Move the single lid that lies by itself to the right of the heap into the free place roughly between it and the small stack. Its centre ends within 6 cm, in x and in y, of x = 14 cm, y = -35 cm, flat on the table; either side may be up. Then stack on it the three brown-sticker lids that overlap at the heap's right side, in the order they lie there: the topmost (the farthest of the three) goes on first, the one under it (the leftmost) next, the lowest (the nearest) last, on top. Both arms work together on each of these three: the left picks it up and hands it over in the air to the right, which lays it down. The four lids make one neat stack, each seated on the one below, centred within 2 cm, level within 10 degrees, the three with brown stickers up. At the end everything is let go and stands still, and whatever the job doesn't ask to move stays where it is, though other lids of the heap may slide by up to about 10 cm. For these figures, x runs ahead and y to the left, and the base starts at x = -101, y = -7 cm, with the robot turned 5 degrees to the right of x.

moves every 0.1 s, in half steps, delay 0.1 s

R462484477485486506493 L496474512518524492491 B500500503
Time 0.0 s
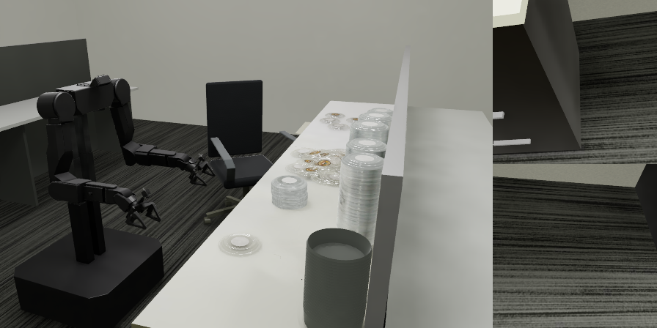C520 R401712654575552459460485409099e287688691 L452714779582553477464515408099e347689833

R428468463472470511493 L492448527536548483491
R398454436462466513487 L498420553545556473485
R399452438464466513492 L496420554546554475491
R409448447468466511488 L488426533543556478485
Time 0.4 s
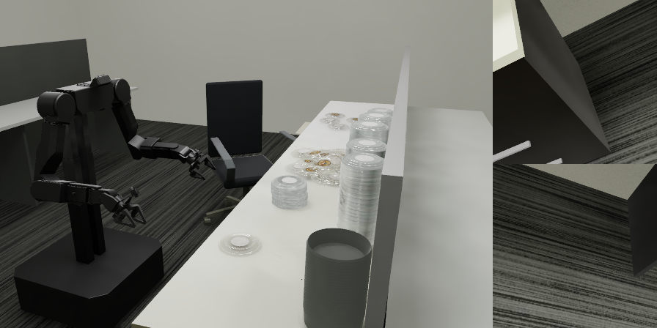C520 R385706644578552465484463409084e272680677 L451703785576552462438543435080e353680850

R409450447466466512493 L485426528542558476490
R406452446464466513488 L492422534544558475485
R405454448467466514492 L498416533544556475491
R405456448465466514488 L502412532541556473485
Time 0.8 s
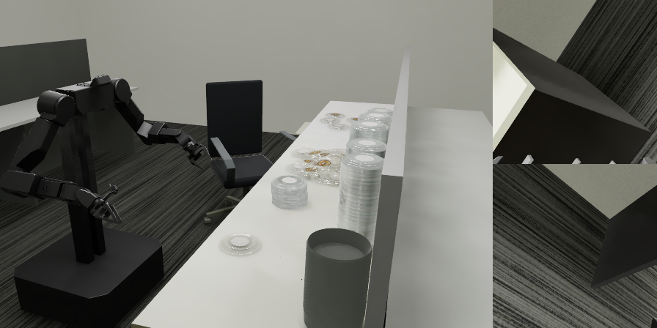C520 R367697633581551473510442419068e253661662 L447692790564557448426565480060e363662870

R406456446465466514492 L495418530541558474490
R405460448466466516488 L491424532545556477485
R404460446466466516492 L495420530542556476491
R405462448468466517488 L494418528541556474485
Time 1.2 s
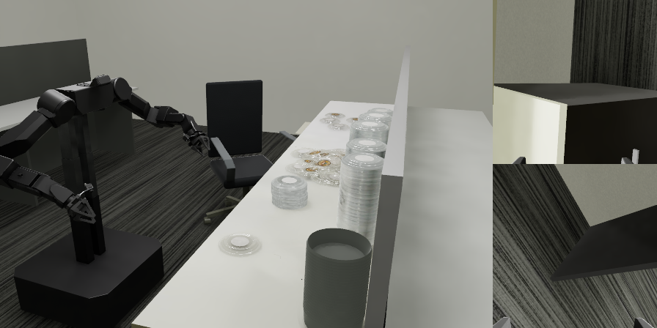C520 R348688622583553481534426442053e240637653 L446678796549564441440574531040e373640881

R405466442466468518493 L491424532542556476490
R402466436466470516488 L493452516524534486495
R399468433467474516492 L498478505508508494500
R396468432470474517488 L490504496
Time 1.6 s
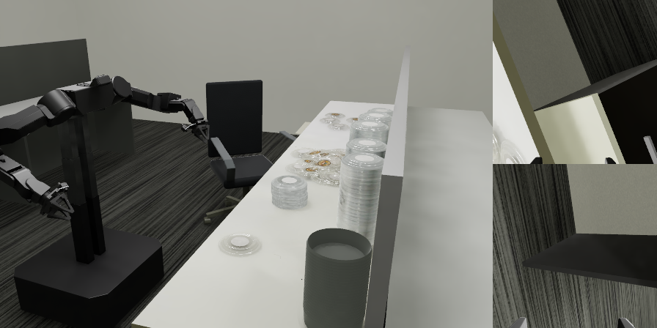C520 R331680612581557488553419475037e232618652 L446667801543570443459571557030e378625885

R398466432467474516493 L491502493
R436480450480488510500 L492500492
R470498475 L493502494
R491506499 L492500492
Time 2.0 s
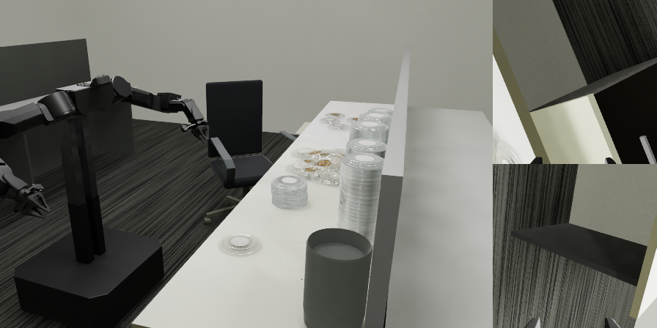C520 R319675603579561489561421495030e228611654 L446668802542571444458570557030e378625885

R494506500 L492502492
R492506501 L492500492
R494506500 L492500492
R494506500 L492500492
R494506500 L492500492
R494506500 L492500492
R494506500 L493500494
R494504500 L497500497
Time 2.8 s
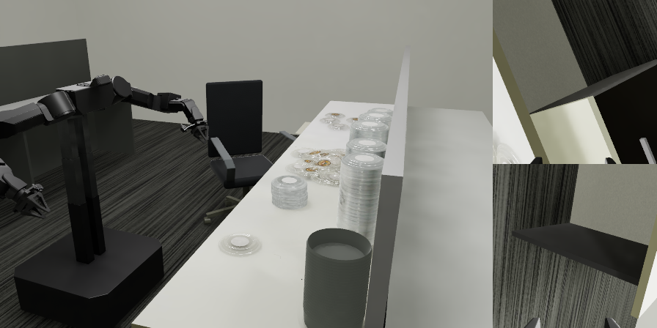C520 R319675603579561489561421494030e228611654 L445668801542571443458570557030e378625885

R493504499
R494504500
R494506500
R494506500
R496504500
R495504498
R494504500
R493504499
R495504498
R494504500
R493504499
R494504500
R494506500
R494506500
R496504500 B505501501
R496504500 B510501502
R494504500 B515502503
R494504500 B518503503
R496504500 B520504504
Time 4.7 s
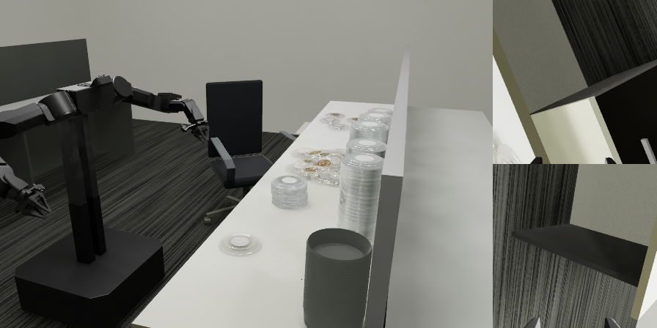C520 R321675603578561489561421494030e230611653 L446668801542571443458570557030e379625885

R496504500 B520504504
R494504500 B520504504
R494504500 B520504504
R494504500 B520504504
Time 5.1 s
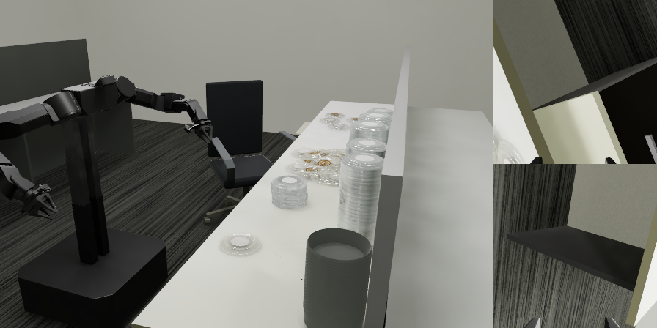C520 R328675602579561490561421495030e236611651 L452668801542571444458570557030e383625884

R494506500 B520504503
R494506500 B520504503
R496504500 B520504504
R497502499 B520504504
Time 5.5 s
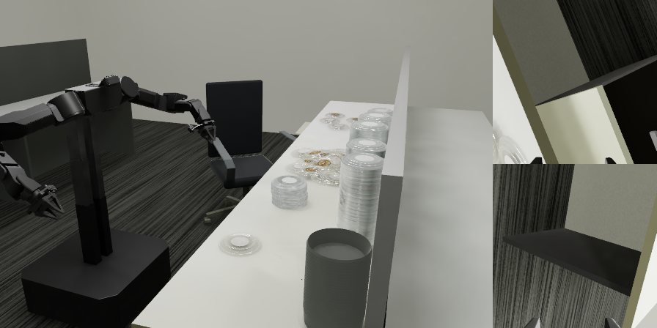C520 R334675601579561491561421495030e242611650 L456668801543571444457570557030e387625884

R496502500 B520504504
R496504500 B520504504
R496504500 B520504504
R497502499 B520504504
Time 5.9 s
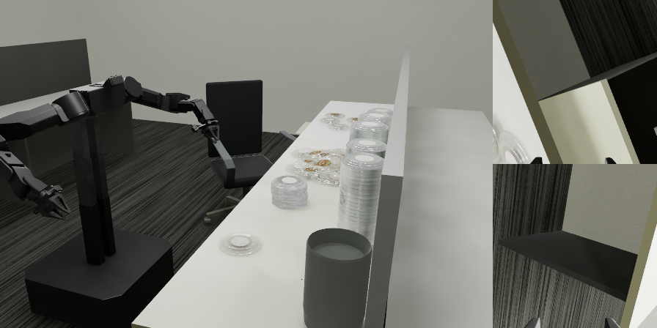C520 R339675601579561491561421496030e247611649 L460668801543571444457570557030e391625884

B520504504
R496502500 B520504504
R496504500 B520504503
R496504500 B520504503
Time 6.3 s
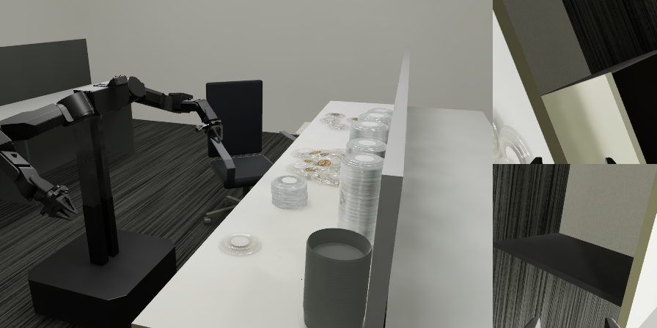C520 R346675600579561492561421496030e254611647 L465668801543571445457570556030e395625884

R497502499 B520504504
B520504504
R497502499 B520504504
R496504499 B520504504
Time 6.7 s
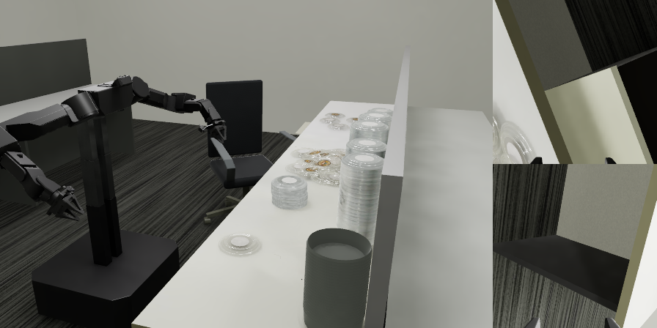C520 R351675599579561493561421496030e259611646 L469668802544571445456570556030e399625883

R496502499 B520504504
R497502499 B520504504
B520504504
B520504503
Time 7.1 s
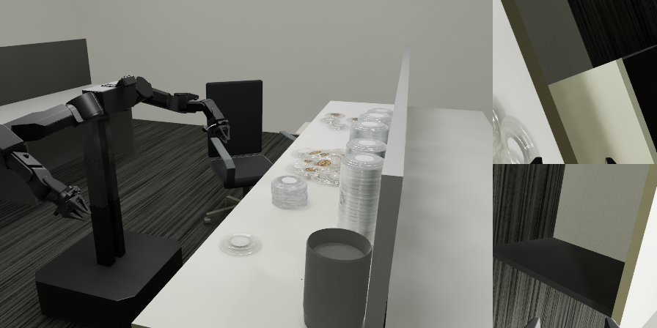C520 R358675599579561493561421497030e264611645 L474668802544571445456570556030e403625883

R497502499 B520504503
R497502499 B520504504
B520504504
B520504504
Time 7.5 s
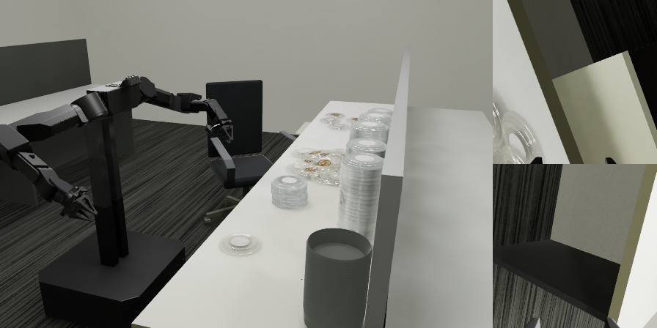C520 R364675598579561494561421497030e270611644 L479668802545571446455570555030e407625883

B520504504
B520504504
B520504504
B519505504
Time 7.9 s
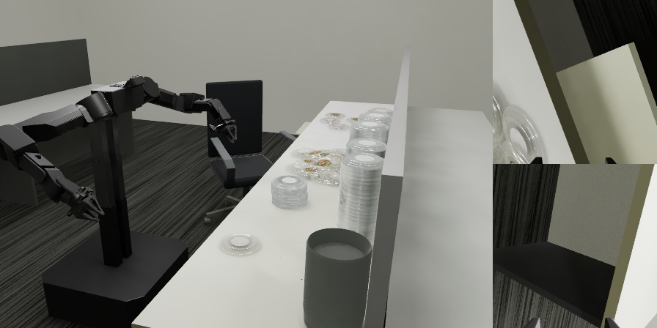C520 R371675598579561494561421498030e277611642 L484668803545571446455570555030e411625883

B520505504
B520504504
B520504503
B520504503
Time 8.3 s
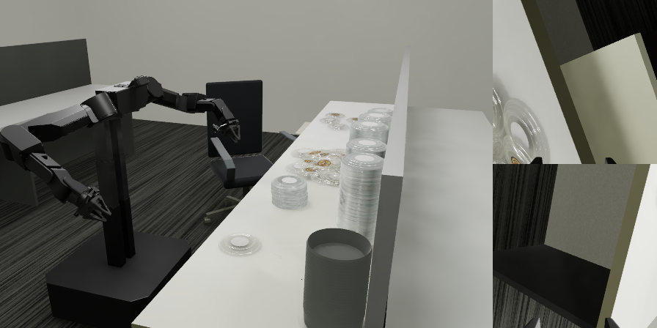C520 R377675597579561495561421498030e283611641 L488668803546571446454570554030e415625883

B520504504
B520504504
B520504504
B520504504
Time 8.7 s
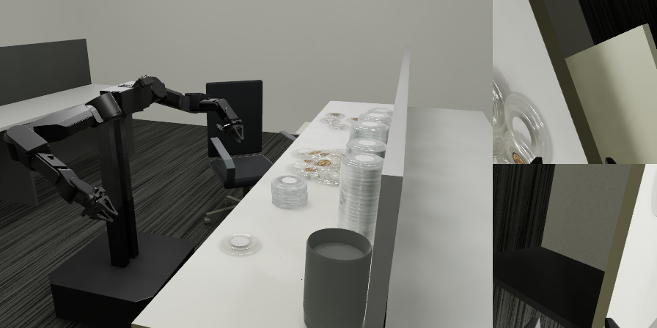C520 R383675597579561495561421498030e288611640 L493668804546571447454570554030e419625883

B520504504
B520504504
B520504504
B520504503
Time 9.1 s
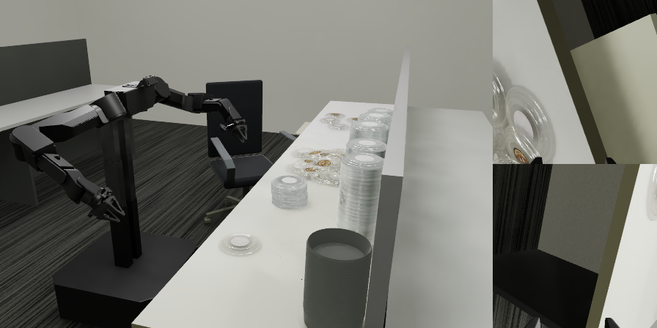C520 R389675597579561496561421499030e294611639 L498668804546571447454570554030e423625883

B520504504
B520504504
B520504504
B520504504
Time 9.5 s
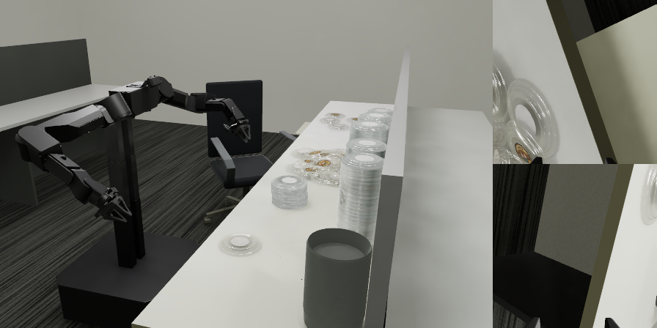C520 R394675597579561497561421499030e299611638 L502668805547571447453570553030e427625883

B520504503
B520504504
B520504504
B520504504
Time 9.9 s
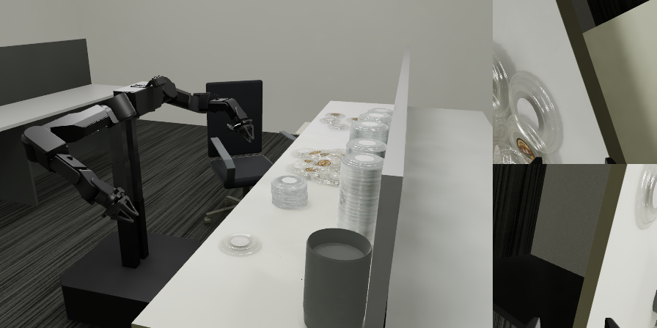C520 R401675596579561497561421500030e306611637 L507668806547571448453570553030e431625883

B520504504
B520504504
B520504504
B520504503
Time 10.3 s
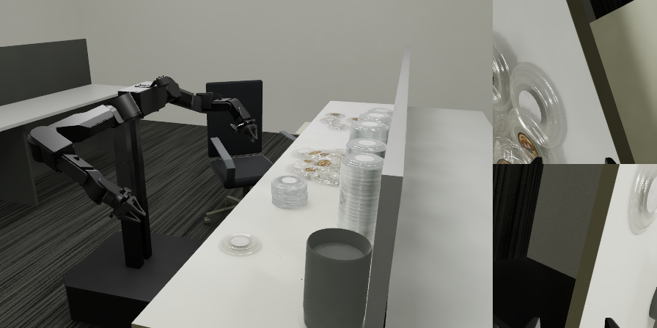C520 R407675596579561498561421500030e312611636 L511668806548571448452570553030e435625883

B520504504
B520504504
B520504504
B520504504
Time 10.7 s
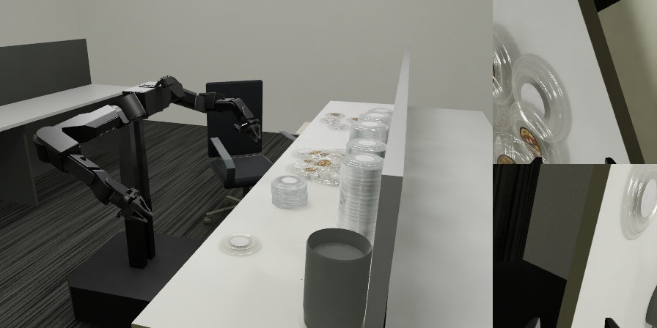C520 R414675596579561498561421501030e318611636 L516668807548571448452570552030e439625883

B520504504
B520504504
B520504503
B520504503
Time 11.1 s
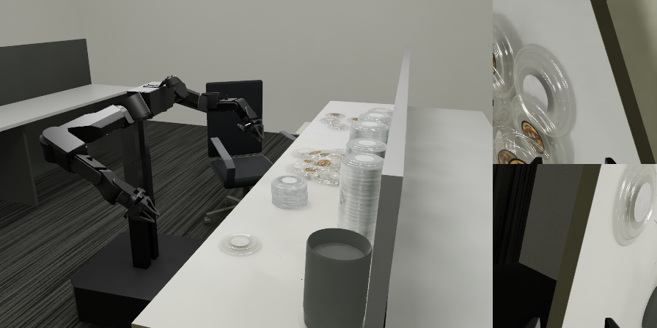C520 R419675596579561499561421501030e323611635 L520668808548571449452570552030e443625883

B520504504
B520504504
B520504504
B520504504
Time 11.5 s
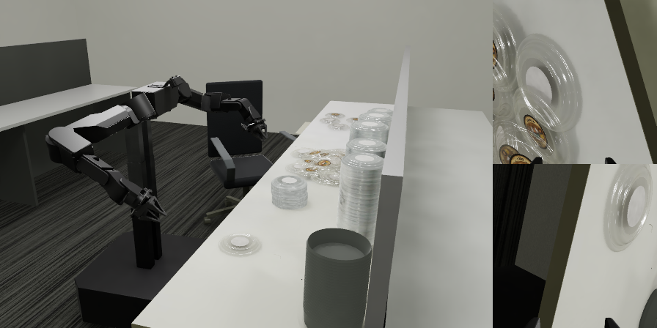C520 R426675596579561500561421502030e329611634 L525668808549571449451570552030e447625883

B520504504
B520504504
B520504504
B520504503
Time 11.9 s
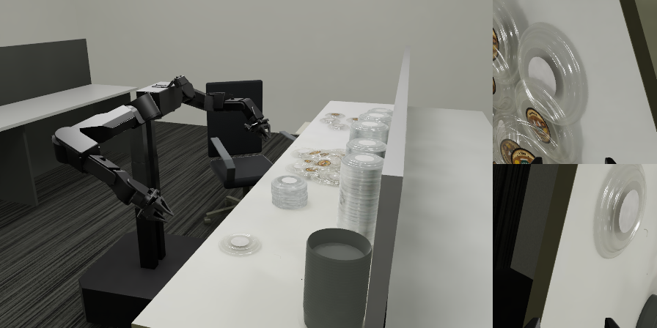C520 R432675596579561500561421502030e335611633 L530668809549571449451570551030e451625883

B520504504
B520504504
B520504504
B520504504
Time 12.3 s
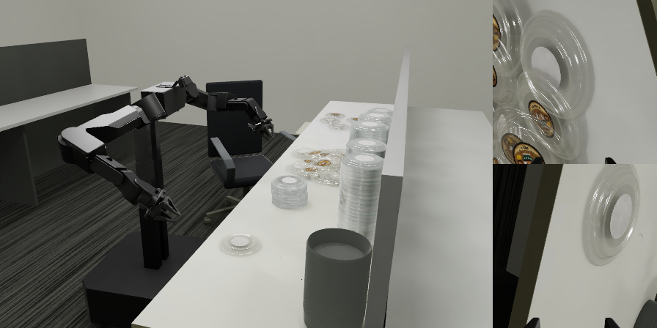C520 R438675596579561501561421503030e341611633 L534668810549571450450570551030e455625884

B520504503
B520504504
B520504504
B520504504
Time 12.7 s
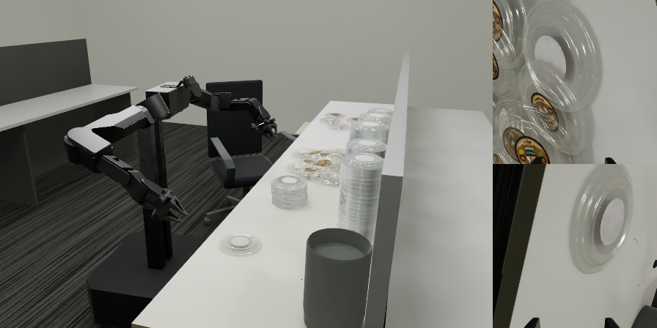C520 R444675596579561501561421503030e347611632 L539668811550571450450570551030e459625884

B520504504
B520504504
B520504504
B520504503
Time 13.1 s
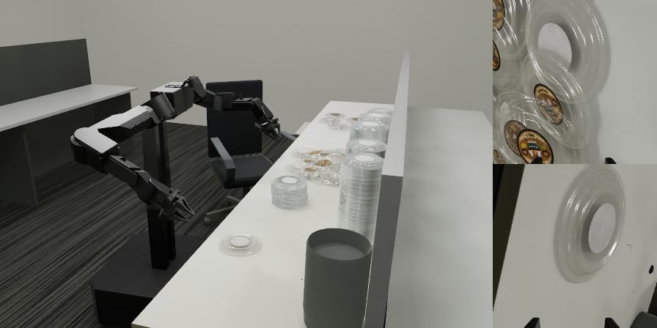C520 R450675597579561502561421503030e352611632 L543668812550571451450570550030e463625884

B520504504
B520504504
B520504504
B520504504
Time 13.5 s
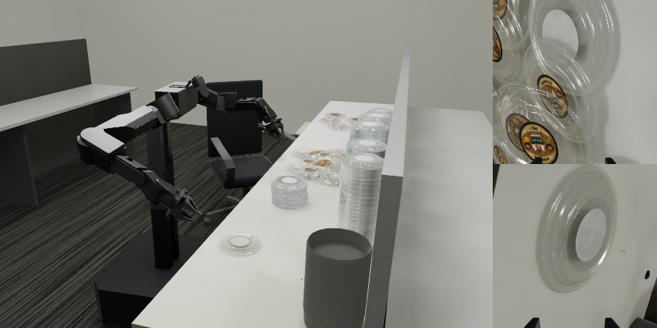C520 R457675597579561503561421504030e359611631 L548668813551571451449570550030e467625885

B520504503
B515503502
B510502501
B505501501
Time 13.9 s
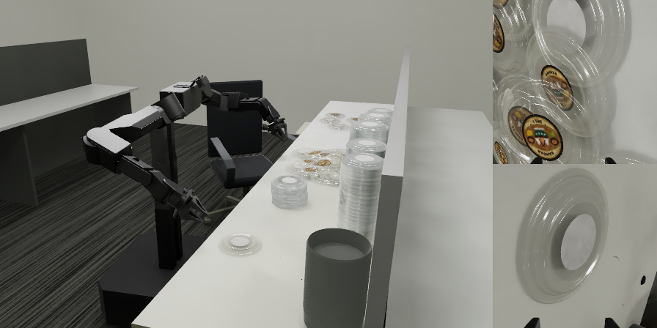C520 R462675597579561503561421504030e363611631 L552668813551571451449570549030e471625885

hold
hold
hold
R515504495 L522498479498496500500
R530508489501498504500 L542494458498490498500
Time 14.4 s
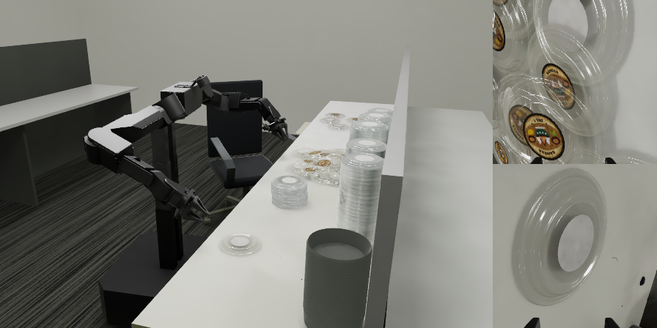C520 R462676597579562503562421503030e366611630 L553669814551572453448569550030e474628883

R540510485 L559486434495490497500
R547502482497498503500 L556486437496492499500
R541508483499498504500 L560486444496490499500
R539510483499498506500 L558490447496488501500
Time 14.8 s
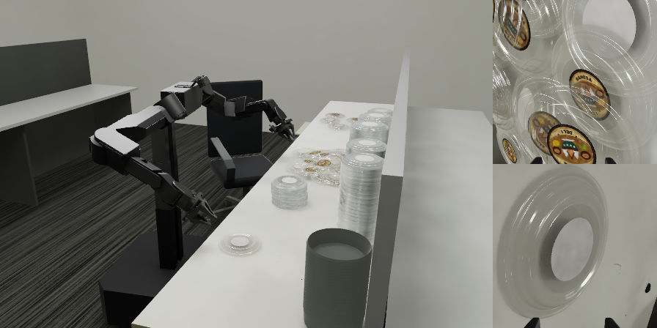C520 R470679595577564505564423503030e374609625 L563666802556571456446571545030e484636873

R541508481497498505500 L557492443496490501500
R541508483497498505500 L557494441498490500500
R537510482 L556494447498490500500
R539508481497498505500 L558498445496492501500
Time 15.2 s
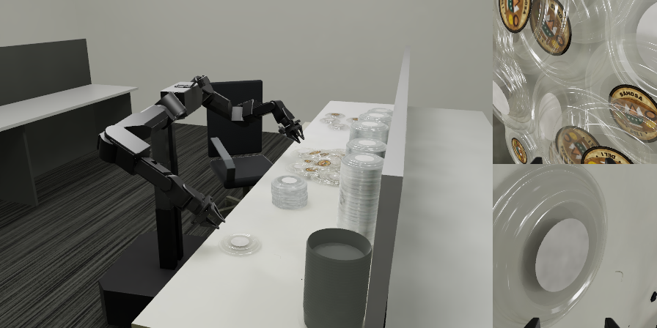C520 R478681593575566506566425504030e386605620 L573665791558570459442571540030e494641862

R541510481497498507500 L558502448500492500500
R537510480495496507500 L555502451500492502500
R534508476494496510500 L553504450498494502500
R539508479 L553508454500492500500
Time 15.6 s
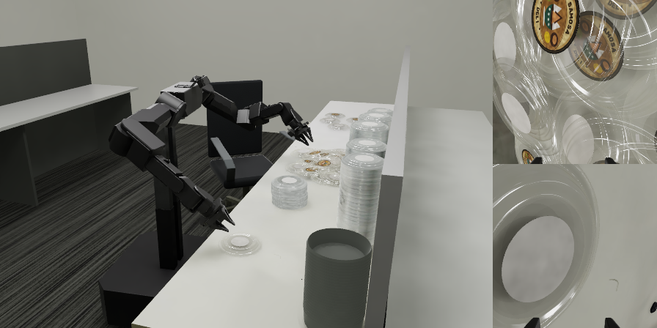C520 R485682589570571506571430510030e397603617 L583665781560570462440571537030e503642850

R541514491503502495500 L548510459500494502500
R519514494 L531508471
R510498492 L527504482
R501500496 L527504484502496500500
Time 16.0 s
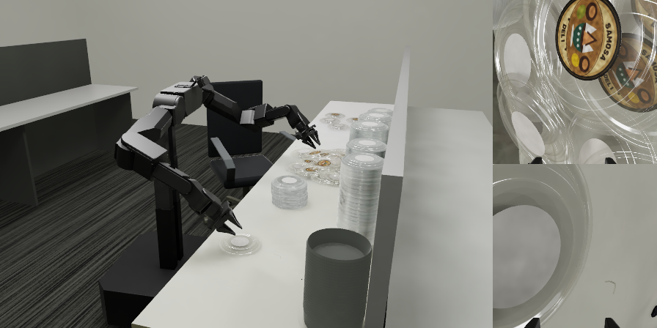C520 R490684588571570507569428508030e397612617 L590667775560571463439571536030e509641842

L526504476
L521500473
R501498496 L519500484500498500500
R501496496 L518502490
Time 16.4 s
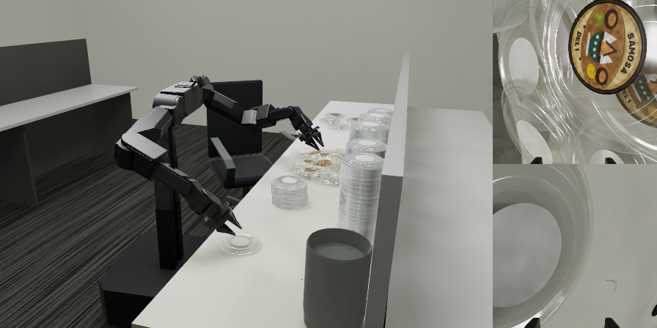C520 R490684588571570507570429507030e397612617 L593668772561571464439571535030e511640839

R499498496 L516500488
R500498498 L515500486502498498500
L515498484
L512500487
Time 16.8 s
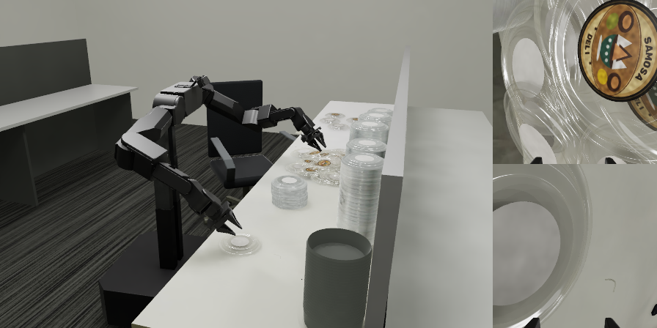C520 R490684588571570506569428507030e397612617 L596669769561570464438571534030e512640836

L509496492
L507494496
L505494497
L505494497
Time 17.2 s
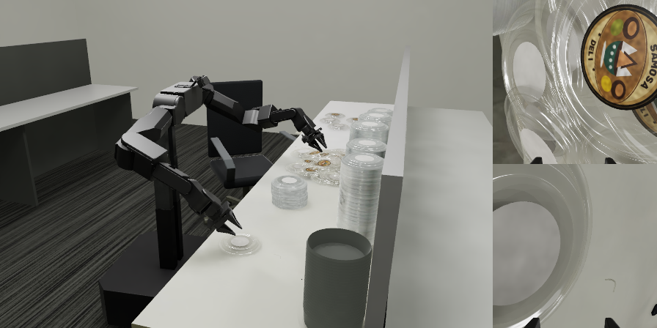C520 R490684588571570506569428507030e397612617 L596669769561570464438571534030e513640835

L503494497
L505494497
L503496497
L503498497
L502498498
L502498498
L501498496
L501498496
L501498496
L501498496
L501498496
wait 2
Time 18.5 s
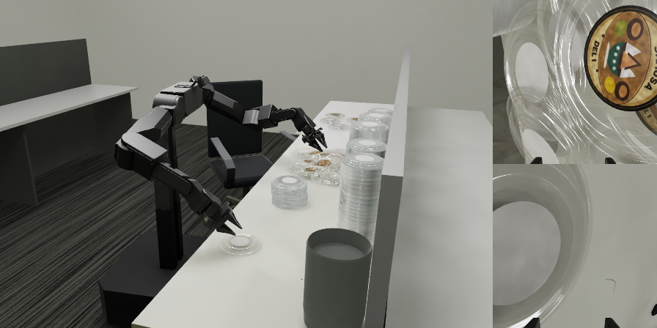C520 R490684588571570506570429508030e397612617 L596669768561570464439571535030e513638835

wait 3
R509512514 L521508520504500507500
R520524528 L540516543507500515500
R524524536 L546514551509494512500
R521532542506496499500 L545524556509494512500
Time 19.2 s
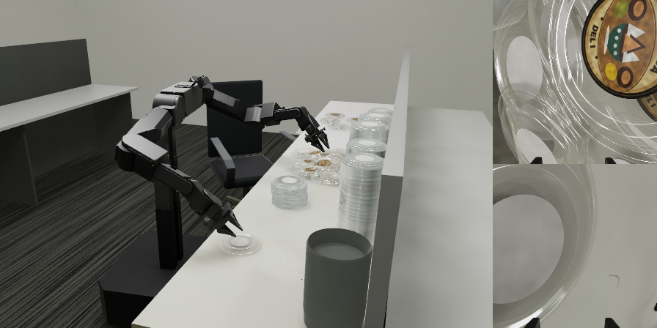C520 R492686588571570504570429508030e398614618 L601670772557574465436567537030e516634833

R518534535 L540542553510498516500
R516524527 L532536544509494514500
R508528519 L518538525506494507500
R506530509 L504556509
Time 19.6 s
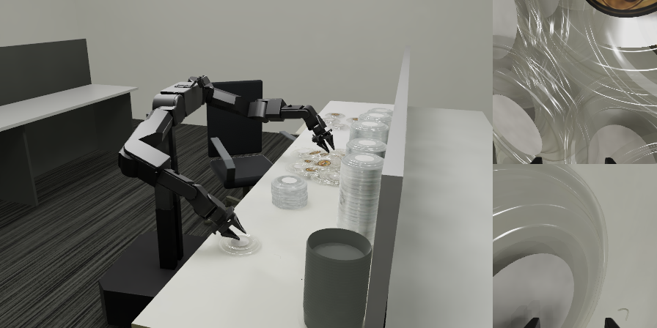C520 R494692593571571506570429508030e399620618 L609675780553580470431560539030e520625830

R506524507 L495550505
R501514504 L489536506
R512514516 L483524489
R529514529 L480518472
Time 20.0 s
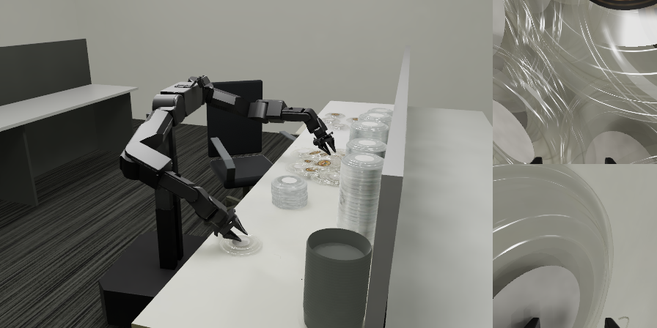C520 R496693593571570505569429508030e400623619 L610678781553580473430560539030e520626828

R551512548 L474518455
R561514563 L471510441494504501500
R548514561506496499500 L478506454494504501500
R548514561506494501500 L476508456494504501500
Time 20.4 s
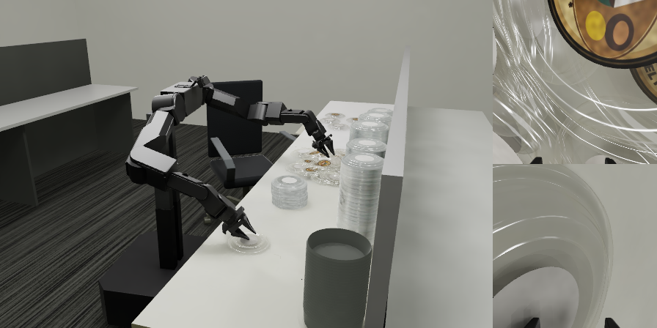C520 R504693597572570503569428507030e404627619 L607680774553581473430559540030e520628826

R552512560 L474510456
R552512558 L474510455495504503500
R553512564504494499500 L474508448495504503500
R554512558 L475506452
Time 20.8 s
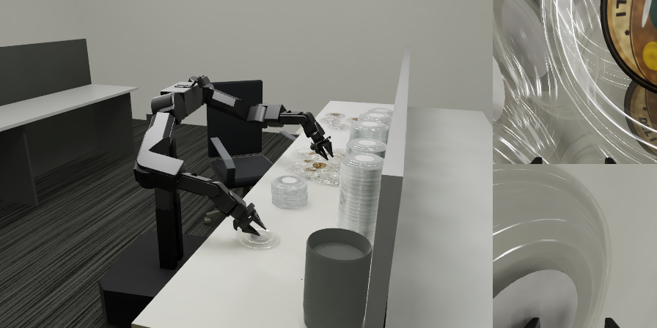C520 R513693603572570504569428506030e410632620 L604680768552581473430559540030e520631823

R547514557 L476508456494502501500
R549514565504494501500 L473512453495504503500
R552512558 L471510453
R545514558504496501500 L476506456
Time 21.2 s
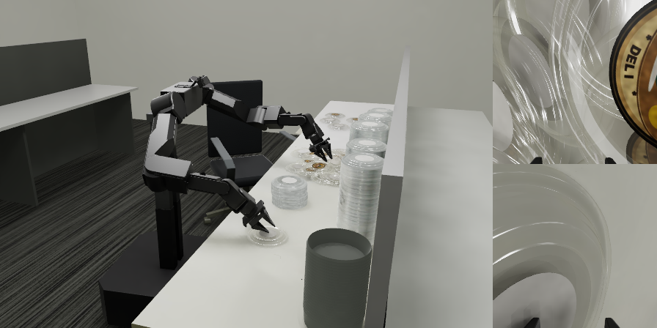C520 R523693610571570502570429507030e417637622 L601680760553581474430559540030e520633820

R548514561506494501500 L481482467494504501500
R550512553 L485458489
R543512546 L495458495
R536514541 L482466473490500490500
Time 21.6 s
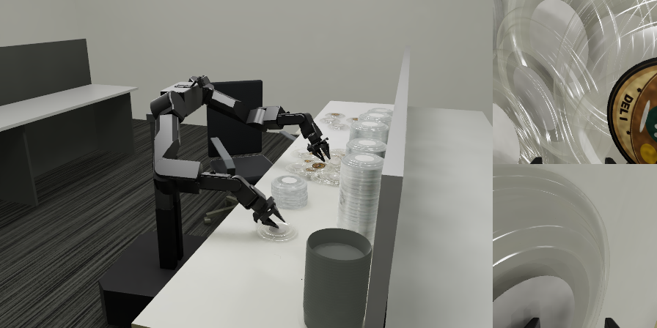C520 R534693620572569507569428507030e425641625 L598677756550582472429558541030e519636818

R530512526 L465472452488500482500
R521514520 L462492457488504490500
R508514519 L451514451488506492500
R497512505 L454502447487502486500
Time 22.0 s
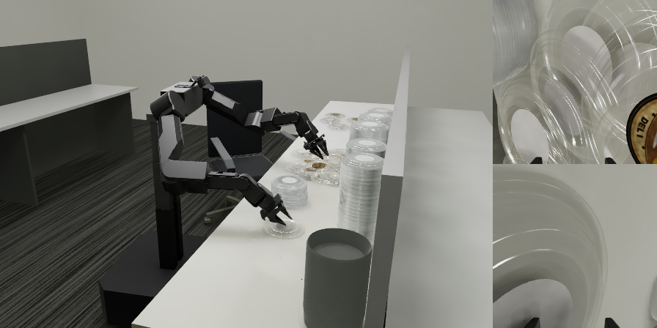C520 R538693623572569506569428507030e430643626 L595673751558576470435565538030e517641819

R497512505 L455500450488504490500
R493482504 L469506468491506498500
R490452502 L490496494
R495448507500498498500 L497498503
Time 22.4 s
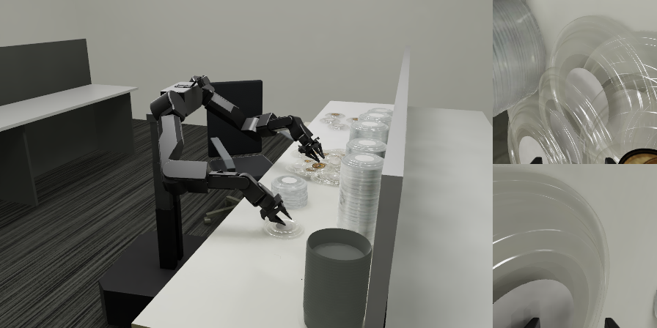C520 R537693624570571506571430506030e429642626 L589674744562571466439571536030e514647817

R475446499497498488500 L497498503
R458454503501498485500 L497498505
R440470499500498490500 L497498505
R466484505 L497498505
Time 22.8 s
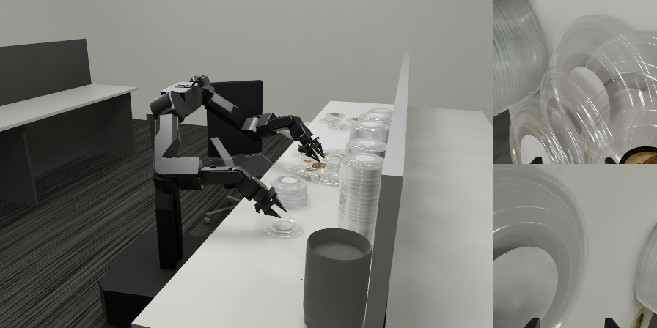C520 R531685623573568506567426506030e422639624 L589673744562571466439571536030e514647817

R475480507501496494500 L497498505
R475480509500498492500 L497498505
R465486501499498494500 L497498505
R475488505 L497502505
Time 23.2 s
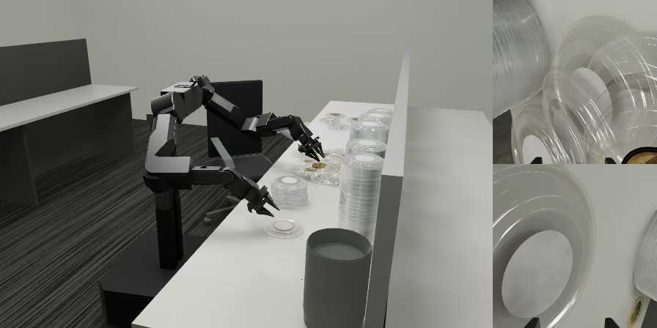C520 R525684622576565506564424506030e415637622 L589673744562570465439571535030e514647817

R481486506501498496500 L497506507
R485484507501498494500 L497506507
R483488506 L497504507
R485488505501498496500 L499504506
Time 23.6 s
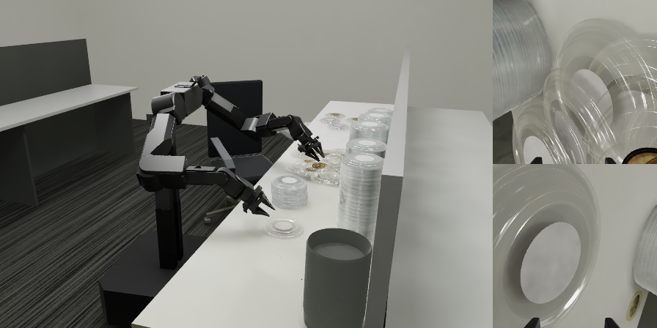C520 R521683622577563506563422506030e409636622 L589672744562570465439572535030e513648818

R485486505 L499506506
R487490507 L499506506
R495490507 L499506506
R502488508 L499506506
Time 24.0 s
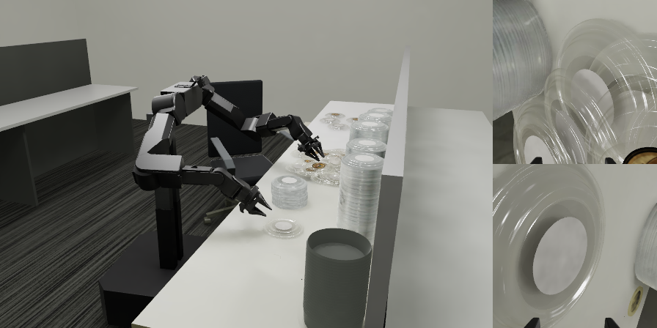C520 R519682622578562506562422506030e407634621 L589672744562570465439572535030e513648818

R502490508 L499506506
R502490508 L499504504
R502490508
R501492504
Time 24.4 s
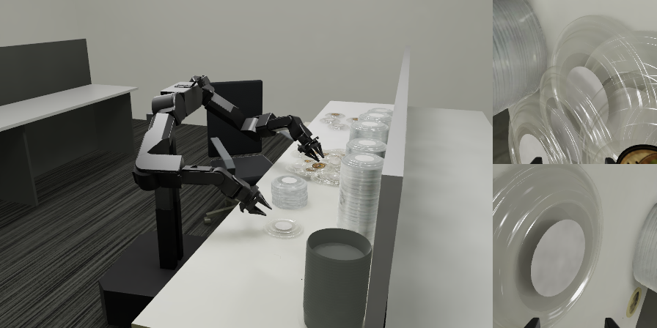C520 R519682623578562507561421506030e407634621 L589673745562570465439571535030e513648818

R498496502
hold
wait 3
L497510495496494511500
L494520491490486521500
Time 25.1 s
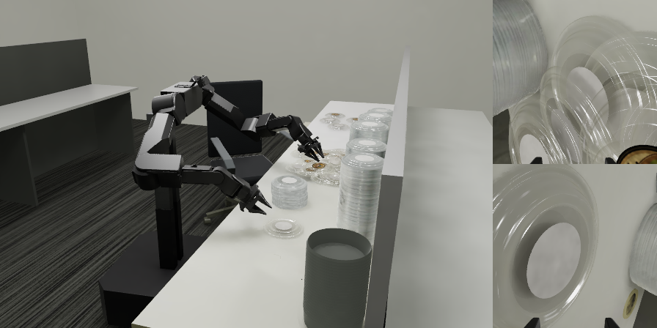C520 R519681623578562507561421506030e407634621 L588673745561571465437570533030e513649817

L497532484487484523500
L489546476485488526500
L491552486493492516500
L497550495498496509500
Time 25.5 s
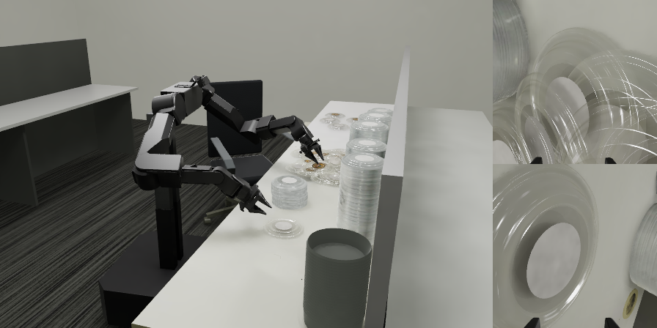C520 R519681623578562507561421506030e407634621 L588678743555575464426564521030e511652814

L497550495
L497548497
L495536495
L493524497
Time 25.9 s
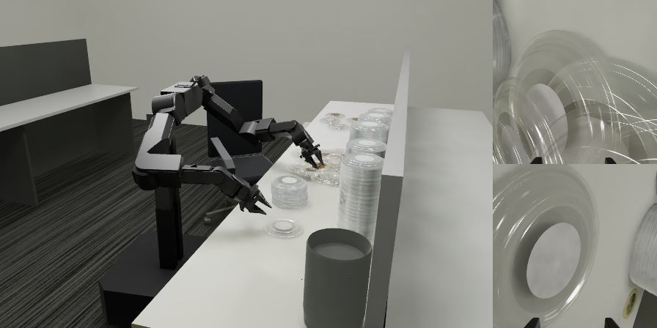C520 R519681623578562507561421506030e407634621 L588684743554575463425563519030e510653813

L493520479495494507500
L492524461488488511500
L481536439479488519500
L477540431478488523500
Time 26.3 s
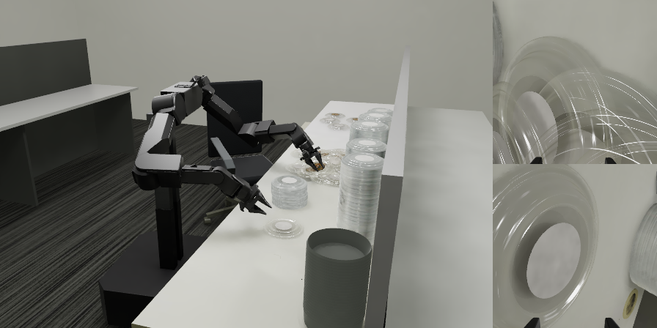C520 R519681623578562507561421506030e407634621 L587686738553575461421561509030e509656809

L482534436478484523500
L482526436478482523500
L480524433479482525500
L477524429479484527500
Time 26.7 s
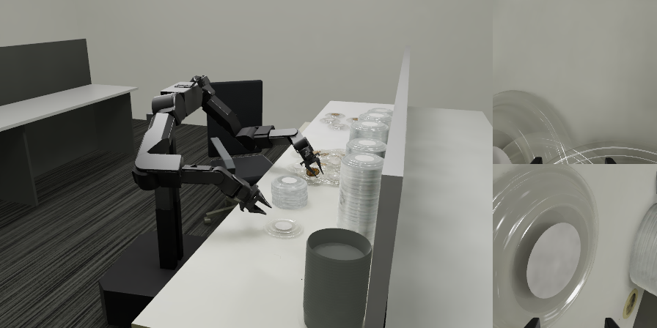C520 R519681623578562507561421506030e407634621 L585690727548575455414549490030e506659799

L476522427479484525500
L478520427481484525500
L477520431486486519500
L478520435491490516500
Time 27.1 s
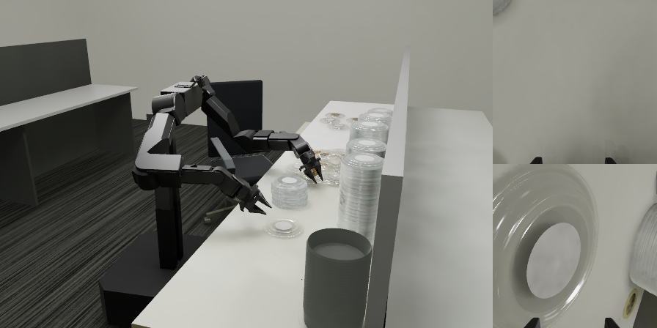C520 R519681623578562507561421506030e407634621 L583692717544575451410536474030e504660790

L485510458496496509500e506488480
L491506477e509488496
L500466498508504498500
L506426507
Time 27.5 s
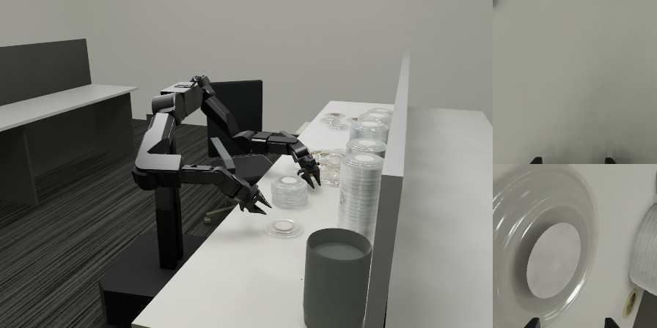C520 R519681623578562507561421506030e407634621 L578695710539579452408527471030e504660786

L509412525501510485500
L511424541503516475500
L508458558508512478500
L499488535506506491500e508500545
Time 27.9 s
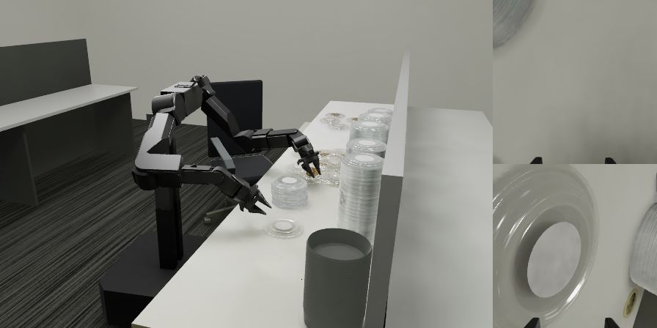C520 R519681623578562507561421506030e407634621 L580681718543575450410537478030e504660791

L490500519505508493500e506498538
L493500524512512489500
L498494529510508490500
L499496523507506492500
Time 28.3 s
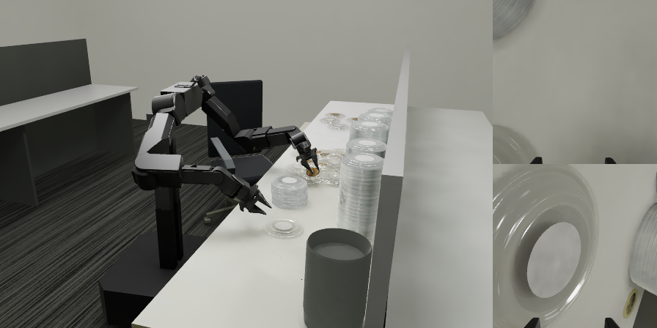C520 R519681623578562507561421506030e407634621 L579680723544574450410541483030e505661798

L495498515505506493500
L495502513505506493500
L495502515507506494500
L495502515507504494500
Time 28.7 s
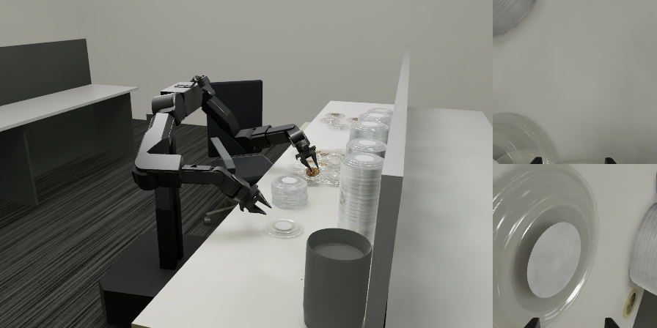C520 R519681623578562507561421506030e407634621 L578680726545574449411545487030e505661802

L497498513505504495500
L496502509505504497500
L497504503
L498504498
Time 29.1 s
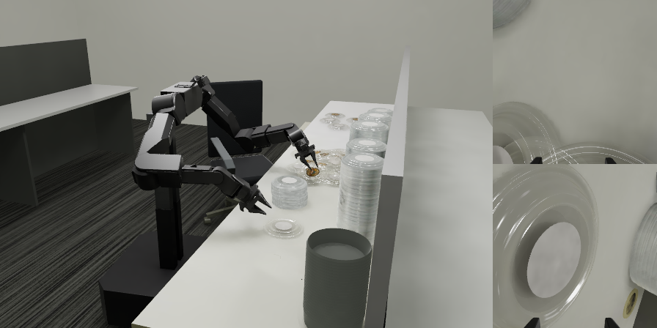C520 R519681623578562507561421506030e407634621 L578679728545574450412547489030e505661804

L497504497
L497504497
L497504497
L497504497
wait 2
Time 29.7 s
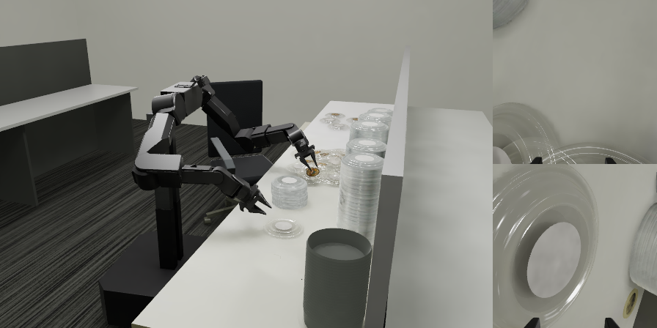C520 R519681623578562507561421506030e407634621 L578679728545574450412547490030e505661805

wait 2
L502512526507508492500
L505524554513516485500
L507520554512508489500
L503528534507502496500
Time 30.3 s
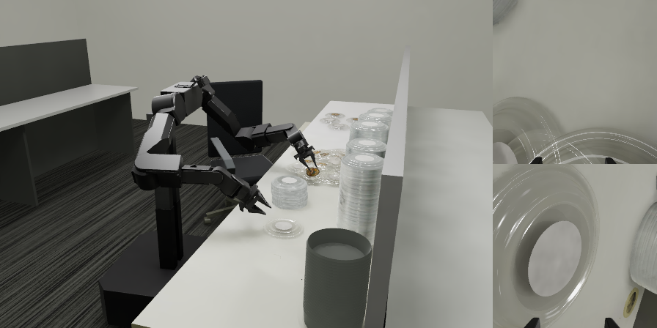C520 R518681623579562507561421506030e406634621 L579683736547574452415553499030e505661809

L495534505502504498500
L495548503
L496556509
L498540511
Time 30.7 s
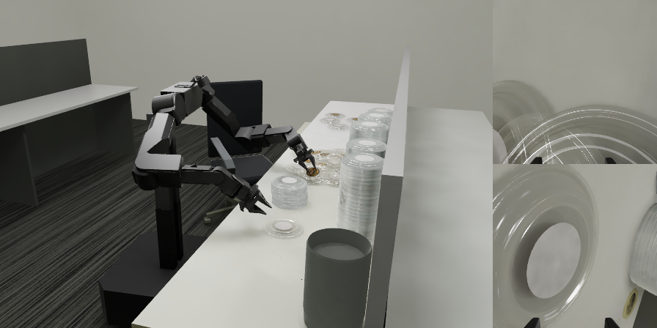C520 R519681623578562507561421506030e407634621 L579688735548573451417556501030e505661813

L498524511
L489514496
L474516483499498504500
L457518462492494510500
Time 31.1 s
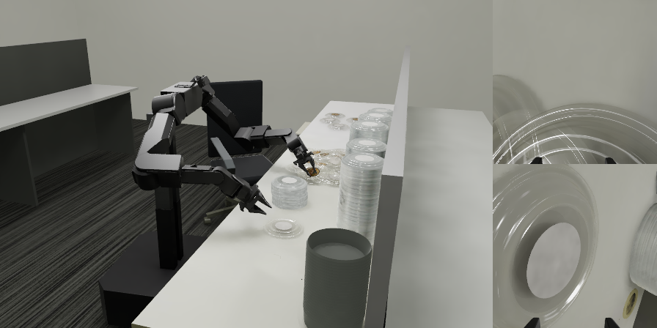C520 R519681623578562507561421506030e407634621 L579690736549573453417556500030e503663812

L444520449487492515500
L433524437482488520500
L436516438478482523500
L431514443478482521500
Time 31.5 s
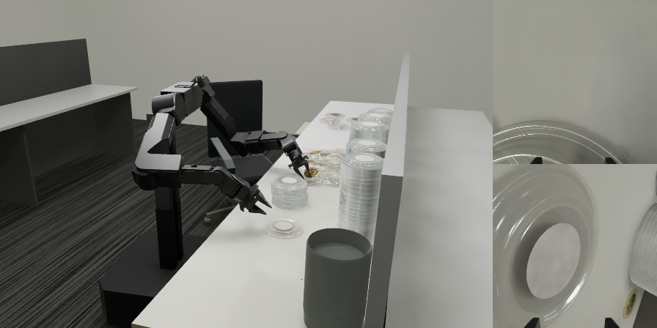C520 R519681623578562507561421506030e407634621 L568696728544576453411544487030e496670806

L436494448480484512500
L460484464485490505500
L454488485491498498500
L444490504498500492500e462526524
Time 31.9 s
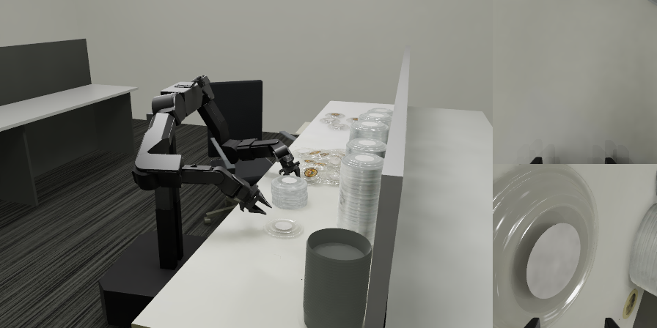C520 R519681623578562507561421506030e407634621 L558697722544575451410538478030e486678801

L446492505499502494500e467522527
L441496513506506489500
L443486520506506482500
L440492517505506485500
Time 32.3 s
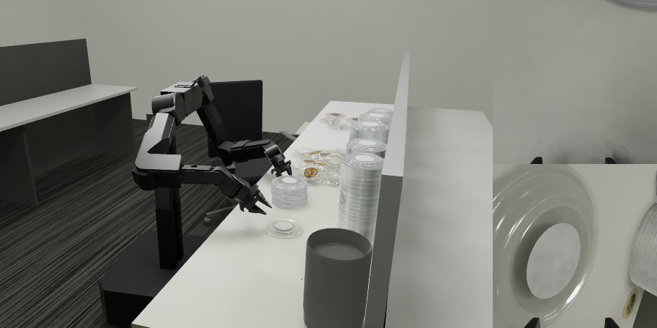C520 R519681623578562507561421506030e407634621 L547697724548573452413545481030e479682805

L439492521509506484500
L437486522512510481500
L439488519509510484500
L441488521511508483500
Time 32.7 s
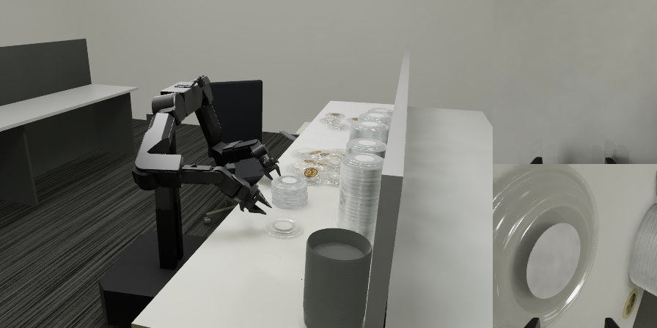C520 R519681623578562507561421506030e407634621 L535697729554572456417555488029e471686812

L438488524514510481500
L442488516509510484500e478502540
L452490514506508489500
L458492515508506490500
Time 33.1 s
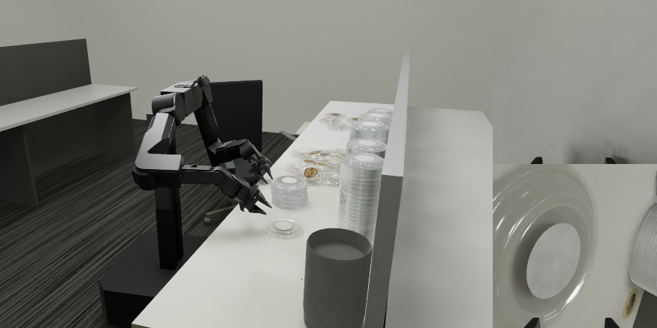C520 R519681623578562507561421506030e407634621 L526697732558570459422563498029e466687818

L471492508503502493500
L486492501
L497454503499500496500
L495418507499502494500
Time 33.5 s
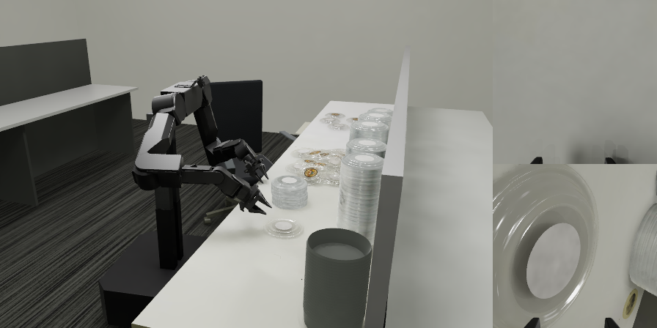C520 R519681623578562507561421506030e407634621 L520697735559571463424565502029e464687821

L484422514493506477500
L483444526492504461500
L453486541498508464500
L436510544503510467500
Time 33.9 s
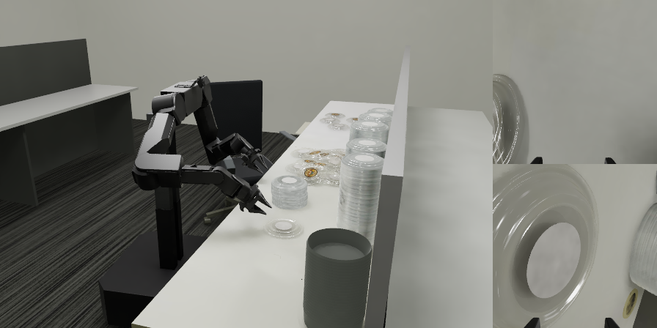C520 R519681623579562507561421506030e407634621 L519686739571557460438578501029e463686826

L441504539501510467500
L444498536499512467500
L461502521501508484500
L465506520501506487500
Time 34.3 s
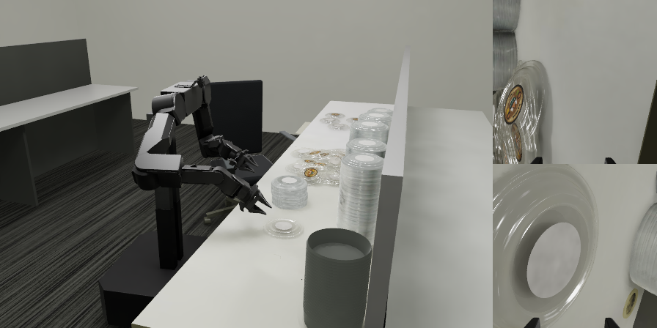C520 R519681623579562507561421506030e407634621 L508688748581540456459591507029e453683843

L473490518497504478500
L463510526503506483500
L475512516502504491500
L486506511500502492500
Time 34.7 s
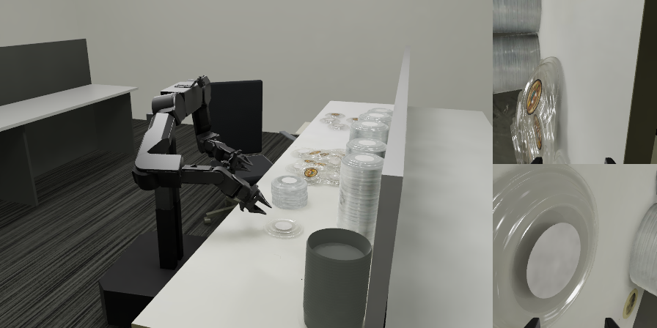C520 R519681623579562507561421506030e407634621 L504687751584529454471596507029e450680850

L490500510499502488500
L483516516505502493500
L485516515505502495500
L488510513503502493500
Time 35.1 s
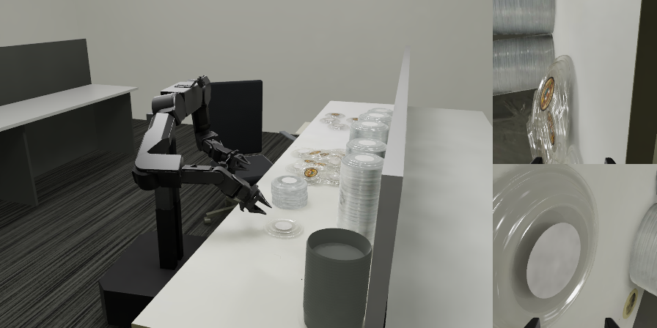C520 R519681623579562507561421506030e407634621 L502686753586521453479598507029e448678853

L488508513502502491500
L486514513503502493500
L490514508
L495512505
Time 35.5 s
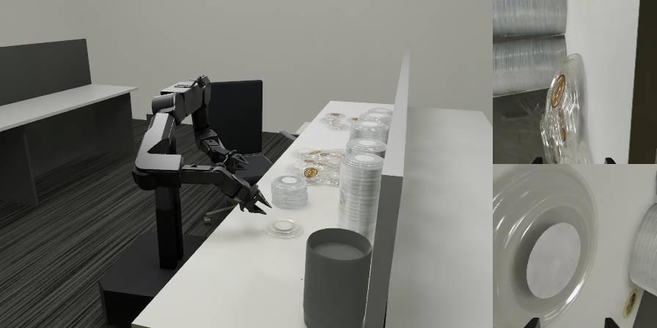C520 R519681623579562507561421506030e407634621 L500687755586516452486599508029e447677855

L500504502
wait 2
L529494500508502507500
L557486500515506513500
L588450500513506503500
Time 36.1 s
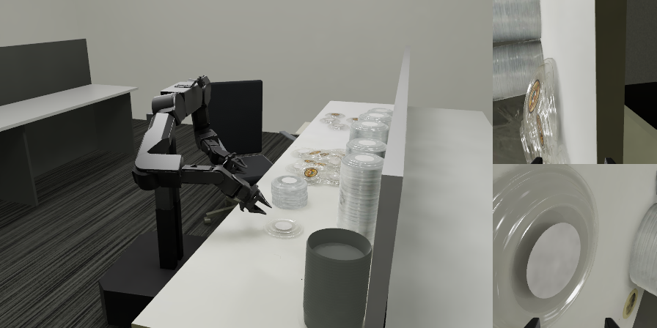C520 R519681623579562507561421506030e407634621 L501693755582530451475595518029e449676856

L572436501503502493500
L559450498504504499500
L559468498512508510500
L594444500513506501500
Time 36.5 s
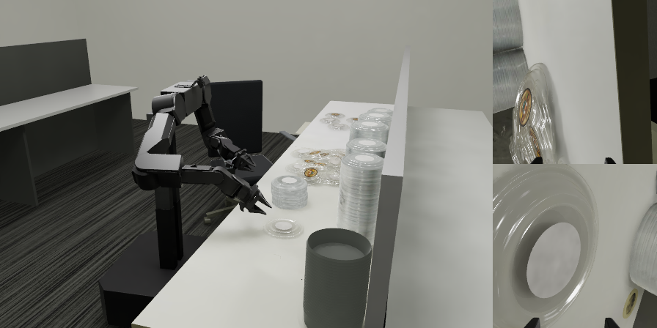C520 R519681623579562507561421506030e407634621 L512689754576541450470591528029e460674855

L572442501
L561456499506502499500
L559474498515506511500
L593446496513504503500
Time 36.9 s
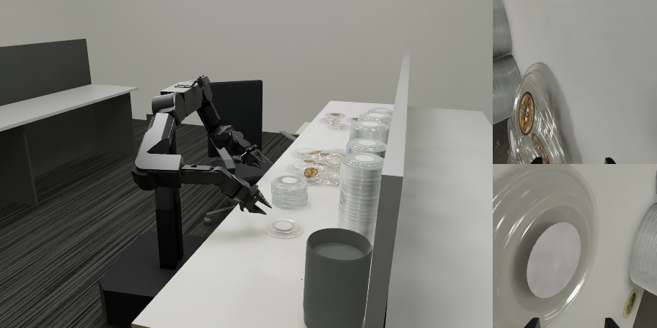C520 R519681623579562507561421506030e407634621 L522684755570550450466586539029e472670852

L577452498
L560472493505502503500
L558486492513506514500
L594460492514502507500
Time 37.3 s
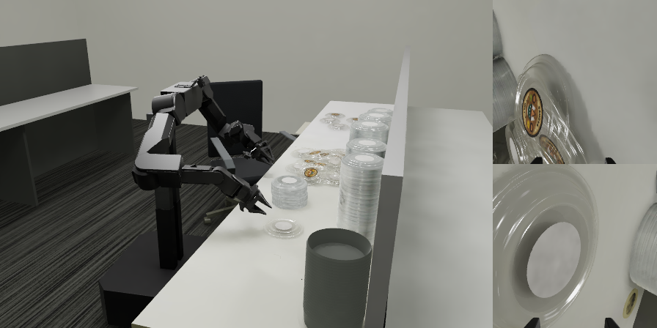C520 R519681623579562507561421506030e407634621 L532681755566557452464581546029e482666850

L574456490
L562476493503500503500
L560492491508506510500
L586476492509502506500
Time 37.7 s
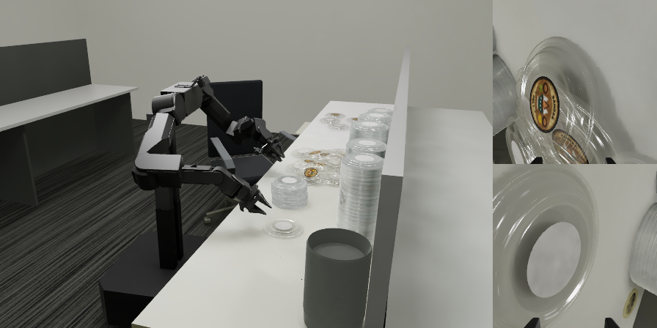C520 R519681623579562507561421506030e407634621 L546677755561565455461574554029e494658845

L592472489507502505500
L579490489508504507500
L578498493509502506500
L578496493507500505500
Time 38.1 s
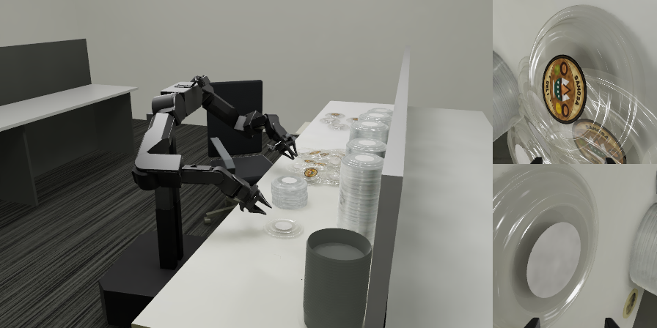C520 R519681623579562507561421506030e407634621 L561675755557570457459569559029e505648841

L582494491507500503500
L576496490505500503500
L578496493505500503500
L578498491507502505500
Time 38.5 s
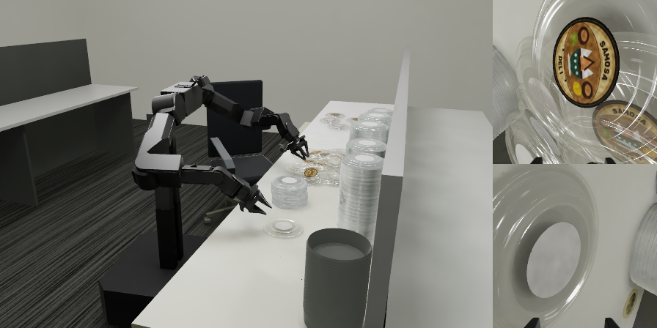C520 R519681623579562507561421506030e407634621 L574675754554573459458566562029e512640837

L576496494507500503500
L568504492504498501500
L558520494505498503500
L531536491
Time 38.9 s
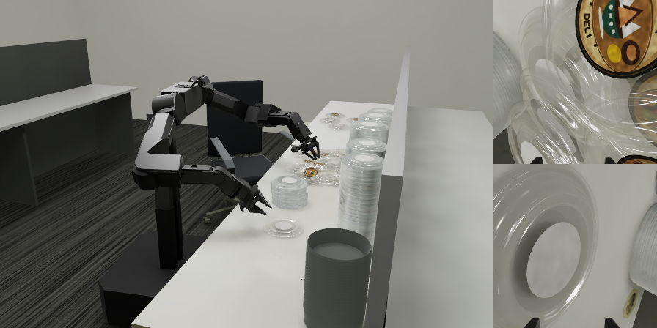C520 R519681623579562507561421506030e407634621 L588678754551576461457562565029e518632831

L514534491
L502518489
L498512490
L487510476
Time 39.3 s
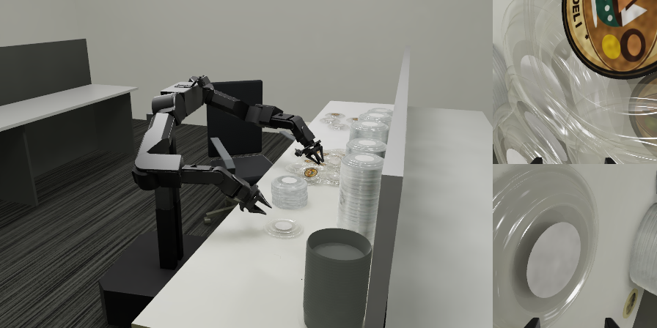C520 R519681623579562507561421506030e407634621 L590681754553576462457562565029e519631828

L478508464
L467514450
L459524443497506503500
L455528442497506505500
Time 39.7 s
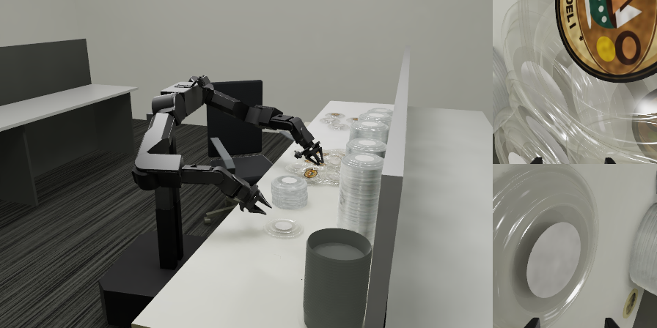C520 R519681623579562507561421506030e407634621 L589682750555575464458563565029e518634825

L451532441497506505500
L448530440497504505500
L453522445497502505500
L459510441495504503500
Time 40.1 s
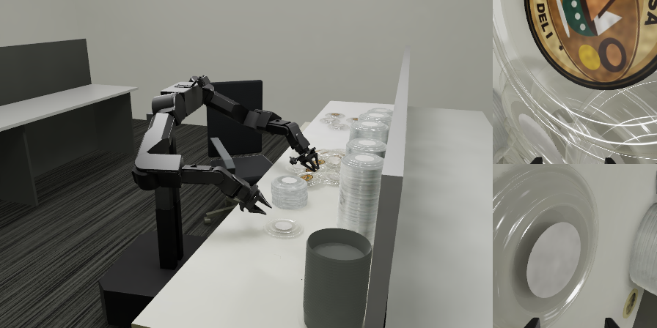C520 R519681623579562507561421506030e407634621 L582687743554576465457561566029e517639821

L459514441495504503500
L471510459495504503500
L480504474495504503500
L485470487497500503500
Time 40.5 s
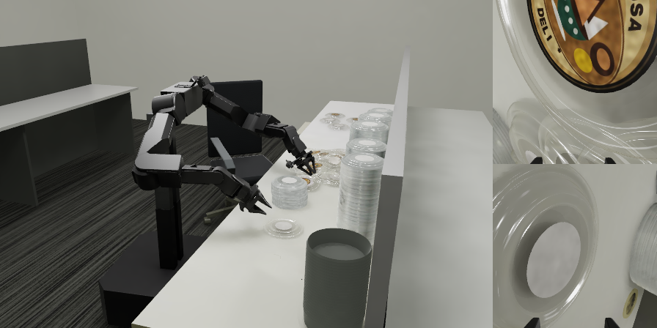C520 R519681623579562507561421506030e407634621 L578690737553576463457562566029e516642818

L484436485494496501500
L480430476483488497500
L471452471475480499500
L467484468482490504500
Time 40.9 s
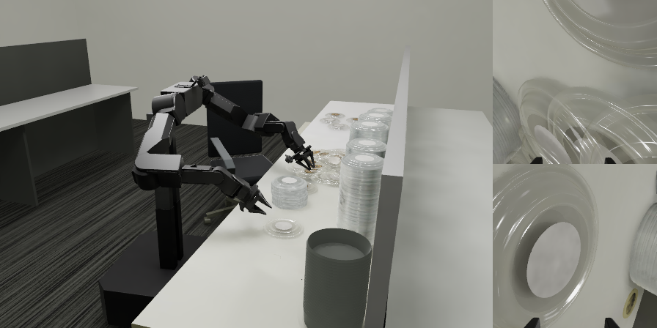C520 R519681623579562507561421506030e407634621 L576681738558574466450565557029e514645819

L460500468485492505500
L473482477484486499500
L470478474480488500500
L474488475488496503500
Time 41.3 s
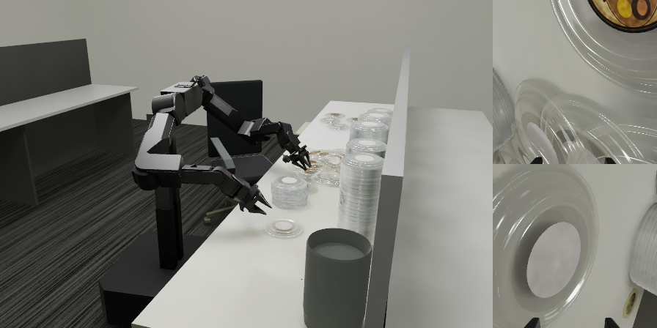C520 R519681623579562507561421506030e407634621 L571682736559573466444567548029e509654817

L483486477488496503500
L486478481488492501500
L477484480486490501500
L474490475486492501500
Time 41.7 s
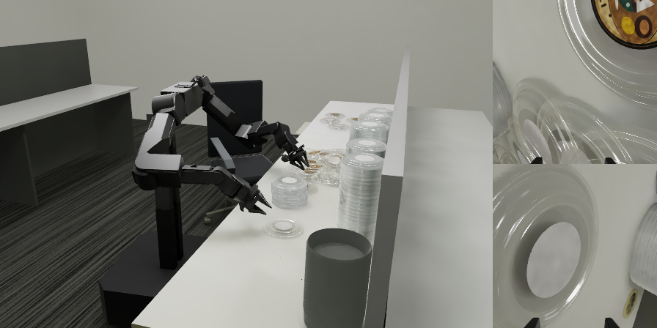C520 R519681623579562507561421506030e407634621 L569681736561572467440569541029e506659815

L477488476486492501500
L486484481490496500500
L490484484492502500500
L495486487
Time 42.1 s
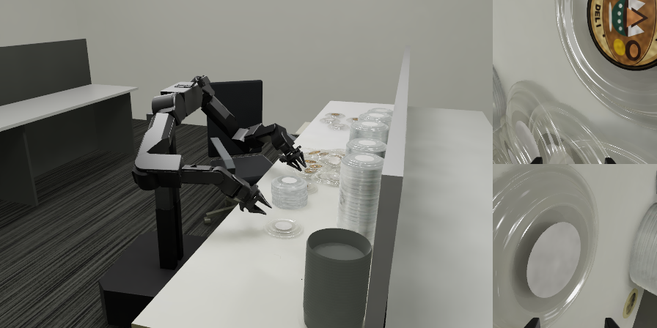C520 R519681623579562507561421506030e407634621 L566681734562571467438570536029e503663813

L496488491
L496488491
L496488491
L496488491
L496488491
L496488493
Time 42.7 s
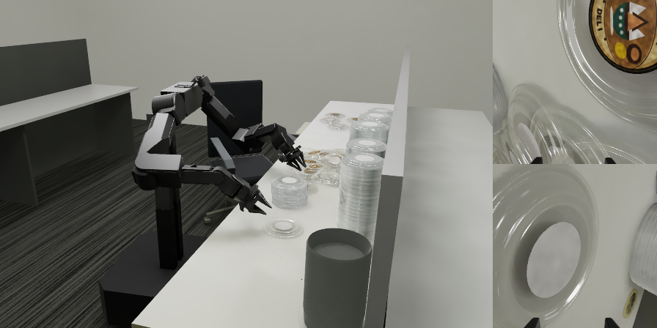C520 R519681623579562507561421506030e407634621 L566681734562571466439570536029e503663813

L498492492
L499494494
L499496494
L499496494
L499496494
L499496494
L499496494
L499496494
L499498496
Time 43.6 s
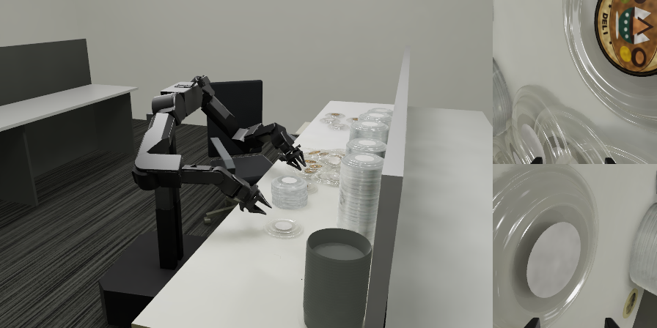C520 R519681623579562507561421506030e407634621 L566680733562570465439571535029e503663813

hold
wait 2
L504520481500508500500
L508544459500518500500
L510548479508512500500
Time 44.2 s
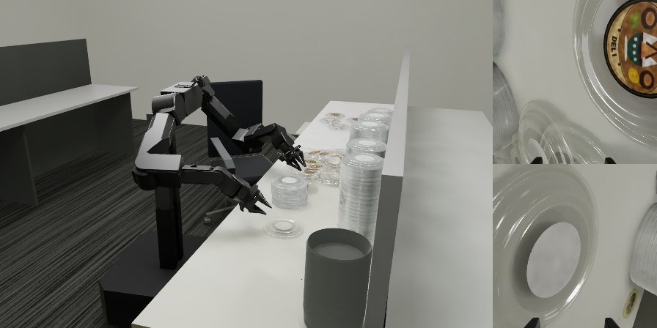C520 R519681623579562507561421506030e407634621 L565683727559569457441573536029e503663812

L517546492510508500500
L519544484506510499500
L515556495508506500500
L514556509508500500500
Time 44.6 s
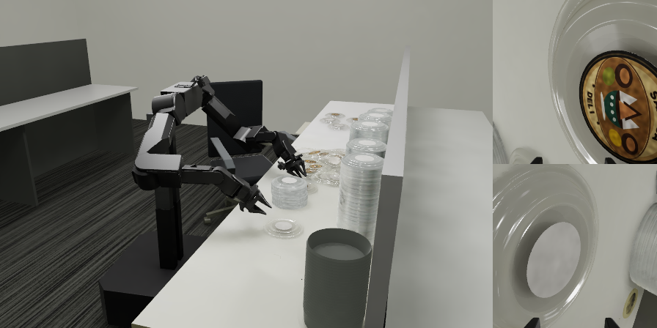C520 R519681623579562507561421506030e407634621 L566690723556569454444572541029e505660811

L509536512506498499500
L504522511
L482518528506500501500
L460518543506500501500
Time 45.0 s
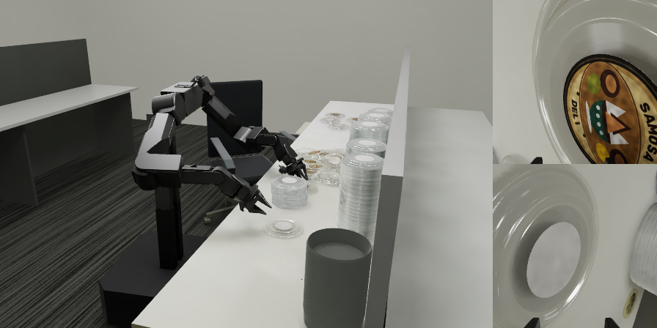C520 R519681623579562507561421506030e407634621 L567693723557569456445572541029e504661813

L442518553
L437520559
L449518548
L446518544
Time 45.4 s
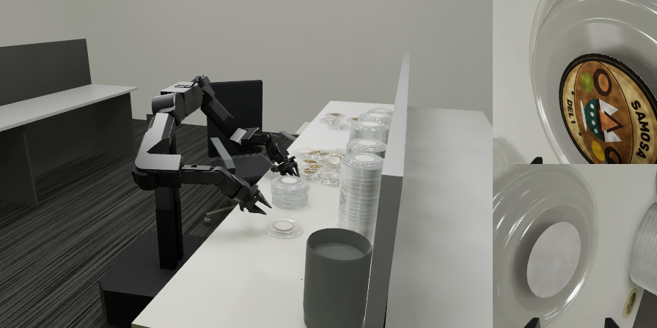C520 R519681623579562507561421506030e407634621 L556693730557568455446573541029e499666820

L439518550
L445520547
L442520545
L439518548
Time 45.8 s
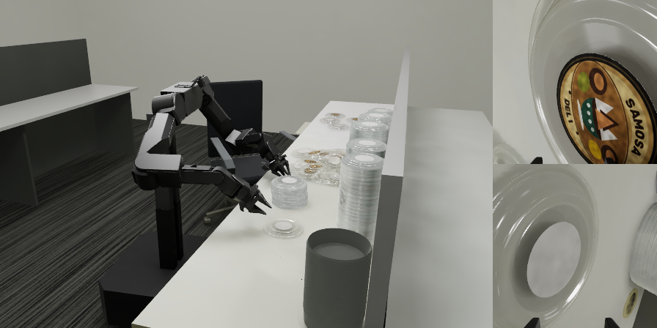C520 R519681623579562507561421506030e407634621 L547693735558568455446573541029e493670825

L442522545
L444520543
L436518546505500503500
L448522542505500505500
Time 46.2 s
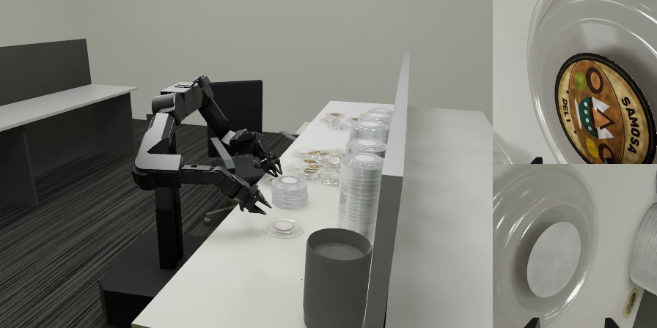C520 R519681623579562507561421506030e407634621 L535693742558568455445573541029e485673832

L457520536505500503500
L460520535507500503500
L468520531507500503500
L484520520505500503500
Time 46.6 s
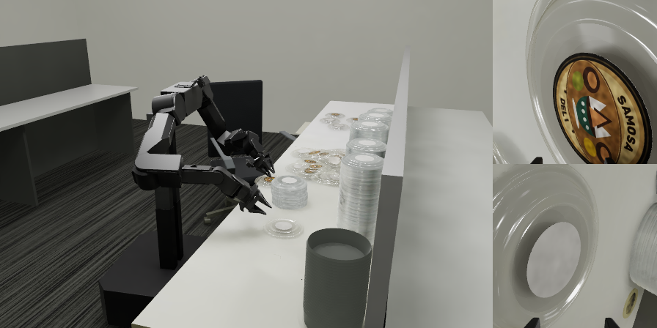C520 R519681623579562507561421506030e407634621 L528693745558568455446573541029e480675836

L495490515
L494460518
L481454514493496487500
L462460506482494473500
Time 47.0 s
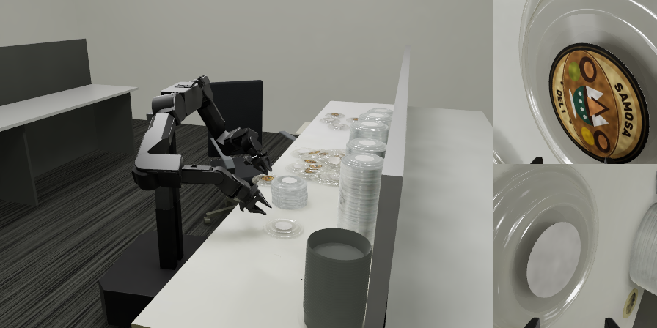C520 R519681623579562507561421506030e407634621 L528687748561566457446575539029e476676839

L427496514484498475500
L421518523487498476500
L423516521487498476500
L426514518487498476500
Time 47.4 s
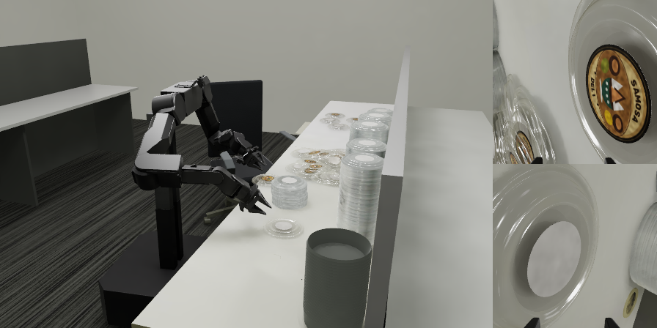C520 R518681623579562507561421506030e406634621 L519685751574547453460588526029e466678845

L447518509494502491500
L453520512498502492500
L466502511492498483500
L452522514496498491500
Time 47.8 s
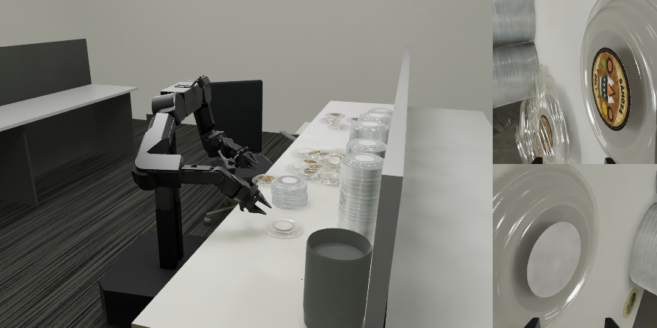C520 R519681623579562507561421506030e406634621 L510684752582530451474595514029e455678851

L463528510
L477522507501500496500
L484516512500498490500
L474528512501500496500
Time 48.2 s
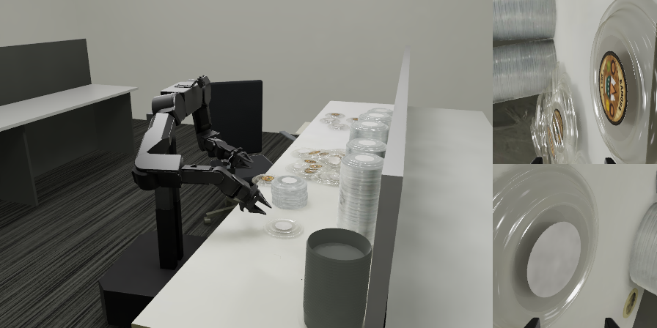C520 R519681623579562507561421506030e406634621 L505683753584522451480597510029e450678853

L476530511503500497500
L480524510503500495500
L479522509503500495500
L478526511503500497500
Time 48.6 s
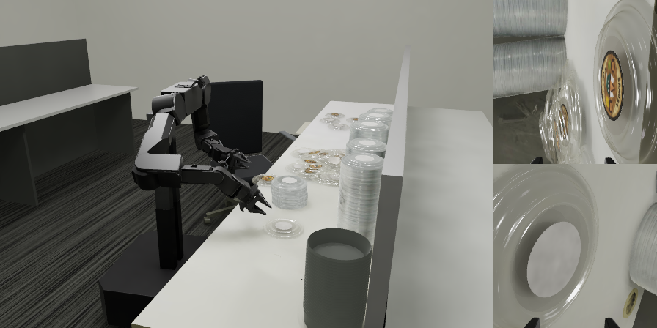C520 R519681623579562507561421506030e406634621 L502684754586516452485599506029e446678854

L483522508
L489522506508502500500
L495516505506502501500
L497516507
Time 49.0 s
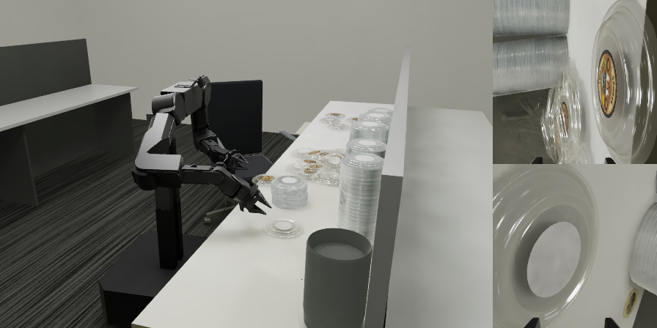C520 R519681623579562507561421506030e406634621 L500685754586515452485599505029e444678855

L497516507
L497516507506500501500
L497516505506500501500
L497514505
L497514503
L497514503
L497514503
L497514503
L497514503
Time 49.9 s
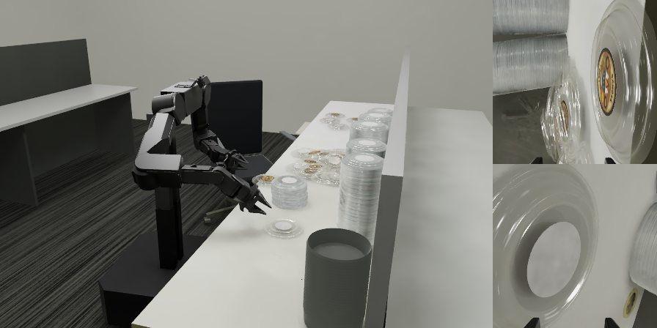C520 R519681623579562507561421506030e406634621 L500685755586516452485599505029e444678855

L497512503
L497508505
L499504504
hold
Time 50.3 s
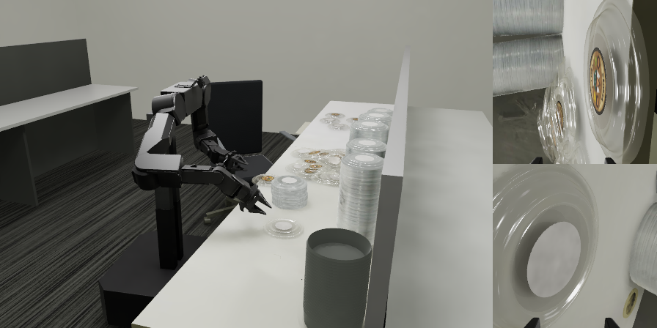C520 R519681623579562507561421506030e406634621 L500687755586517452485599507029e444677855

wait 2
L500510500493502487500
L502520500486502474500
L503550503491500477505
L503556503493498477505
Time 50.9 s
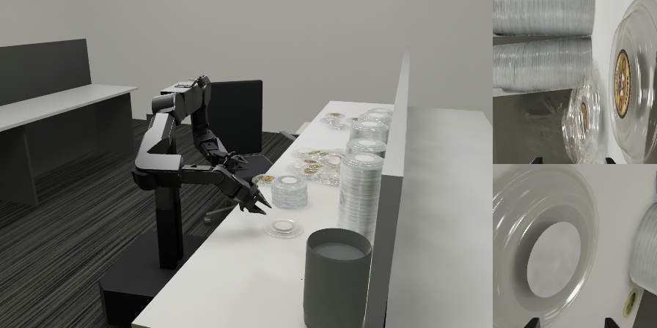C520 R519681623579562507561421506030e406634621 L500688756587498451502600498031e444678854

L504548499489498476506
L505546493487498476500
L509544492489498476505
L517540492488498474500
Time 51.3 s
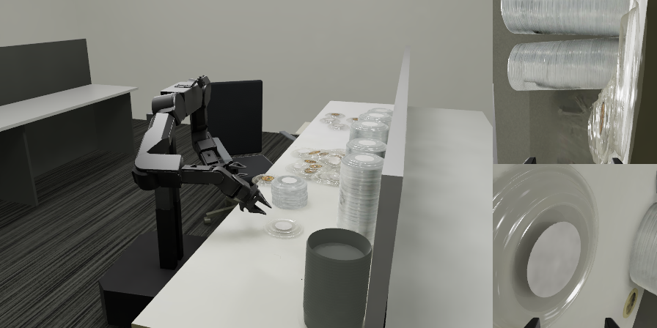C520 R519681623579562507561421506030e406634621 L499693756585478451519598489036e443680851

L534528489488498474500
L545526482489496478500
L553510480494496483500
L557502478498496492500
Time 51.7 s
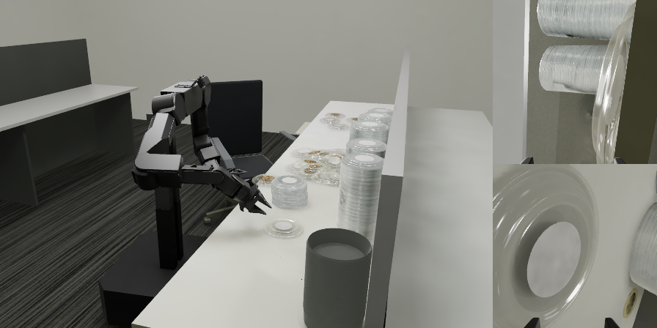C520 R519681623579562507561421506030e406634621 L502699754579460453535592480038e447685841

L551490479496496493500
L550486477492496493500
L537486482493498495500
L525488491
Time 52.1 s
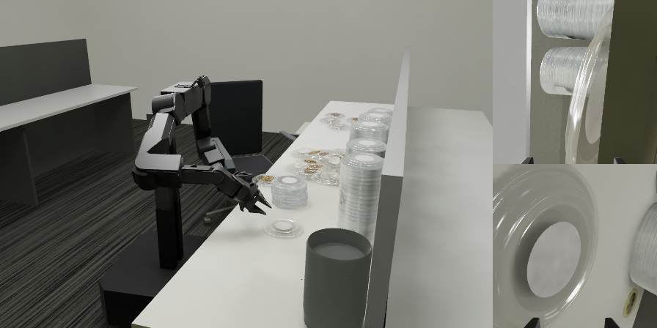C520 R519681623579562507561421506030e406634621 L508699751578457454538590480038e451686837

L514490497498496498494
L514490497498496498494
L511488496496498499488
L511488496496498499488
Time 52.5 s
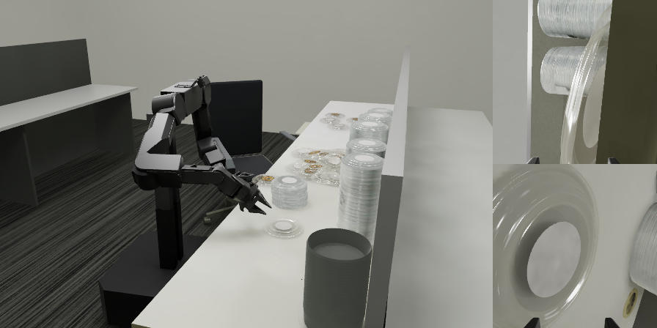C520 R519681623579562507561421506030e406634621 L509699750578457454538590480029e452686836

L511488496498498498488
L511488496498498498488
L509486496495498497490
L509486496495498497493
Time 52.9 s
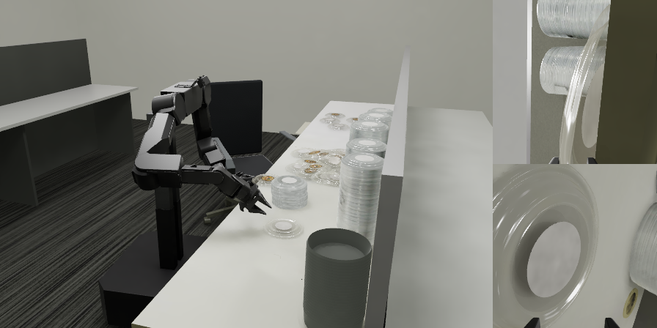C520 R519681623579562507561421506030e406634621 L509699750578457454538590480007e452686836

L511488496498498498495
L511490496
L511488496
L511488496
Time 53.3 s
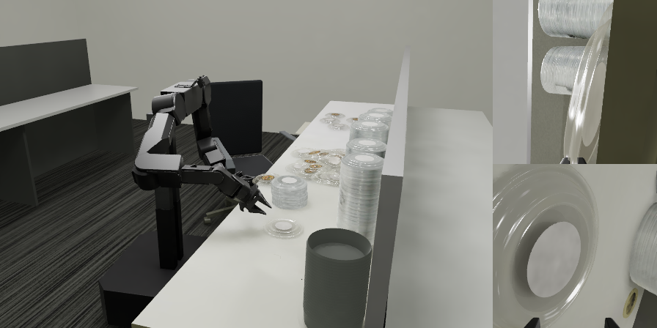C520 R519681623579562507561421506030e406634621 L509699751578456454538590479003e452686836

L511488496
R490480521504496499500 L513474495502498508504
R482460541508492498500 L515460493505498515500
R477444554505488497500 L504448499507500515500
R487460535503492495500 L495460503500502510500
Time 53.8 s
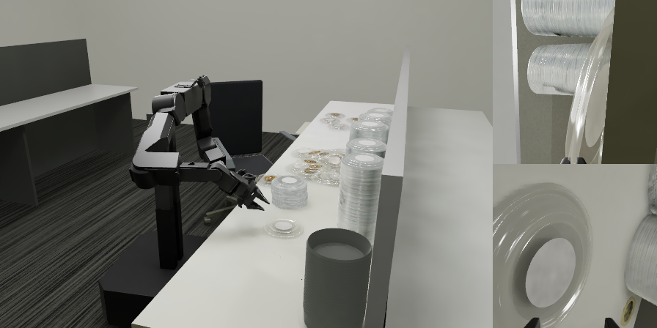C520 R516676628579561513560420504030e404631621 L514696750583467454531594487003e453685839

R480454549505490497500 L493442495499508515500
R470442570512488497500 L506432489505510525500
R467420585509484494500 L514388491495520515500e526470546
R470418588509484494500 L525372482483530508500e546468535
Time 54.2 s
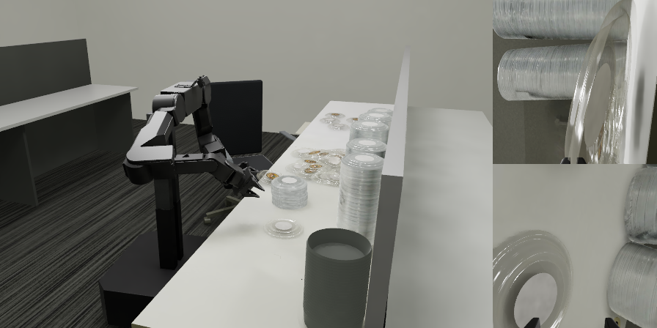C520 R512667638579558520559419502030e400627620 L514690749584482448515598490003e454681845

R477438585509484496500 L533382483482526500500
R486452577507484494500 L535396491485520495500
R491460572509486496500 L525424491488520503500
R496472546505492497500 L513448495492512500500
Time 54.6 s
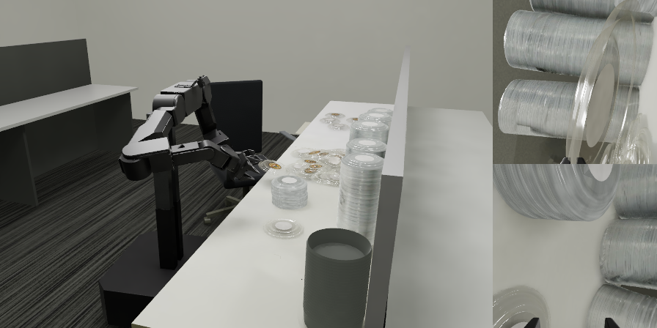C520 R507656655576555533558419501030e397623619 L519674745573483434503598479003e462676850

R504470548505492493500 L513446493491512496500
R505472560507490496500 L511452485490518502500
R507464582511486496500 L516440486490520502500
R504482558507490496500 L511450494491512498500
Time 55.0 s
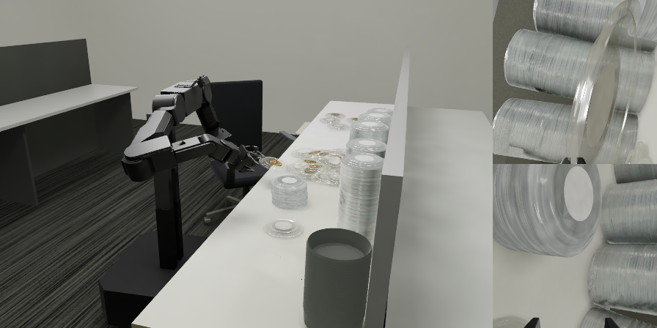C520 R508651662576553537556417502030e399624619 L520669743567483428498597475003e466674851

R504484556509490496500 L507456492491512498500
R506484564510490498500 L505462485491518504500
R510474586513486495500 L511450485490520502500
R505482560507490496500 L508458490493512497500
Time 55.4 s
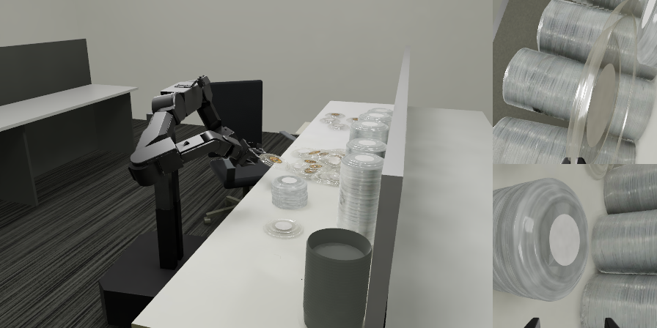C520 R509647675575548546555416499030e405630620 L522663740558481421490595470003e472671852

R504484556507490496500 L504462491493512497500
R504480567510490498500 L501464485491518504500
R507472578511486496500 L507456486490518502500
R502482559507488496500 L506464491494512499500
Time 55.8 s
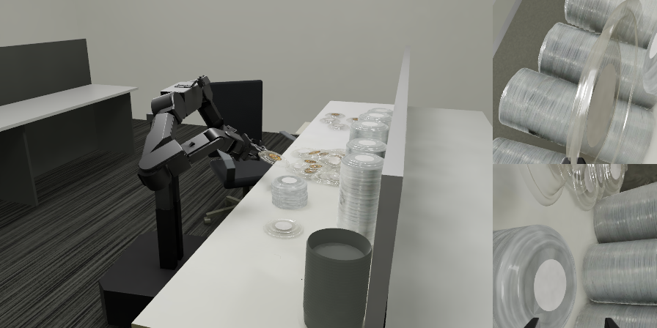C520 R510643686573545552554416498030e412636622 L522658737550478416484593467003e475669851

R503486544505492497505 L507472492494510499500
R503488544506492499505 L505476493494510501500
R502486547508492498500 L509474494496508501500
R500490539505492497500 L507478494496508501500
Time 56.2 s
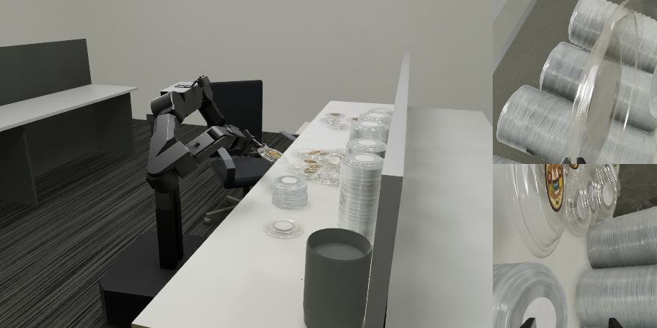C520 R511641692571542556553415497034e418639623 L522655735544477413480592465003e478668851

R499492533503494497500 L505480497496506499500
R502492528503494497500 L507484496
R500490529504494499500 L507486496498504500500
R499494525 L507484496
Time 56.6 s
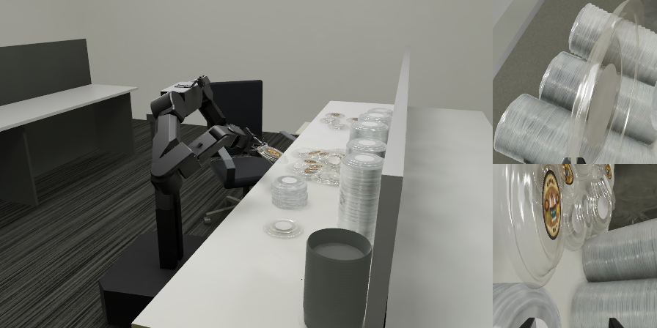C520 R512640696571541558552415496034e421641624 L522654734541476412477591465003e480667850

R500492527504494499500 L507484496498504498500
R498494527504494499500 L507486496
R500494518 L508488498
R499496515 L508488498
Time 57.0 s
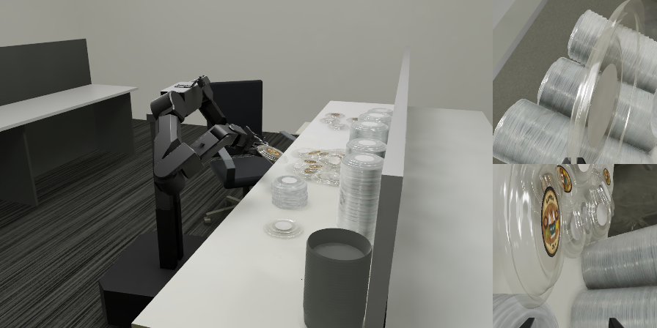C520 R512639698570540559552415496034e423642625 L522653734539476411476591465002e481667850

R498496511 L506490499
R496498511 L506488499
R498498511 L506490499
R498498511 L506488499
R498498511 L506490499
R498498511 L506488499
R498498511 L506488501
R498498509 L506488499
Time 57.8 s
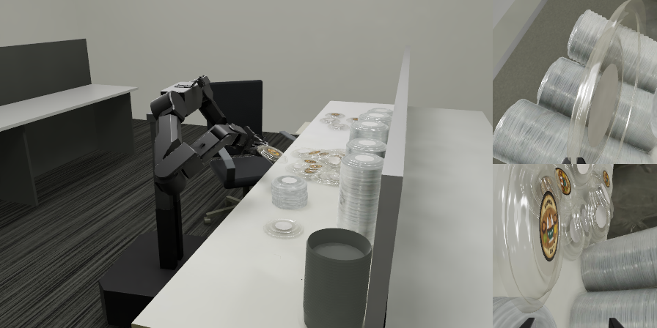C520 R512639699570540560552415496034e423642625 L522653734539476411476591465002e481667850

R497498505 L506490499
L506490499
L506490499
L506490499
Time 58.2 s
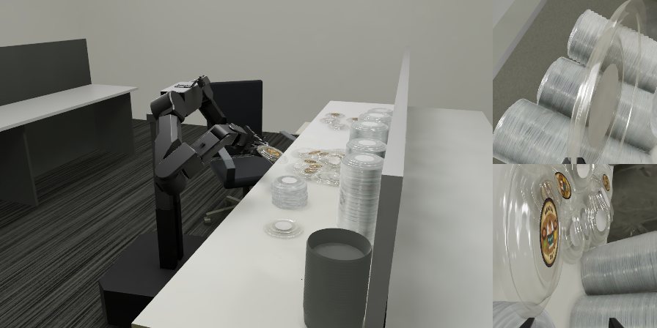C520 R512639700569539560552415496034e424643625 L523653734539476411477591465002e481667850

L506488499
L504490499
L502494500
L500496500
L500496500
L500496500
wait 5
R497508503506504489500
R493516506513508475500
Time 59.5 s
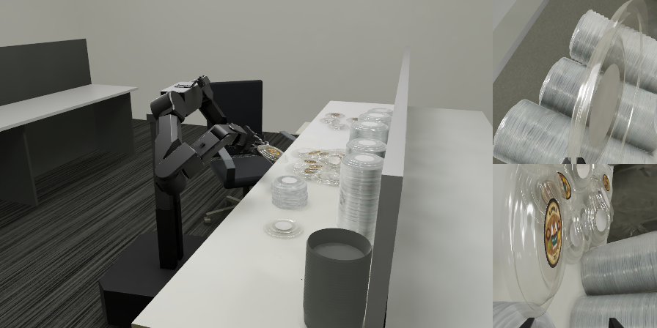C520 R513638700572535560547412495034e421645627 L523652734539476411477591465002e481666850

R482532512517510476500
R480528512517510476500
R483522508517510474500
R483528506517510476500
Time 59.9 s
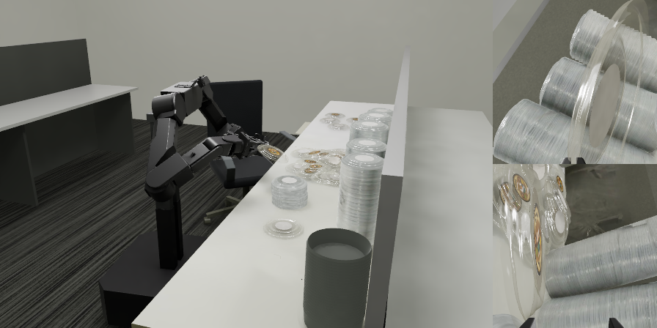C520 R511642702580516558530406484034e412655632 L523652734539475411477591465002e481666850

R487528507516512478505
R491528504515512476505
R502530510516510478500
R517544511516512486500
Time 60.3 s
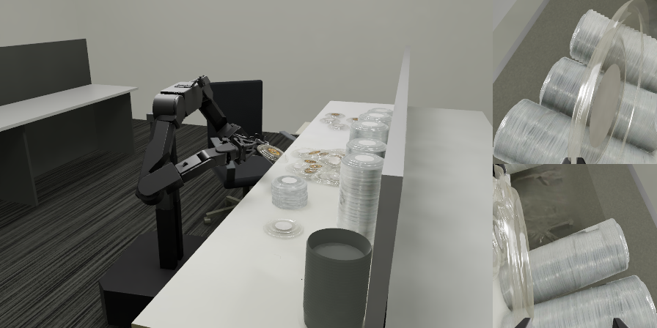C520 R508644705584488553505404471038e402667644 L523652734539475411477591465002e481666850

R530540514509508496500
R532536516504504501500
R536526515502504500500
R540520514503506497500
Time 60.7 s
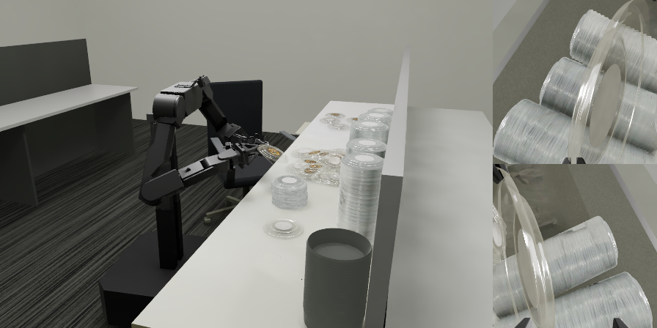C520 R513647709585481549499406466038e403675653 L523652734539475411477591465002e481666850

R526520509
R512520499
R507516492499502504494
R505514493498502502494
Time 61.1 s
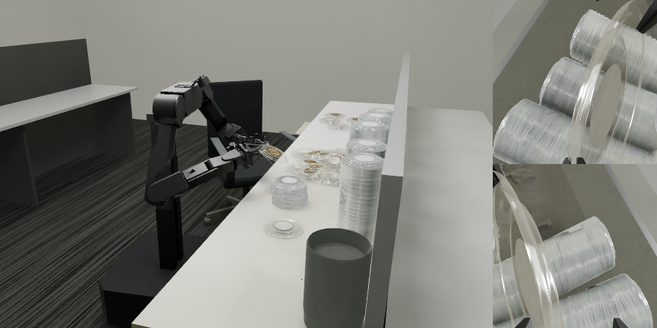C520 R515648711585479548497407465037e406678656 L523652734539475411477591465002e481666850

R505514493498502502488
R505516493497502505488
R505516493497502505488
R505512493498502502488
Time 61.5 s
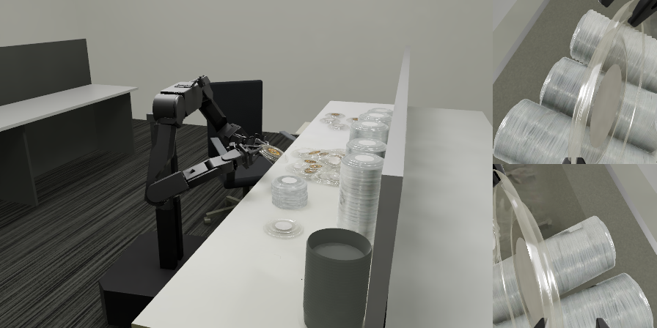C520 R515649711585480548498406465018e406678656 L523652734539475411477591465002e481666850

R505510493498500500490
R504510491498502500492
R506508489498504502495
R504506491498502502495
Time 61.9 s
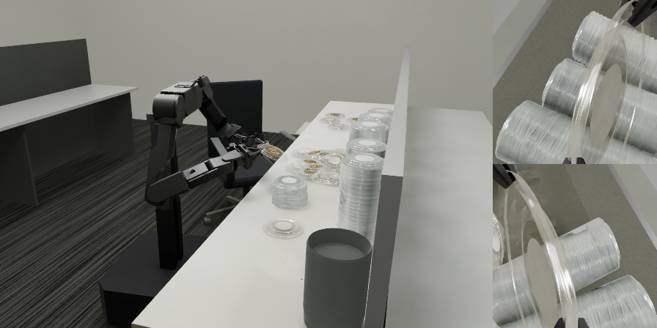C520 R515649711585480549499406465005e406678656 L523651734539475411477591464002e481666850

R504506491
R504506491
R504506491500502500504
R505504493 L500502500500502500524
R504506491 L500502500500502500524
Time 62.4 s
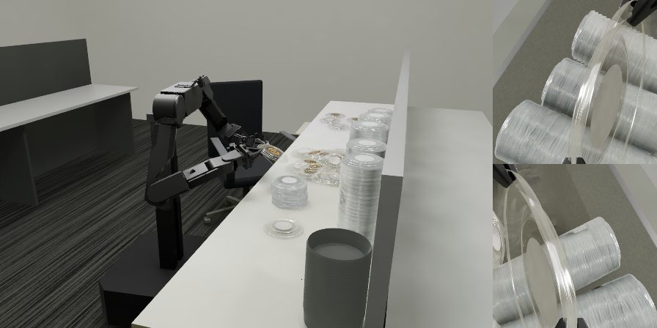C520 R515649711585480549499406465003e406678656 L523651734539475411477591464010e481666850

R504506491 L502504500500500502515
R504508491 L504502501
R504508491 L502502500
R504508491
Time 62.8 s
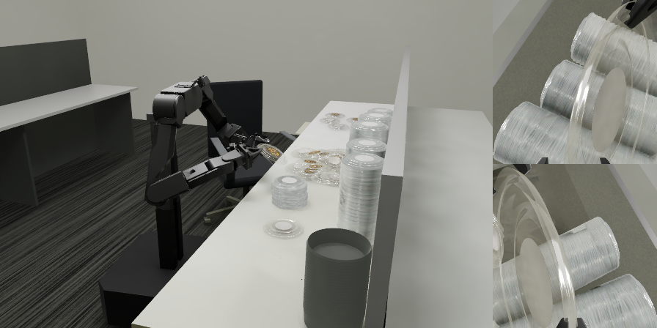C520 R515649711585480549498406465003e406678656 L523651734538475411476590464024e481666850

R504508491
R504508491 L494506518
R505508493 L487512535
R496506464497506503500 L483516545502500500506
R487502437492508502500 L480516539500500502506
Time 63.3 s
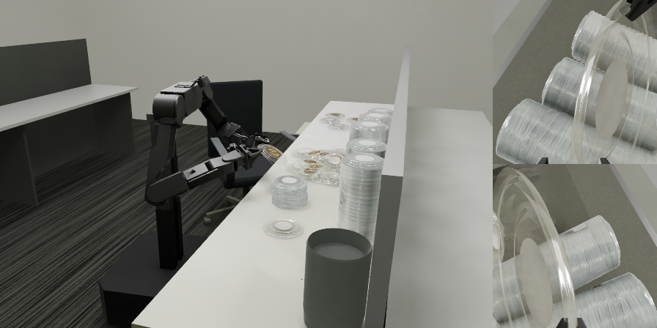C520 R516650710585480548498407464003e406677655 L523653737539475411477591465025e480665853

R479502419488510503500 L480506531
R483504448493508504500 L484502520
R484502452494506501500 L503504516509496504500
R480496443494506501500 L521504512518492506500
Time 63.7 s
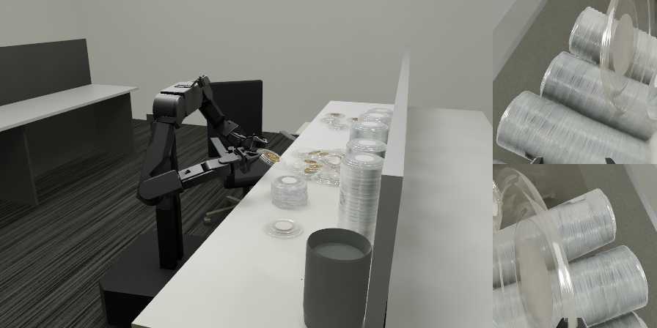C520 R514650698588484544498405469003e400671649 L521655742540477411476591466029e477663858

R476502423491510504500 L530498514520492506500
R483500448492508502500 L522482508510494500500
R484502452494506501500 L520482506510494500500
R482500443494506501500 L522496508515494505500
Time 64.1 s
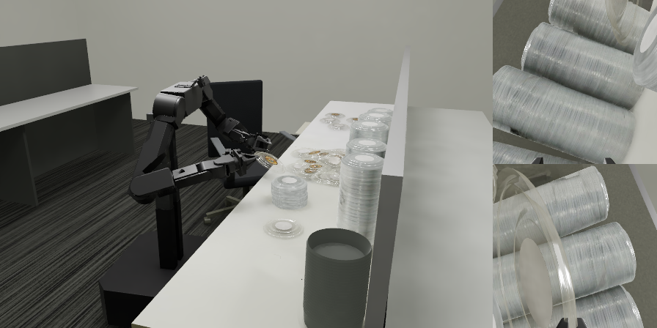C520 R510649687590486540497404473003e393665644 L526658744546491412472593475029e479660860

R479506421491512504500 L531490512519492504500
R488508443493508506500 L522486510512494499500
R487508448495508505500 L520482506510496500500
R483504438493508504500 L524496507515494505500
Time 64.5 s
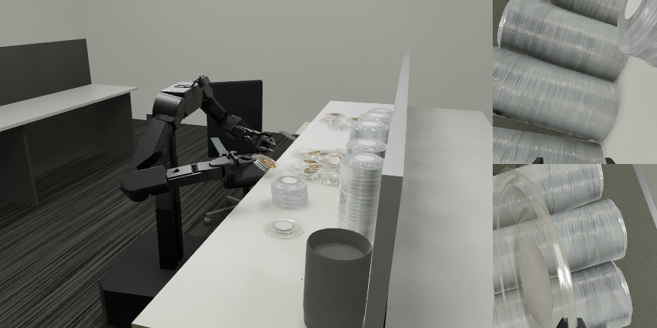C520 R507648676592487536496403477003e386659641 L532660746552506415467593486029e483655861

R479508419491510504500 L533488509519492502500
R486508444493508504500 L522486508513494501500
R488510443495510505500 L520488508511496502500
R485508438495508503500 L524498509515494505500
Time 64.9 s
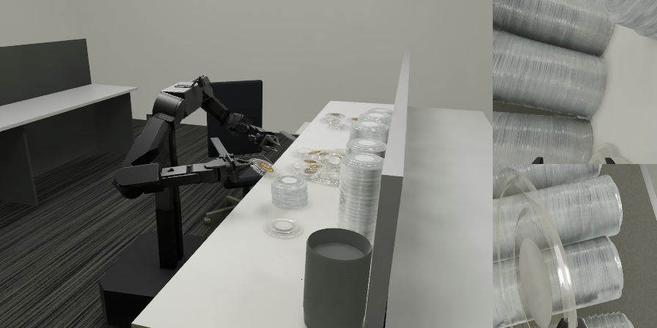C520 R504649664594490532496402480003e381653639 L537661747555518418463593496029e487652860

R484510417491510504500 L537494512519490504500
R489510441493508506500 L528490508513494501500
R496516444493510506500 L530496508513494501500
R499520437493510504500 L535510511520490506500
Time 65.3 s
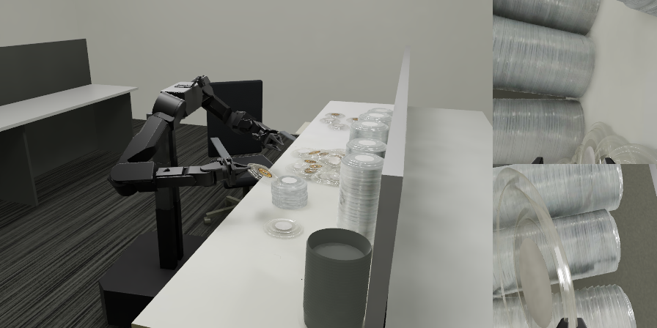C520 R502649653596492528496401485003e379650637 L541661749558530424460591505029e492648859

R499528418491512504500 L545504511520488506500
R498524441493510506500 L529496504511494504500
R507532447493510506500 L529502500511494504500
R515538446493508504500 L535514503518492506500
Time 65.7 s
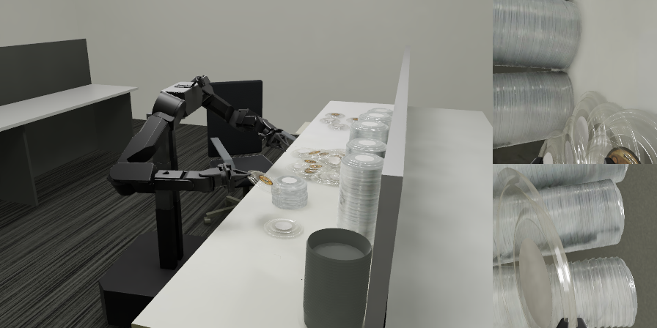C520 R502653642597494522496401490003e379649637 L548663752561541433455588513029e496645857

R522546430493512504500 L548508504520490506500
R513536454495508505500 L531504500511494506500
R514542460495508505500 L533512501511494506500
R522548459493508504500 L542528507518492508500
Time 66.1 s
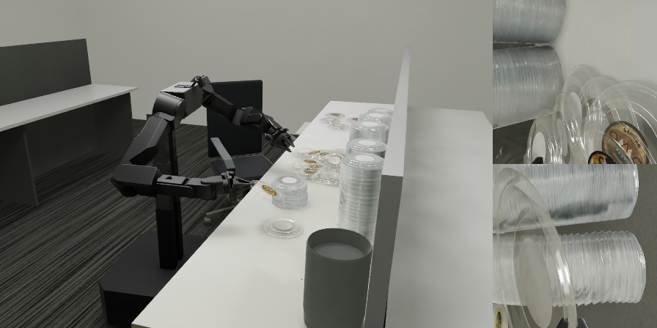C520 R505658632598496517497400495003e382650636 L555664753563550440451585519029e500643855

R529558445495510505500 L557526506522490508500
R517544464499508504500 L537512502513494505500
R511546475499506504500 L540520504509496506500
R512552481497504503500 L549538510514494507500
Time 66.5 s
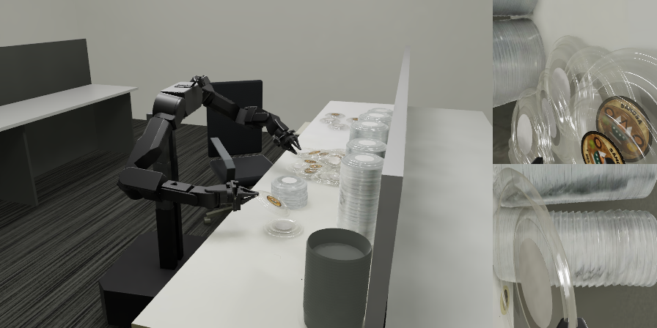C520 R509665624599498513498400499003e388653636 L563668755563559450446580526029e504640850

R516560478499508504500 L562540511516490507500
R511546483499506504500 L542524505511494504500
R503524495 L534520505509496502500
R502510500 L529522504509498502500
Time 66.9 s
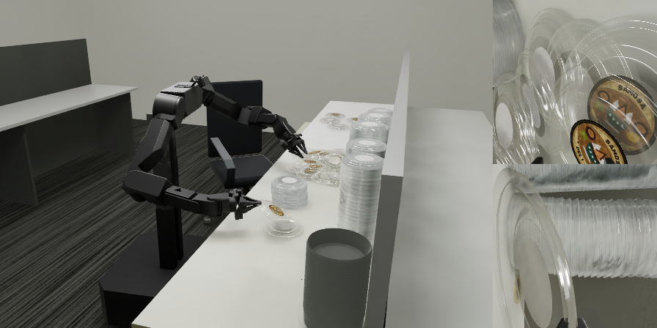C520 R511672621600499509499400501003e391657637 L571674758563565458442575530029e508639846

R500508502 L529522502509496502500
R500506502 L525516501506498501500
R500508502 L520512500504500501500
R501508504 L517512503506498501500
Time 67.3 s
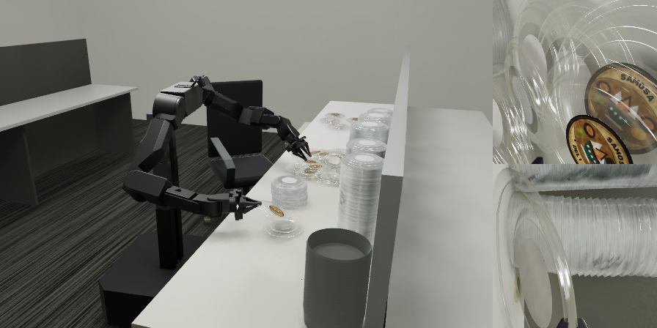C520 R512672620600499509499400501003e391657637 L576677759562568461440573532029e510638844

R501508504 L516508501
R501506504 L513508495504500501500
R500506502 L514510497
R501506504 L516506497504500499500
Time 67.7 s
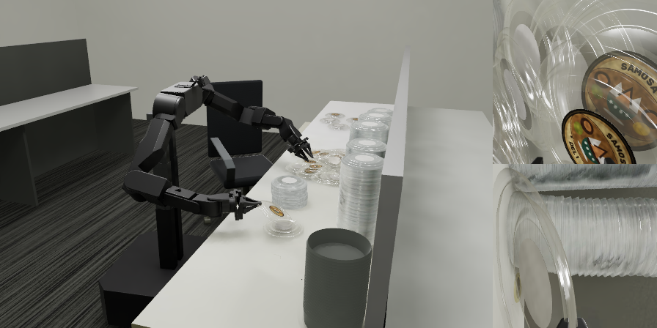C520 R512672620600499509499400501003e391657637 L579679760562570464439572533029e511637842

R501506504 L508506498
R501506504 L503502495
R501508504 L501500494
R501506504 L501500494
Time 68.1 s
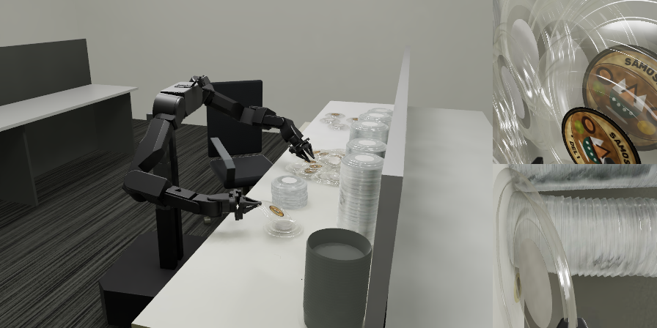C520 R512672621600499509499400501003e391657637 L580680760562570465438571534029e511637842

R500506502 L501500494
R500506502 L501498494
R500506502
R500506502
R500506502
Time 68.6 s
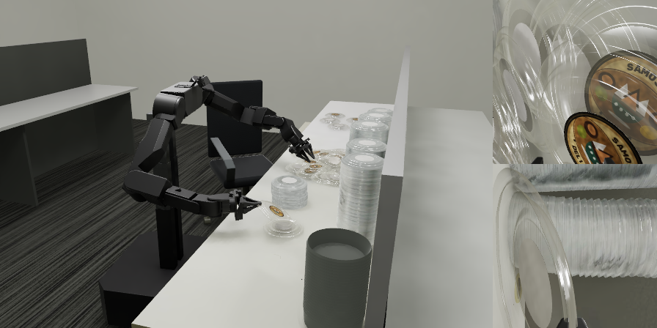C520 R512673621600499509499400501003e391657637 L580680759562570465439571534029e511637841

hold
hold
hold
hold
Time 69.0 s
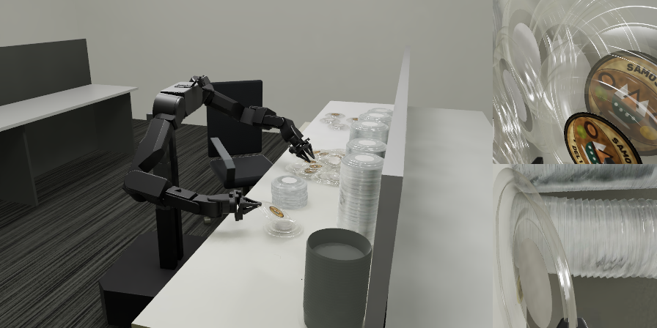C520 R512673621600499509499400501003e392658638 L580680759562570465439571534029e512637840

hold
R515504511 L492508473500502500494
R529508522 L483514448500506500494
R534510527 L470520427498510502488
R532514524 L471522431498510502490
R522516510 L479534451500506502491
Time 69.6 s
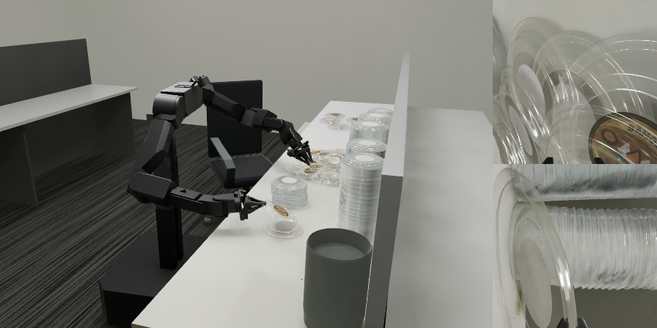C520 R517675625600499510499400501003e395660638 L577681749561570462441572537017e513639835

R517518503 L482546465
R507514496 L484558481
R502506498 L481570490501500506500
R496502499500500502514 L486572501501500506500
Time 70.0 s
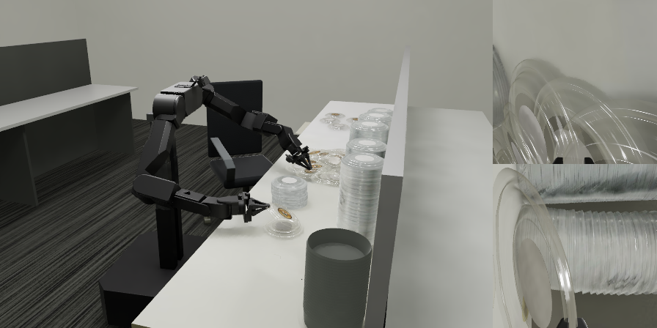C520 R520677625600499509499400501003e399662639 L576687741561569460443573538010e514642829

R494504499501500504510 L489566504
R490514500501500514517 L489544506
R486520501501500522511 L489528504
R483516508500496527515 L474526491503500505500
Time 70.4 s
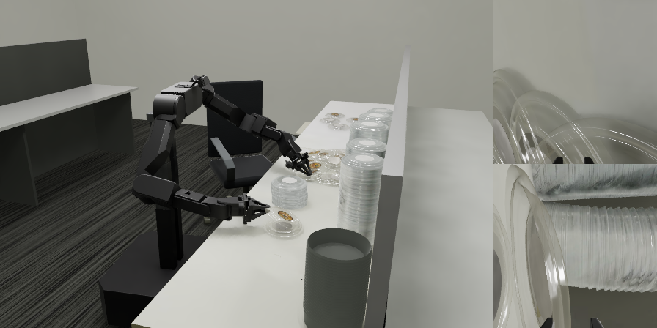C520 R519681625600506508506400499019e398661639 L576692741561568460443573537010e513645827

R489508506498496529509 L459526480503500505500
R493508508498496529511 L436526460499502506500
R496510511498494529508 L419528448498504509500
R500500510499494516505 L434526457496506509500
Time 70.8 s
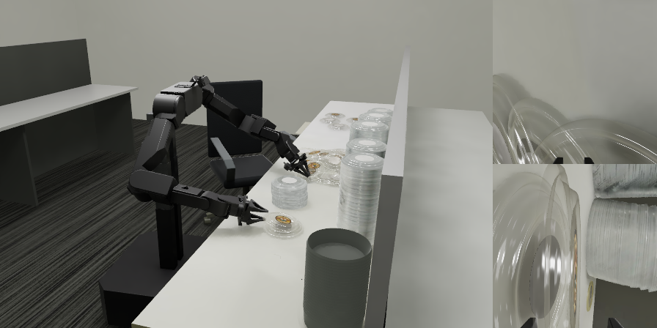C520 R517688625595530508530405498034e397655634 L572693738563568464443573538010e512647825

R504492507498496511500 L434522459495506507500
R501504506499498516500 L435518465
R502500508499496513500 L441510462497504505500
R493478504 L433504453495504505500
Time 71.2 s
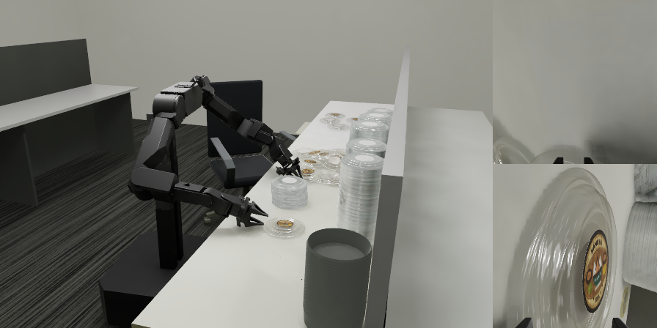C520 R516692625591542508542409498037e398651631 L563696731561570463442572539010e510652821

R480472502 L431504464
R478480503 L434510467495504505500
R475478499 L427508464495506505500
R473470500 L426502471
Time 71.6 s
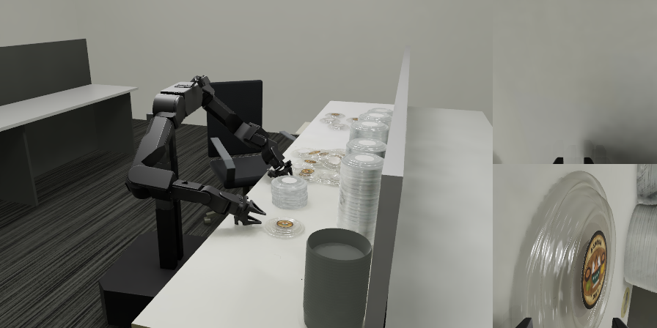C520 R513690626590543509543410498037e396648630 L553696725562570464442572539010e507657817

R475472497 L428502468495504505500
R475460499493496506495 L421506466495506507500
R469446500490496512495 L422504470
R476440501488494509500 L426504471495504505500
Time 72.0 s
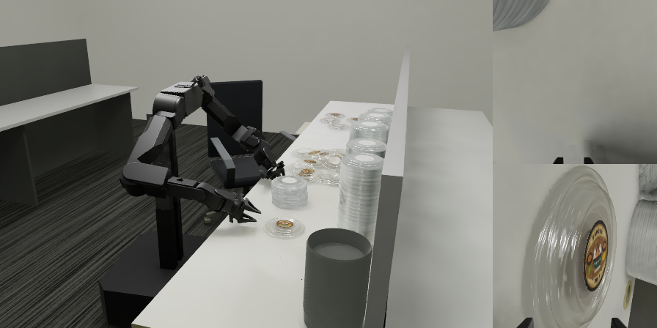C520 R508688624588547508547412500034e392644629 L543696720562570464442572539010e504661815

R493458506492494500500 L421508466495504505500
R499482513 L422504468
R496496511 L428504468497504505500
R498494511 L425504463495506505500
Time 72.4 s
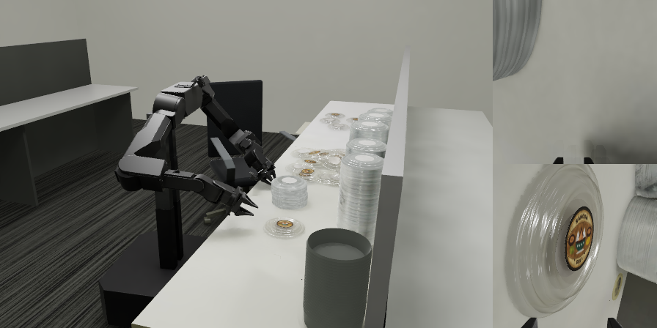C520 R506682623587549507549413505032e390637626 L532697715561570463442571539010e500666810

R498492511 L428502468
R498492511 L431504472
R498492511 L425504467497504505500
R498494509 L428502468
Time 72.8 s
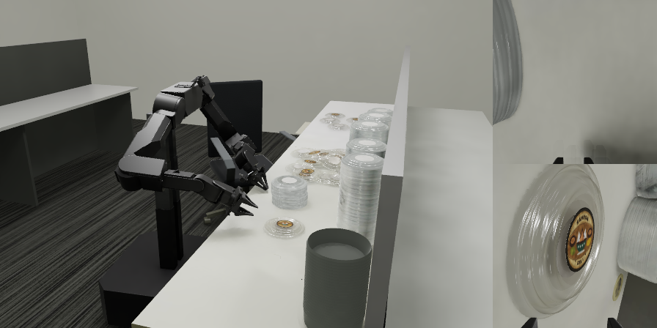C520 R506682623587549507549413505032e390637626 L520697709561570463442571539010e496671804

R498494509 L436502471
R499492506 L442502476497504503500
R501492506 L453502483
R501492504 L460504486
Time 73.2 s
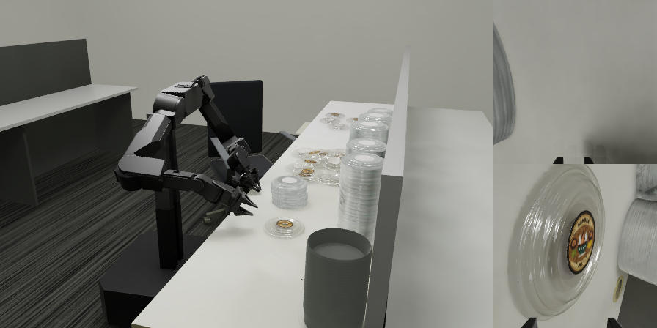C520 R506682624587549508549413505032e390637626 L513697704561570463442572539010e493673799

R501492504 L469502490497504505500e476516495
R501492504 L489472504e487508499
R501492504 L491442506497500505500
R501492504 L496414499493500504500
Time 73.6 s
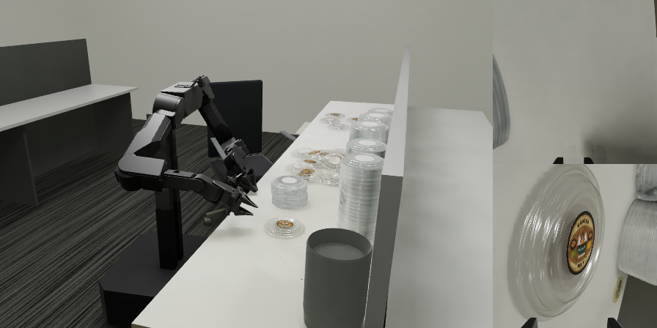C520 R506682624587549508549413505032e390637626 L508694704560572464441570541010e491674797

R501492504 L497436497492500502500
R500494502 L524454515491498498505
L538472543496498501505
L556470560
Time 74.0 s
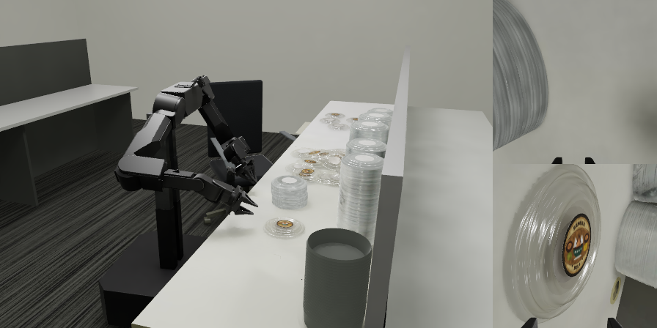C520 R506681624587549508548413505032e390637626 L510685705558571461441570540013e492673797

L549476549497494497500
L542480544498496498505e502498540
L540486551498498500505e502498547
L553484564496494501500
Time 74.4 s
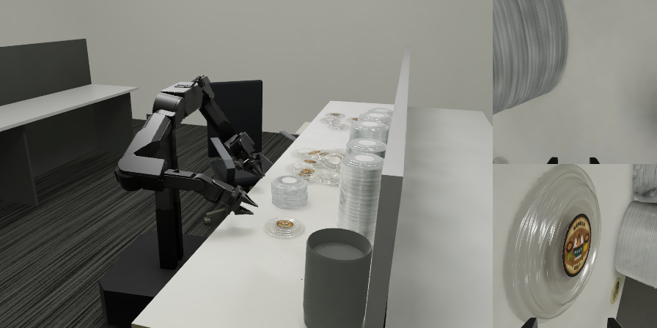C520 R506681625587549508548413505032e390637626 L518682712560570462441571539016e495671804

L541494557
L545482550498496498505
L545478550498498500505
L557478566
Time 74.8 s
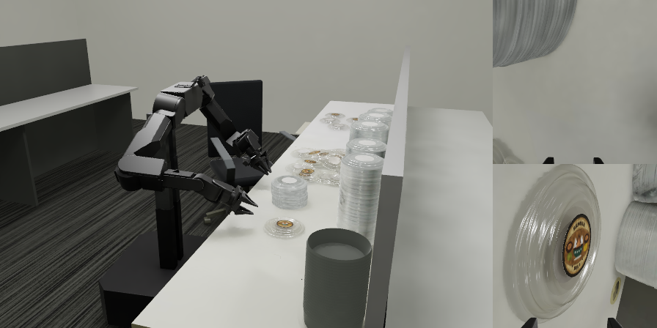C520 R506681625587549508548413505032e390637626 L526681721559571462440570538019e497669813

L547484555500494498500
L541484550498494498505
L544484552498498500505
L557480566
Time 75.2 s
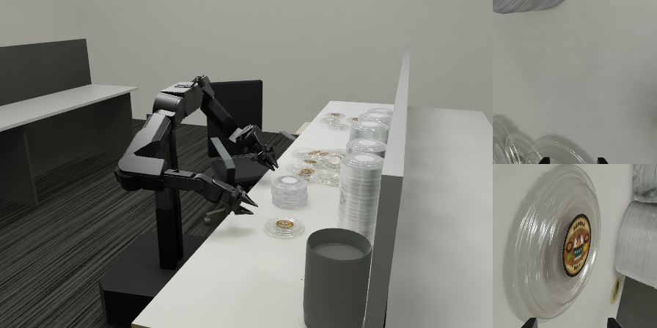C520 R506681625587549508548413505032e390637626 L534679729560571463439570537023e500665821

L549482555500494498500
L536488543500494500506
L531496538500496502506
L536494543
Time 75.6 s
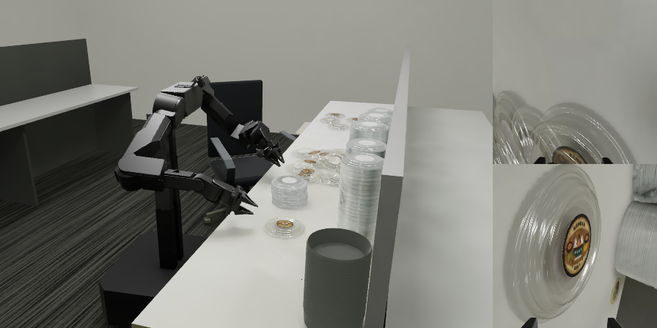C520 R506681625587549508548413505032e390637626 L542676737561570463440571536029e501660828

L533494540
L526494533
L522494528
L520494528
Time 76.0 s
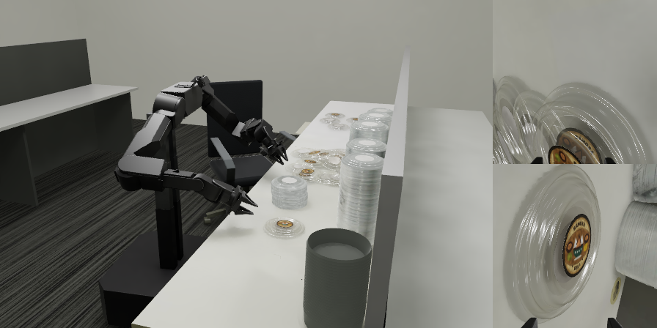C520 R506681625587549508548413505032e390637626 L545676741561570464439571536029e502658831

L518496527
L518496525
L520496524500496500500
L517494523
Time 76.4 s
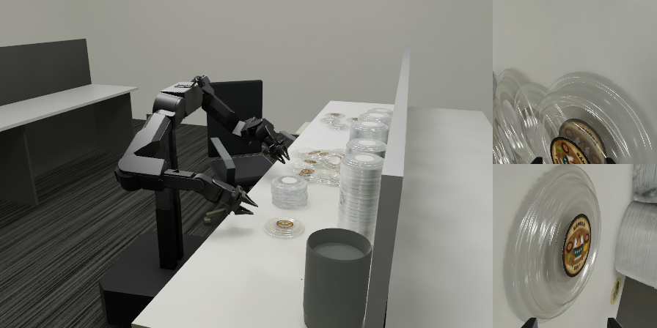C520 R506681625587549508548413505032e390637626 L548675743561570464439571536029e502657833

L512496520
L510496516
L509496514
L507496515
L507496515
L507498515
L507498515
L507496515
L507498515
L507498515
L507498515
L507498515
L507498515
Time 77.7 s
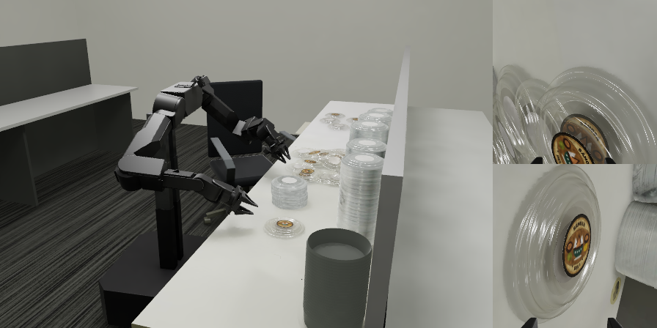C520 R506681625587549508548413505032e390637626 L548675744561570464439571535029e502657834

L506498511
L501498506
hold
hold
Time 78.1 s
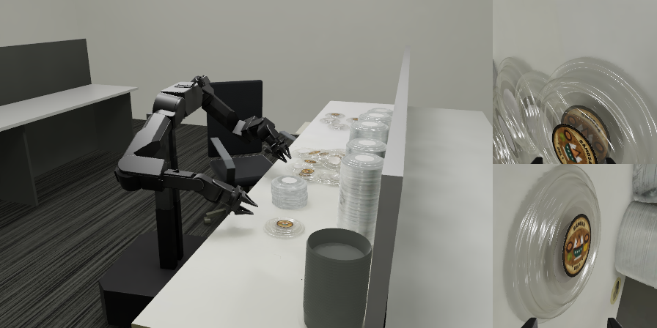C520 R506681625587549508548413505032e392638626 L549675746562570465439571535029e503655835

R524506499501500506500 L526508509501500504500
R551510497501500512500 L555514517504500507500
R562504493498500509500 L569514528505494505500
R559512487496502509500 L572516529507494505500
R555530490499504515500 L567526526508498509500
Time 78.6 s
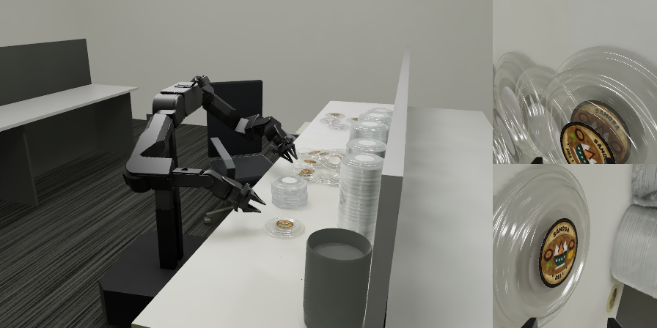C520 R515681624583555508554416507032e401639624 L559677748558573464436568536029e506651834

R556524494501502512500 L567520524508496507500
R557518490499502513500 L565522525508496507500
R559522487499502515500 L564528523508498509500
R559520491500502510500 L560526524508498509500
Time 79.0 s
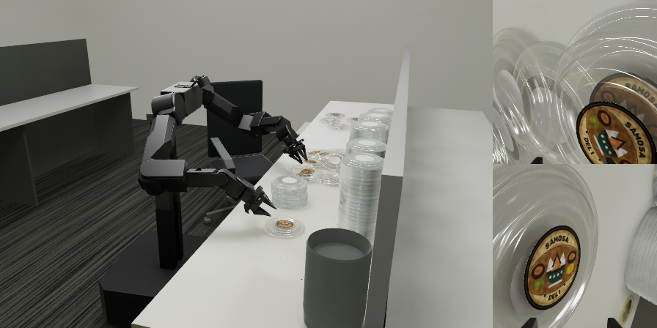C520 R526684624578562507561421507032e413642625 L573680752554577467433564538029e511645833

R547532492498504511500 L553532519508498507500
R539544490499502513500 L546546513508498507500
R523548493500502508500 L521558504506498507500
R509546492 L503556493
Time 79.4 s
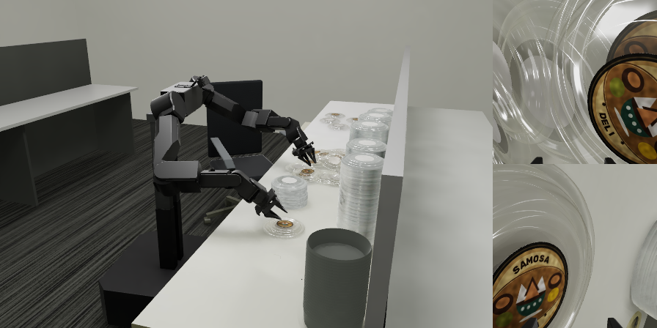C520 R534687623576565507564424507032e423644626 L582685757552580470430560538029e514640832

R496536493 L491536488
R493530495501502506500 L487526488
R488520492 L495520497
R483518487 L506520509
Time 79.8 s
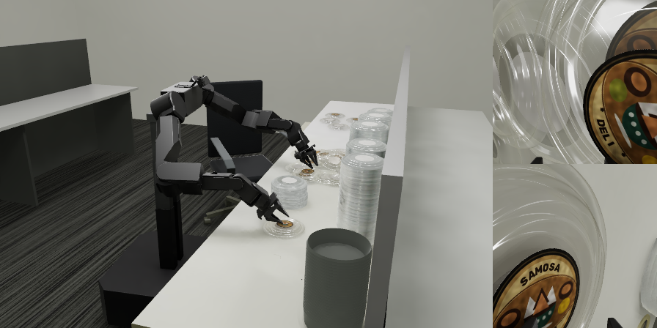C520 R535691623576565507565424507032e424645626 L584688757552580470430560538029e514640831

R476518483 L522516526
R473518481 L529514539
R478518484 L536514552506498501500
R488514490 L539516559506498501500
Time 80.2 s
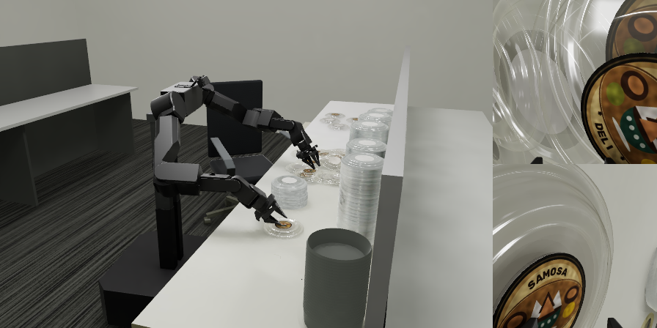C520 R533692621576565507564424506032e422644626 L588688760551579467431561539029e516637831

R490482494 L536516554506496501500
R490452494 L532516552507496503500
R496448493 L521516539507498503500
R479450496496498493500 L510514527506496501500
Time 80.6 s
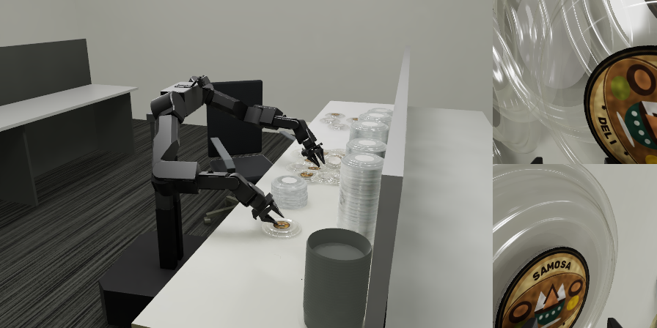C520 R530688621573567507567426505032e419642625 L595688767552580468430560539029e517633832

R451462502498500490500 L499514513
R453484498 L495514507
R456488503497498497500 L495482505
R454472504500498490500 L494452501
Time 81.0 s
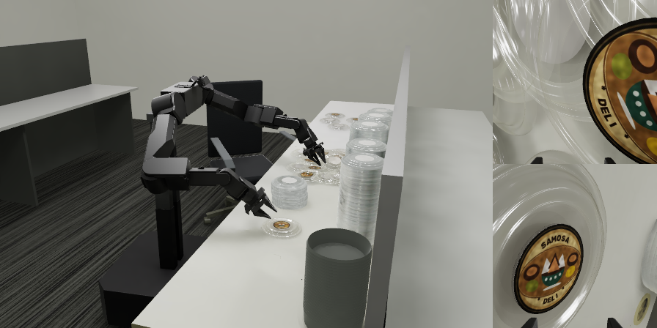C520 R523684621577564507564423505032e412639623 L596689769552580470430560539029e517632833

R449486503 L498448498
R476492495 L481446479494504489500
R502488500 L449458464491504488500
R504492499 L450480466492506493500
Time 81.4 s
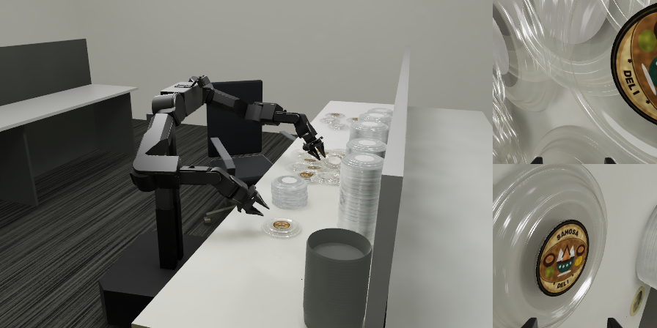C520 R516682622578562508562422505032e404636622 L593678769556578471431563537029e516631836

R502494498 L442502468495506495500
R502494498 L447498471494502493500
R502494498 L439496464492508491500
R503494497 L460500476495506495500
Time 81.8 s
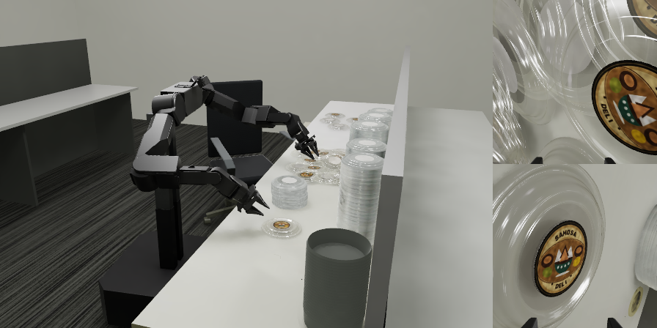C520 R516682622578562508562422505032e404636622 L584679765558575469434566537029e512637840

R503494497 L466498483495504497500
R502494498 L470494486495502495500
R502494498 L466500483495504497500
R502494498 L468504484
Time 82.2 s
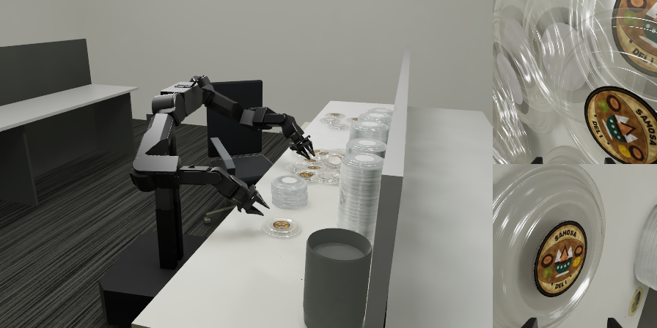C520 R516682622578562508562422505032e404636622 L579678763560573467437569536029e510640841

R502494498 L472500486498502498500e486524501
R502494498 L476498485495502497500e486524501
R502496498 L473502481495504497500
R502496498 L474504485
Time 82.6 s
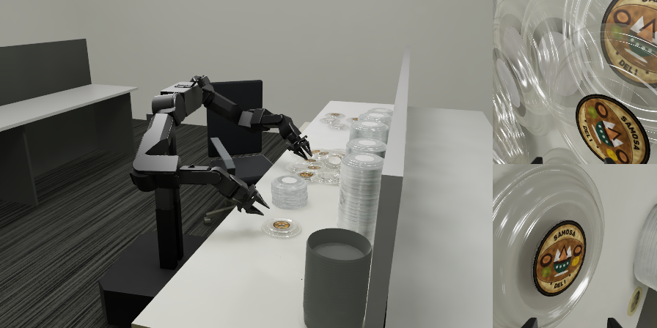C520 R516681622578562508562422506032e404636622 L576678762561572466437570535029e508643842

L478498484
L485500487
L487502488
L487504488
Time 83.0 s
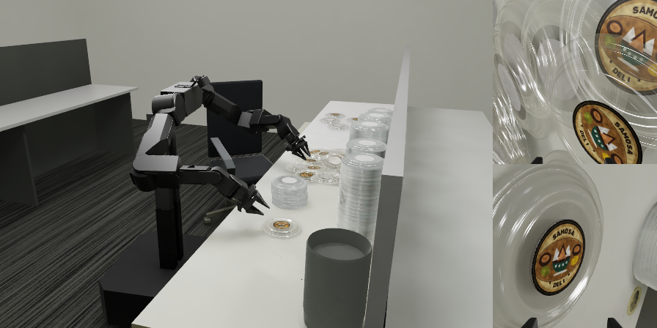C520 R516681622578562507562421506032e404636622 L575677761562571466438570535029e507644842

L487502488
L489502488
L490502490
L490502490
L490502490
L490502490
L490502490
L490504492
L492502493
L492502493
L492502493
L492502493
L492502493
L492502493
L492502493
L495502495
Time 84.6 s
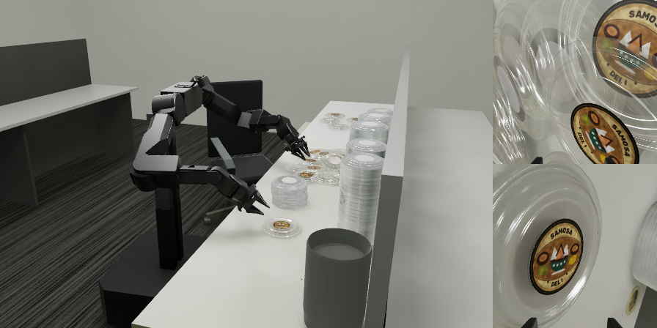C520 R517681622578562507562421506032e404636622 L574678761562571466438570535029e507644842

L497500497
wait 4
L492514471500502500494
L486528446500506502494
L483536438501508504494
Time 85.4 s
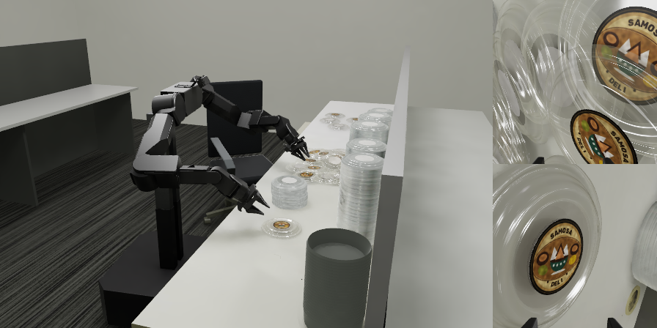C520 R517681622578562507562421506032e404636622 L573678756561570464440571535024e507646840

L486544444503506505489
L493550450505504505494
L493546457505504505495
L494550473505504503500
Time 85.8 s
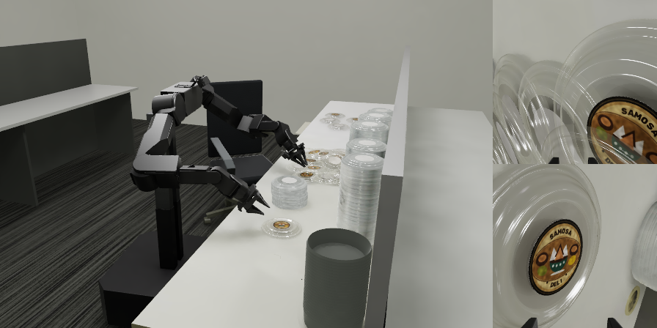C520 R517681622578562507562421506032e405636622 L570683746559571461440570538014e509649833

L500556490
L498570502505498505500
L496570501505500505500
L499544504
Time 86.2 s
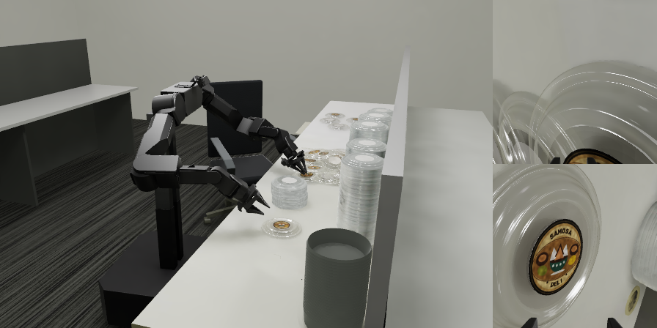C520 R517681622578562507562421506032e405636622 L570692742558571460440570539012e509651829

L501524506
L486524493505498503500
L475524481505498503500
L456528458503502505500
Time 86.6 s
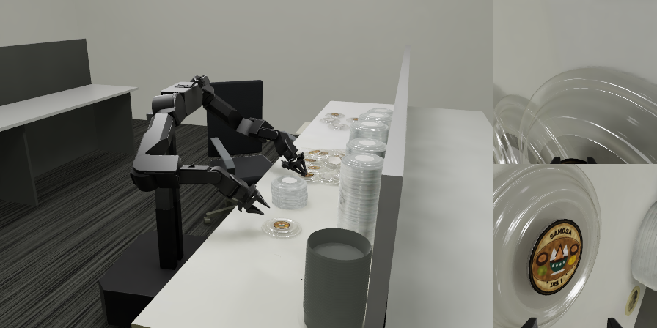C520 R517681622578562507562421506032e405636622 L570693741560570462441571538012e508653827

L441528445501504506500
L424530441501504506500
L416532444502504508500
L437530464500506508500
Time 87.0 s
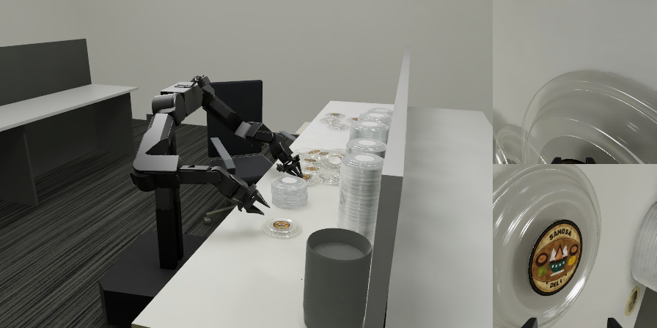C520 R517681622578562508562421506032e405636622 L562694733561570463441571538011e507656822

L437524475501504506500
L431518484
L428522479501504506500
L423520474499506506500
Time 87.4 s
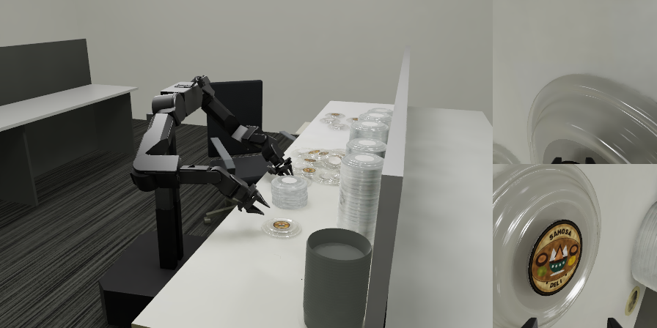C520 R517681622578562508562421506032e405636622 L550695728560571462441571538011e502663820

L422520480
L424522480501504506500
L420520470501506506500
L420520470503504505500
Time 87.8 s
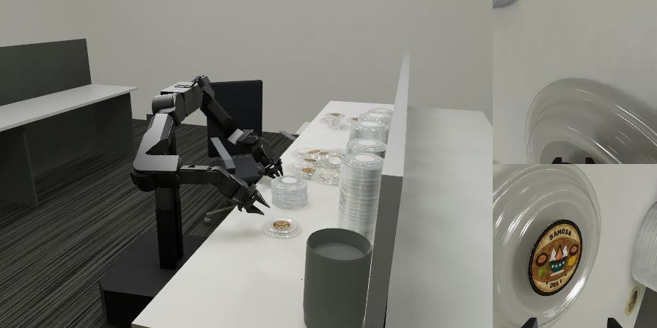C520 R517681622578562508562421506032e405636622 L540695725561571463440571537011e497668817

L422520470501506506500
L419522464501506506500
L421520464503504503500
L425520463501506506500
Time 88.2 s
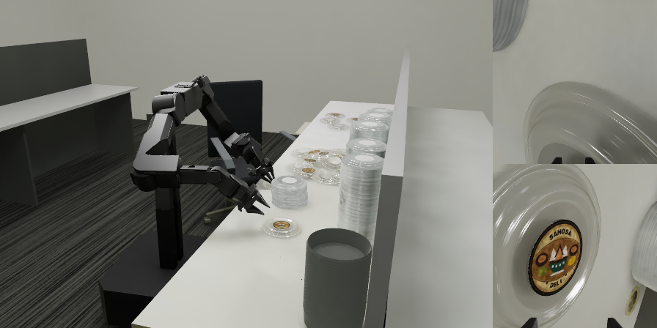C520 R517681622578562508562421506032e405636622 L528695719560571463440571537011e492673813

L425522463503506505500
L427520467505504503500
L432522468503506503500
L436522471503506503500
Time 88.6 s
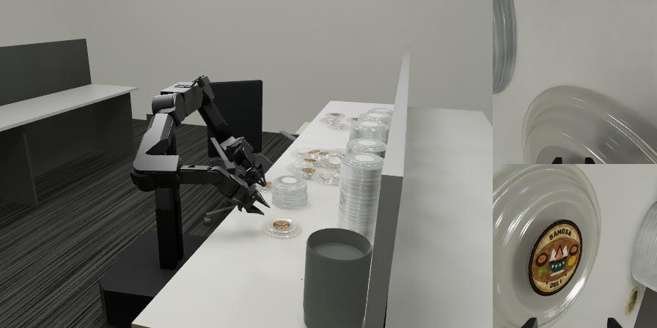C520 R517681622578562508562421506032e405636622 L516695712559571461440571537011e487677807

L446522479505504503500e464524473
L455520483503504505500e469518480
L469520490502502508500
L491478504
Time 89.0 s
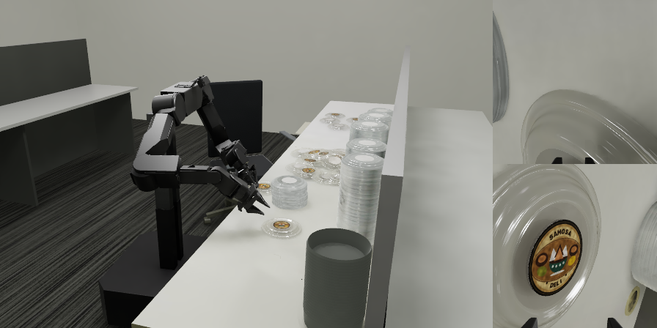C520 R517681622578562508562421506032e405636622 L510695709558571461440570537011e483680802

L498434509
L529430518
L552436524492500493500
L566458541498498492500
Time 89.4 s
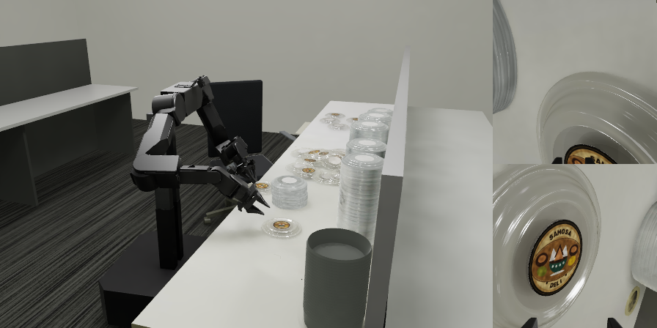C520 R517681622578562508562421506032e405636622 L511686712555574461438568540011e484679803

L571476556501496494505e522484544
L569482557501496496505e518486545
L567482555499494496500
L547486537
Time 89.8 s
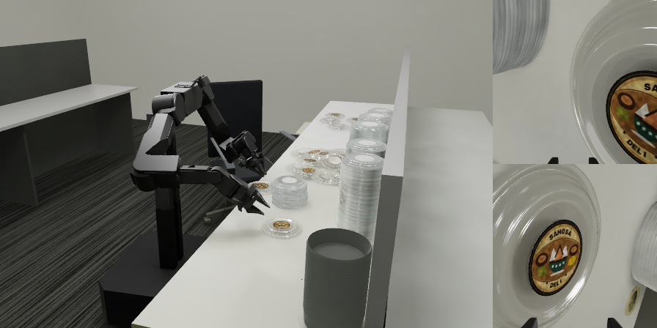C520 R517681622578562508562421506032e405636622 L522684722557573462438568539014e488677810

L551484538501496496500
L554484542
L572482560503496493500
L557486545503494495500
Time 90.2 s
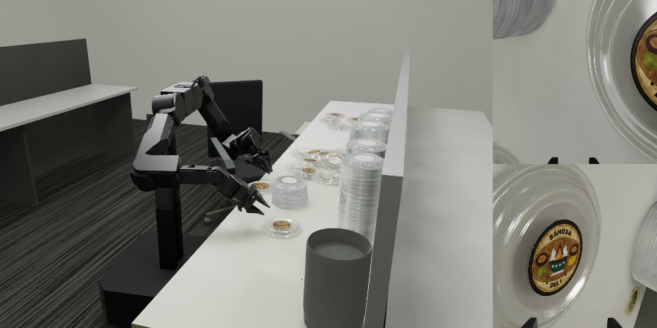C520 R517681622578562508562421506032e405636622 L530682730557572461438569538014e491674817

L551488538503496495507
L554490542502498498507
L575488564503494497500
L562492550505492497500
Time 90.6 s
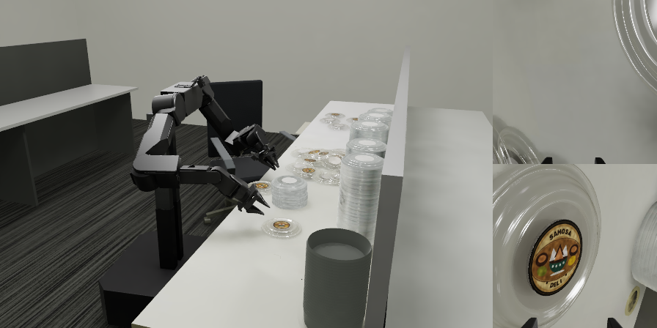C520 R517681622578562508562421506032e405636622 L538680736558571461439570537020e494670824

L556492543503494497500
L556492543
L575488566505492495500
L563488554507490494500
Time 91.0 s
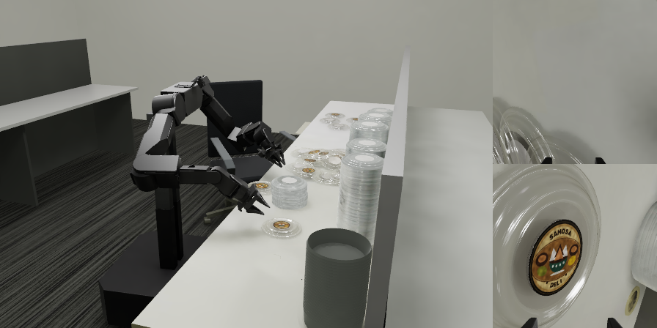C520 R517681622578562508562421506032e405636622 L547679744559571461439570536020e496665830

L552490542503494497507
L559490545502498500507
L575486564503492497500
L563486556505490495500
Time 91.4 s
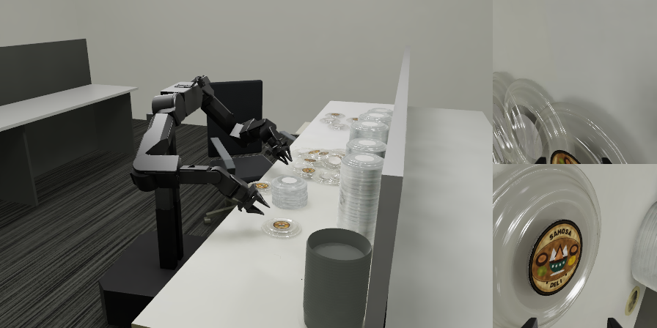C520 R517681622578562508562421506032e405636622 L555678751559571461439570536026e498660835

L546492541503494497500
L540494532
L548492541503494497500
L543490538505494497500
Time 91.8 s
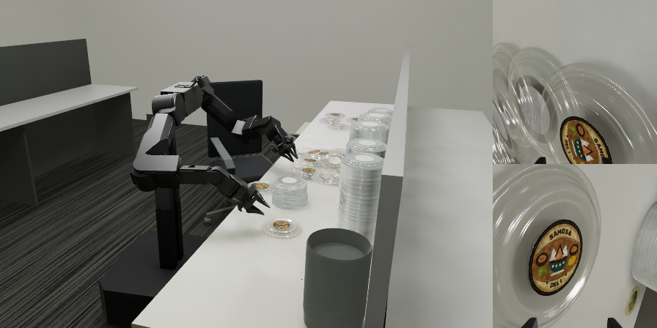C520 R517681622578562508562421506032e405636622 L561677756560571462439571535026e500657839

L533494528504496499500
L530492524
L528494527503494497500
L528494527503494497500
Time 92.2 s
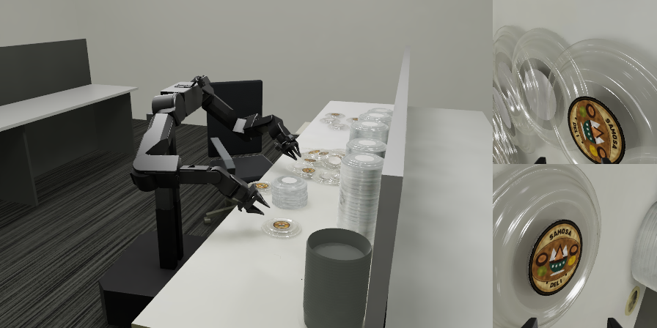C520 R517681622578562508562421506032e405636622 L563677759560571463438571535026e500654841

L527494523
L530492524503496497500
L525492521503496497500
L518494519503496497500
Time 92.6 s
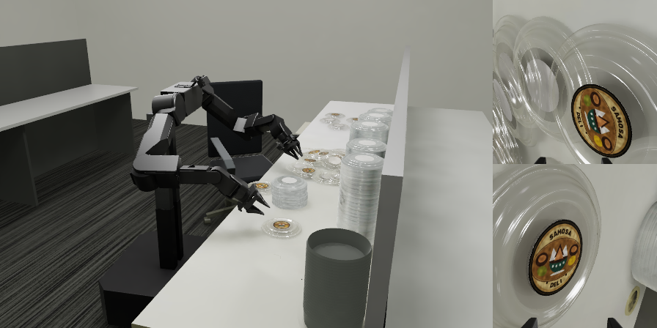C520 R517681622578562508562421506032e405636622 L566676760560570463438571534026e501653842

L515494513
L515494513
L515494513
L515496513
L515496513
L510496510
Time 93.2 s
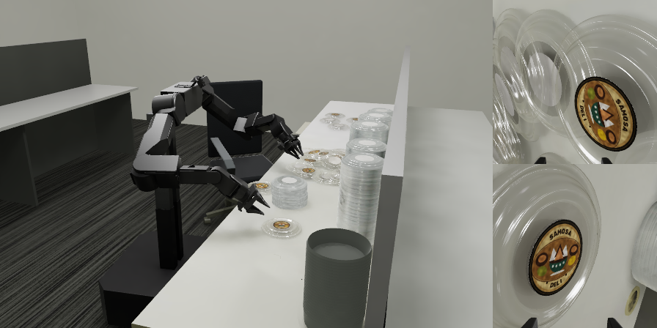C520 R517681622578562508562421506032e405636622 L566676761561570463439571534026e501653842

L508498509
L508498507
L508498509
L508498509
L508498509
L508498507
L508498507
L507498505
L507498505
L507498505
L505498505
L505498505
L503500505
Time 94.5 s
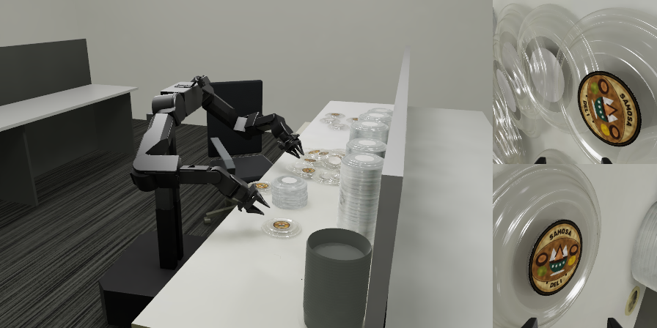C520 R517681622578562508562421506032e405636622 L567675762561570464439571534026e501652843

L503500503
L503500503
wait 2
L526516498503500503500
L552532495503500505500
L544528495503498505500
L540532485503498505500
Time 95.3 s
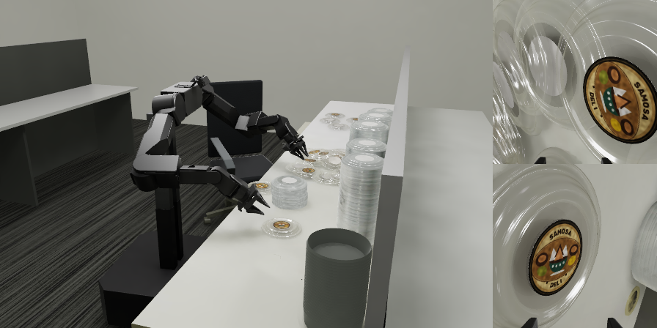C520 R517681622578562508562421506032e405636622 L575679764561572467437569535026e505649841

L544542474501502506500
L535532480501500506500
L516534490
L506542489
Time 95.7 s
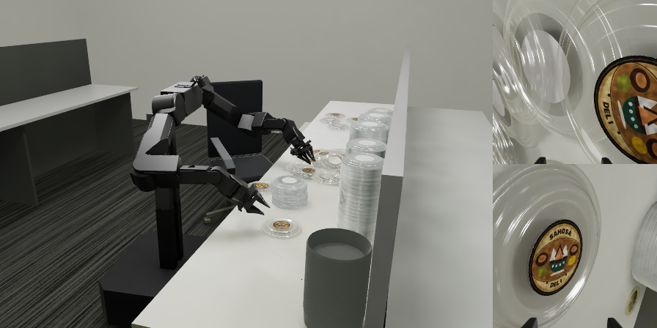C520 R517681622578562507562421506032e405636622 L582684762560573467437569536026e508647837

L497554486
L490556484499502506500
L484542485499502506500
L483532489
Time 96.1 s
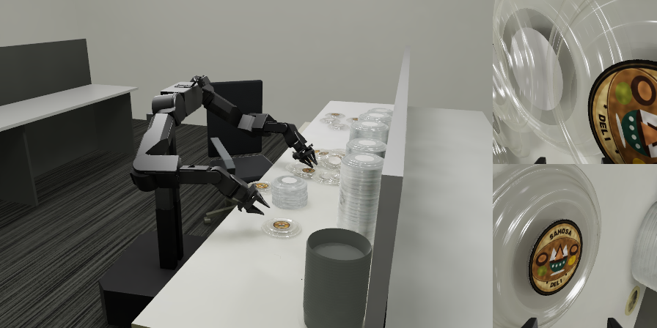C520 R517681622578562507562421506032e405636622 L584690762560573467436569535026e508647836

L472522475
L461524463
L443528445497504505500
L430532433495506507500
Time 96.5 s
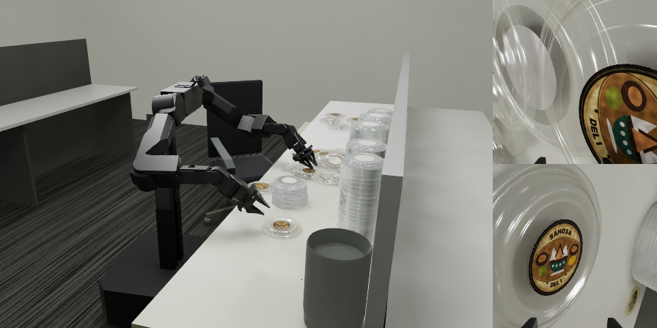C520 R517681622578562507562421506032e405636622 L584690761563572470437569535026e508649835

L417534426496508509500
L411536429496508509500
L401538441496508509500
L396536455496506509500
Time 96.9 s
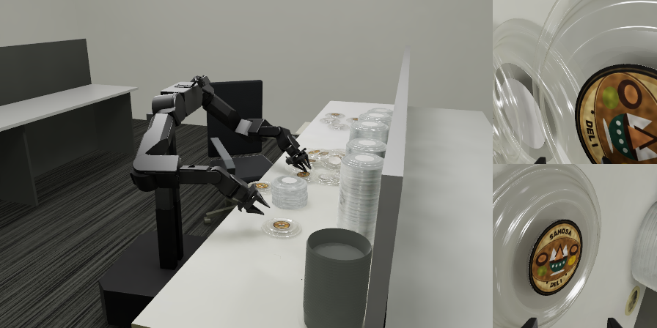C520 R517681622578562508562421506032e405636622 L572691751563572470437570535026e504655831

L422530470495506507500
L423524484495506507500
L420514501499504504500
L420520501497504505500
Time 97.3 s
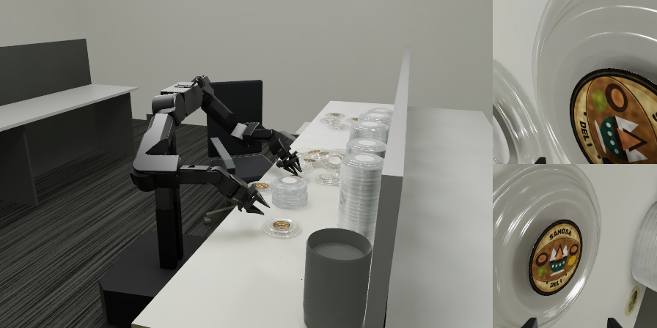C520 R517681622578562508562421506032e405636622 L560693749561573468437569536026e499661833

L424518516497504505500
L420518526499502506500
L428520526
L425518522497504507500
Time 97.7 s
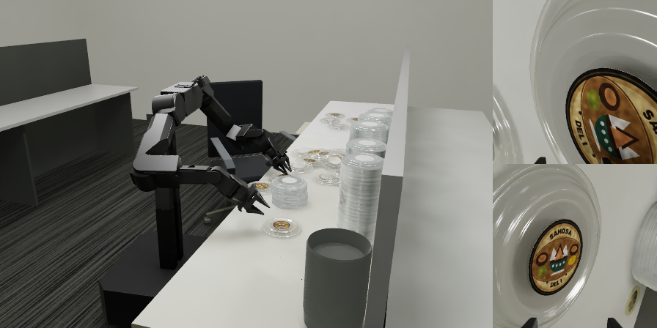C520 R517681622578562507562421506032e405636622 L549693752561572467437569535026e492665838

L420518529499502506500
L430520527
L440518517499502506500
L443518519499502506500
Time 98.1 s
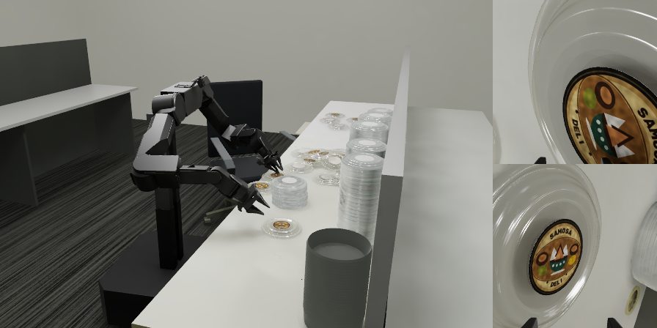C520 R517681622578562507562421506032e405636622 L540693757561572467437570535026e486667844

L452518514499502506500
L467518509501502506500
L478488503
L476456503499502504500
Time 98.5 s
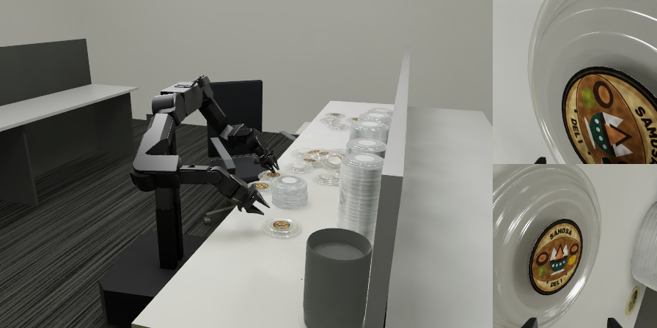C520 R517681622578562507562421506032e404636622 L535694759559574468436568536026e482668847

L467452507489502486500
L456458514479500470500
L424494527482504473500
L415510525484504475500
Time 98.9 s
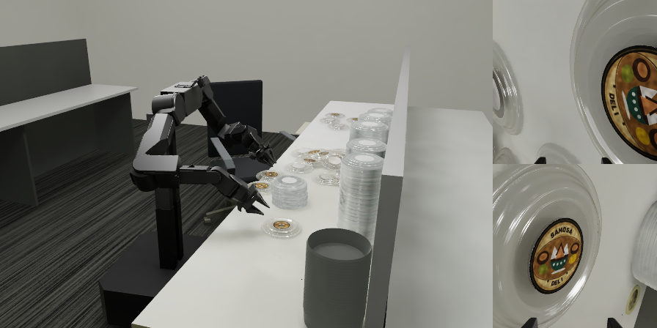C520 R516681622578562507562421506032e404636622 L531686763572558463449581529026e475668853

L416508516483506477500
L417506516480506476500
L422512519484504481500
L432518517487504488500
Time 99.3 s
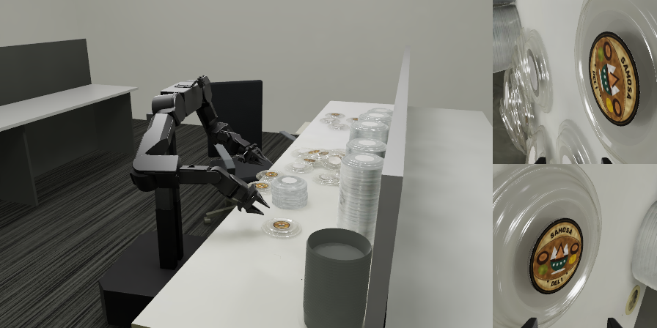C520 R516681622578562507562421506032e404636622 L520686767581538456467592519026e461667863

L449510511491502488500
L467512509497500495500
L471516506496502499500
L475512509495502495500
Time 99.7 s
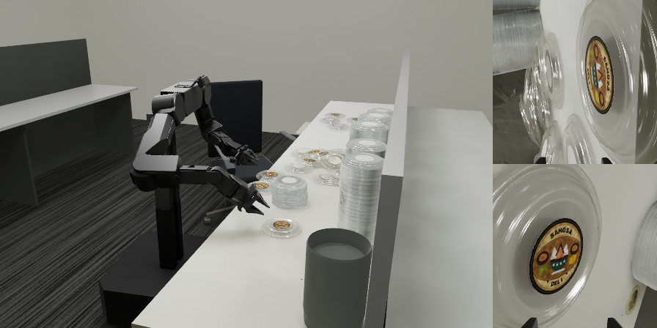C520 R516681622578562507562421506032e404636622 L513685769584527453477596513026e453666867

L472520512497500497500
L472520510498500498500
L475516507498500498500
L477514509499500496500
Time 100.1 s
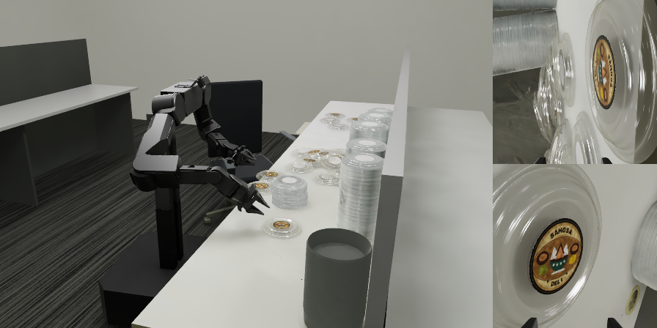C520 R516681622578562507562421506032e404636622 L510686770585519452483598509026e449665868

L475516509497500497500
L479518507
L484518503
L490510502
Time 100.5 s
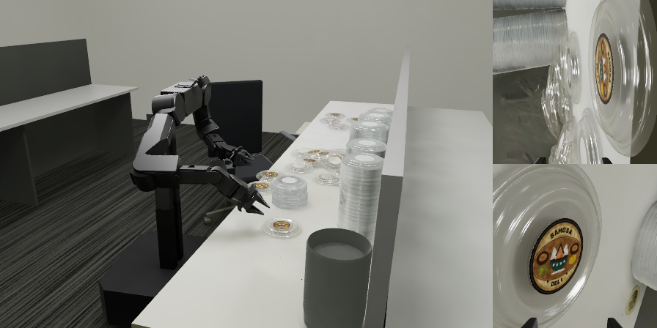C520 R516681622578562507562421506032e404636622 L508686771586515452487599507026e447665869

L492506502
L492508502
L492506502
L492506502
L492506502
L492506502
L492506502
L492506502
L494504501
hold
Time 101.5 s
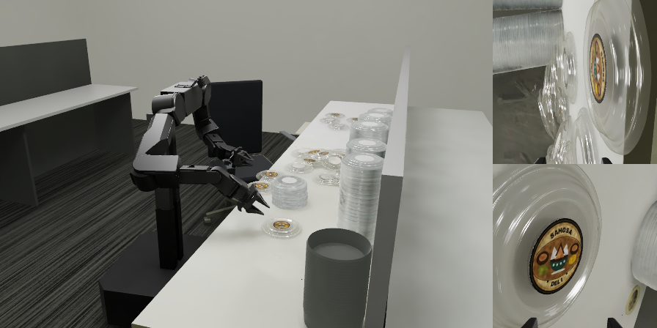C520 R516681622578562507562421506032e404636622 L507687772586516452485599508026e446665869

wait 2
L500510498493500487506
L501518496486500474506
L499550496489498478506
L498554490487498478500
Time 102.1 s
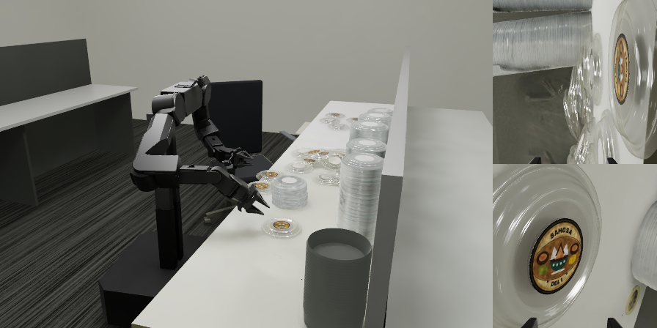C520 R516681622578562507562421506032e404636622 L507686772587500450500600500031e445667868

L502548491487498478505
L505550493489496476500
L508544492486496474500
L514542491486496474500
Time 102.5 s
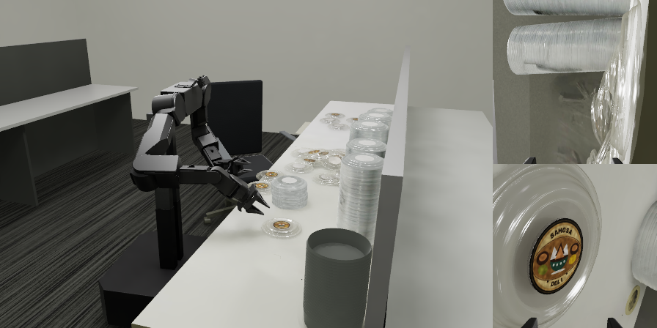C520 R516681622578562507562421506032e404636622 L504694770584475451521597486036e442675858

L532532485490496473500
L546526484491494477500
L551510481493496485500
L553504478496496493500
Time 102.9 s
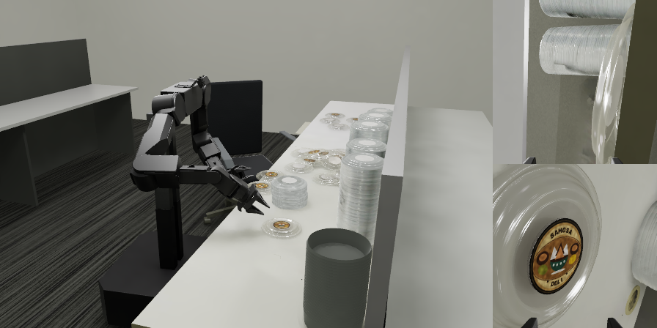C520 R516681622578562507562421506032e404636622 L508699767579459454535591480036e445681849

L548492477496498493500
L547490473494498493500
L533488481495498495500
L520492488
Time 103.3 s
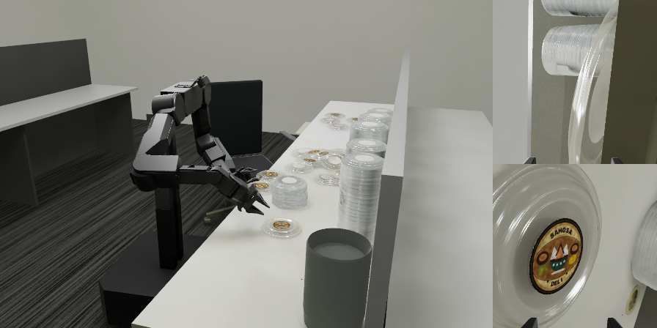C520 R516681622578562507562421506032e404636622 L515698765578456455539590479036e449683844

L509496494498498498494
L509494494498498498494
L508492492498500498488
L506490490496500499488
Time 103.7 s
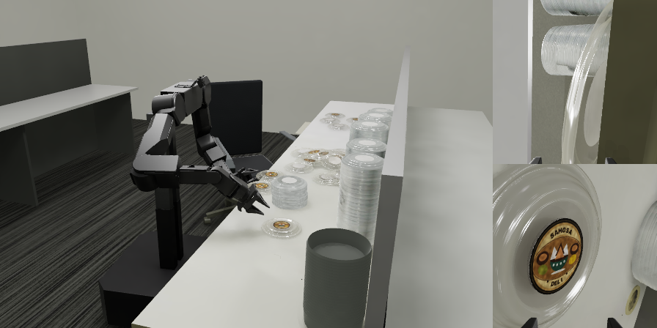C520 R516681622578562507562421506032e404636622 L515699765578456455539590480026e450683843

L508490492496498499488e497506486
L508490492496498499489
L509490494496498499491
L507492496498498498494
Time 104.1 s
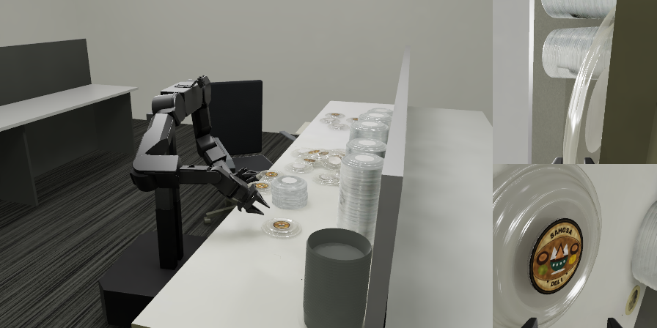C520 R516681622578562507562421506032e404636622 L515699764577456454539590479008e450684843

L510494498498498498495
L507494496
L509494496
L509494496
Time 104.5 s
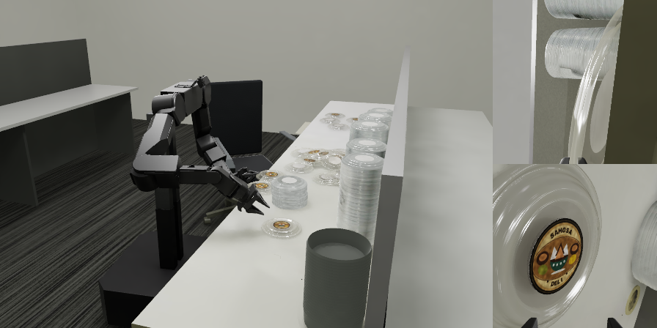C520 R516681622578562507562421506032e404635622 L515698764577455454539589478004e450683843

R491480523503496497500 L511482496502498508504
R483462543507494496500 L513468493508496517500
R477446556505490497500 L504454499510500518500
R488460537502492498500 L490468500503502512500
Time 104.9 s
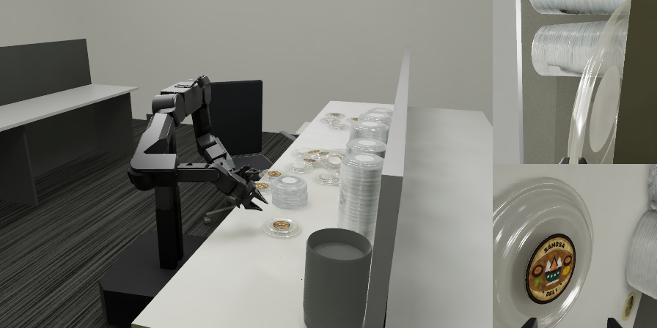C520 R514676628579560512561420503032e401634622 L519694763582466454531594485004e450681847

R482450551505488497500 L494452493501506514500
R470438570512486497500 L507436486507508525500
R466420587509482494500 L515402484499522516500
R471418592509482492500 L524380480485532507500
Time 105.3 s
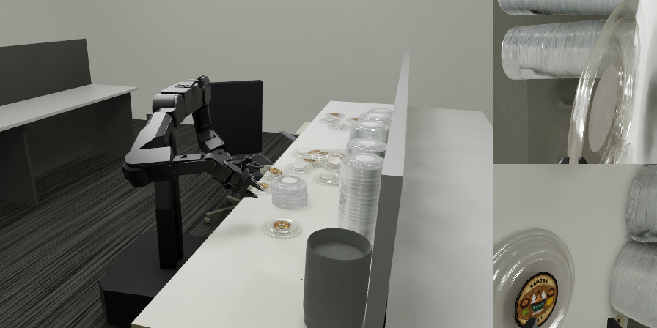C520 R510667637578558521559420502032e398630621 L520688763584480449516598488003e451677854

R480436588509484494500 L531390471486528501500
R488450578507486496500 L525400472487522497500
R493456571507488496500 L514422470486522503500
R498464547503490493500 L508448480492514500500
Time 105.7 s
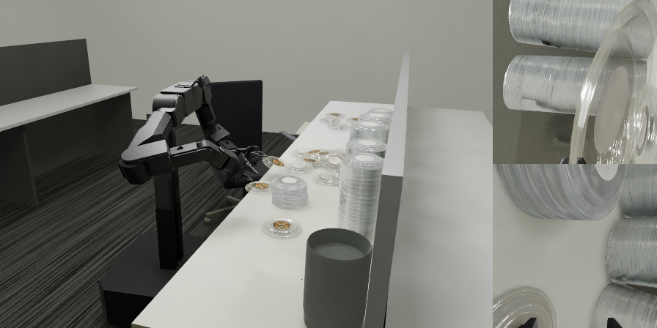C520 R506657653577556531558419501032e396627621 L524674759575482436506598479003e460670860

R501472551505490495500 L508448478493514495500
R505474562507490496500 L503452469490520502500
R509466582511486494500 L507440464488522503500
R503484561507490496500 L505450476491512498500
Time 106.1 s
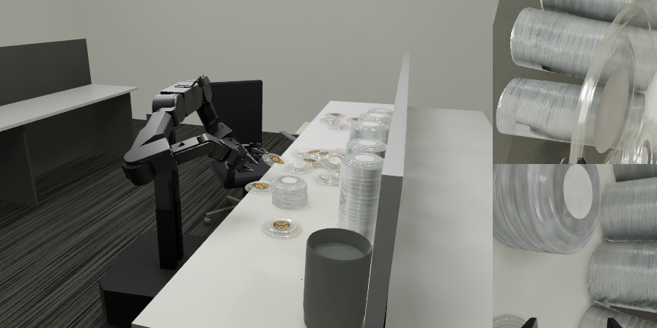C520 R507650664576552538556417501032e399629621 L526667754566482428498596474003e466667860

R504484556507490496500 L500458471491512498500e518502488
R504482567510488498500 L494464460491520504500
R508472586511486496500 L499450455488520503500
R504484558507490496500 L500450463489512498500
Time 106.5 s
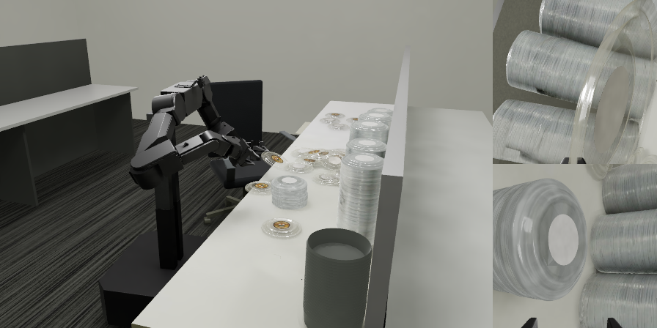C520 R509647674575549545555417499032e405634622 L526664749559482421492596472003e470667859

R504482558507488494500 L496456462488514501500
R506482564508490498500 L490460455487522505500
R506474583511486496500 L495452450488522503500
R504482558507488494500 L500460463492512500500
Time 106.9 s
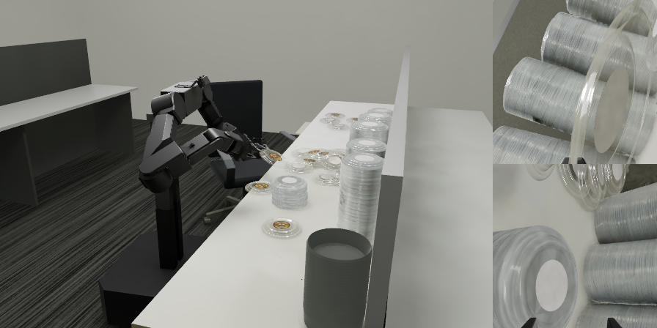C520 R511643685573544551553415497032e412639623 L525659743550480416484594468003e474667856

R500488547506490499500 L498466470492510500500
R501488543506492499500 L493472469492512502500
R503486544505492497500 L498468470492512500500
R501490541504492499500 L498468474492510500500
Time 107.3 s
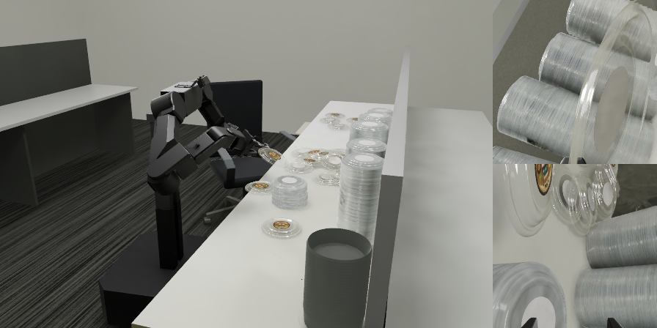C520 R511641692572542556553415496032e418643625 L524656739545478413481592467003e477667854

R499490535503492497500 L499474478494506499500
R498490529503494497500 L500478480494506499500
R497494525 L500478480494506499500
R498492527504494499500 L502480483496506501500
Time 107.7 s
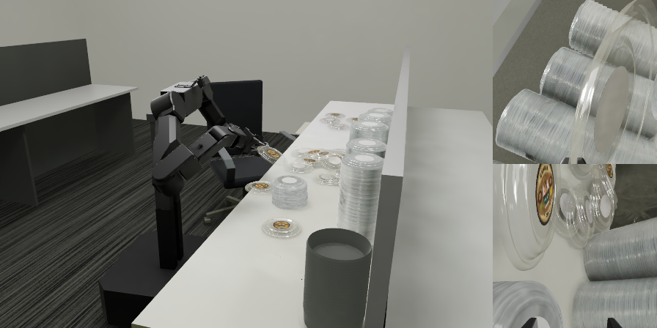C520 R512640696571541558553415496032e421644626 L523654737542477412479591466003e479667852

R498490527503494497500 L502482483496506501500
R498494527504494499500 L502480483496504499500
R496494521 L503484485
R497496515 L503486487
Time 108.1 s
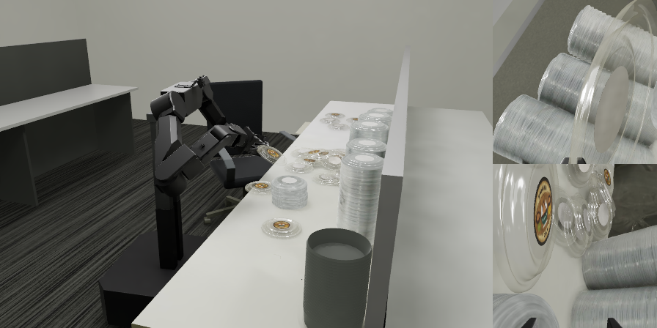C520 R512639698570540560552415496032e423645626 L523653735540476411477591465003e480666851

R496496511 L504486489
R496498509 L504486489
R496498511 L502486489
R498498509 L502486489
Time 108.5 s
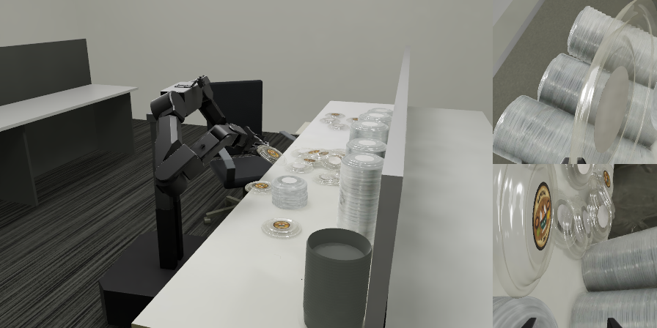C520 R512639698570540560552415496032e424645627 L523653735540477411477591466003e480667851

R498498509 L502486489
R498498509 L502486489
R498498509 L502486489
R498498509 L503488493
R498498509 L502496498
R497498507
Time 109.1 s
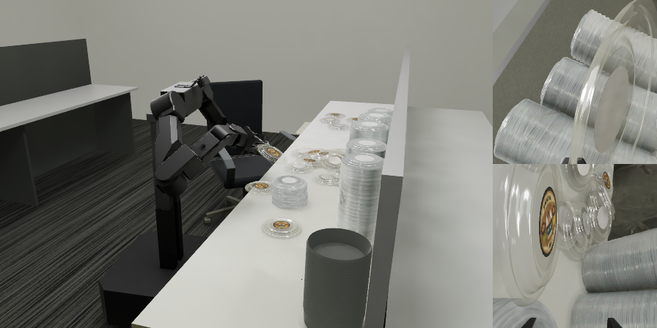C520 R512639699569540560552415496032e424646627 L523652734539475411477591464003e481667850

R498498502
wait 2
R495510505507506486500
R492522510517512474500
R476540520524512476505
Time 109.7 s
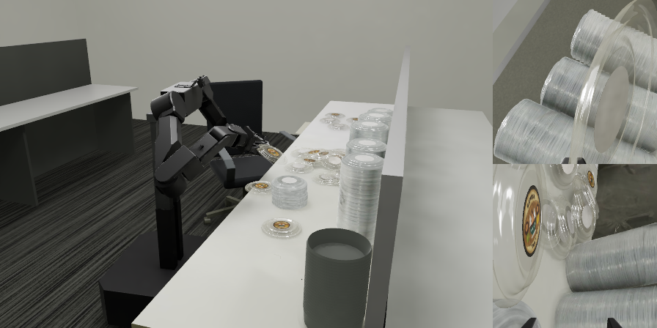C520 R513640700576529559542410490032e419651630 L523652734539475411477591464003e481667850

R477534517523512475505
R482526510523514473505
R484534510523514475500
R491534514523514475500
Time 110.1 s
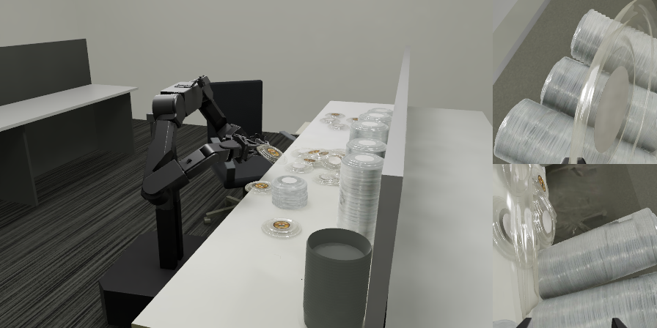C520 R509645703584501555519405474037e405666643 L523652734539475411477591464003e481667850

R503540514522516479500
R522542518516510490500
R533542521510506500500
R541528518504506499500
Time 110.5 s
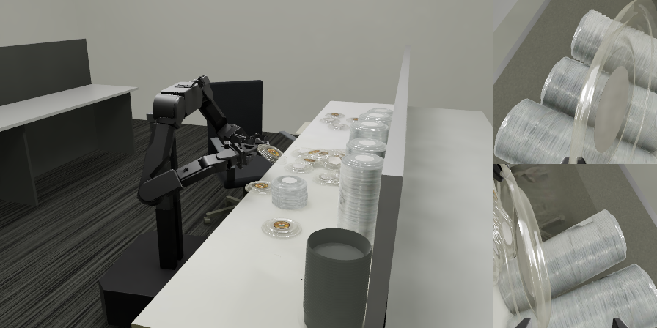C520 R510649707586485549505407463037e400676655 L523652734539475411477591464003e481667850

R543520519503504497500
R527518511
R514518499
R505514493501502504494
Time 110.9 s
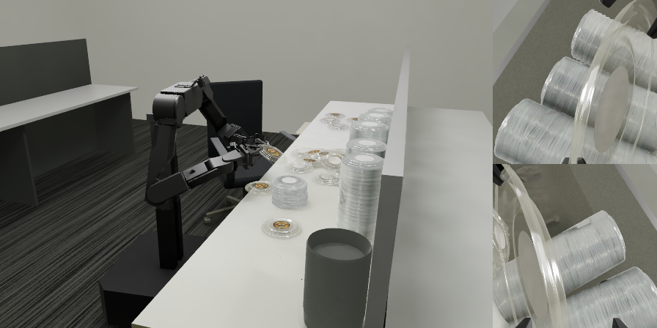C520 R516650711586481547502408461037e406680660 L523652734539475411477591464003e481667850

R505514493501502504494
R505514495499502504488
R505514495499502504488
R503512495500500502488
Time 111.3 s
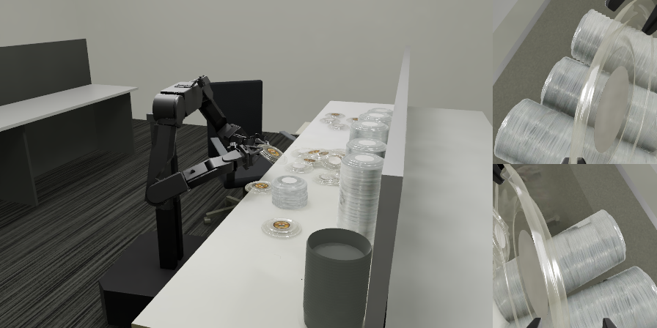C520 R516650711586482547502408461025e406680660 L523652734539475411477591464003e481667850

R503510495500500502488
R505514493499502504490
R505512493499502504493
R505510493500502502495
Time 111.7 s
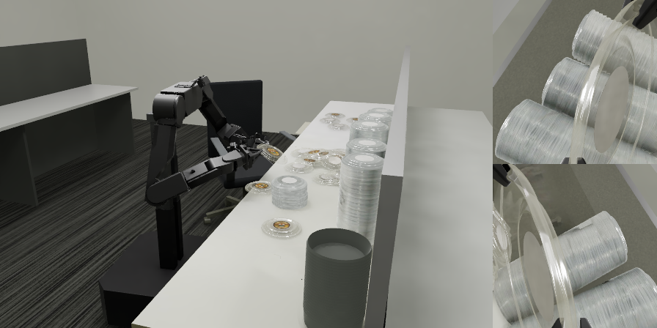C520 R516651711586482548503408461004e406680660 L523651734539475412477591464003e481667850

R504508491
R504510491
R504510491
R504510491
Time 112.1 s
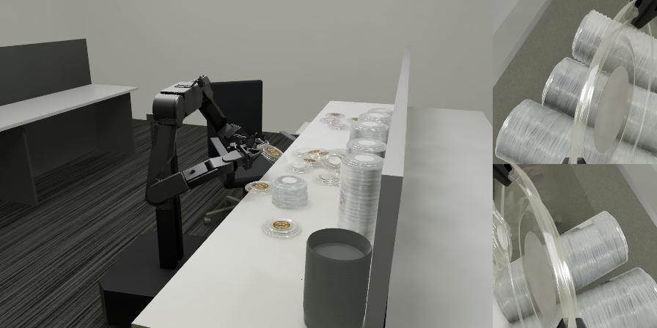C520 R516651711586482547502408461003e406680660 L523651734539475412477591464003e481667850

R504510491498502502504 L500500502500500500523
R504510491 L500502502500500500523
R503508493 L500502502500500500515
R503508495 L502502502
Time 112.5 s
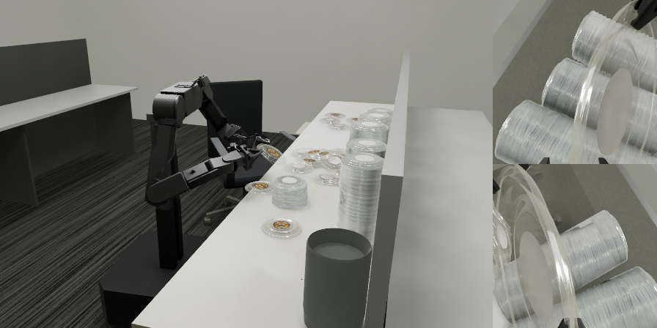C520 R516651711586482547502408461002e406680660 L523651734539475411477591464024e481667850

R503508495
R503506495
R503506495
R503506495 L492504520
R503506495 L485508536
R491500469497506503500 L481514543500500502506
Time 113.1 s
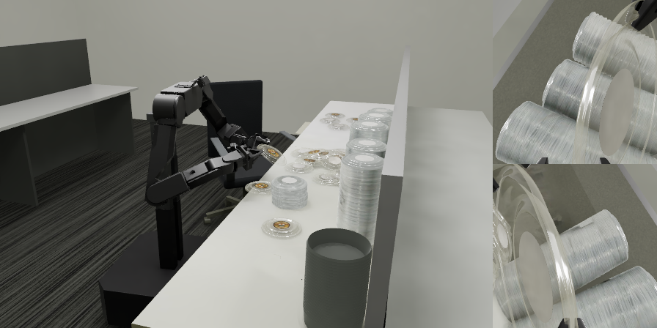C520 R516651711586482547502408461002e405680659 L523652735539475411478591464024e480666851

R480492443494508501500 L478512540500500502506
R470486427490510500500 L480502533
R468484429490508500500 L472508524506492501500
R469482433489508498500 L463518516513484501500
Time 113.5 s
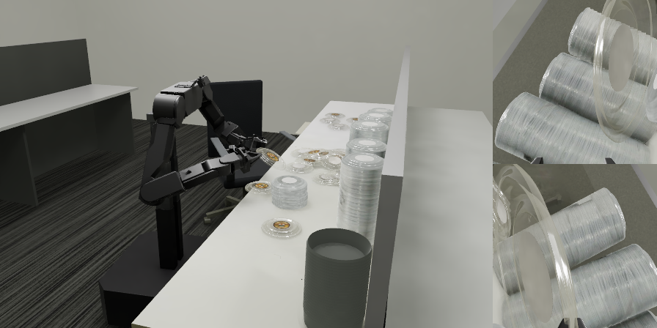C520 R514651700589486543503407464002e400676655 L521656742541477412477591466029e476665857

R472486428489510498500 L447518509513486501500
R479488458494504499500 L460508504506494501500
R483490457494504499500 L460510502508492500500
R480490445492506500500 L462518506514484499500
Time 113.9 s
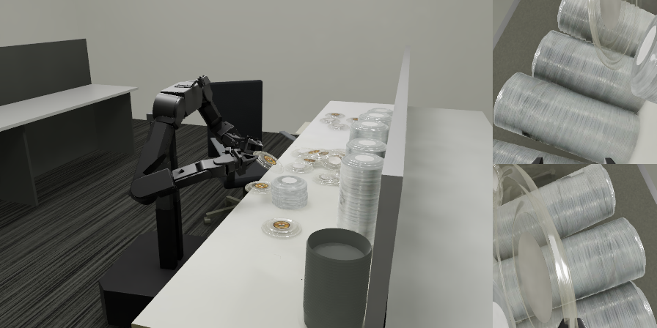C520 R510650688591488539501405468002e393669648 L516659744551484415482594471029e471666859

R477496423488510503500 L443524502513488503500
R483498450492506502500 L457512499507494503500
R487502448494508501500 L464510493505492503500
R484504436494508501500 L466518493512486499500
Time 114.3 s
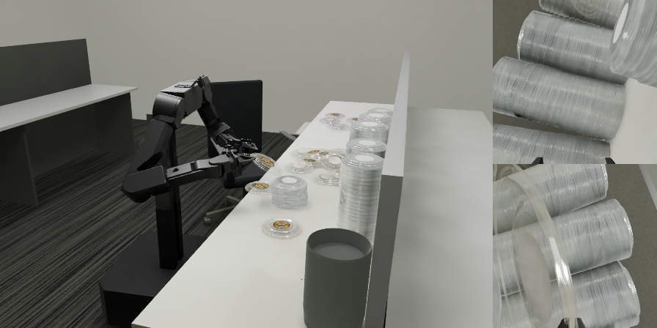C520 R506648677593489536499404473002e386662644 L511665746561493421486597481029e466668859

R482506418491510504500 L450526484511486504500
R489506441493508504500 L459510488503492503500
R488506443492508502500 L464510483503492503500
R484506436492508502500 L470520484511486502500
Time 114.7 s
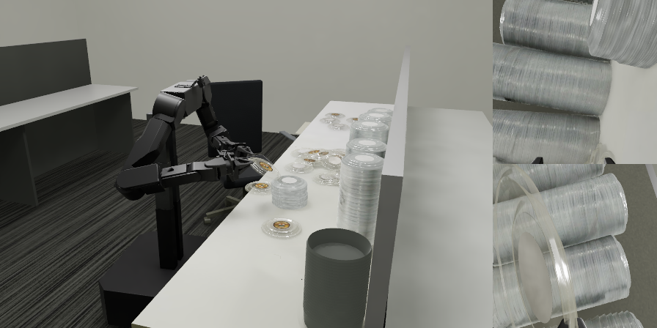C520 R504648667594491532498403477002e382658642 L506670744568500427486598487029e462672856

R484510417491512504500 L458528474509486504500
R490506443493508504500 L467514480505492503500
R496512444493508504500 L471520480507492505500
R496518435492508502500 L475526479513484501500
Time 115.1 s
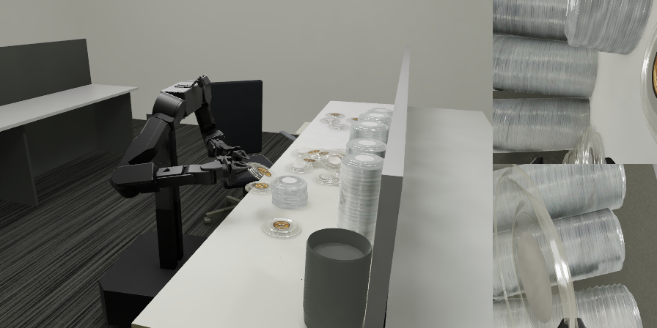C520 R502649655596493528498402482002e378653640 L501676741576507435488599496029e458678849

R499524416491512504500 L463534469511484504500
R498522441493510506500 L470528476505490505500
R505526448491508504500 L475534481509490504500
R513534444490508502500 L478540482515484501500
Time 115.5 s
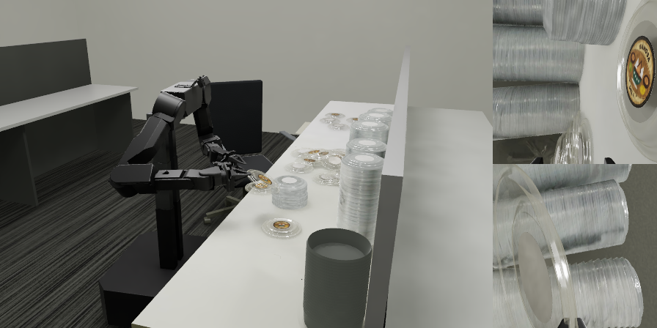C520 R502653643597495523498401488002e379652639 L498681738582511444488599502029e453684841

R518546429491512504500 L467546468513484505500
R515532454495508503500 L473534477509490506500
R516538460495508503500 L485514489
R520542459492506502500 L494502499
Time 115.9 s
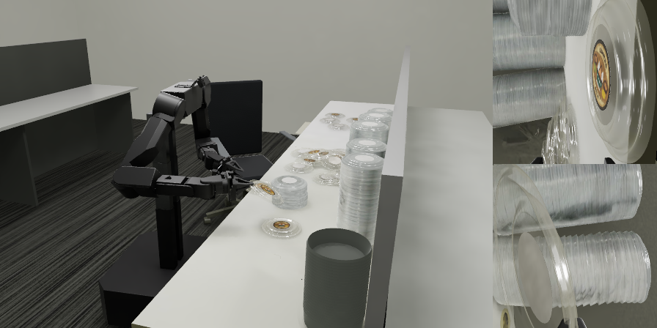C520 R505659633599497517498400494002e382654639 L494687733586516451485599508029e450687835

R521546453495508503500 L494502501
R516544460497508503500 L494502501
R513540477498506502500 L494502501
R511536485 L496502501
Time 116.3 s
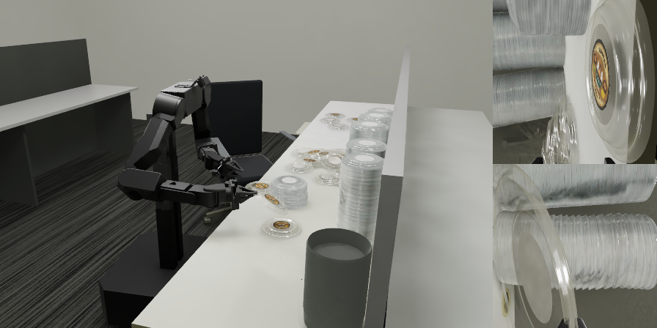C520 R508666625599499512499400498002e386656638 L494687733586516452486599508029e450687835

R508530490498502500500 L496502501
R507526492
R505524495500504502500
R505520497
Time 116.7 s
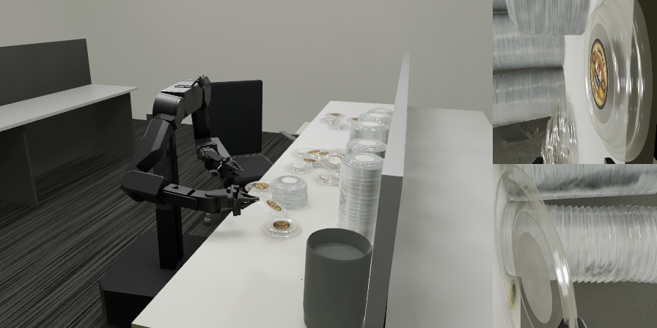C520 R510670623599499511499400499002e389658639 L494687733586517452485599508029e449687835

R505518497498502500500
R507518494
R505520497
R502514500
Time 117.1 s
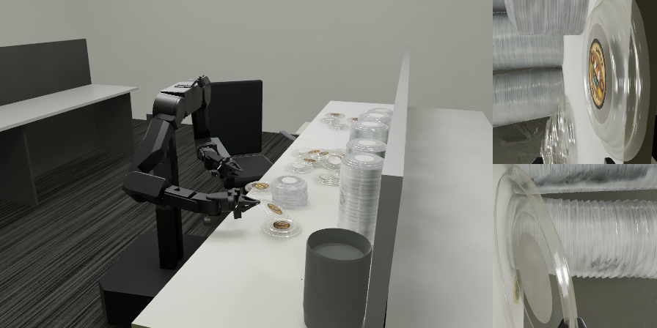C520 R510672621600499510499400501002e390659640 L493687734586517452485599508029e449687835

R501508504
R501504504
R501504504
R501504504
R501504504
R501504504
R501504504
R500504502
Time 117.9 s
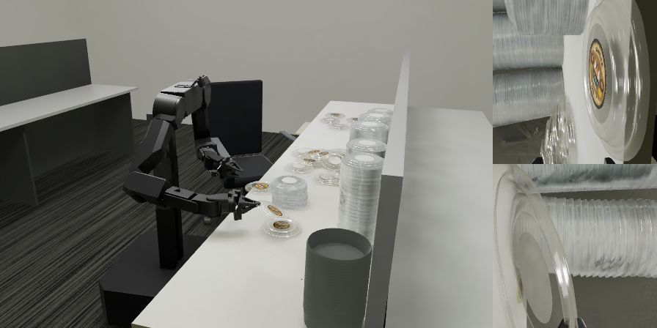C520 R511673621600499510499400500002e390659640 L493687734586517452485599508029e449687835

R502502502
hold
hold
hold
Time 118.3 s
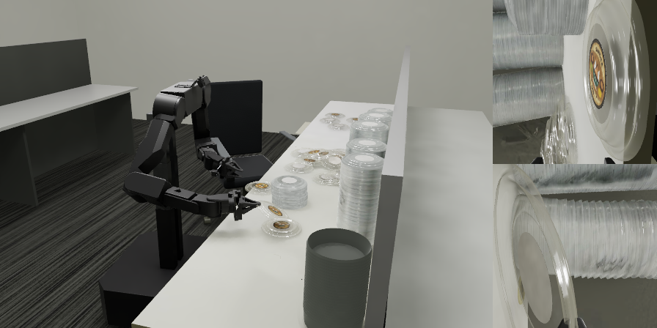C520 R511673622600499510499400500002e391660640 L493687734586517452485599508029e449687835

hold
R519504510 L500508498493500487500
R539510520 L500518498486500474500
R539516518 L493552497493502475506
R526522509 L494564499495502477506
R509518496 L498560500495500477506
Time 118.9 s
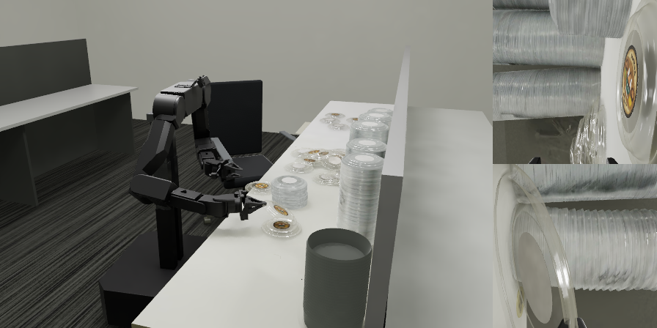C520 R517676625600499510499400501002e396662641 L493688733587491451506600493033e449687834

R502506498 L500556500495500475500
R496504499499500504514 L503550495492500473500
R493506497499500504511 L509546494492500473500
R490512500499500513518 L526540486495500475500
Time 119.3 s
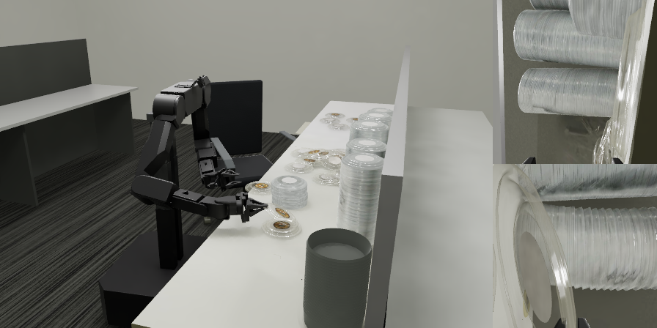C520 R518677624600500509500400500012e396662641 L491694733583469454526595483036e450689830

R486522501499500523511 L537532482495500477500
R483520506496496528515 L545520480497498484500
R489508506496496529510 L551512481502498489500
R493508508496496529512 L550500483500498492500
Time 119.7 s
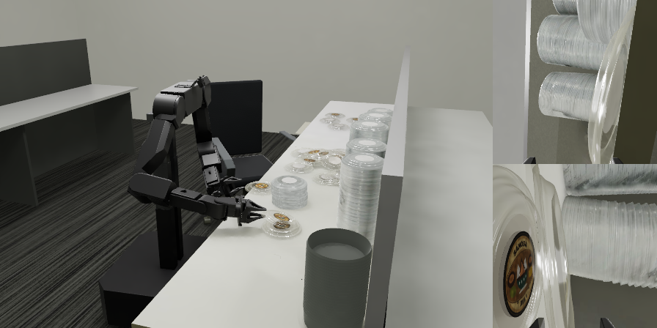C520 R516684623598518507518402499028e395659638 L495698729579459455535591479036e454690822

R496510511496494529508 L552496485500498492500
R498514511498496527506 L539496490499498494500
R504506507498496521500 L524498497
R493486506498496509500 L517500503502498498494
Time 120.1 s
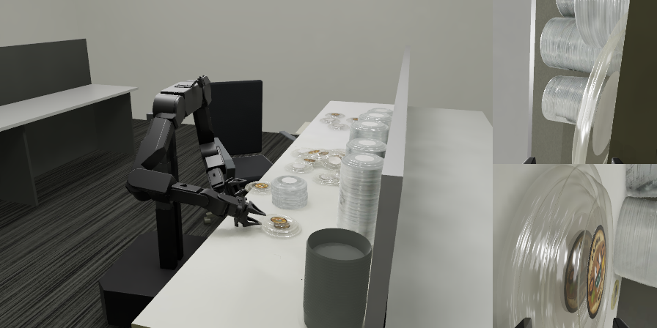C520 R514691624591541508541409500038e395653633 L500698726578456455538590478036e458689818

R478474503 L515498503502498498494
R465470501 L519476502508498510488
R463468498498498500500 L520456500515498523488
R462448496493496508494 L511408512505504523488
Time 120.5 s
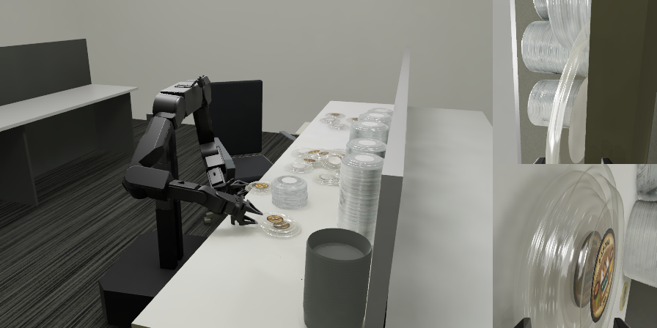C520 R509689624590543509543410500038e392647631 L503697724582467452531594487020e458689821

R461432498491496514494 L510404518502508528489
R480440500491494506495 L518396525493514516491
R498460509495494497500 L523392530484518503494
R500490510 L529414531488518503500
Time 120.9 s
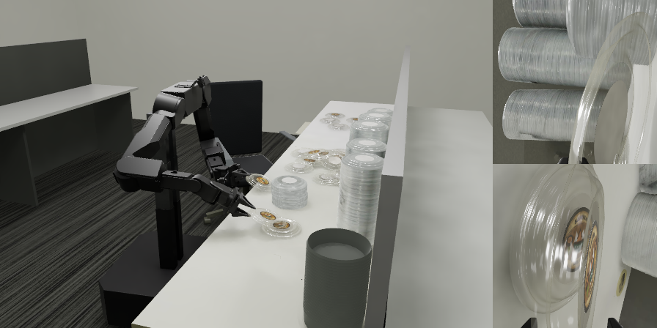C520 R504681622587549507549413505032e388639627 L503683727581482444512598485003e460686831

R500494510 L537412531490518500500
R500492510 L537408529490520500500
R500492510 L532416526490518500500
R501492512 L536420525488522501500
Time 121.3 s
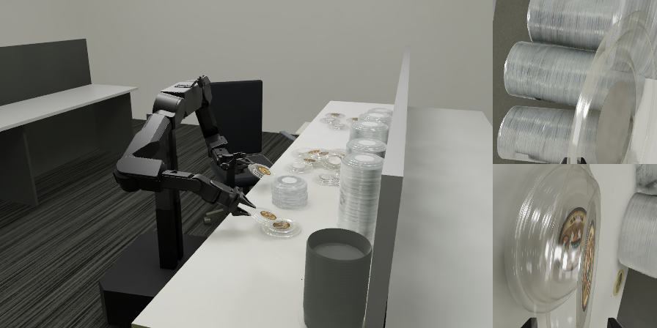C520 R504681622587549507549413505032e388639627 L508670731573482434504598478003e467680840

R500492510 L540424522487528505500
R500492510 L548430523488528501500
R500494510 L547436519488526501500
R500492510 L534462513494514499500
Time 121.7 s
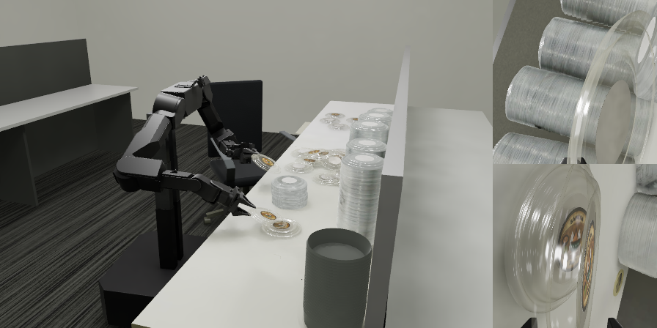C520 R504681622587549507549413505032e388639627 L513661732560481422492595471003e475673846

R500492510 L532468514495512497500
R500494510 L528474508493518504500
R500494510 L539472512494514501500
R500494510 L535484513
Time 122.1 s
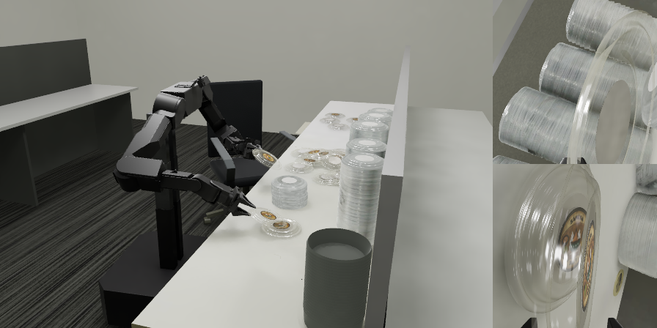C520 R504681622587549507549413505032e388639627 L516656732549478416483593466003e479669849

R500492510 L531490512500504498500
R500492510 L527490511498508500500
R500494508 L535486513500506500500
R499496506 L535484513498506500500
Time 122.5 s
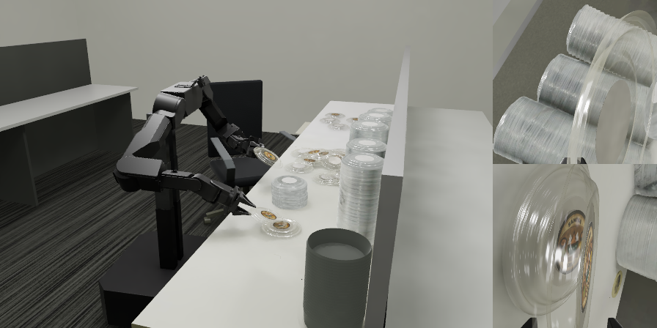C520 R504681622587549508549413505032e388639627 L519654732542476413478591465003e482666850

R499496506 L533484511498506498500
R499496504 L531490510500504500500
R499496504 L527492511
R499496504 L521492512
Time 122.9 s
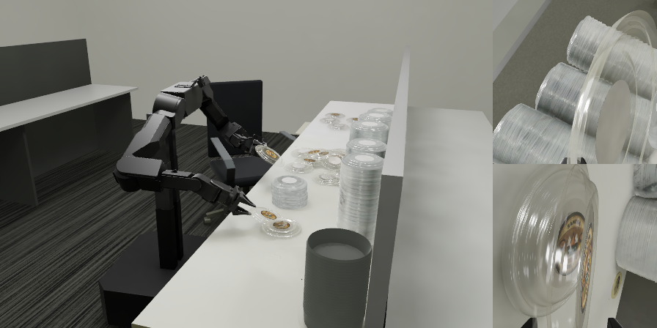C520 R504681623587549508549413505032e388639627 L521652732538475411475590464003e484664850

R498496502 L519494512
L519494510
L519494510
L519494510
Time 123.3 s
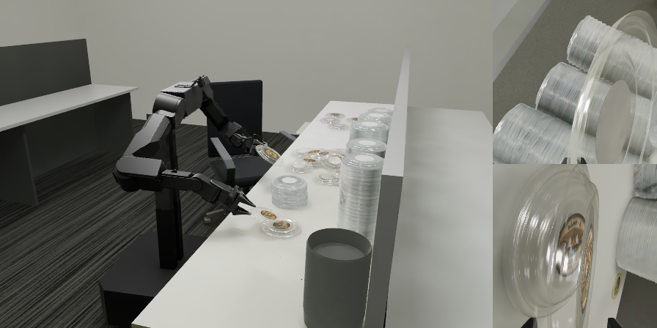C520 R504681623587549508548413505032e388639627 L521652733538475411475590464003e485664850

L519494510
L519494510
L514494507
L507496503
hold
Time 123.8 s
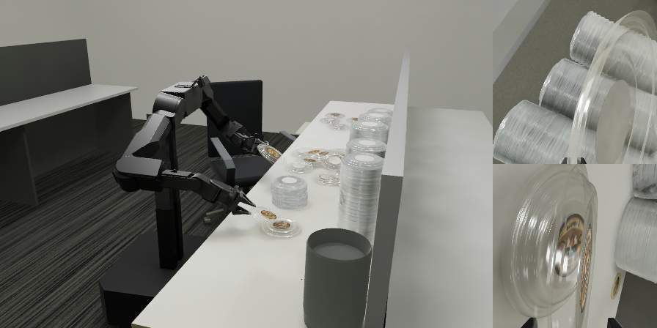C520 R504680623587549508548413505032e388639627 L523652734539475411476590464003e485663851

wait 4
R512502499
R524504499
R534506497
R531516491
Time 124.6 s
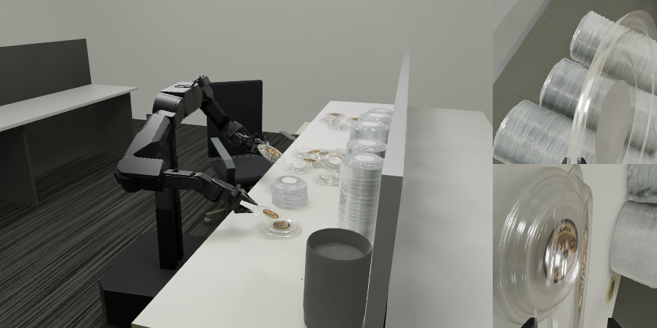C520 R507679624588548509547412505032e390640627 L523652734539475411476590464003e485663851

R530528489
R532530489
R532530489
R530532489
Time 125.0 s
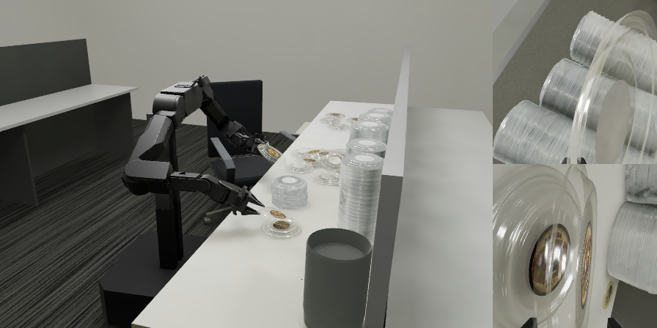C520 R513681623588547509547412505032e396643627 L523652734539475411476590464003e485663851

R525536491501502504505
R521536491500502502505
R512536491498502502506
R509536492
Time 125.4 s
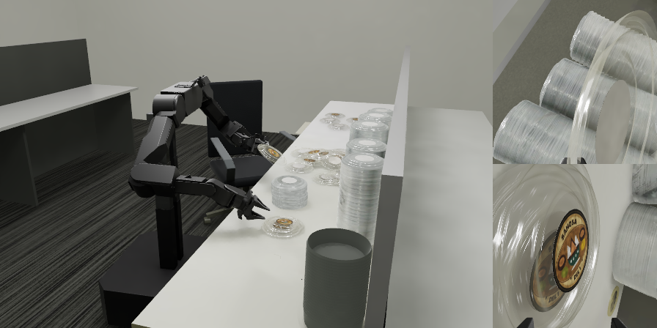C520 R518686623588548508547412505037e401646628 L523652734539475411476590464003e485663851

R505524493
R503516493
R489506496
R475504497
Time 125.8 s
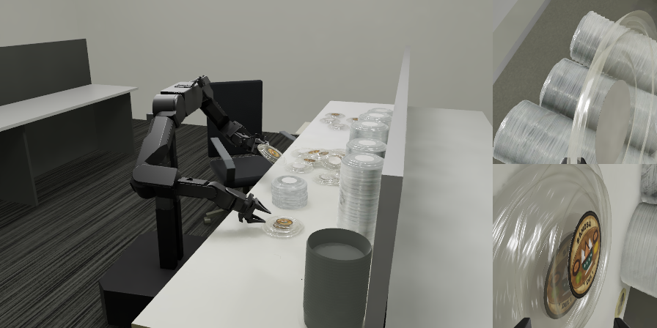C520 R518688623587548508548412505038e401647628 L523652734539475411476590464003e485663851

R461498498
R463484500
R480478494
R479460498498500498494
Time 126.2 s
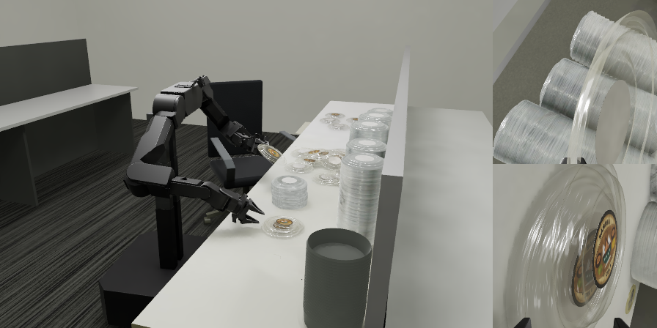C520 R512689623587549508549413504038e396645628 L523652734539475411476590464003e485663851

R469444500500500500494
R479454498496498499495
R498476498
hold
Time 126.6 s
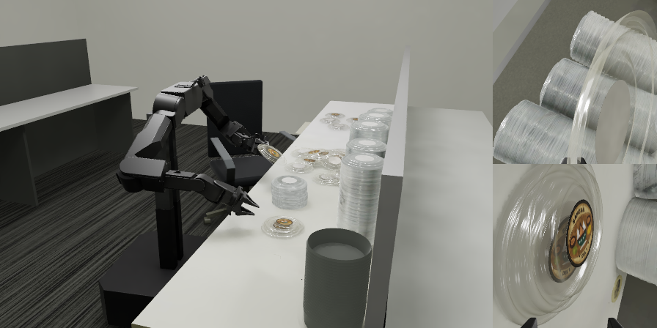C520 R507681623587549508549413504033e391639627 L523652734539475411476590464003e485663851

hold
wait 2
R531504504499500506500
R560510505499500513500
R560502503500498508500
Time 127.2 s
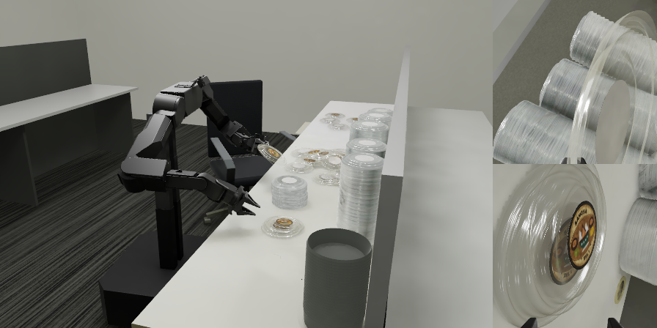C520 R512680624585552508552415506032e396640626 L523652733539475411476590465003e485663851

R552514493499502513500
R556526492498504519500
R554514496500502510500
R556510494500502508500
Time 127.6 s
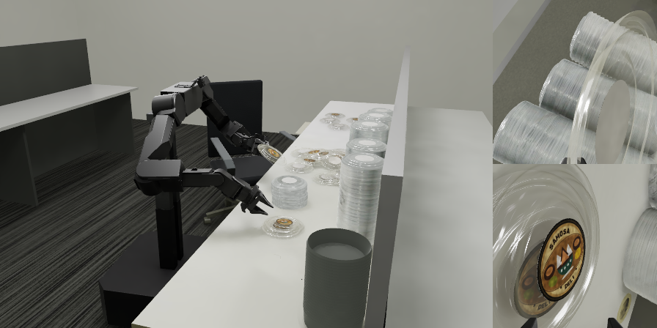C520 R524681625581558508557418507032e410642625 L523652733539475411476590464003e486663851

R557524490498502517500
R554518496501502512500
R540522495502504508500
R525544491500504510500
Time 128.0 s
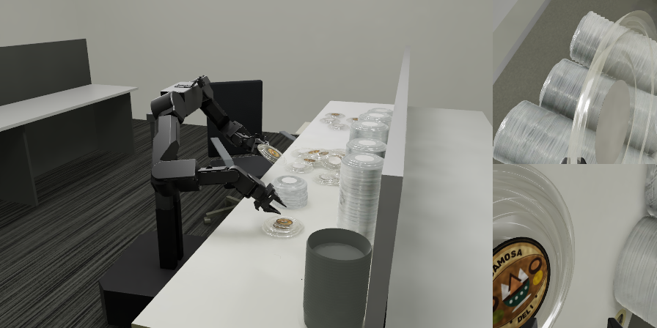C520 R534683625577563507563423508032e422644626 L523652734539475411477590464003e485663851

R515556495502502508500
R507548494
R495534487499504506500
R494522489501504506500
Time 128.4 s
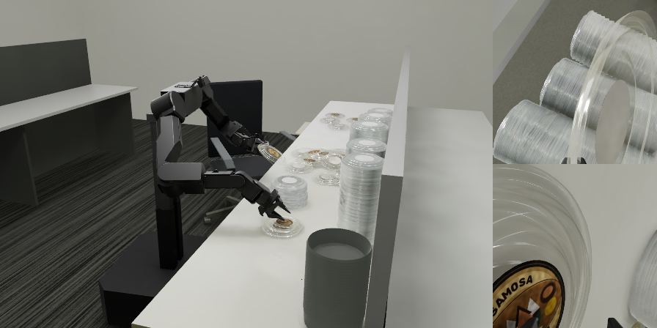C520 R536689626576565507564424507032e425646627 L523652734539475411477590464003e485663851

R491514488
R486516483
R480516476
R476520472
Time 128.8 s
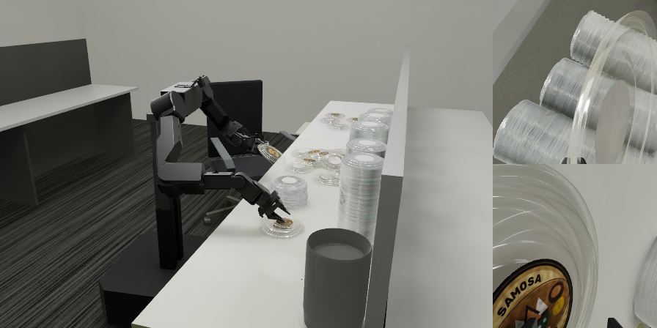C520 R536690626576564508564423507032e425646627 L523652734539475411477590464003e485663851

R471522467499504504500
R468524464499504506500
R473522471499504506500
R482518475499506506500
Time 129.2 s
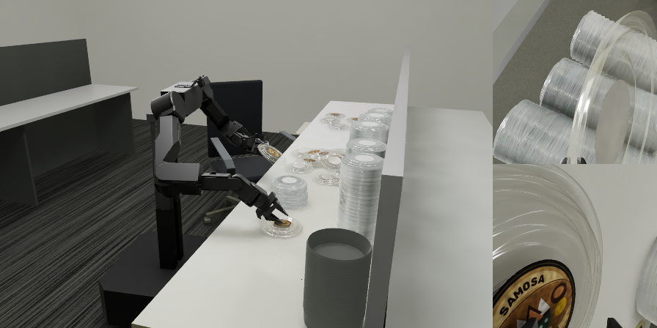C520 R534691623576564508564423508032e423645626 L523652734539475411477590464003e485663851

R486486483501504506500
R486454484501504506500
R478424503502498500500
R475402528505494493500
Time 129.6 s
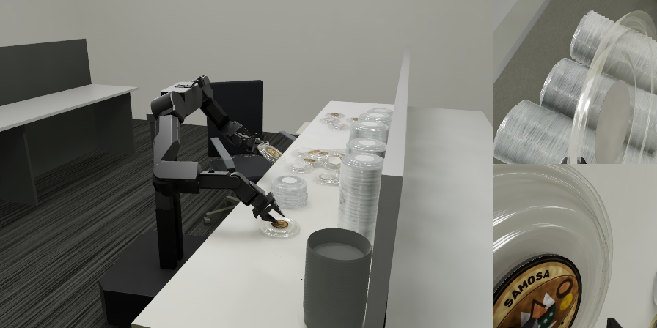C520 R530688623573568508568427505032e421643625 L523652734539475411477590464003e485663851

R459406548504490491500
R444426563507486492500
R437432571509486496500
R438426566509486494500
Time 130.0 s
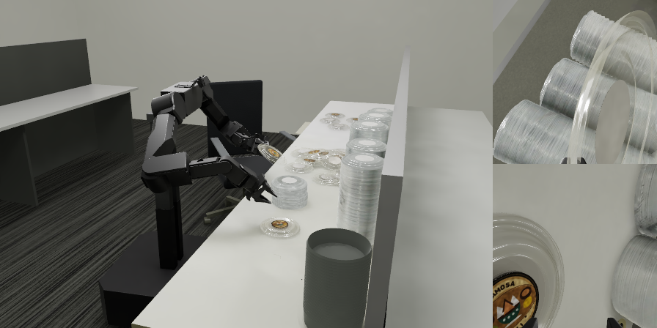C520 R522672633575564518564423503032e412637623 L523652734539475411477590464003e485663851

R447422569507486492500
R448432572507486494500
R465442575509486492500
R477456566507488494500
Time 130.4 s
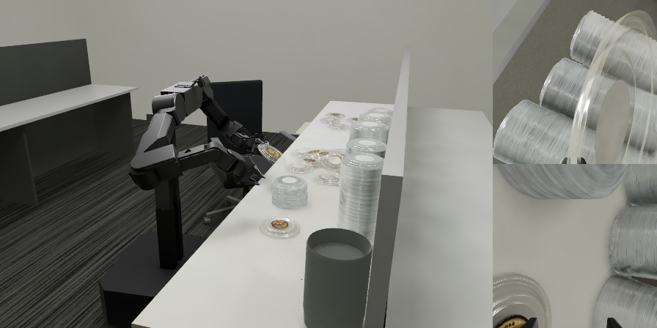C520 R511658650575558531560420503032e403634622 L523652734539475411477590464003e485663851

R485462565507490496500
R494464567507490494500
R503464573510488492500
R506466574511488494500
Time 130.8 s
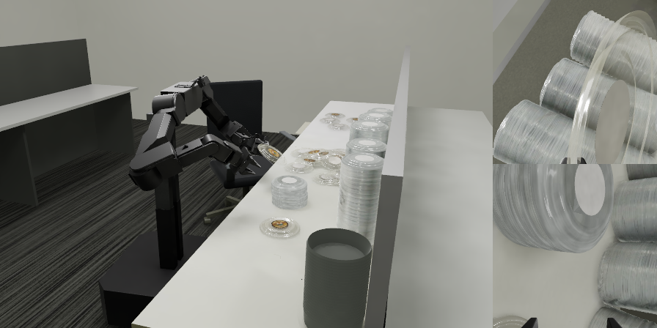C520 R509652662574554539558419502032e404636623 L523652734539475411477590464003e485663851

R505470573509490494500
R504474577511488494500
R503476579511488496500
R505476579509488496500
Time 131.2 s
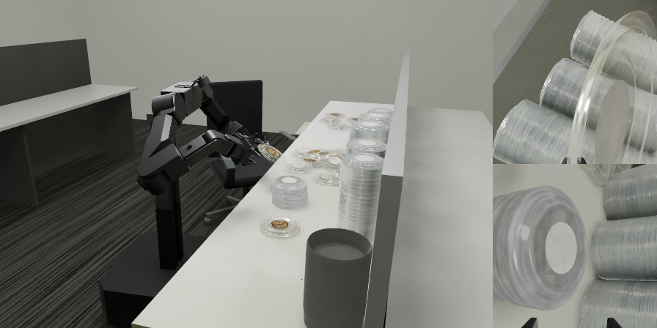C520 R510647676574549547556417499032e410642625 L523652734539475411477590464003e485663851

R506474578509486494500
R505478573509488496500
R502486547508492498500
R500488539505492497500
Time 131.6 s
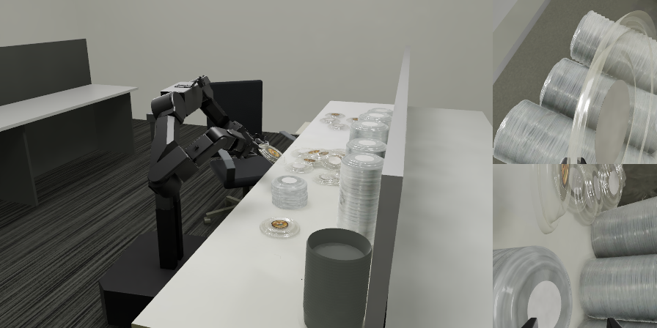C520 R511643689572544554553415498032e418647627 L523652734539475411477590464003e485663851

R502490536504494499500
R501488541506492499500
R503488532505494497500
R501492524
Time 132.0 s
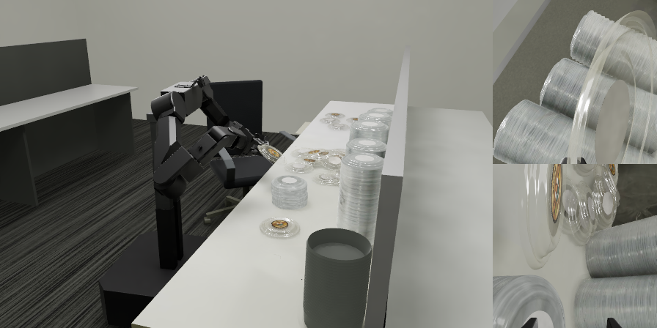C520 R512641694571542557553415497032e422649629 L523652734539475411477590464003e485663851

R501492524504496499500
R501492522504494499500
R500494520
R502494518
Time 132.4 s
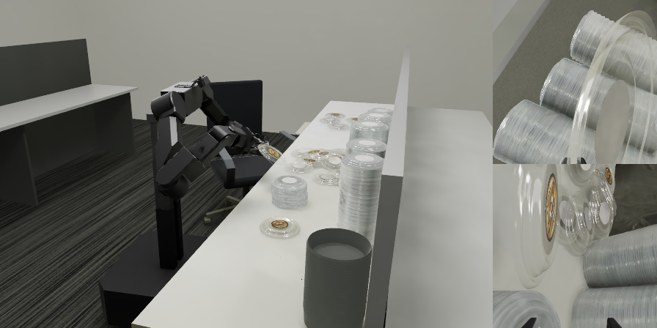C520 R512640697570541559552415496032e424650630 L523652734539475411477590464003e485663851

R500494518502496500500
R499494515
R500498508
R499498506
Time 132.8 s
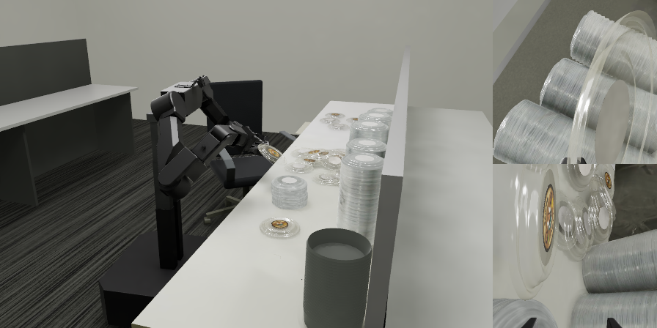C520 R512639699569540560552415497032e425651630 L523652734539475411477590464003e485663851

R501498504
R501498506
R501498504
R501498504
R501498504
R501498504
R501498504
R501498504
R501498504
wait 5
R499510504510506488500
R496522509517512476500
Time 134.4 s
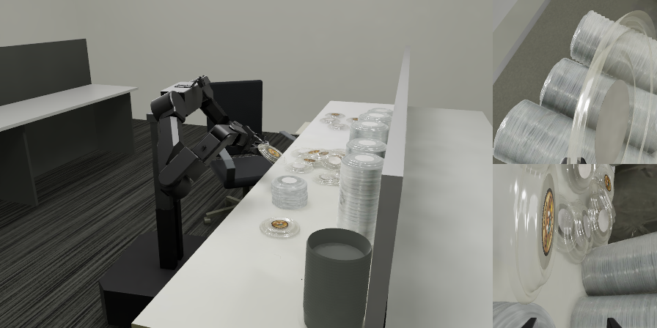C520 R514638700572535560547412494032e423654633 L523652734539475411477590464003e485663851

R481540518520514479506
R480532521520514477506
R485522515519514473505
R483530514520514477500
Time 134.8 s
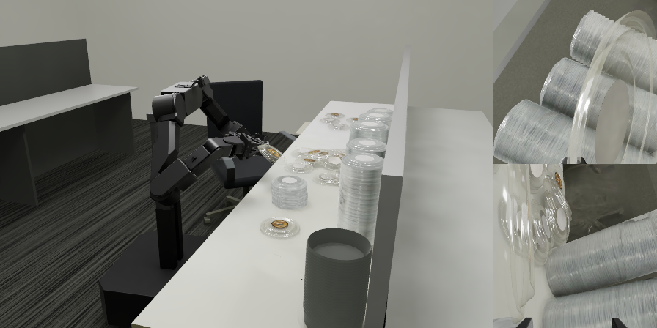C520 R512644703582512555528407478037e412668644 L523652734539475411477590464003e485663851

R492534520518514480500
R503536526519514482500
R517534531514506491500
R529540522507504503500
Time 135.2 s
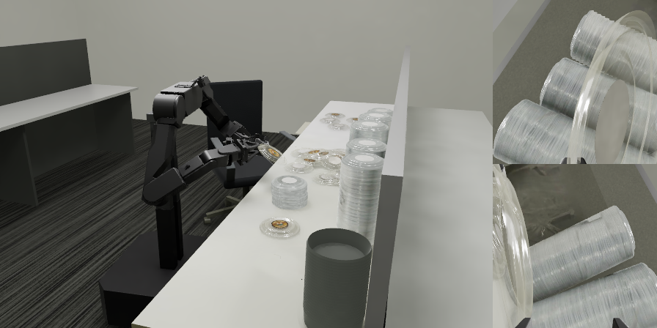C520 R512648709587491549511407464037e405678657 L523652734539475411477590464003e485663851

R536530515500504500500
R538520514502504498500
R525520511
R511516502
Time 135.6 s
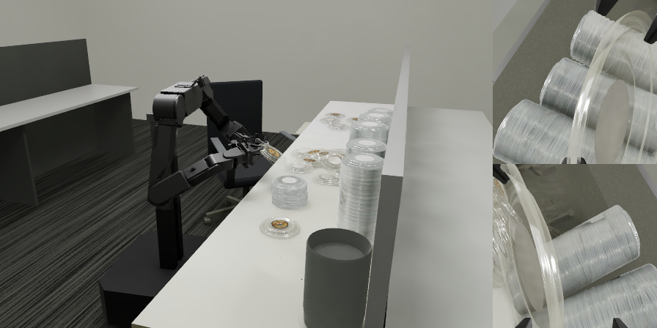C520 R517650712587489547509408462037e407681662 L523652734539475411477590464003e485663851

R505512493497502503494
R505510493497502503494
R503510493497502503488
R503510493498502500488
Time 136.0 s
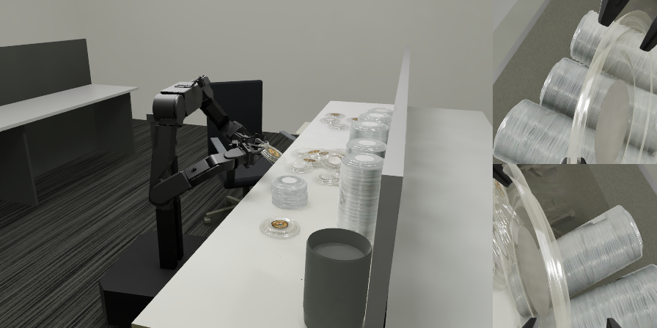C520 R518650712587489547509408462030e408682663 L523652734539475411477590464003e485663851

R503510495498502500488
R503512495497502503488
R503514495497500505490
R503512493498500502492
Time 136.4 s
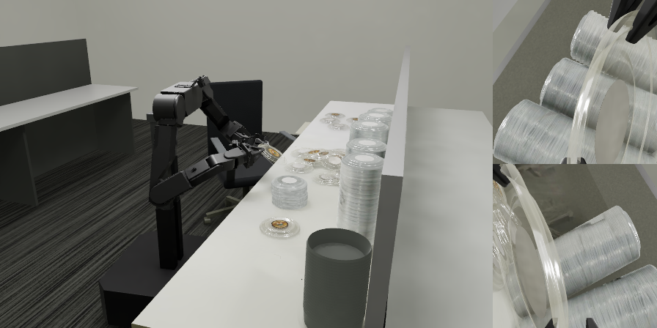C520 R518651712587489548509408463007e408682663 L523652734539475411477590464003e485663851

R502508491498502502495
R504508491
R502506491
R502506491
R502506491498502500504
R502506491 L500500500500500500523
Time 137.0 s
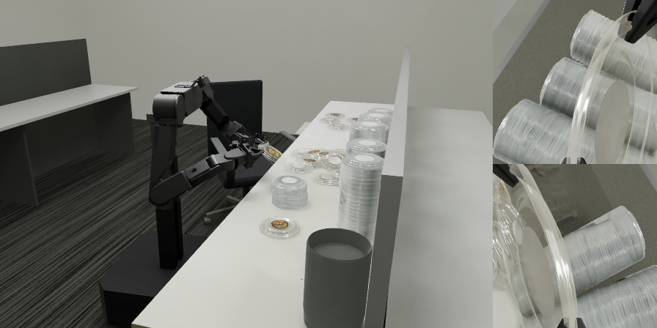C520 R518651713587490548509408463003e408682663 L523652734539475411477590464003e485663851

R502506491 L500500502500500500523
R502508491 L500500502500500500514
R502508491
R503508493
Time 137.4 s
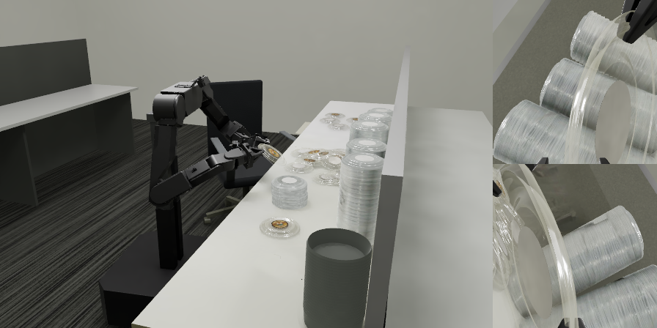C520 R518651712587489547509408462002e408682663 L523652734539475411477590464024e485663851

R501506496
R501504496
L494506518
L485510536
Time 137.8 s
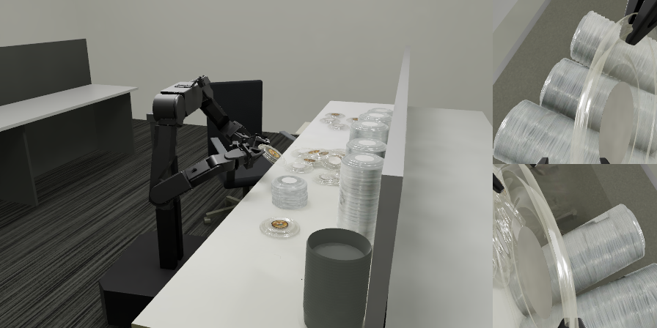C520 R518651712588490547509408462002e408682662 L523652734539475411477591465024e484662853

R488494472496504501500 L482516543500500500506
R478488445492508502500 L477514536500502502506
R468480427490510500500 L477506527
R473478459493506497500 L481498518
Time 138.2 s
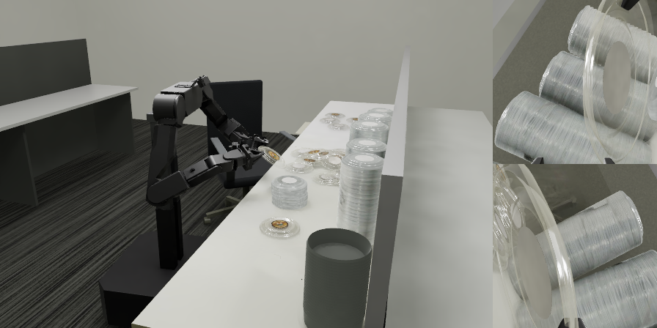C520 R516651703590493543509407465002e405679659 L521655742539476411477591466029e481660858

R477480460493504495500 L481498528
R475482448493504497500 L479496543
R472486426489508498500 L478498558
R479486451491506498500 L482498539
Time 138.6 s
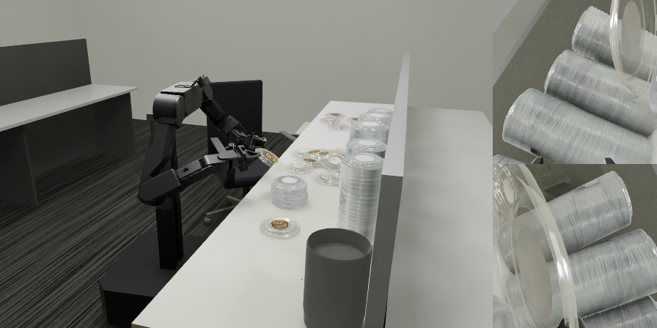C520 R512649692592494540507405470002e398674653 L519655750539476411477591465029e478656864

R480490455496506499500 L481494535
R478490445495504497500 L479492543
R476496427490508500500 L477498556
R486498446494508501500 L482500539
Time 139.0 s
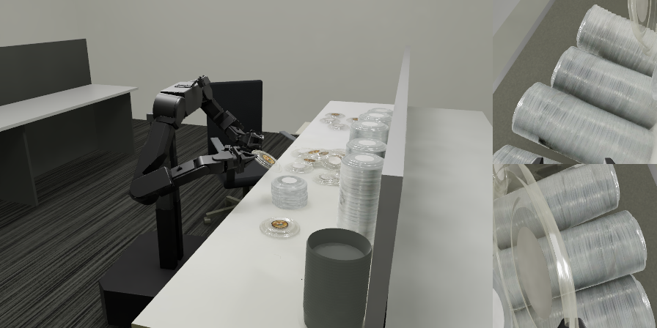C520 R509648684593494537505404473002e392669649 L517654757539476411477591465029e474652870

R486502444496506501500 L481496535
R482502436494506501500 L478492541
R482506416490510502500 L477498554
R488502441494506501500 L481500537
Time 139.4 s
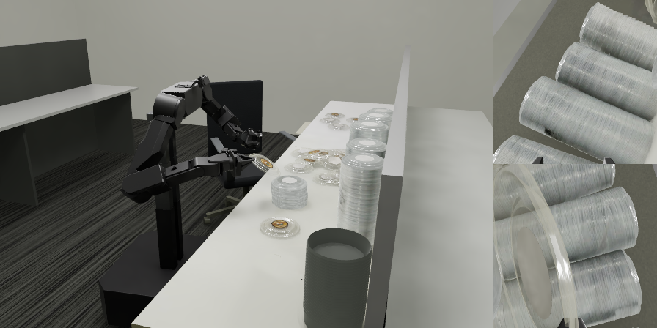C520 R506647672594495534503403477002e386664646 L515654766539475411477591465029e470646876

R488506441497508503500 L486498513
R484502436494508501500 L491494498
R483504418492510502500 L491494498
R488504441494508501500 L491496498
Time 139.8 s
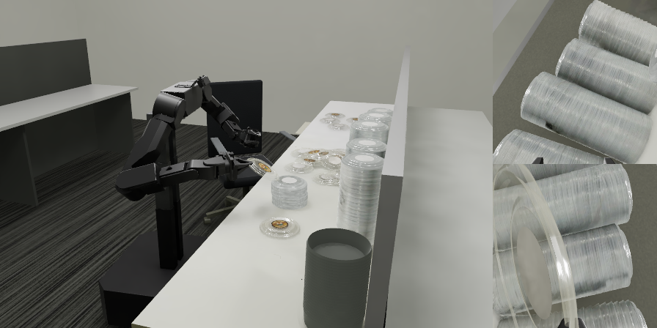C520 R503647659595496529502402481002e381659644 L514654770539476411477591466029e468642879

R493512440494508501500 L491496498
R495516436492508500500 L491496498
R494522415490512502500 L491496498
R495518440495508503500 L491496498
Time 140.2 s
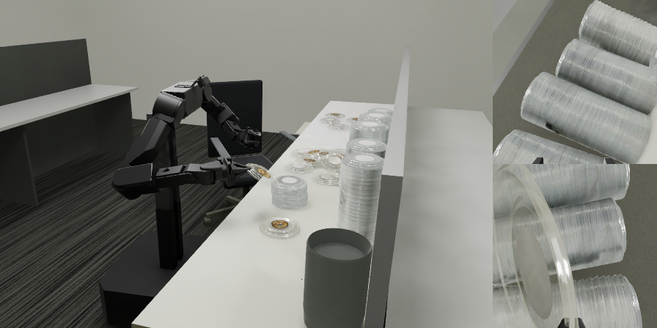C520 R502649647597496525500401486002e378656643 L514654770539476411477591466029e468642879

R502526444493510504500 L493496497
R508534441490508500500 L496498499
R514544430492510502500
R514534448497510503500
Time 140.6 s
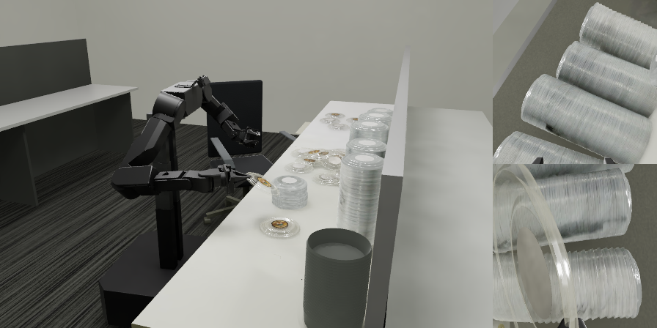C520 R503655635598498519499400492002e379656642 L513654769539476411477591465029e468642879

R516538458497508503500
R518542459494506499500
R521548453496508501500
R516546460498508502500
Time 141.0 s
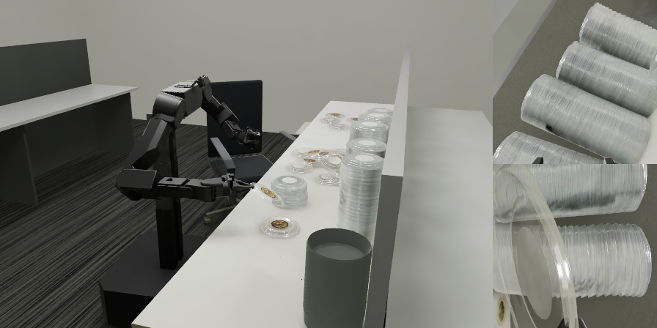C520 R506661626599499514499400497002e383658641 L513654769539476411476591465029e468642879

R513542475498506502500
R511536483
R510530490500502500500
R509526492
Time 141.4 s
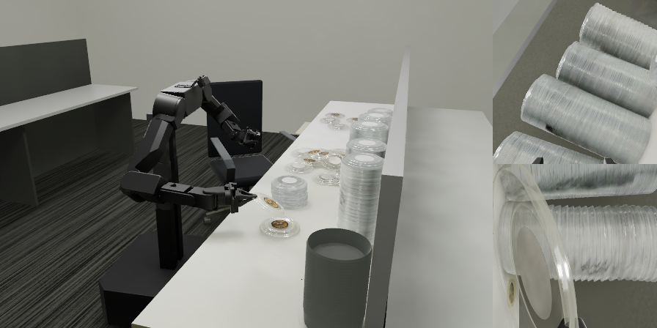C520 R508667622599499512500400499002e386659641 L513654769539476411476591465029e468642879

R507522494500502500500
R505520497
R506518499500502500500
R508516498
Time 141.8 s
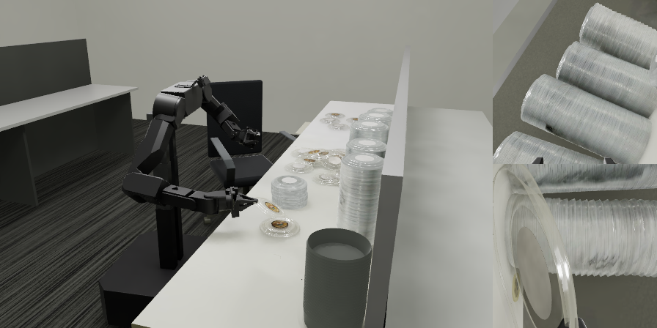C520 R508670620599500510499400501002e388661642 L513654769539476411476591465029e468642879

R507516496
R504512499
R502508502
R503504505
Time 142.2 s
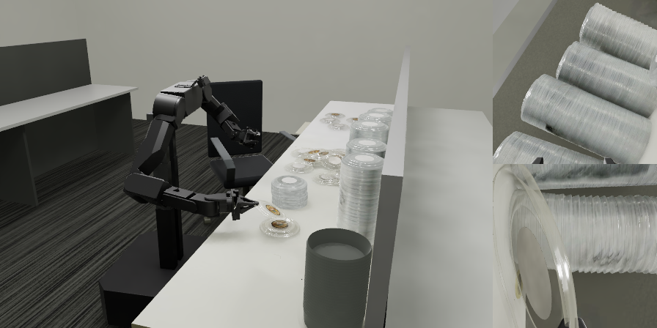C520 R509672619600499510499400500002e389662642 L513654769539476411476591465029e468642879

R503504505
R503504505
R503504505
R503502505
R503502505
R501502504
R501502504
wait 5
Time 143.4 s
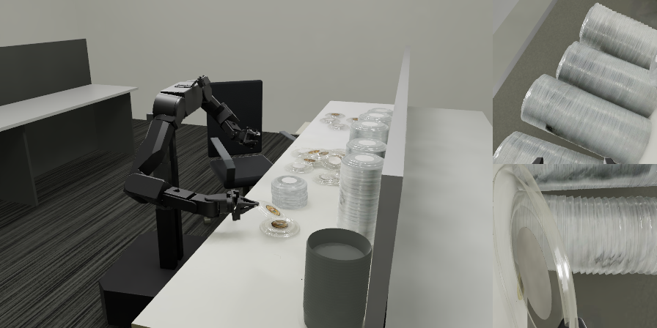C520 R509673620599500510500400500002e390662643 L513654769539476411476591465029e468642879

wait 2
R524502509
R546508517
R546514515
R530524506
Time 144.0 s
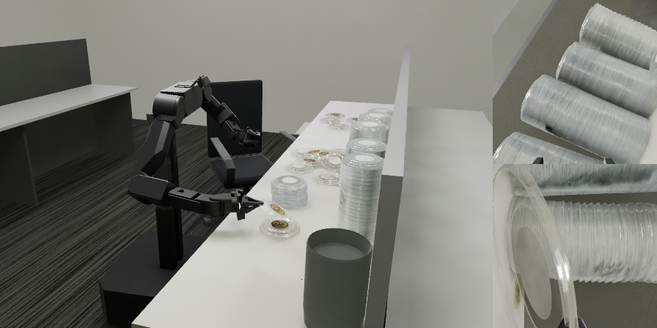C520 R516673623599498511498400501002e394664643 L513654769539476411476591465029e468642879

R511522496
R503510495
R497504495498502502514
R495504495499502504511
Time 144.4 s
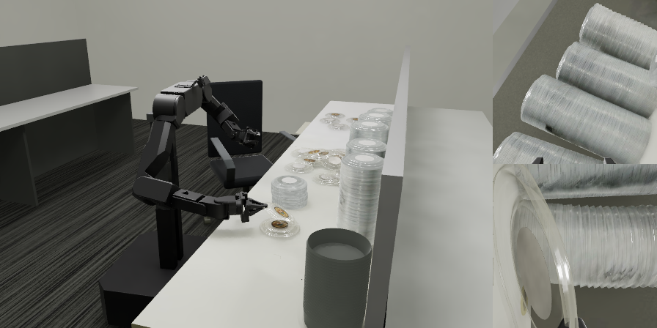C520 R517676623600500510499400500005e397665643 L513654769539476411476591465029e468642879

R489514496499500515518
R485522499496500521511
R484520501494498528515
R488514503494496530510
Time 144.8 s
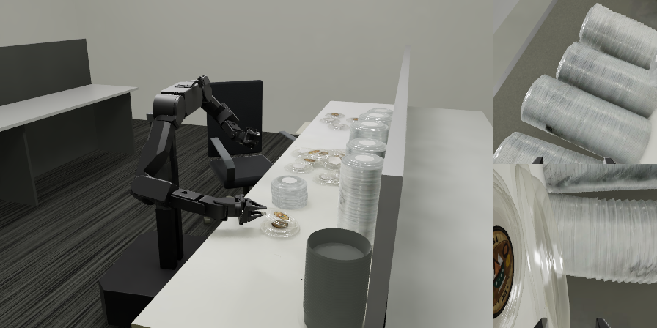C520 R516683622599514508515401499026e396662641 L513653769539476411476591465029e468642879

R495510505492496530512
R495514505495496532508
R498514509496494528506
R503506503494496522500
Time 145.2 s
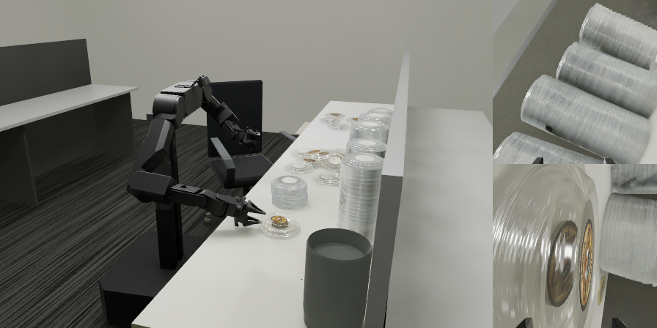C520 R514689622593536508536407502037e395657636 L513653769539476411476591465029e468642879

R492490502496498509500
R476480503
R463476500
R460474494498498502500
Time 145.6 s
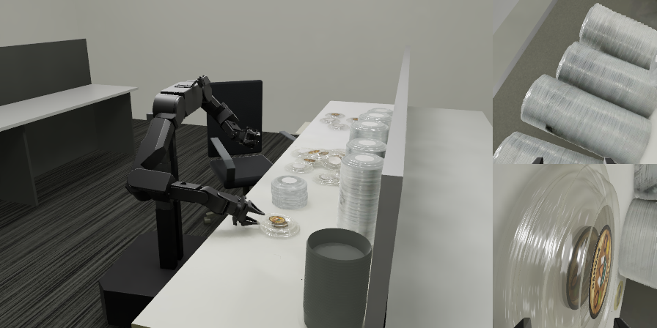C520 R510690622590543509543410503038e394653634 L513653769539476411476591465029e468642879

R476470495
R477452497495498505494
R467434497497498513494
R477440497493496508495
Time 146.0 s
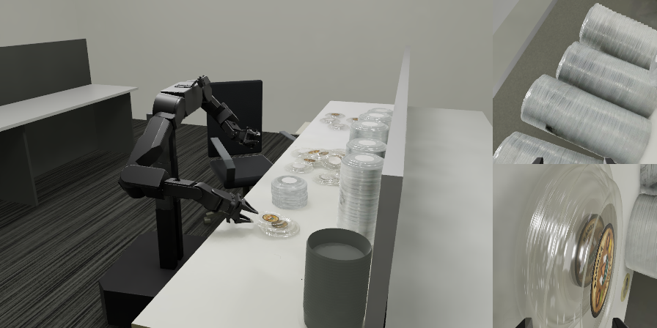C520 R504685621587549508549413502033e389648632 L513653769539476411476591465029e468642879

R498458498493496497500
R502488508
R500494508
R500492508
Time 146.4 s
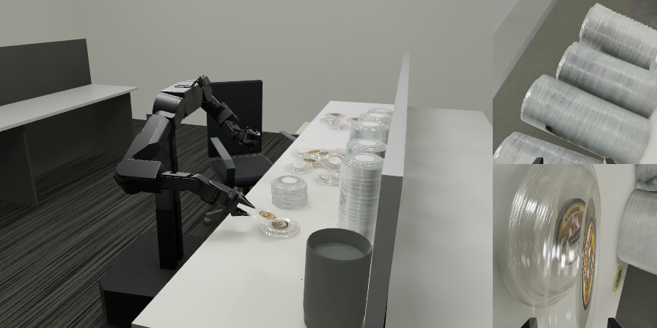C520 R503680620587549508549413505032e387643630 L513653769539476411476591465029e468642879

R502492508
R500494508
R499494506
R501494506
R500494508
R499494506
R501494506
R500494508
R499494506
R501494506
R500494508
R499494506
R499494506
R501494506
R499494506
R499494506
R499494506
R499494506
R499494506
R499496506
R501496504
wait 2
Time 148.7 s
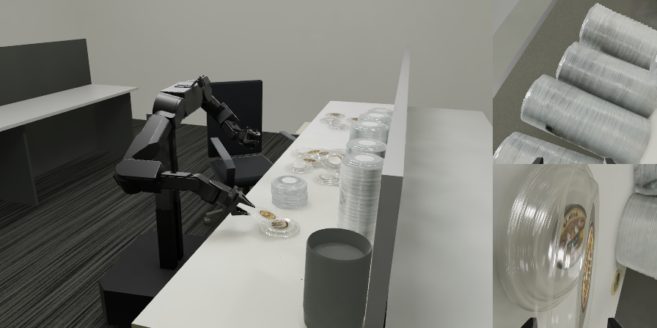C520 R503680621587549508549413506032e388643629 L513653769539476411476591465029e468642879

R512500499
R526502498
R536508494
R536518488
R532530485
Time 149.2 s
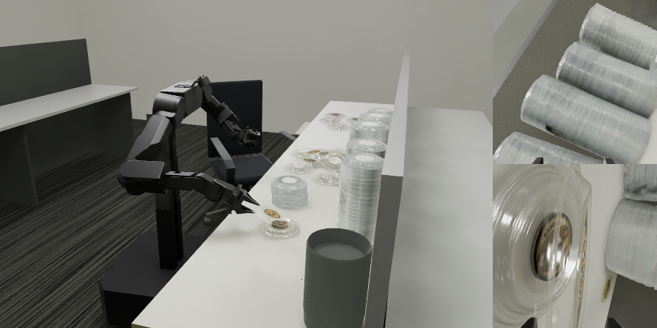C520 R509680622588547509547412506032e392644629 L513653769539476411476591465029e468642879

R532532487
R526534486501504504505
R522534487500504502505
R514534487500502502506
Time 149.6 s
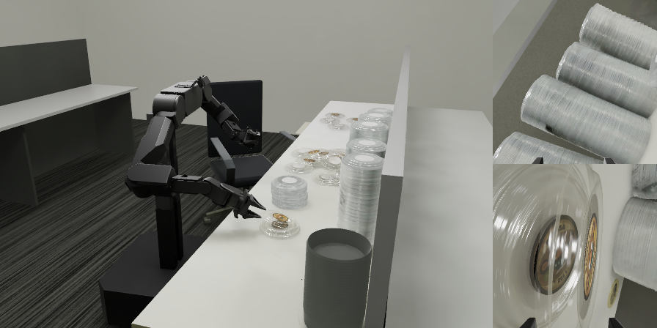C520 R514684621587548508547412506035e397647629 L513653769539476411476591465029e468642879

R506534489
R501524487
R500514492
R488506492
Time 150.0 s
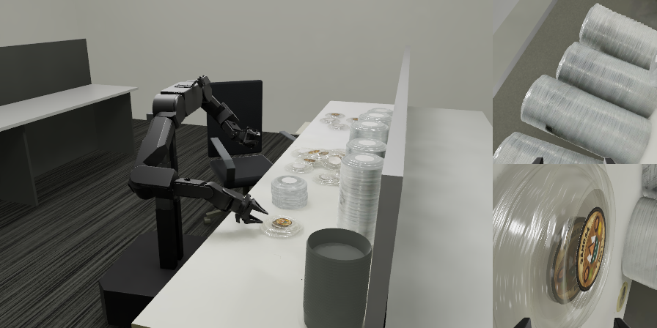C520 R515688620587548509548412505038e398649630 L513653769539476411476591465029e468642879

R474502491
R459496492
R460482494
R479474490
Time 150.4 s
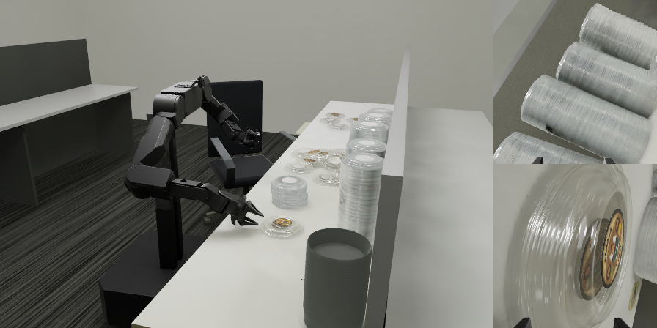C520 R510690621586549509549413503038e395648630 L513653769539476411476591465029e468642879

R480454492496500499494
R470438494498500498494
R478448492496498499495
R494472493
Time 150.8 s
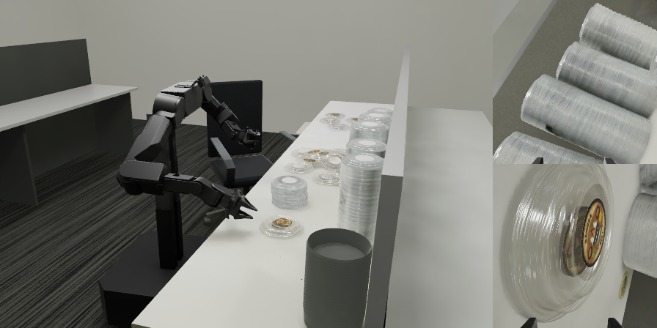C520 R504681619587549508549413504033e389643629 L513653769539476411476591465029e468642879

R502492498
hold
R502496500
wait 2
R530502506499500506500
R559506510499500513500
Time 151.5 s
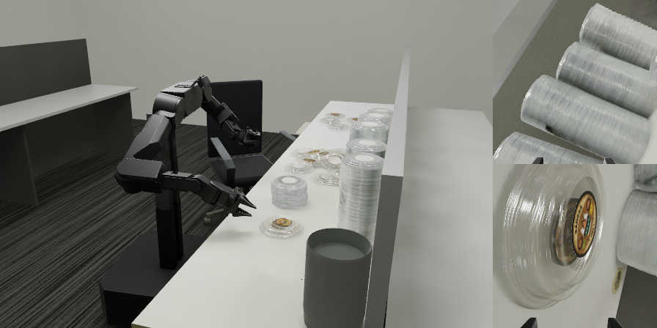C520 R505681620586551508551414504033e391642628 L513653769539476411476591465029e468642879

R561500507497498507500
R555508498498502509500
R557526498498504517500
R555516500498502511500
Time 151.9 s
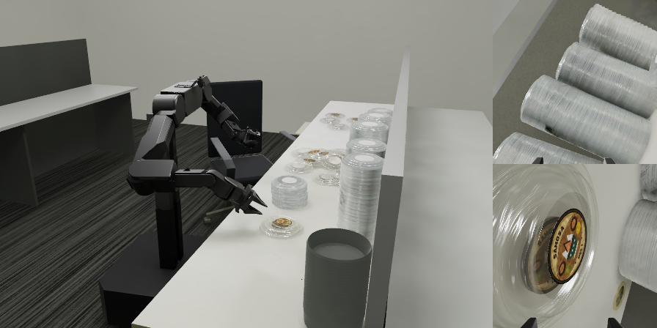C520 R518681622581558508557418507033e403643626 L513653769538476411476591465029e469642879

R558512502500502510500
R557524498498504517500
R558516502500502510500
R545524500500502508500
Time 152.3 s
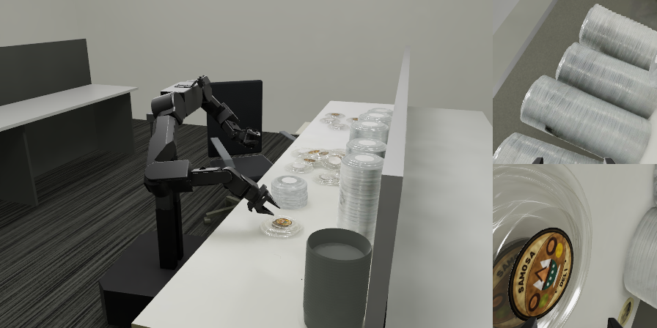C520 R528682624578562507562422507033e415645626 L513653769538476411476591465029e469642879

R533544493499504513500
R520556498502502510500
R510548498
R496536489
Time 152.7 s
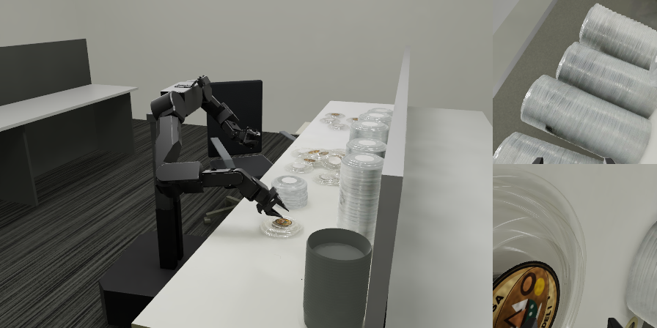C520 R535687625576565508565424507033e424646627 L513653769539476411476591465029e468642879

R494526491
R486520493
R479520490
R473520487
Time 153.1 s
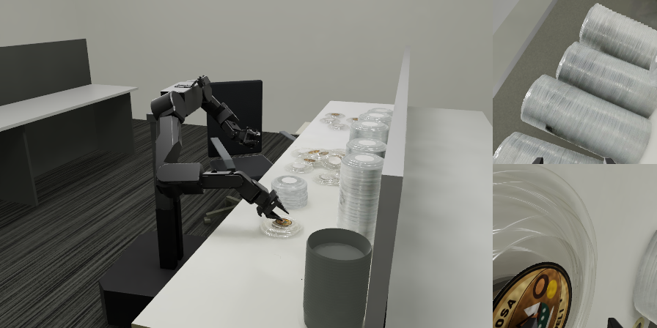C520 R535689625576565507565424507032e424647628 L513653769539476411476591465029e468642879

R471520490
R468520486
R469520488
R476518491
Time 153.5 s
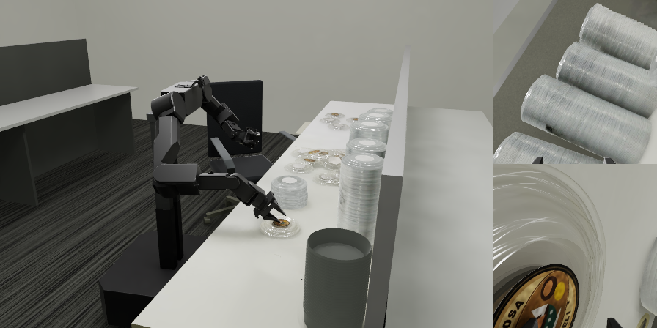C520 R531690623576565507564424507032e421647627 L513653769539476411476591465029e468642879

R484516493
R489486494
R489458494
R471444490498500498500
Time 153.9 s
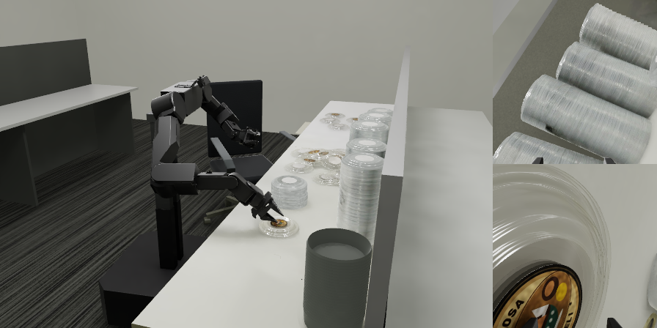C520 R528690624573568508568427505032e417645626 L513653769539476411476591465029e468642879

R459438488496500491500
R440458486496502493500
R440482494497500497500
R452484496
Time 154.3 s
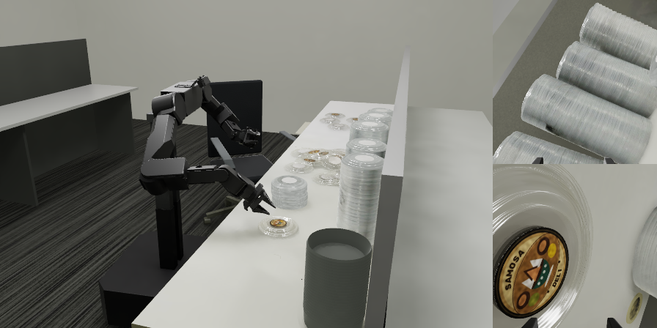C520 R519681623576564508564423505032e409640624 L513653769539476411476591465029e468642879

R472486496497500497500
R480484492
R476490495
R474492491500500498500
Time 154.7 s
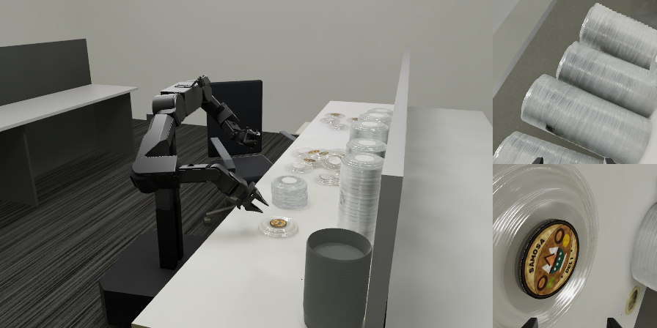C520 R514679623577563508563422506032e402638624 L513653769539476411476591465029e468642879

R480490492
R480492494
R483490495
R484490493498500498500
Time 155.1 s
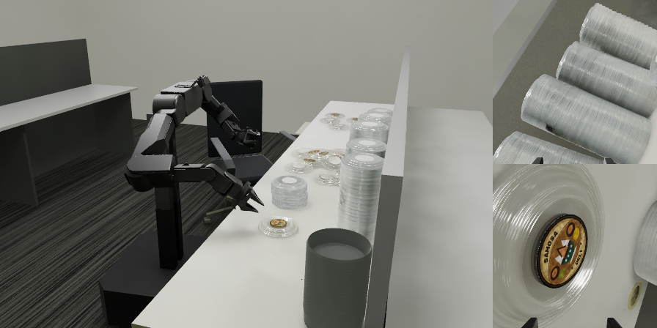C520 R511679622578562508562422505032e399636624 L513653769539476411476591465029e468642879

R484490493
R487494497
R495494495
R499494496
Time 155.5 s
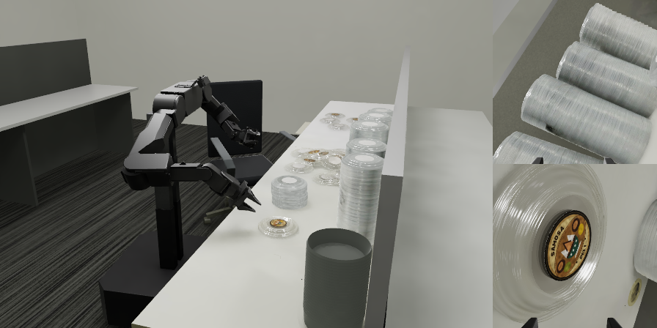C520 R508678622578562508562421505032e396635623 L513653769539476411476591465029e468642879

R499494494
R499494494
R499496494
R499496494
R499498496
R499498496
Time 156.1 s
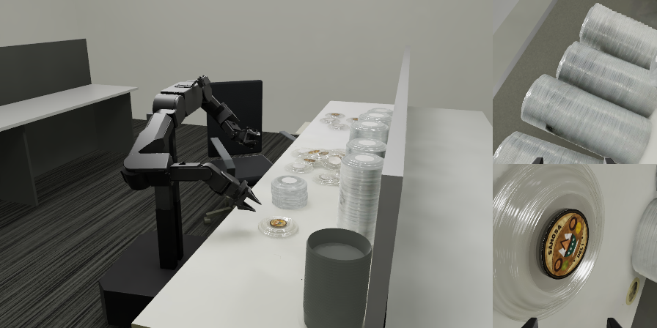C520 R509677622578562508561421506032e396635623 L513653769539476411476591465029e468642879

R499498496
R499498496
R499498496
hold
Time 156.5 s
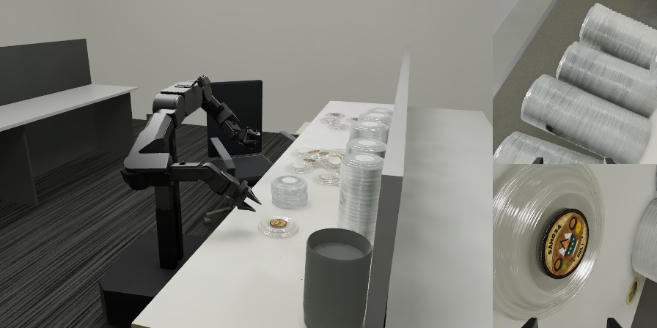C520 R509677622578562508561421506032e396635623 L513653769539476411476591465029e468642879

hold
hold
hold
hold
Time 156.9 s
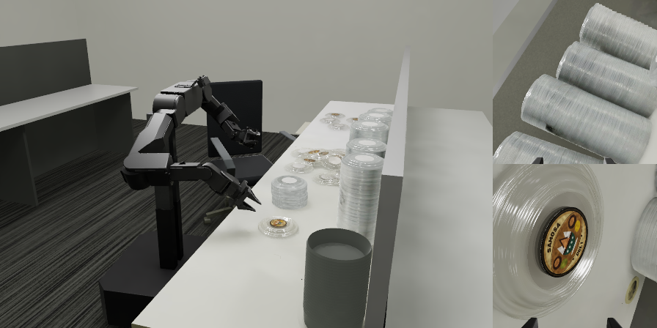C520 R509677622578562507561421506032e396635623 L513653769539476411476591465029e468642879

hold
hold
hold
hold
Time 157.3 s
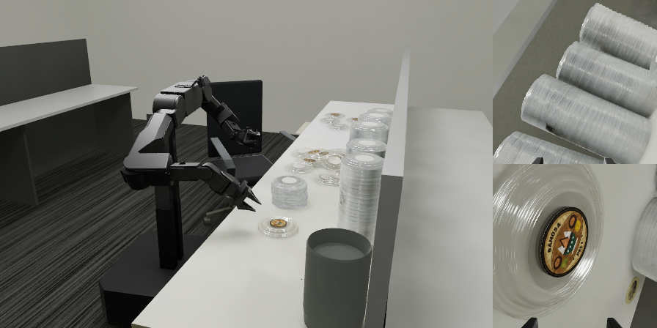C520 R508677622578562507561421506032e396634623 L513653769539476411476591465029e468642879

done
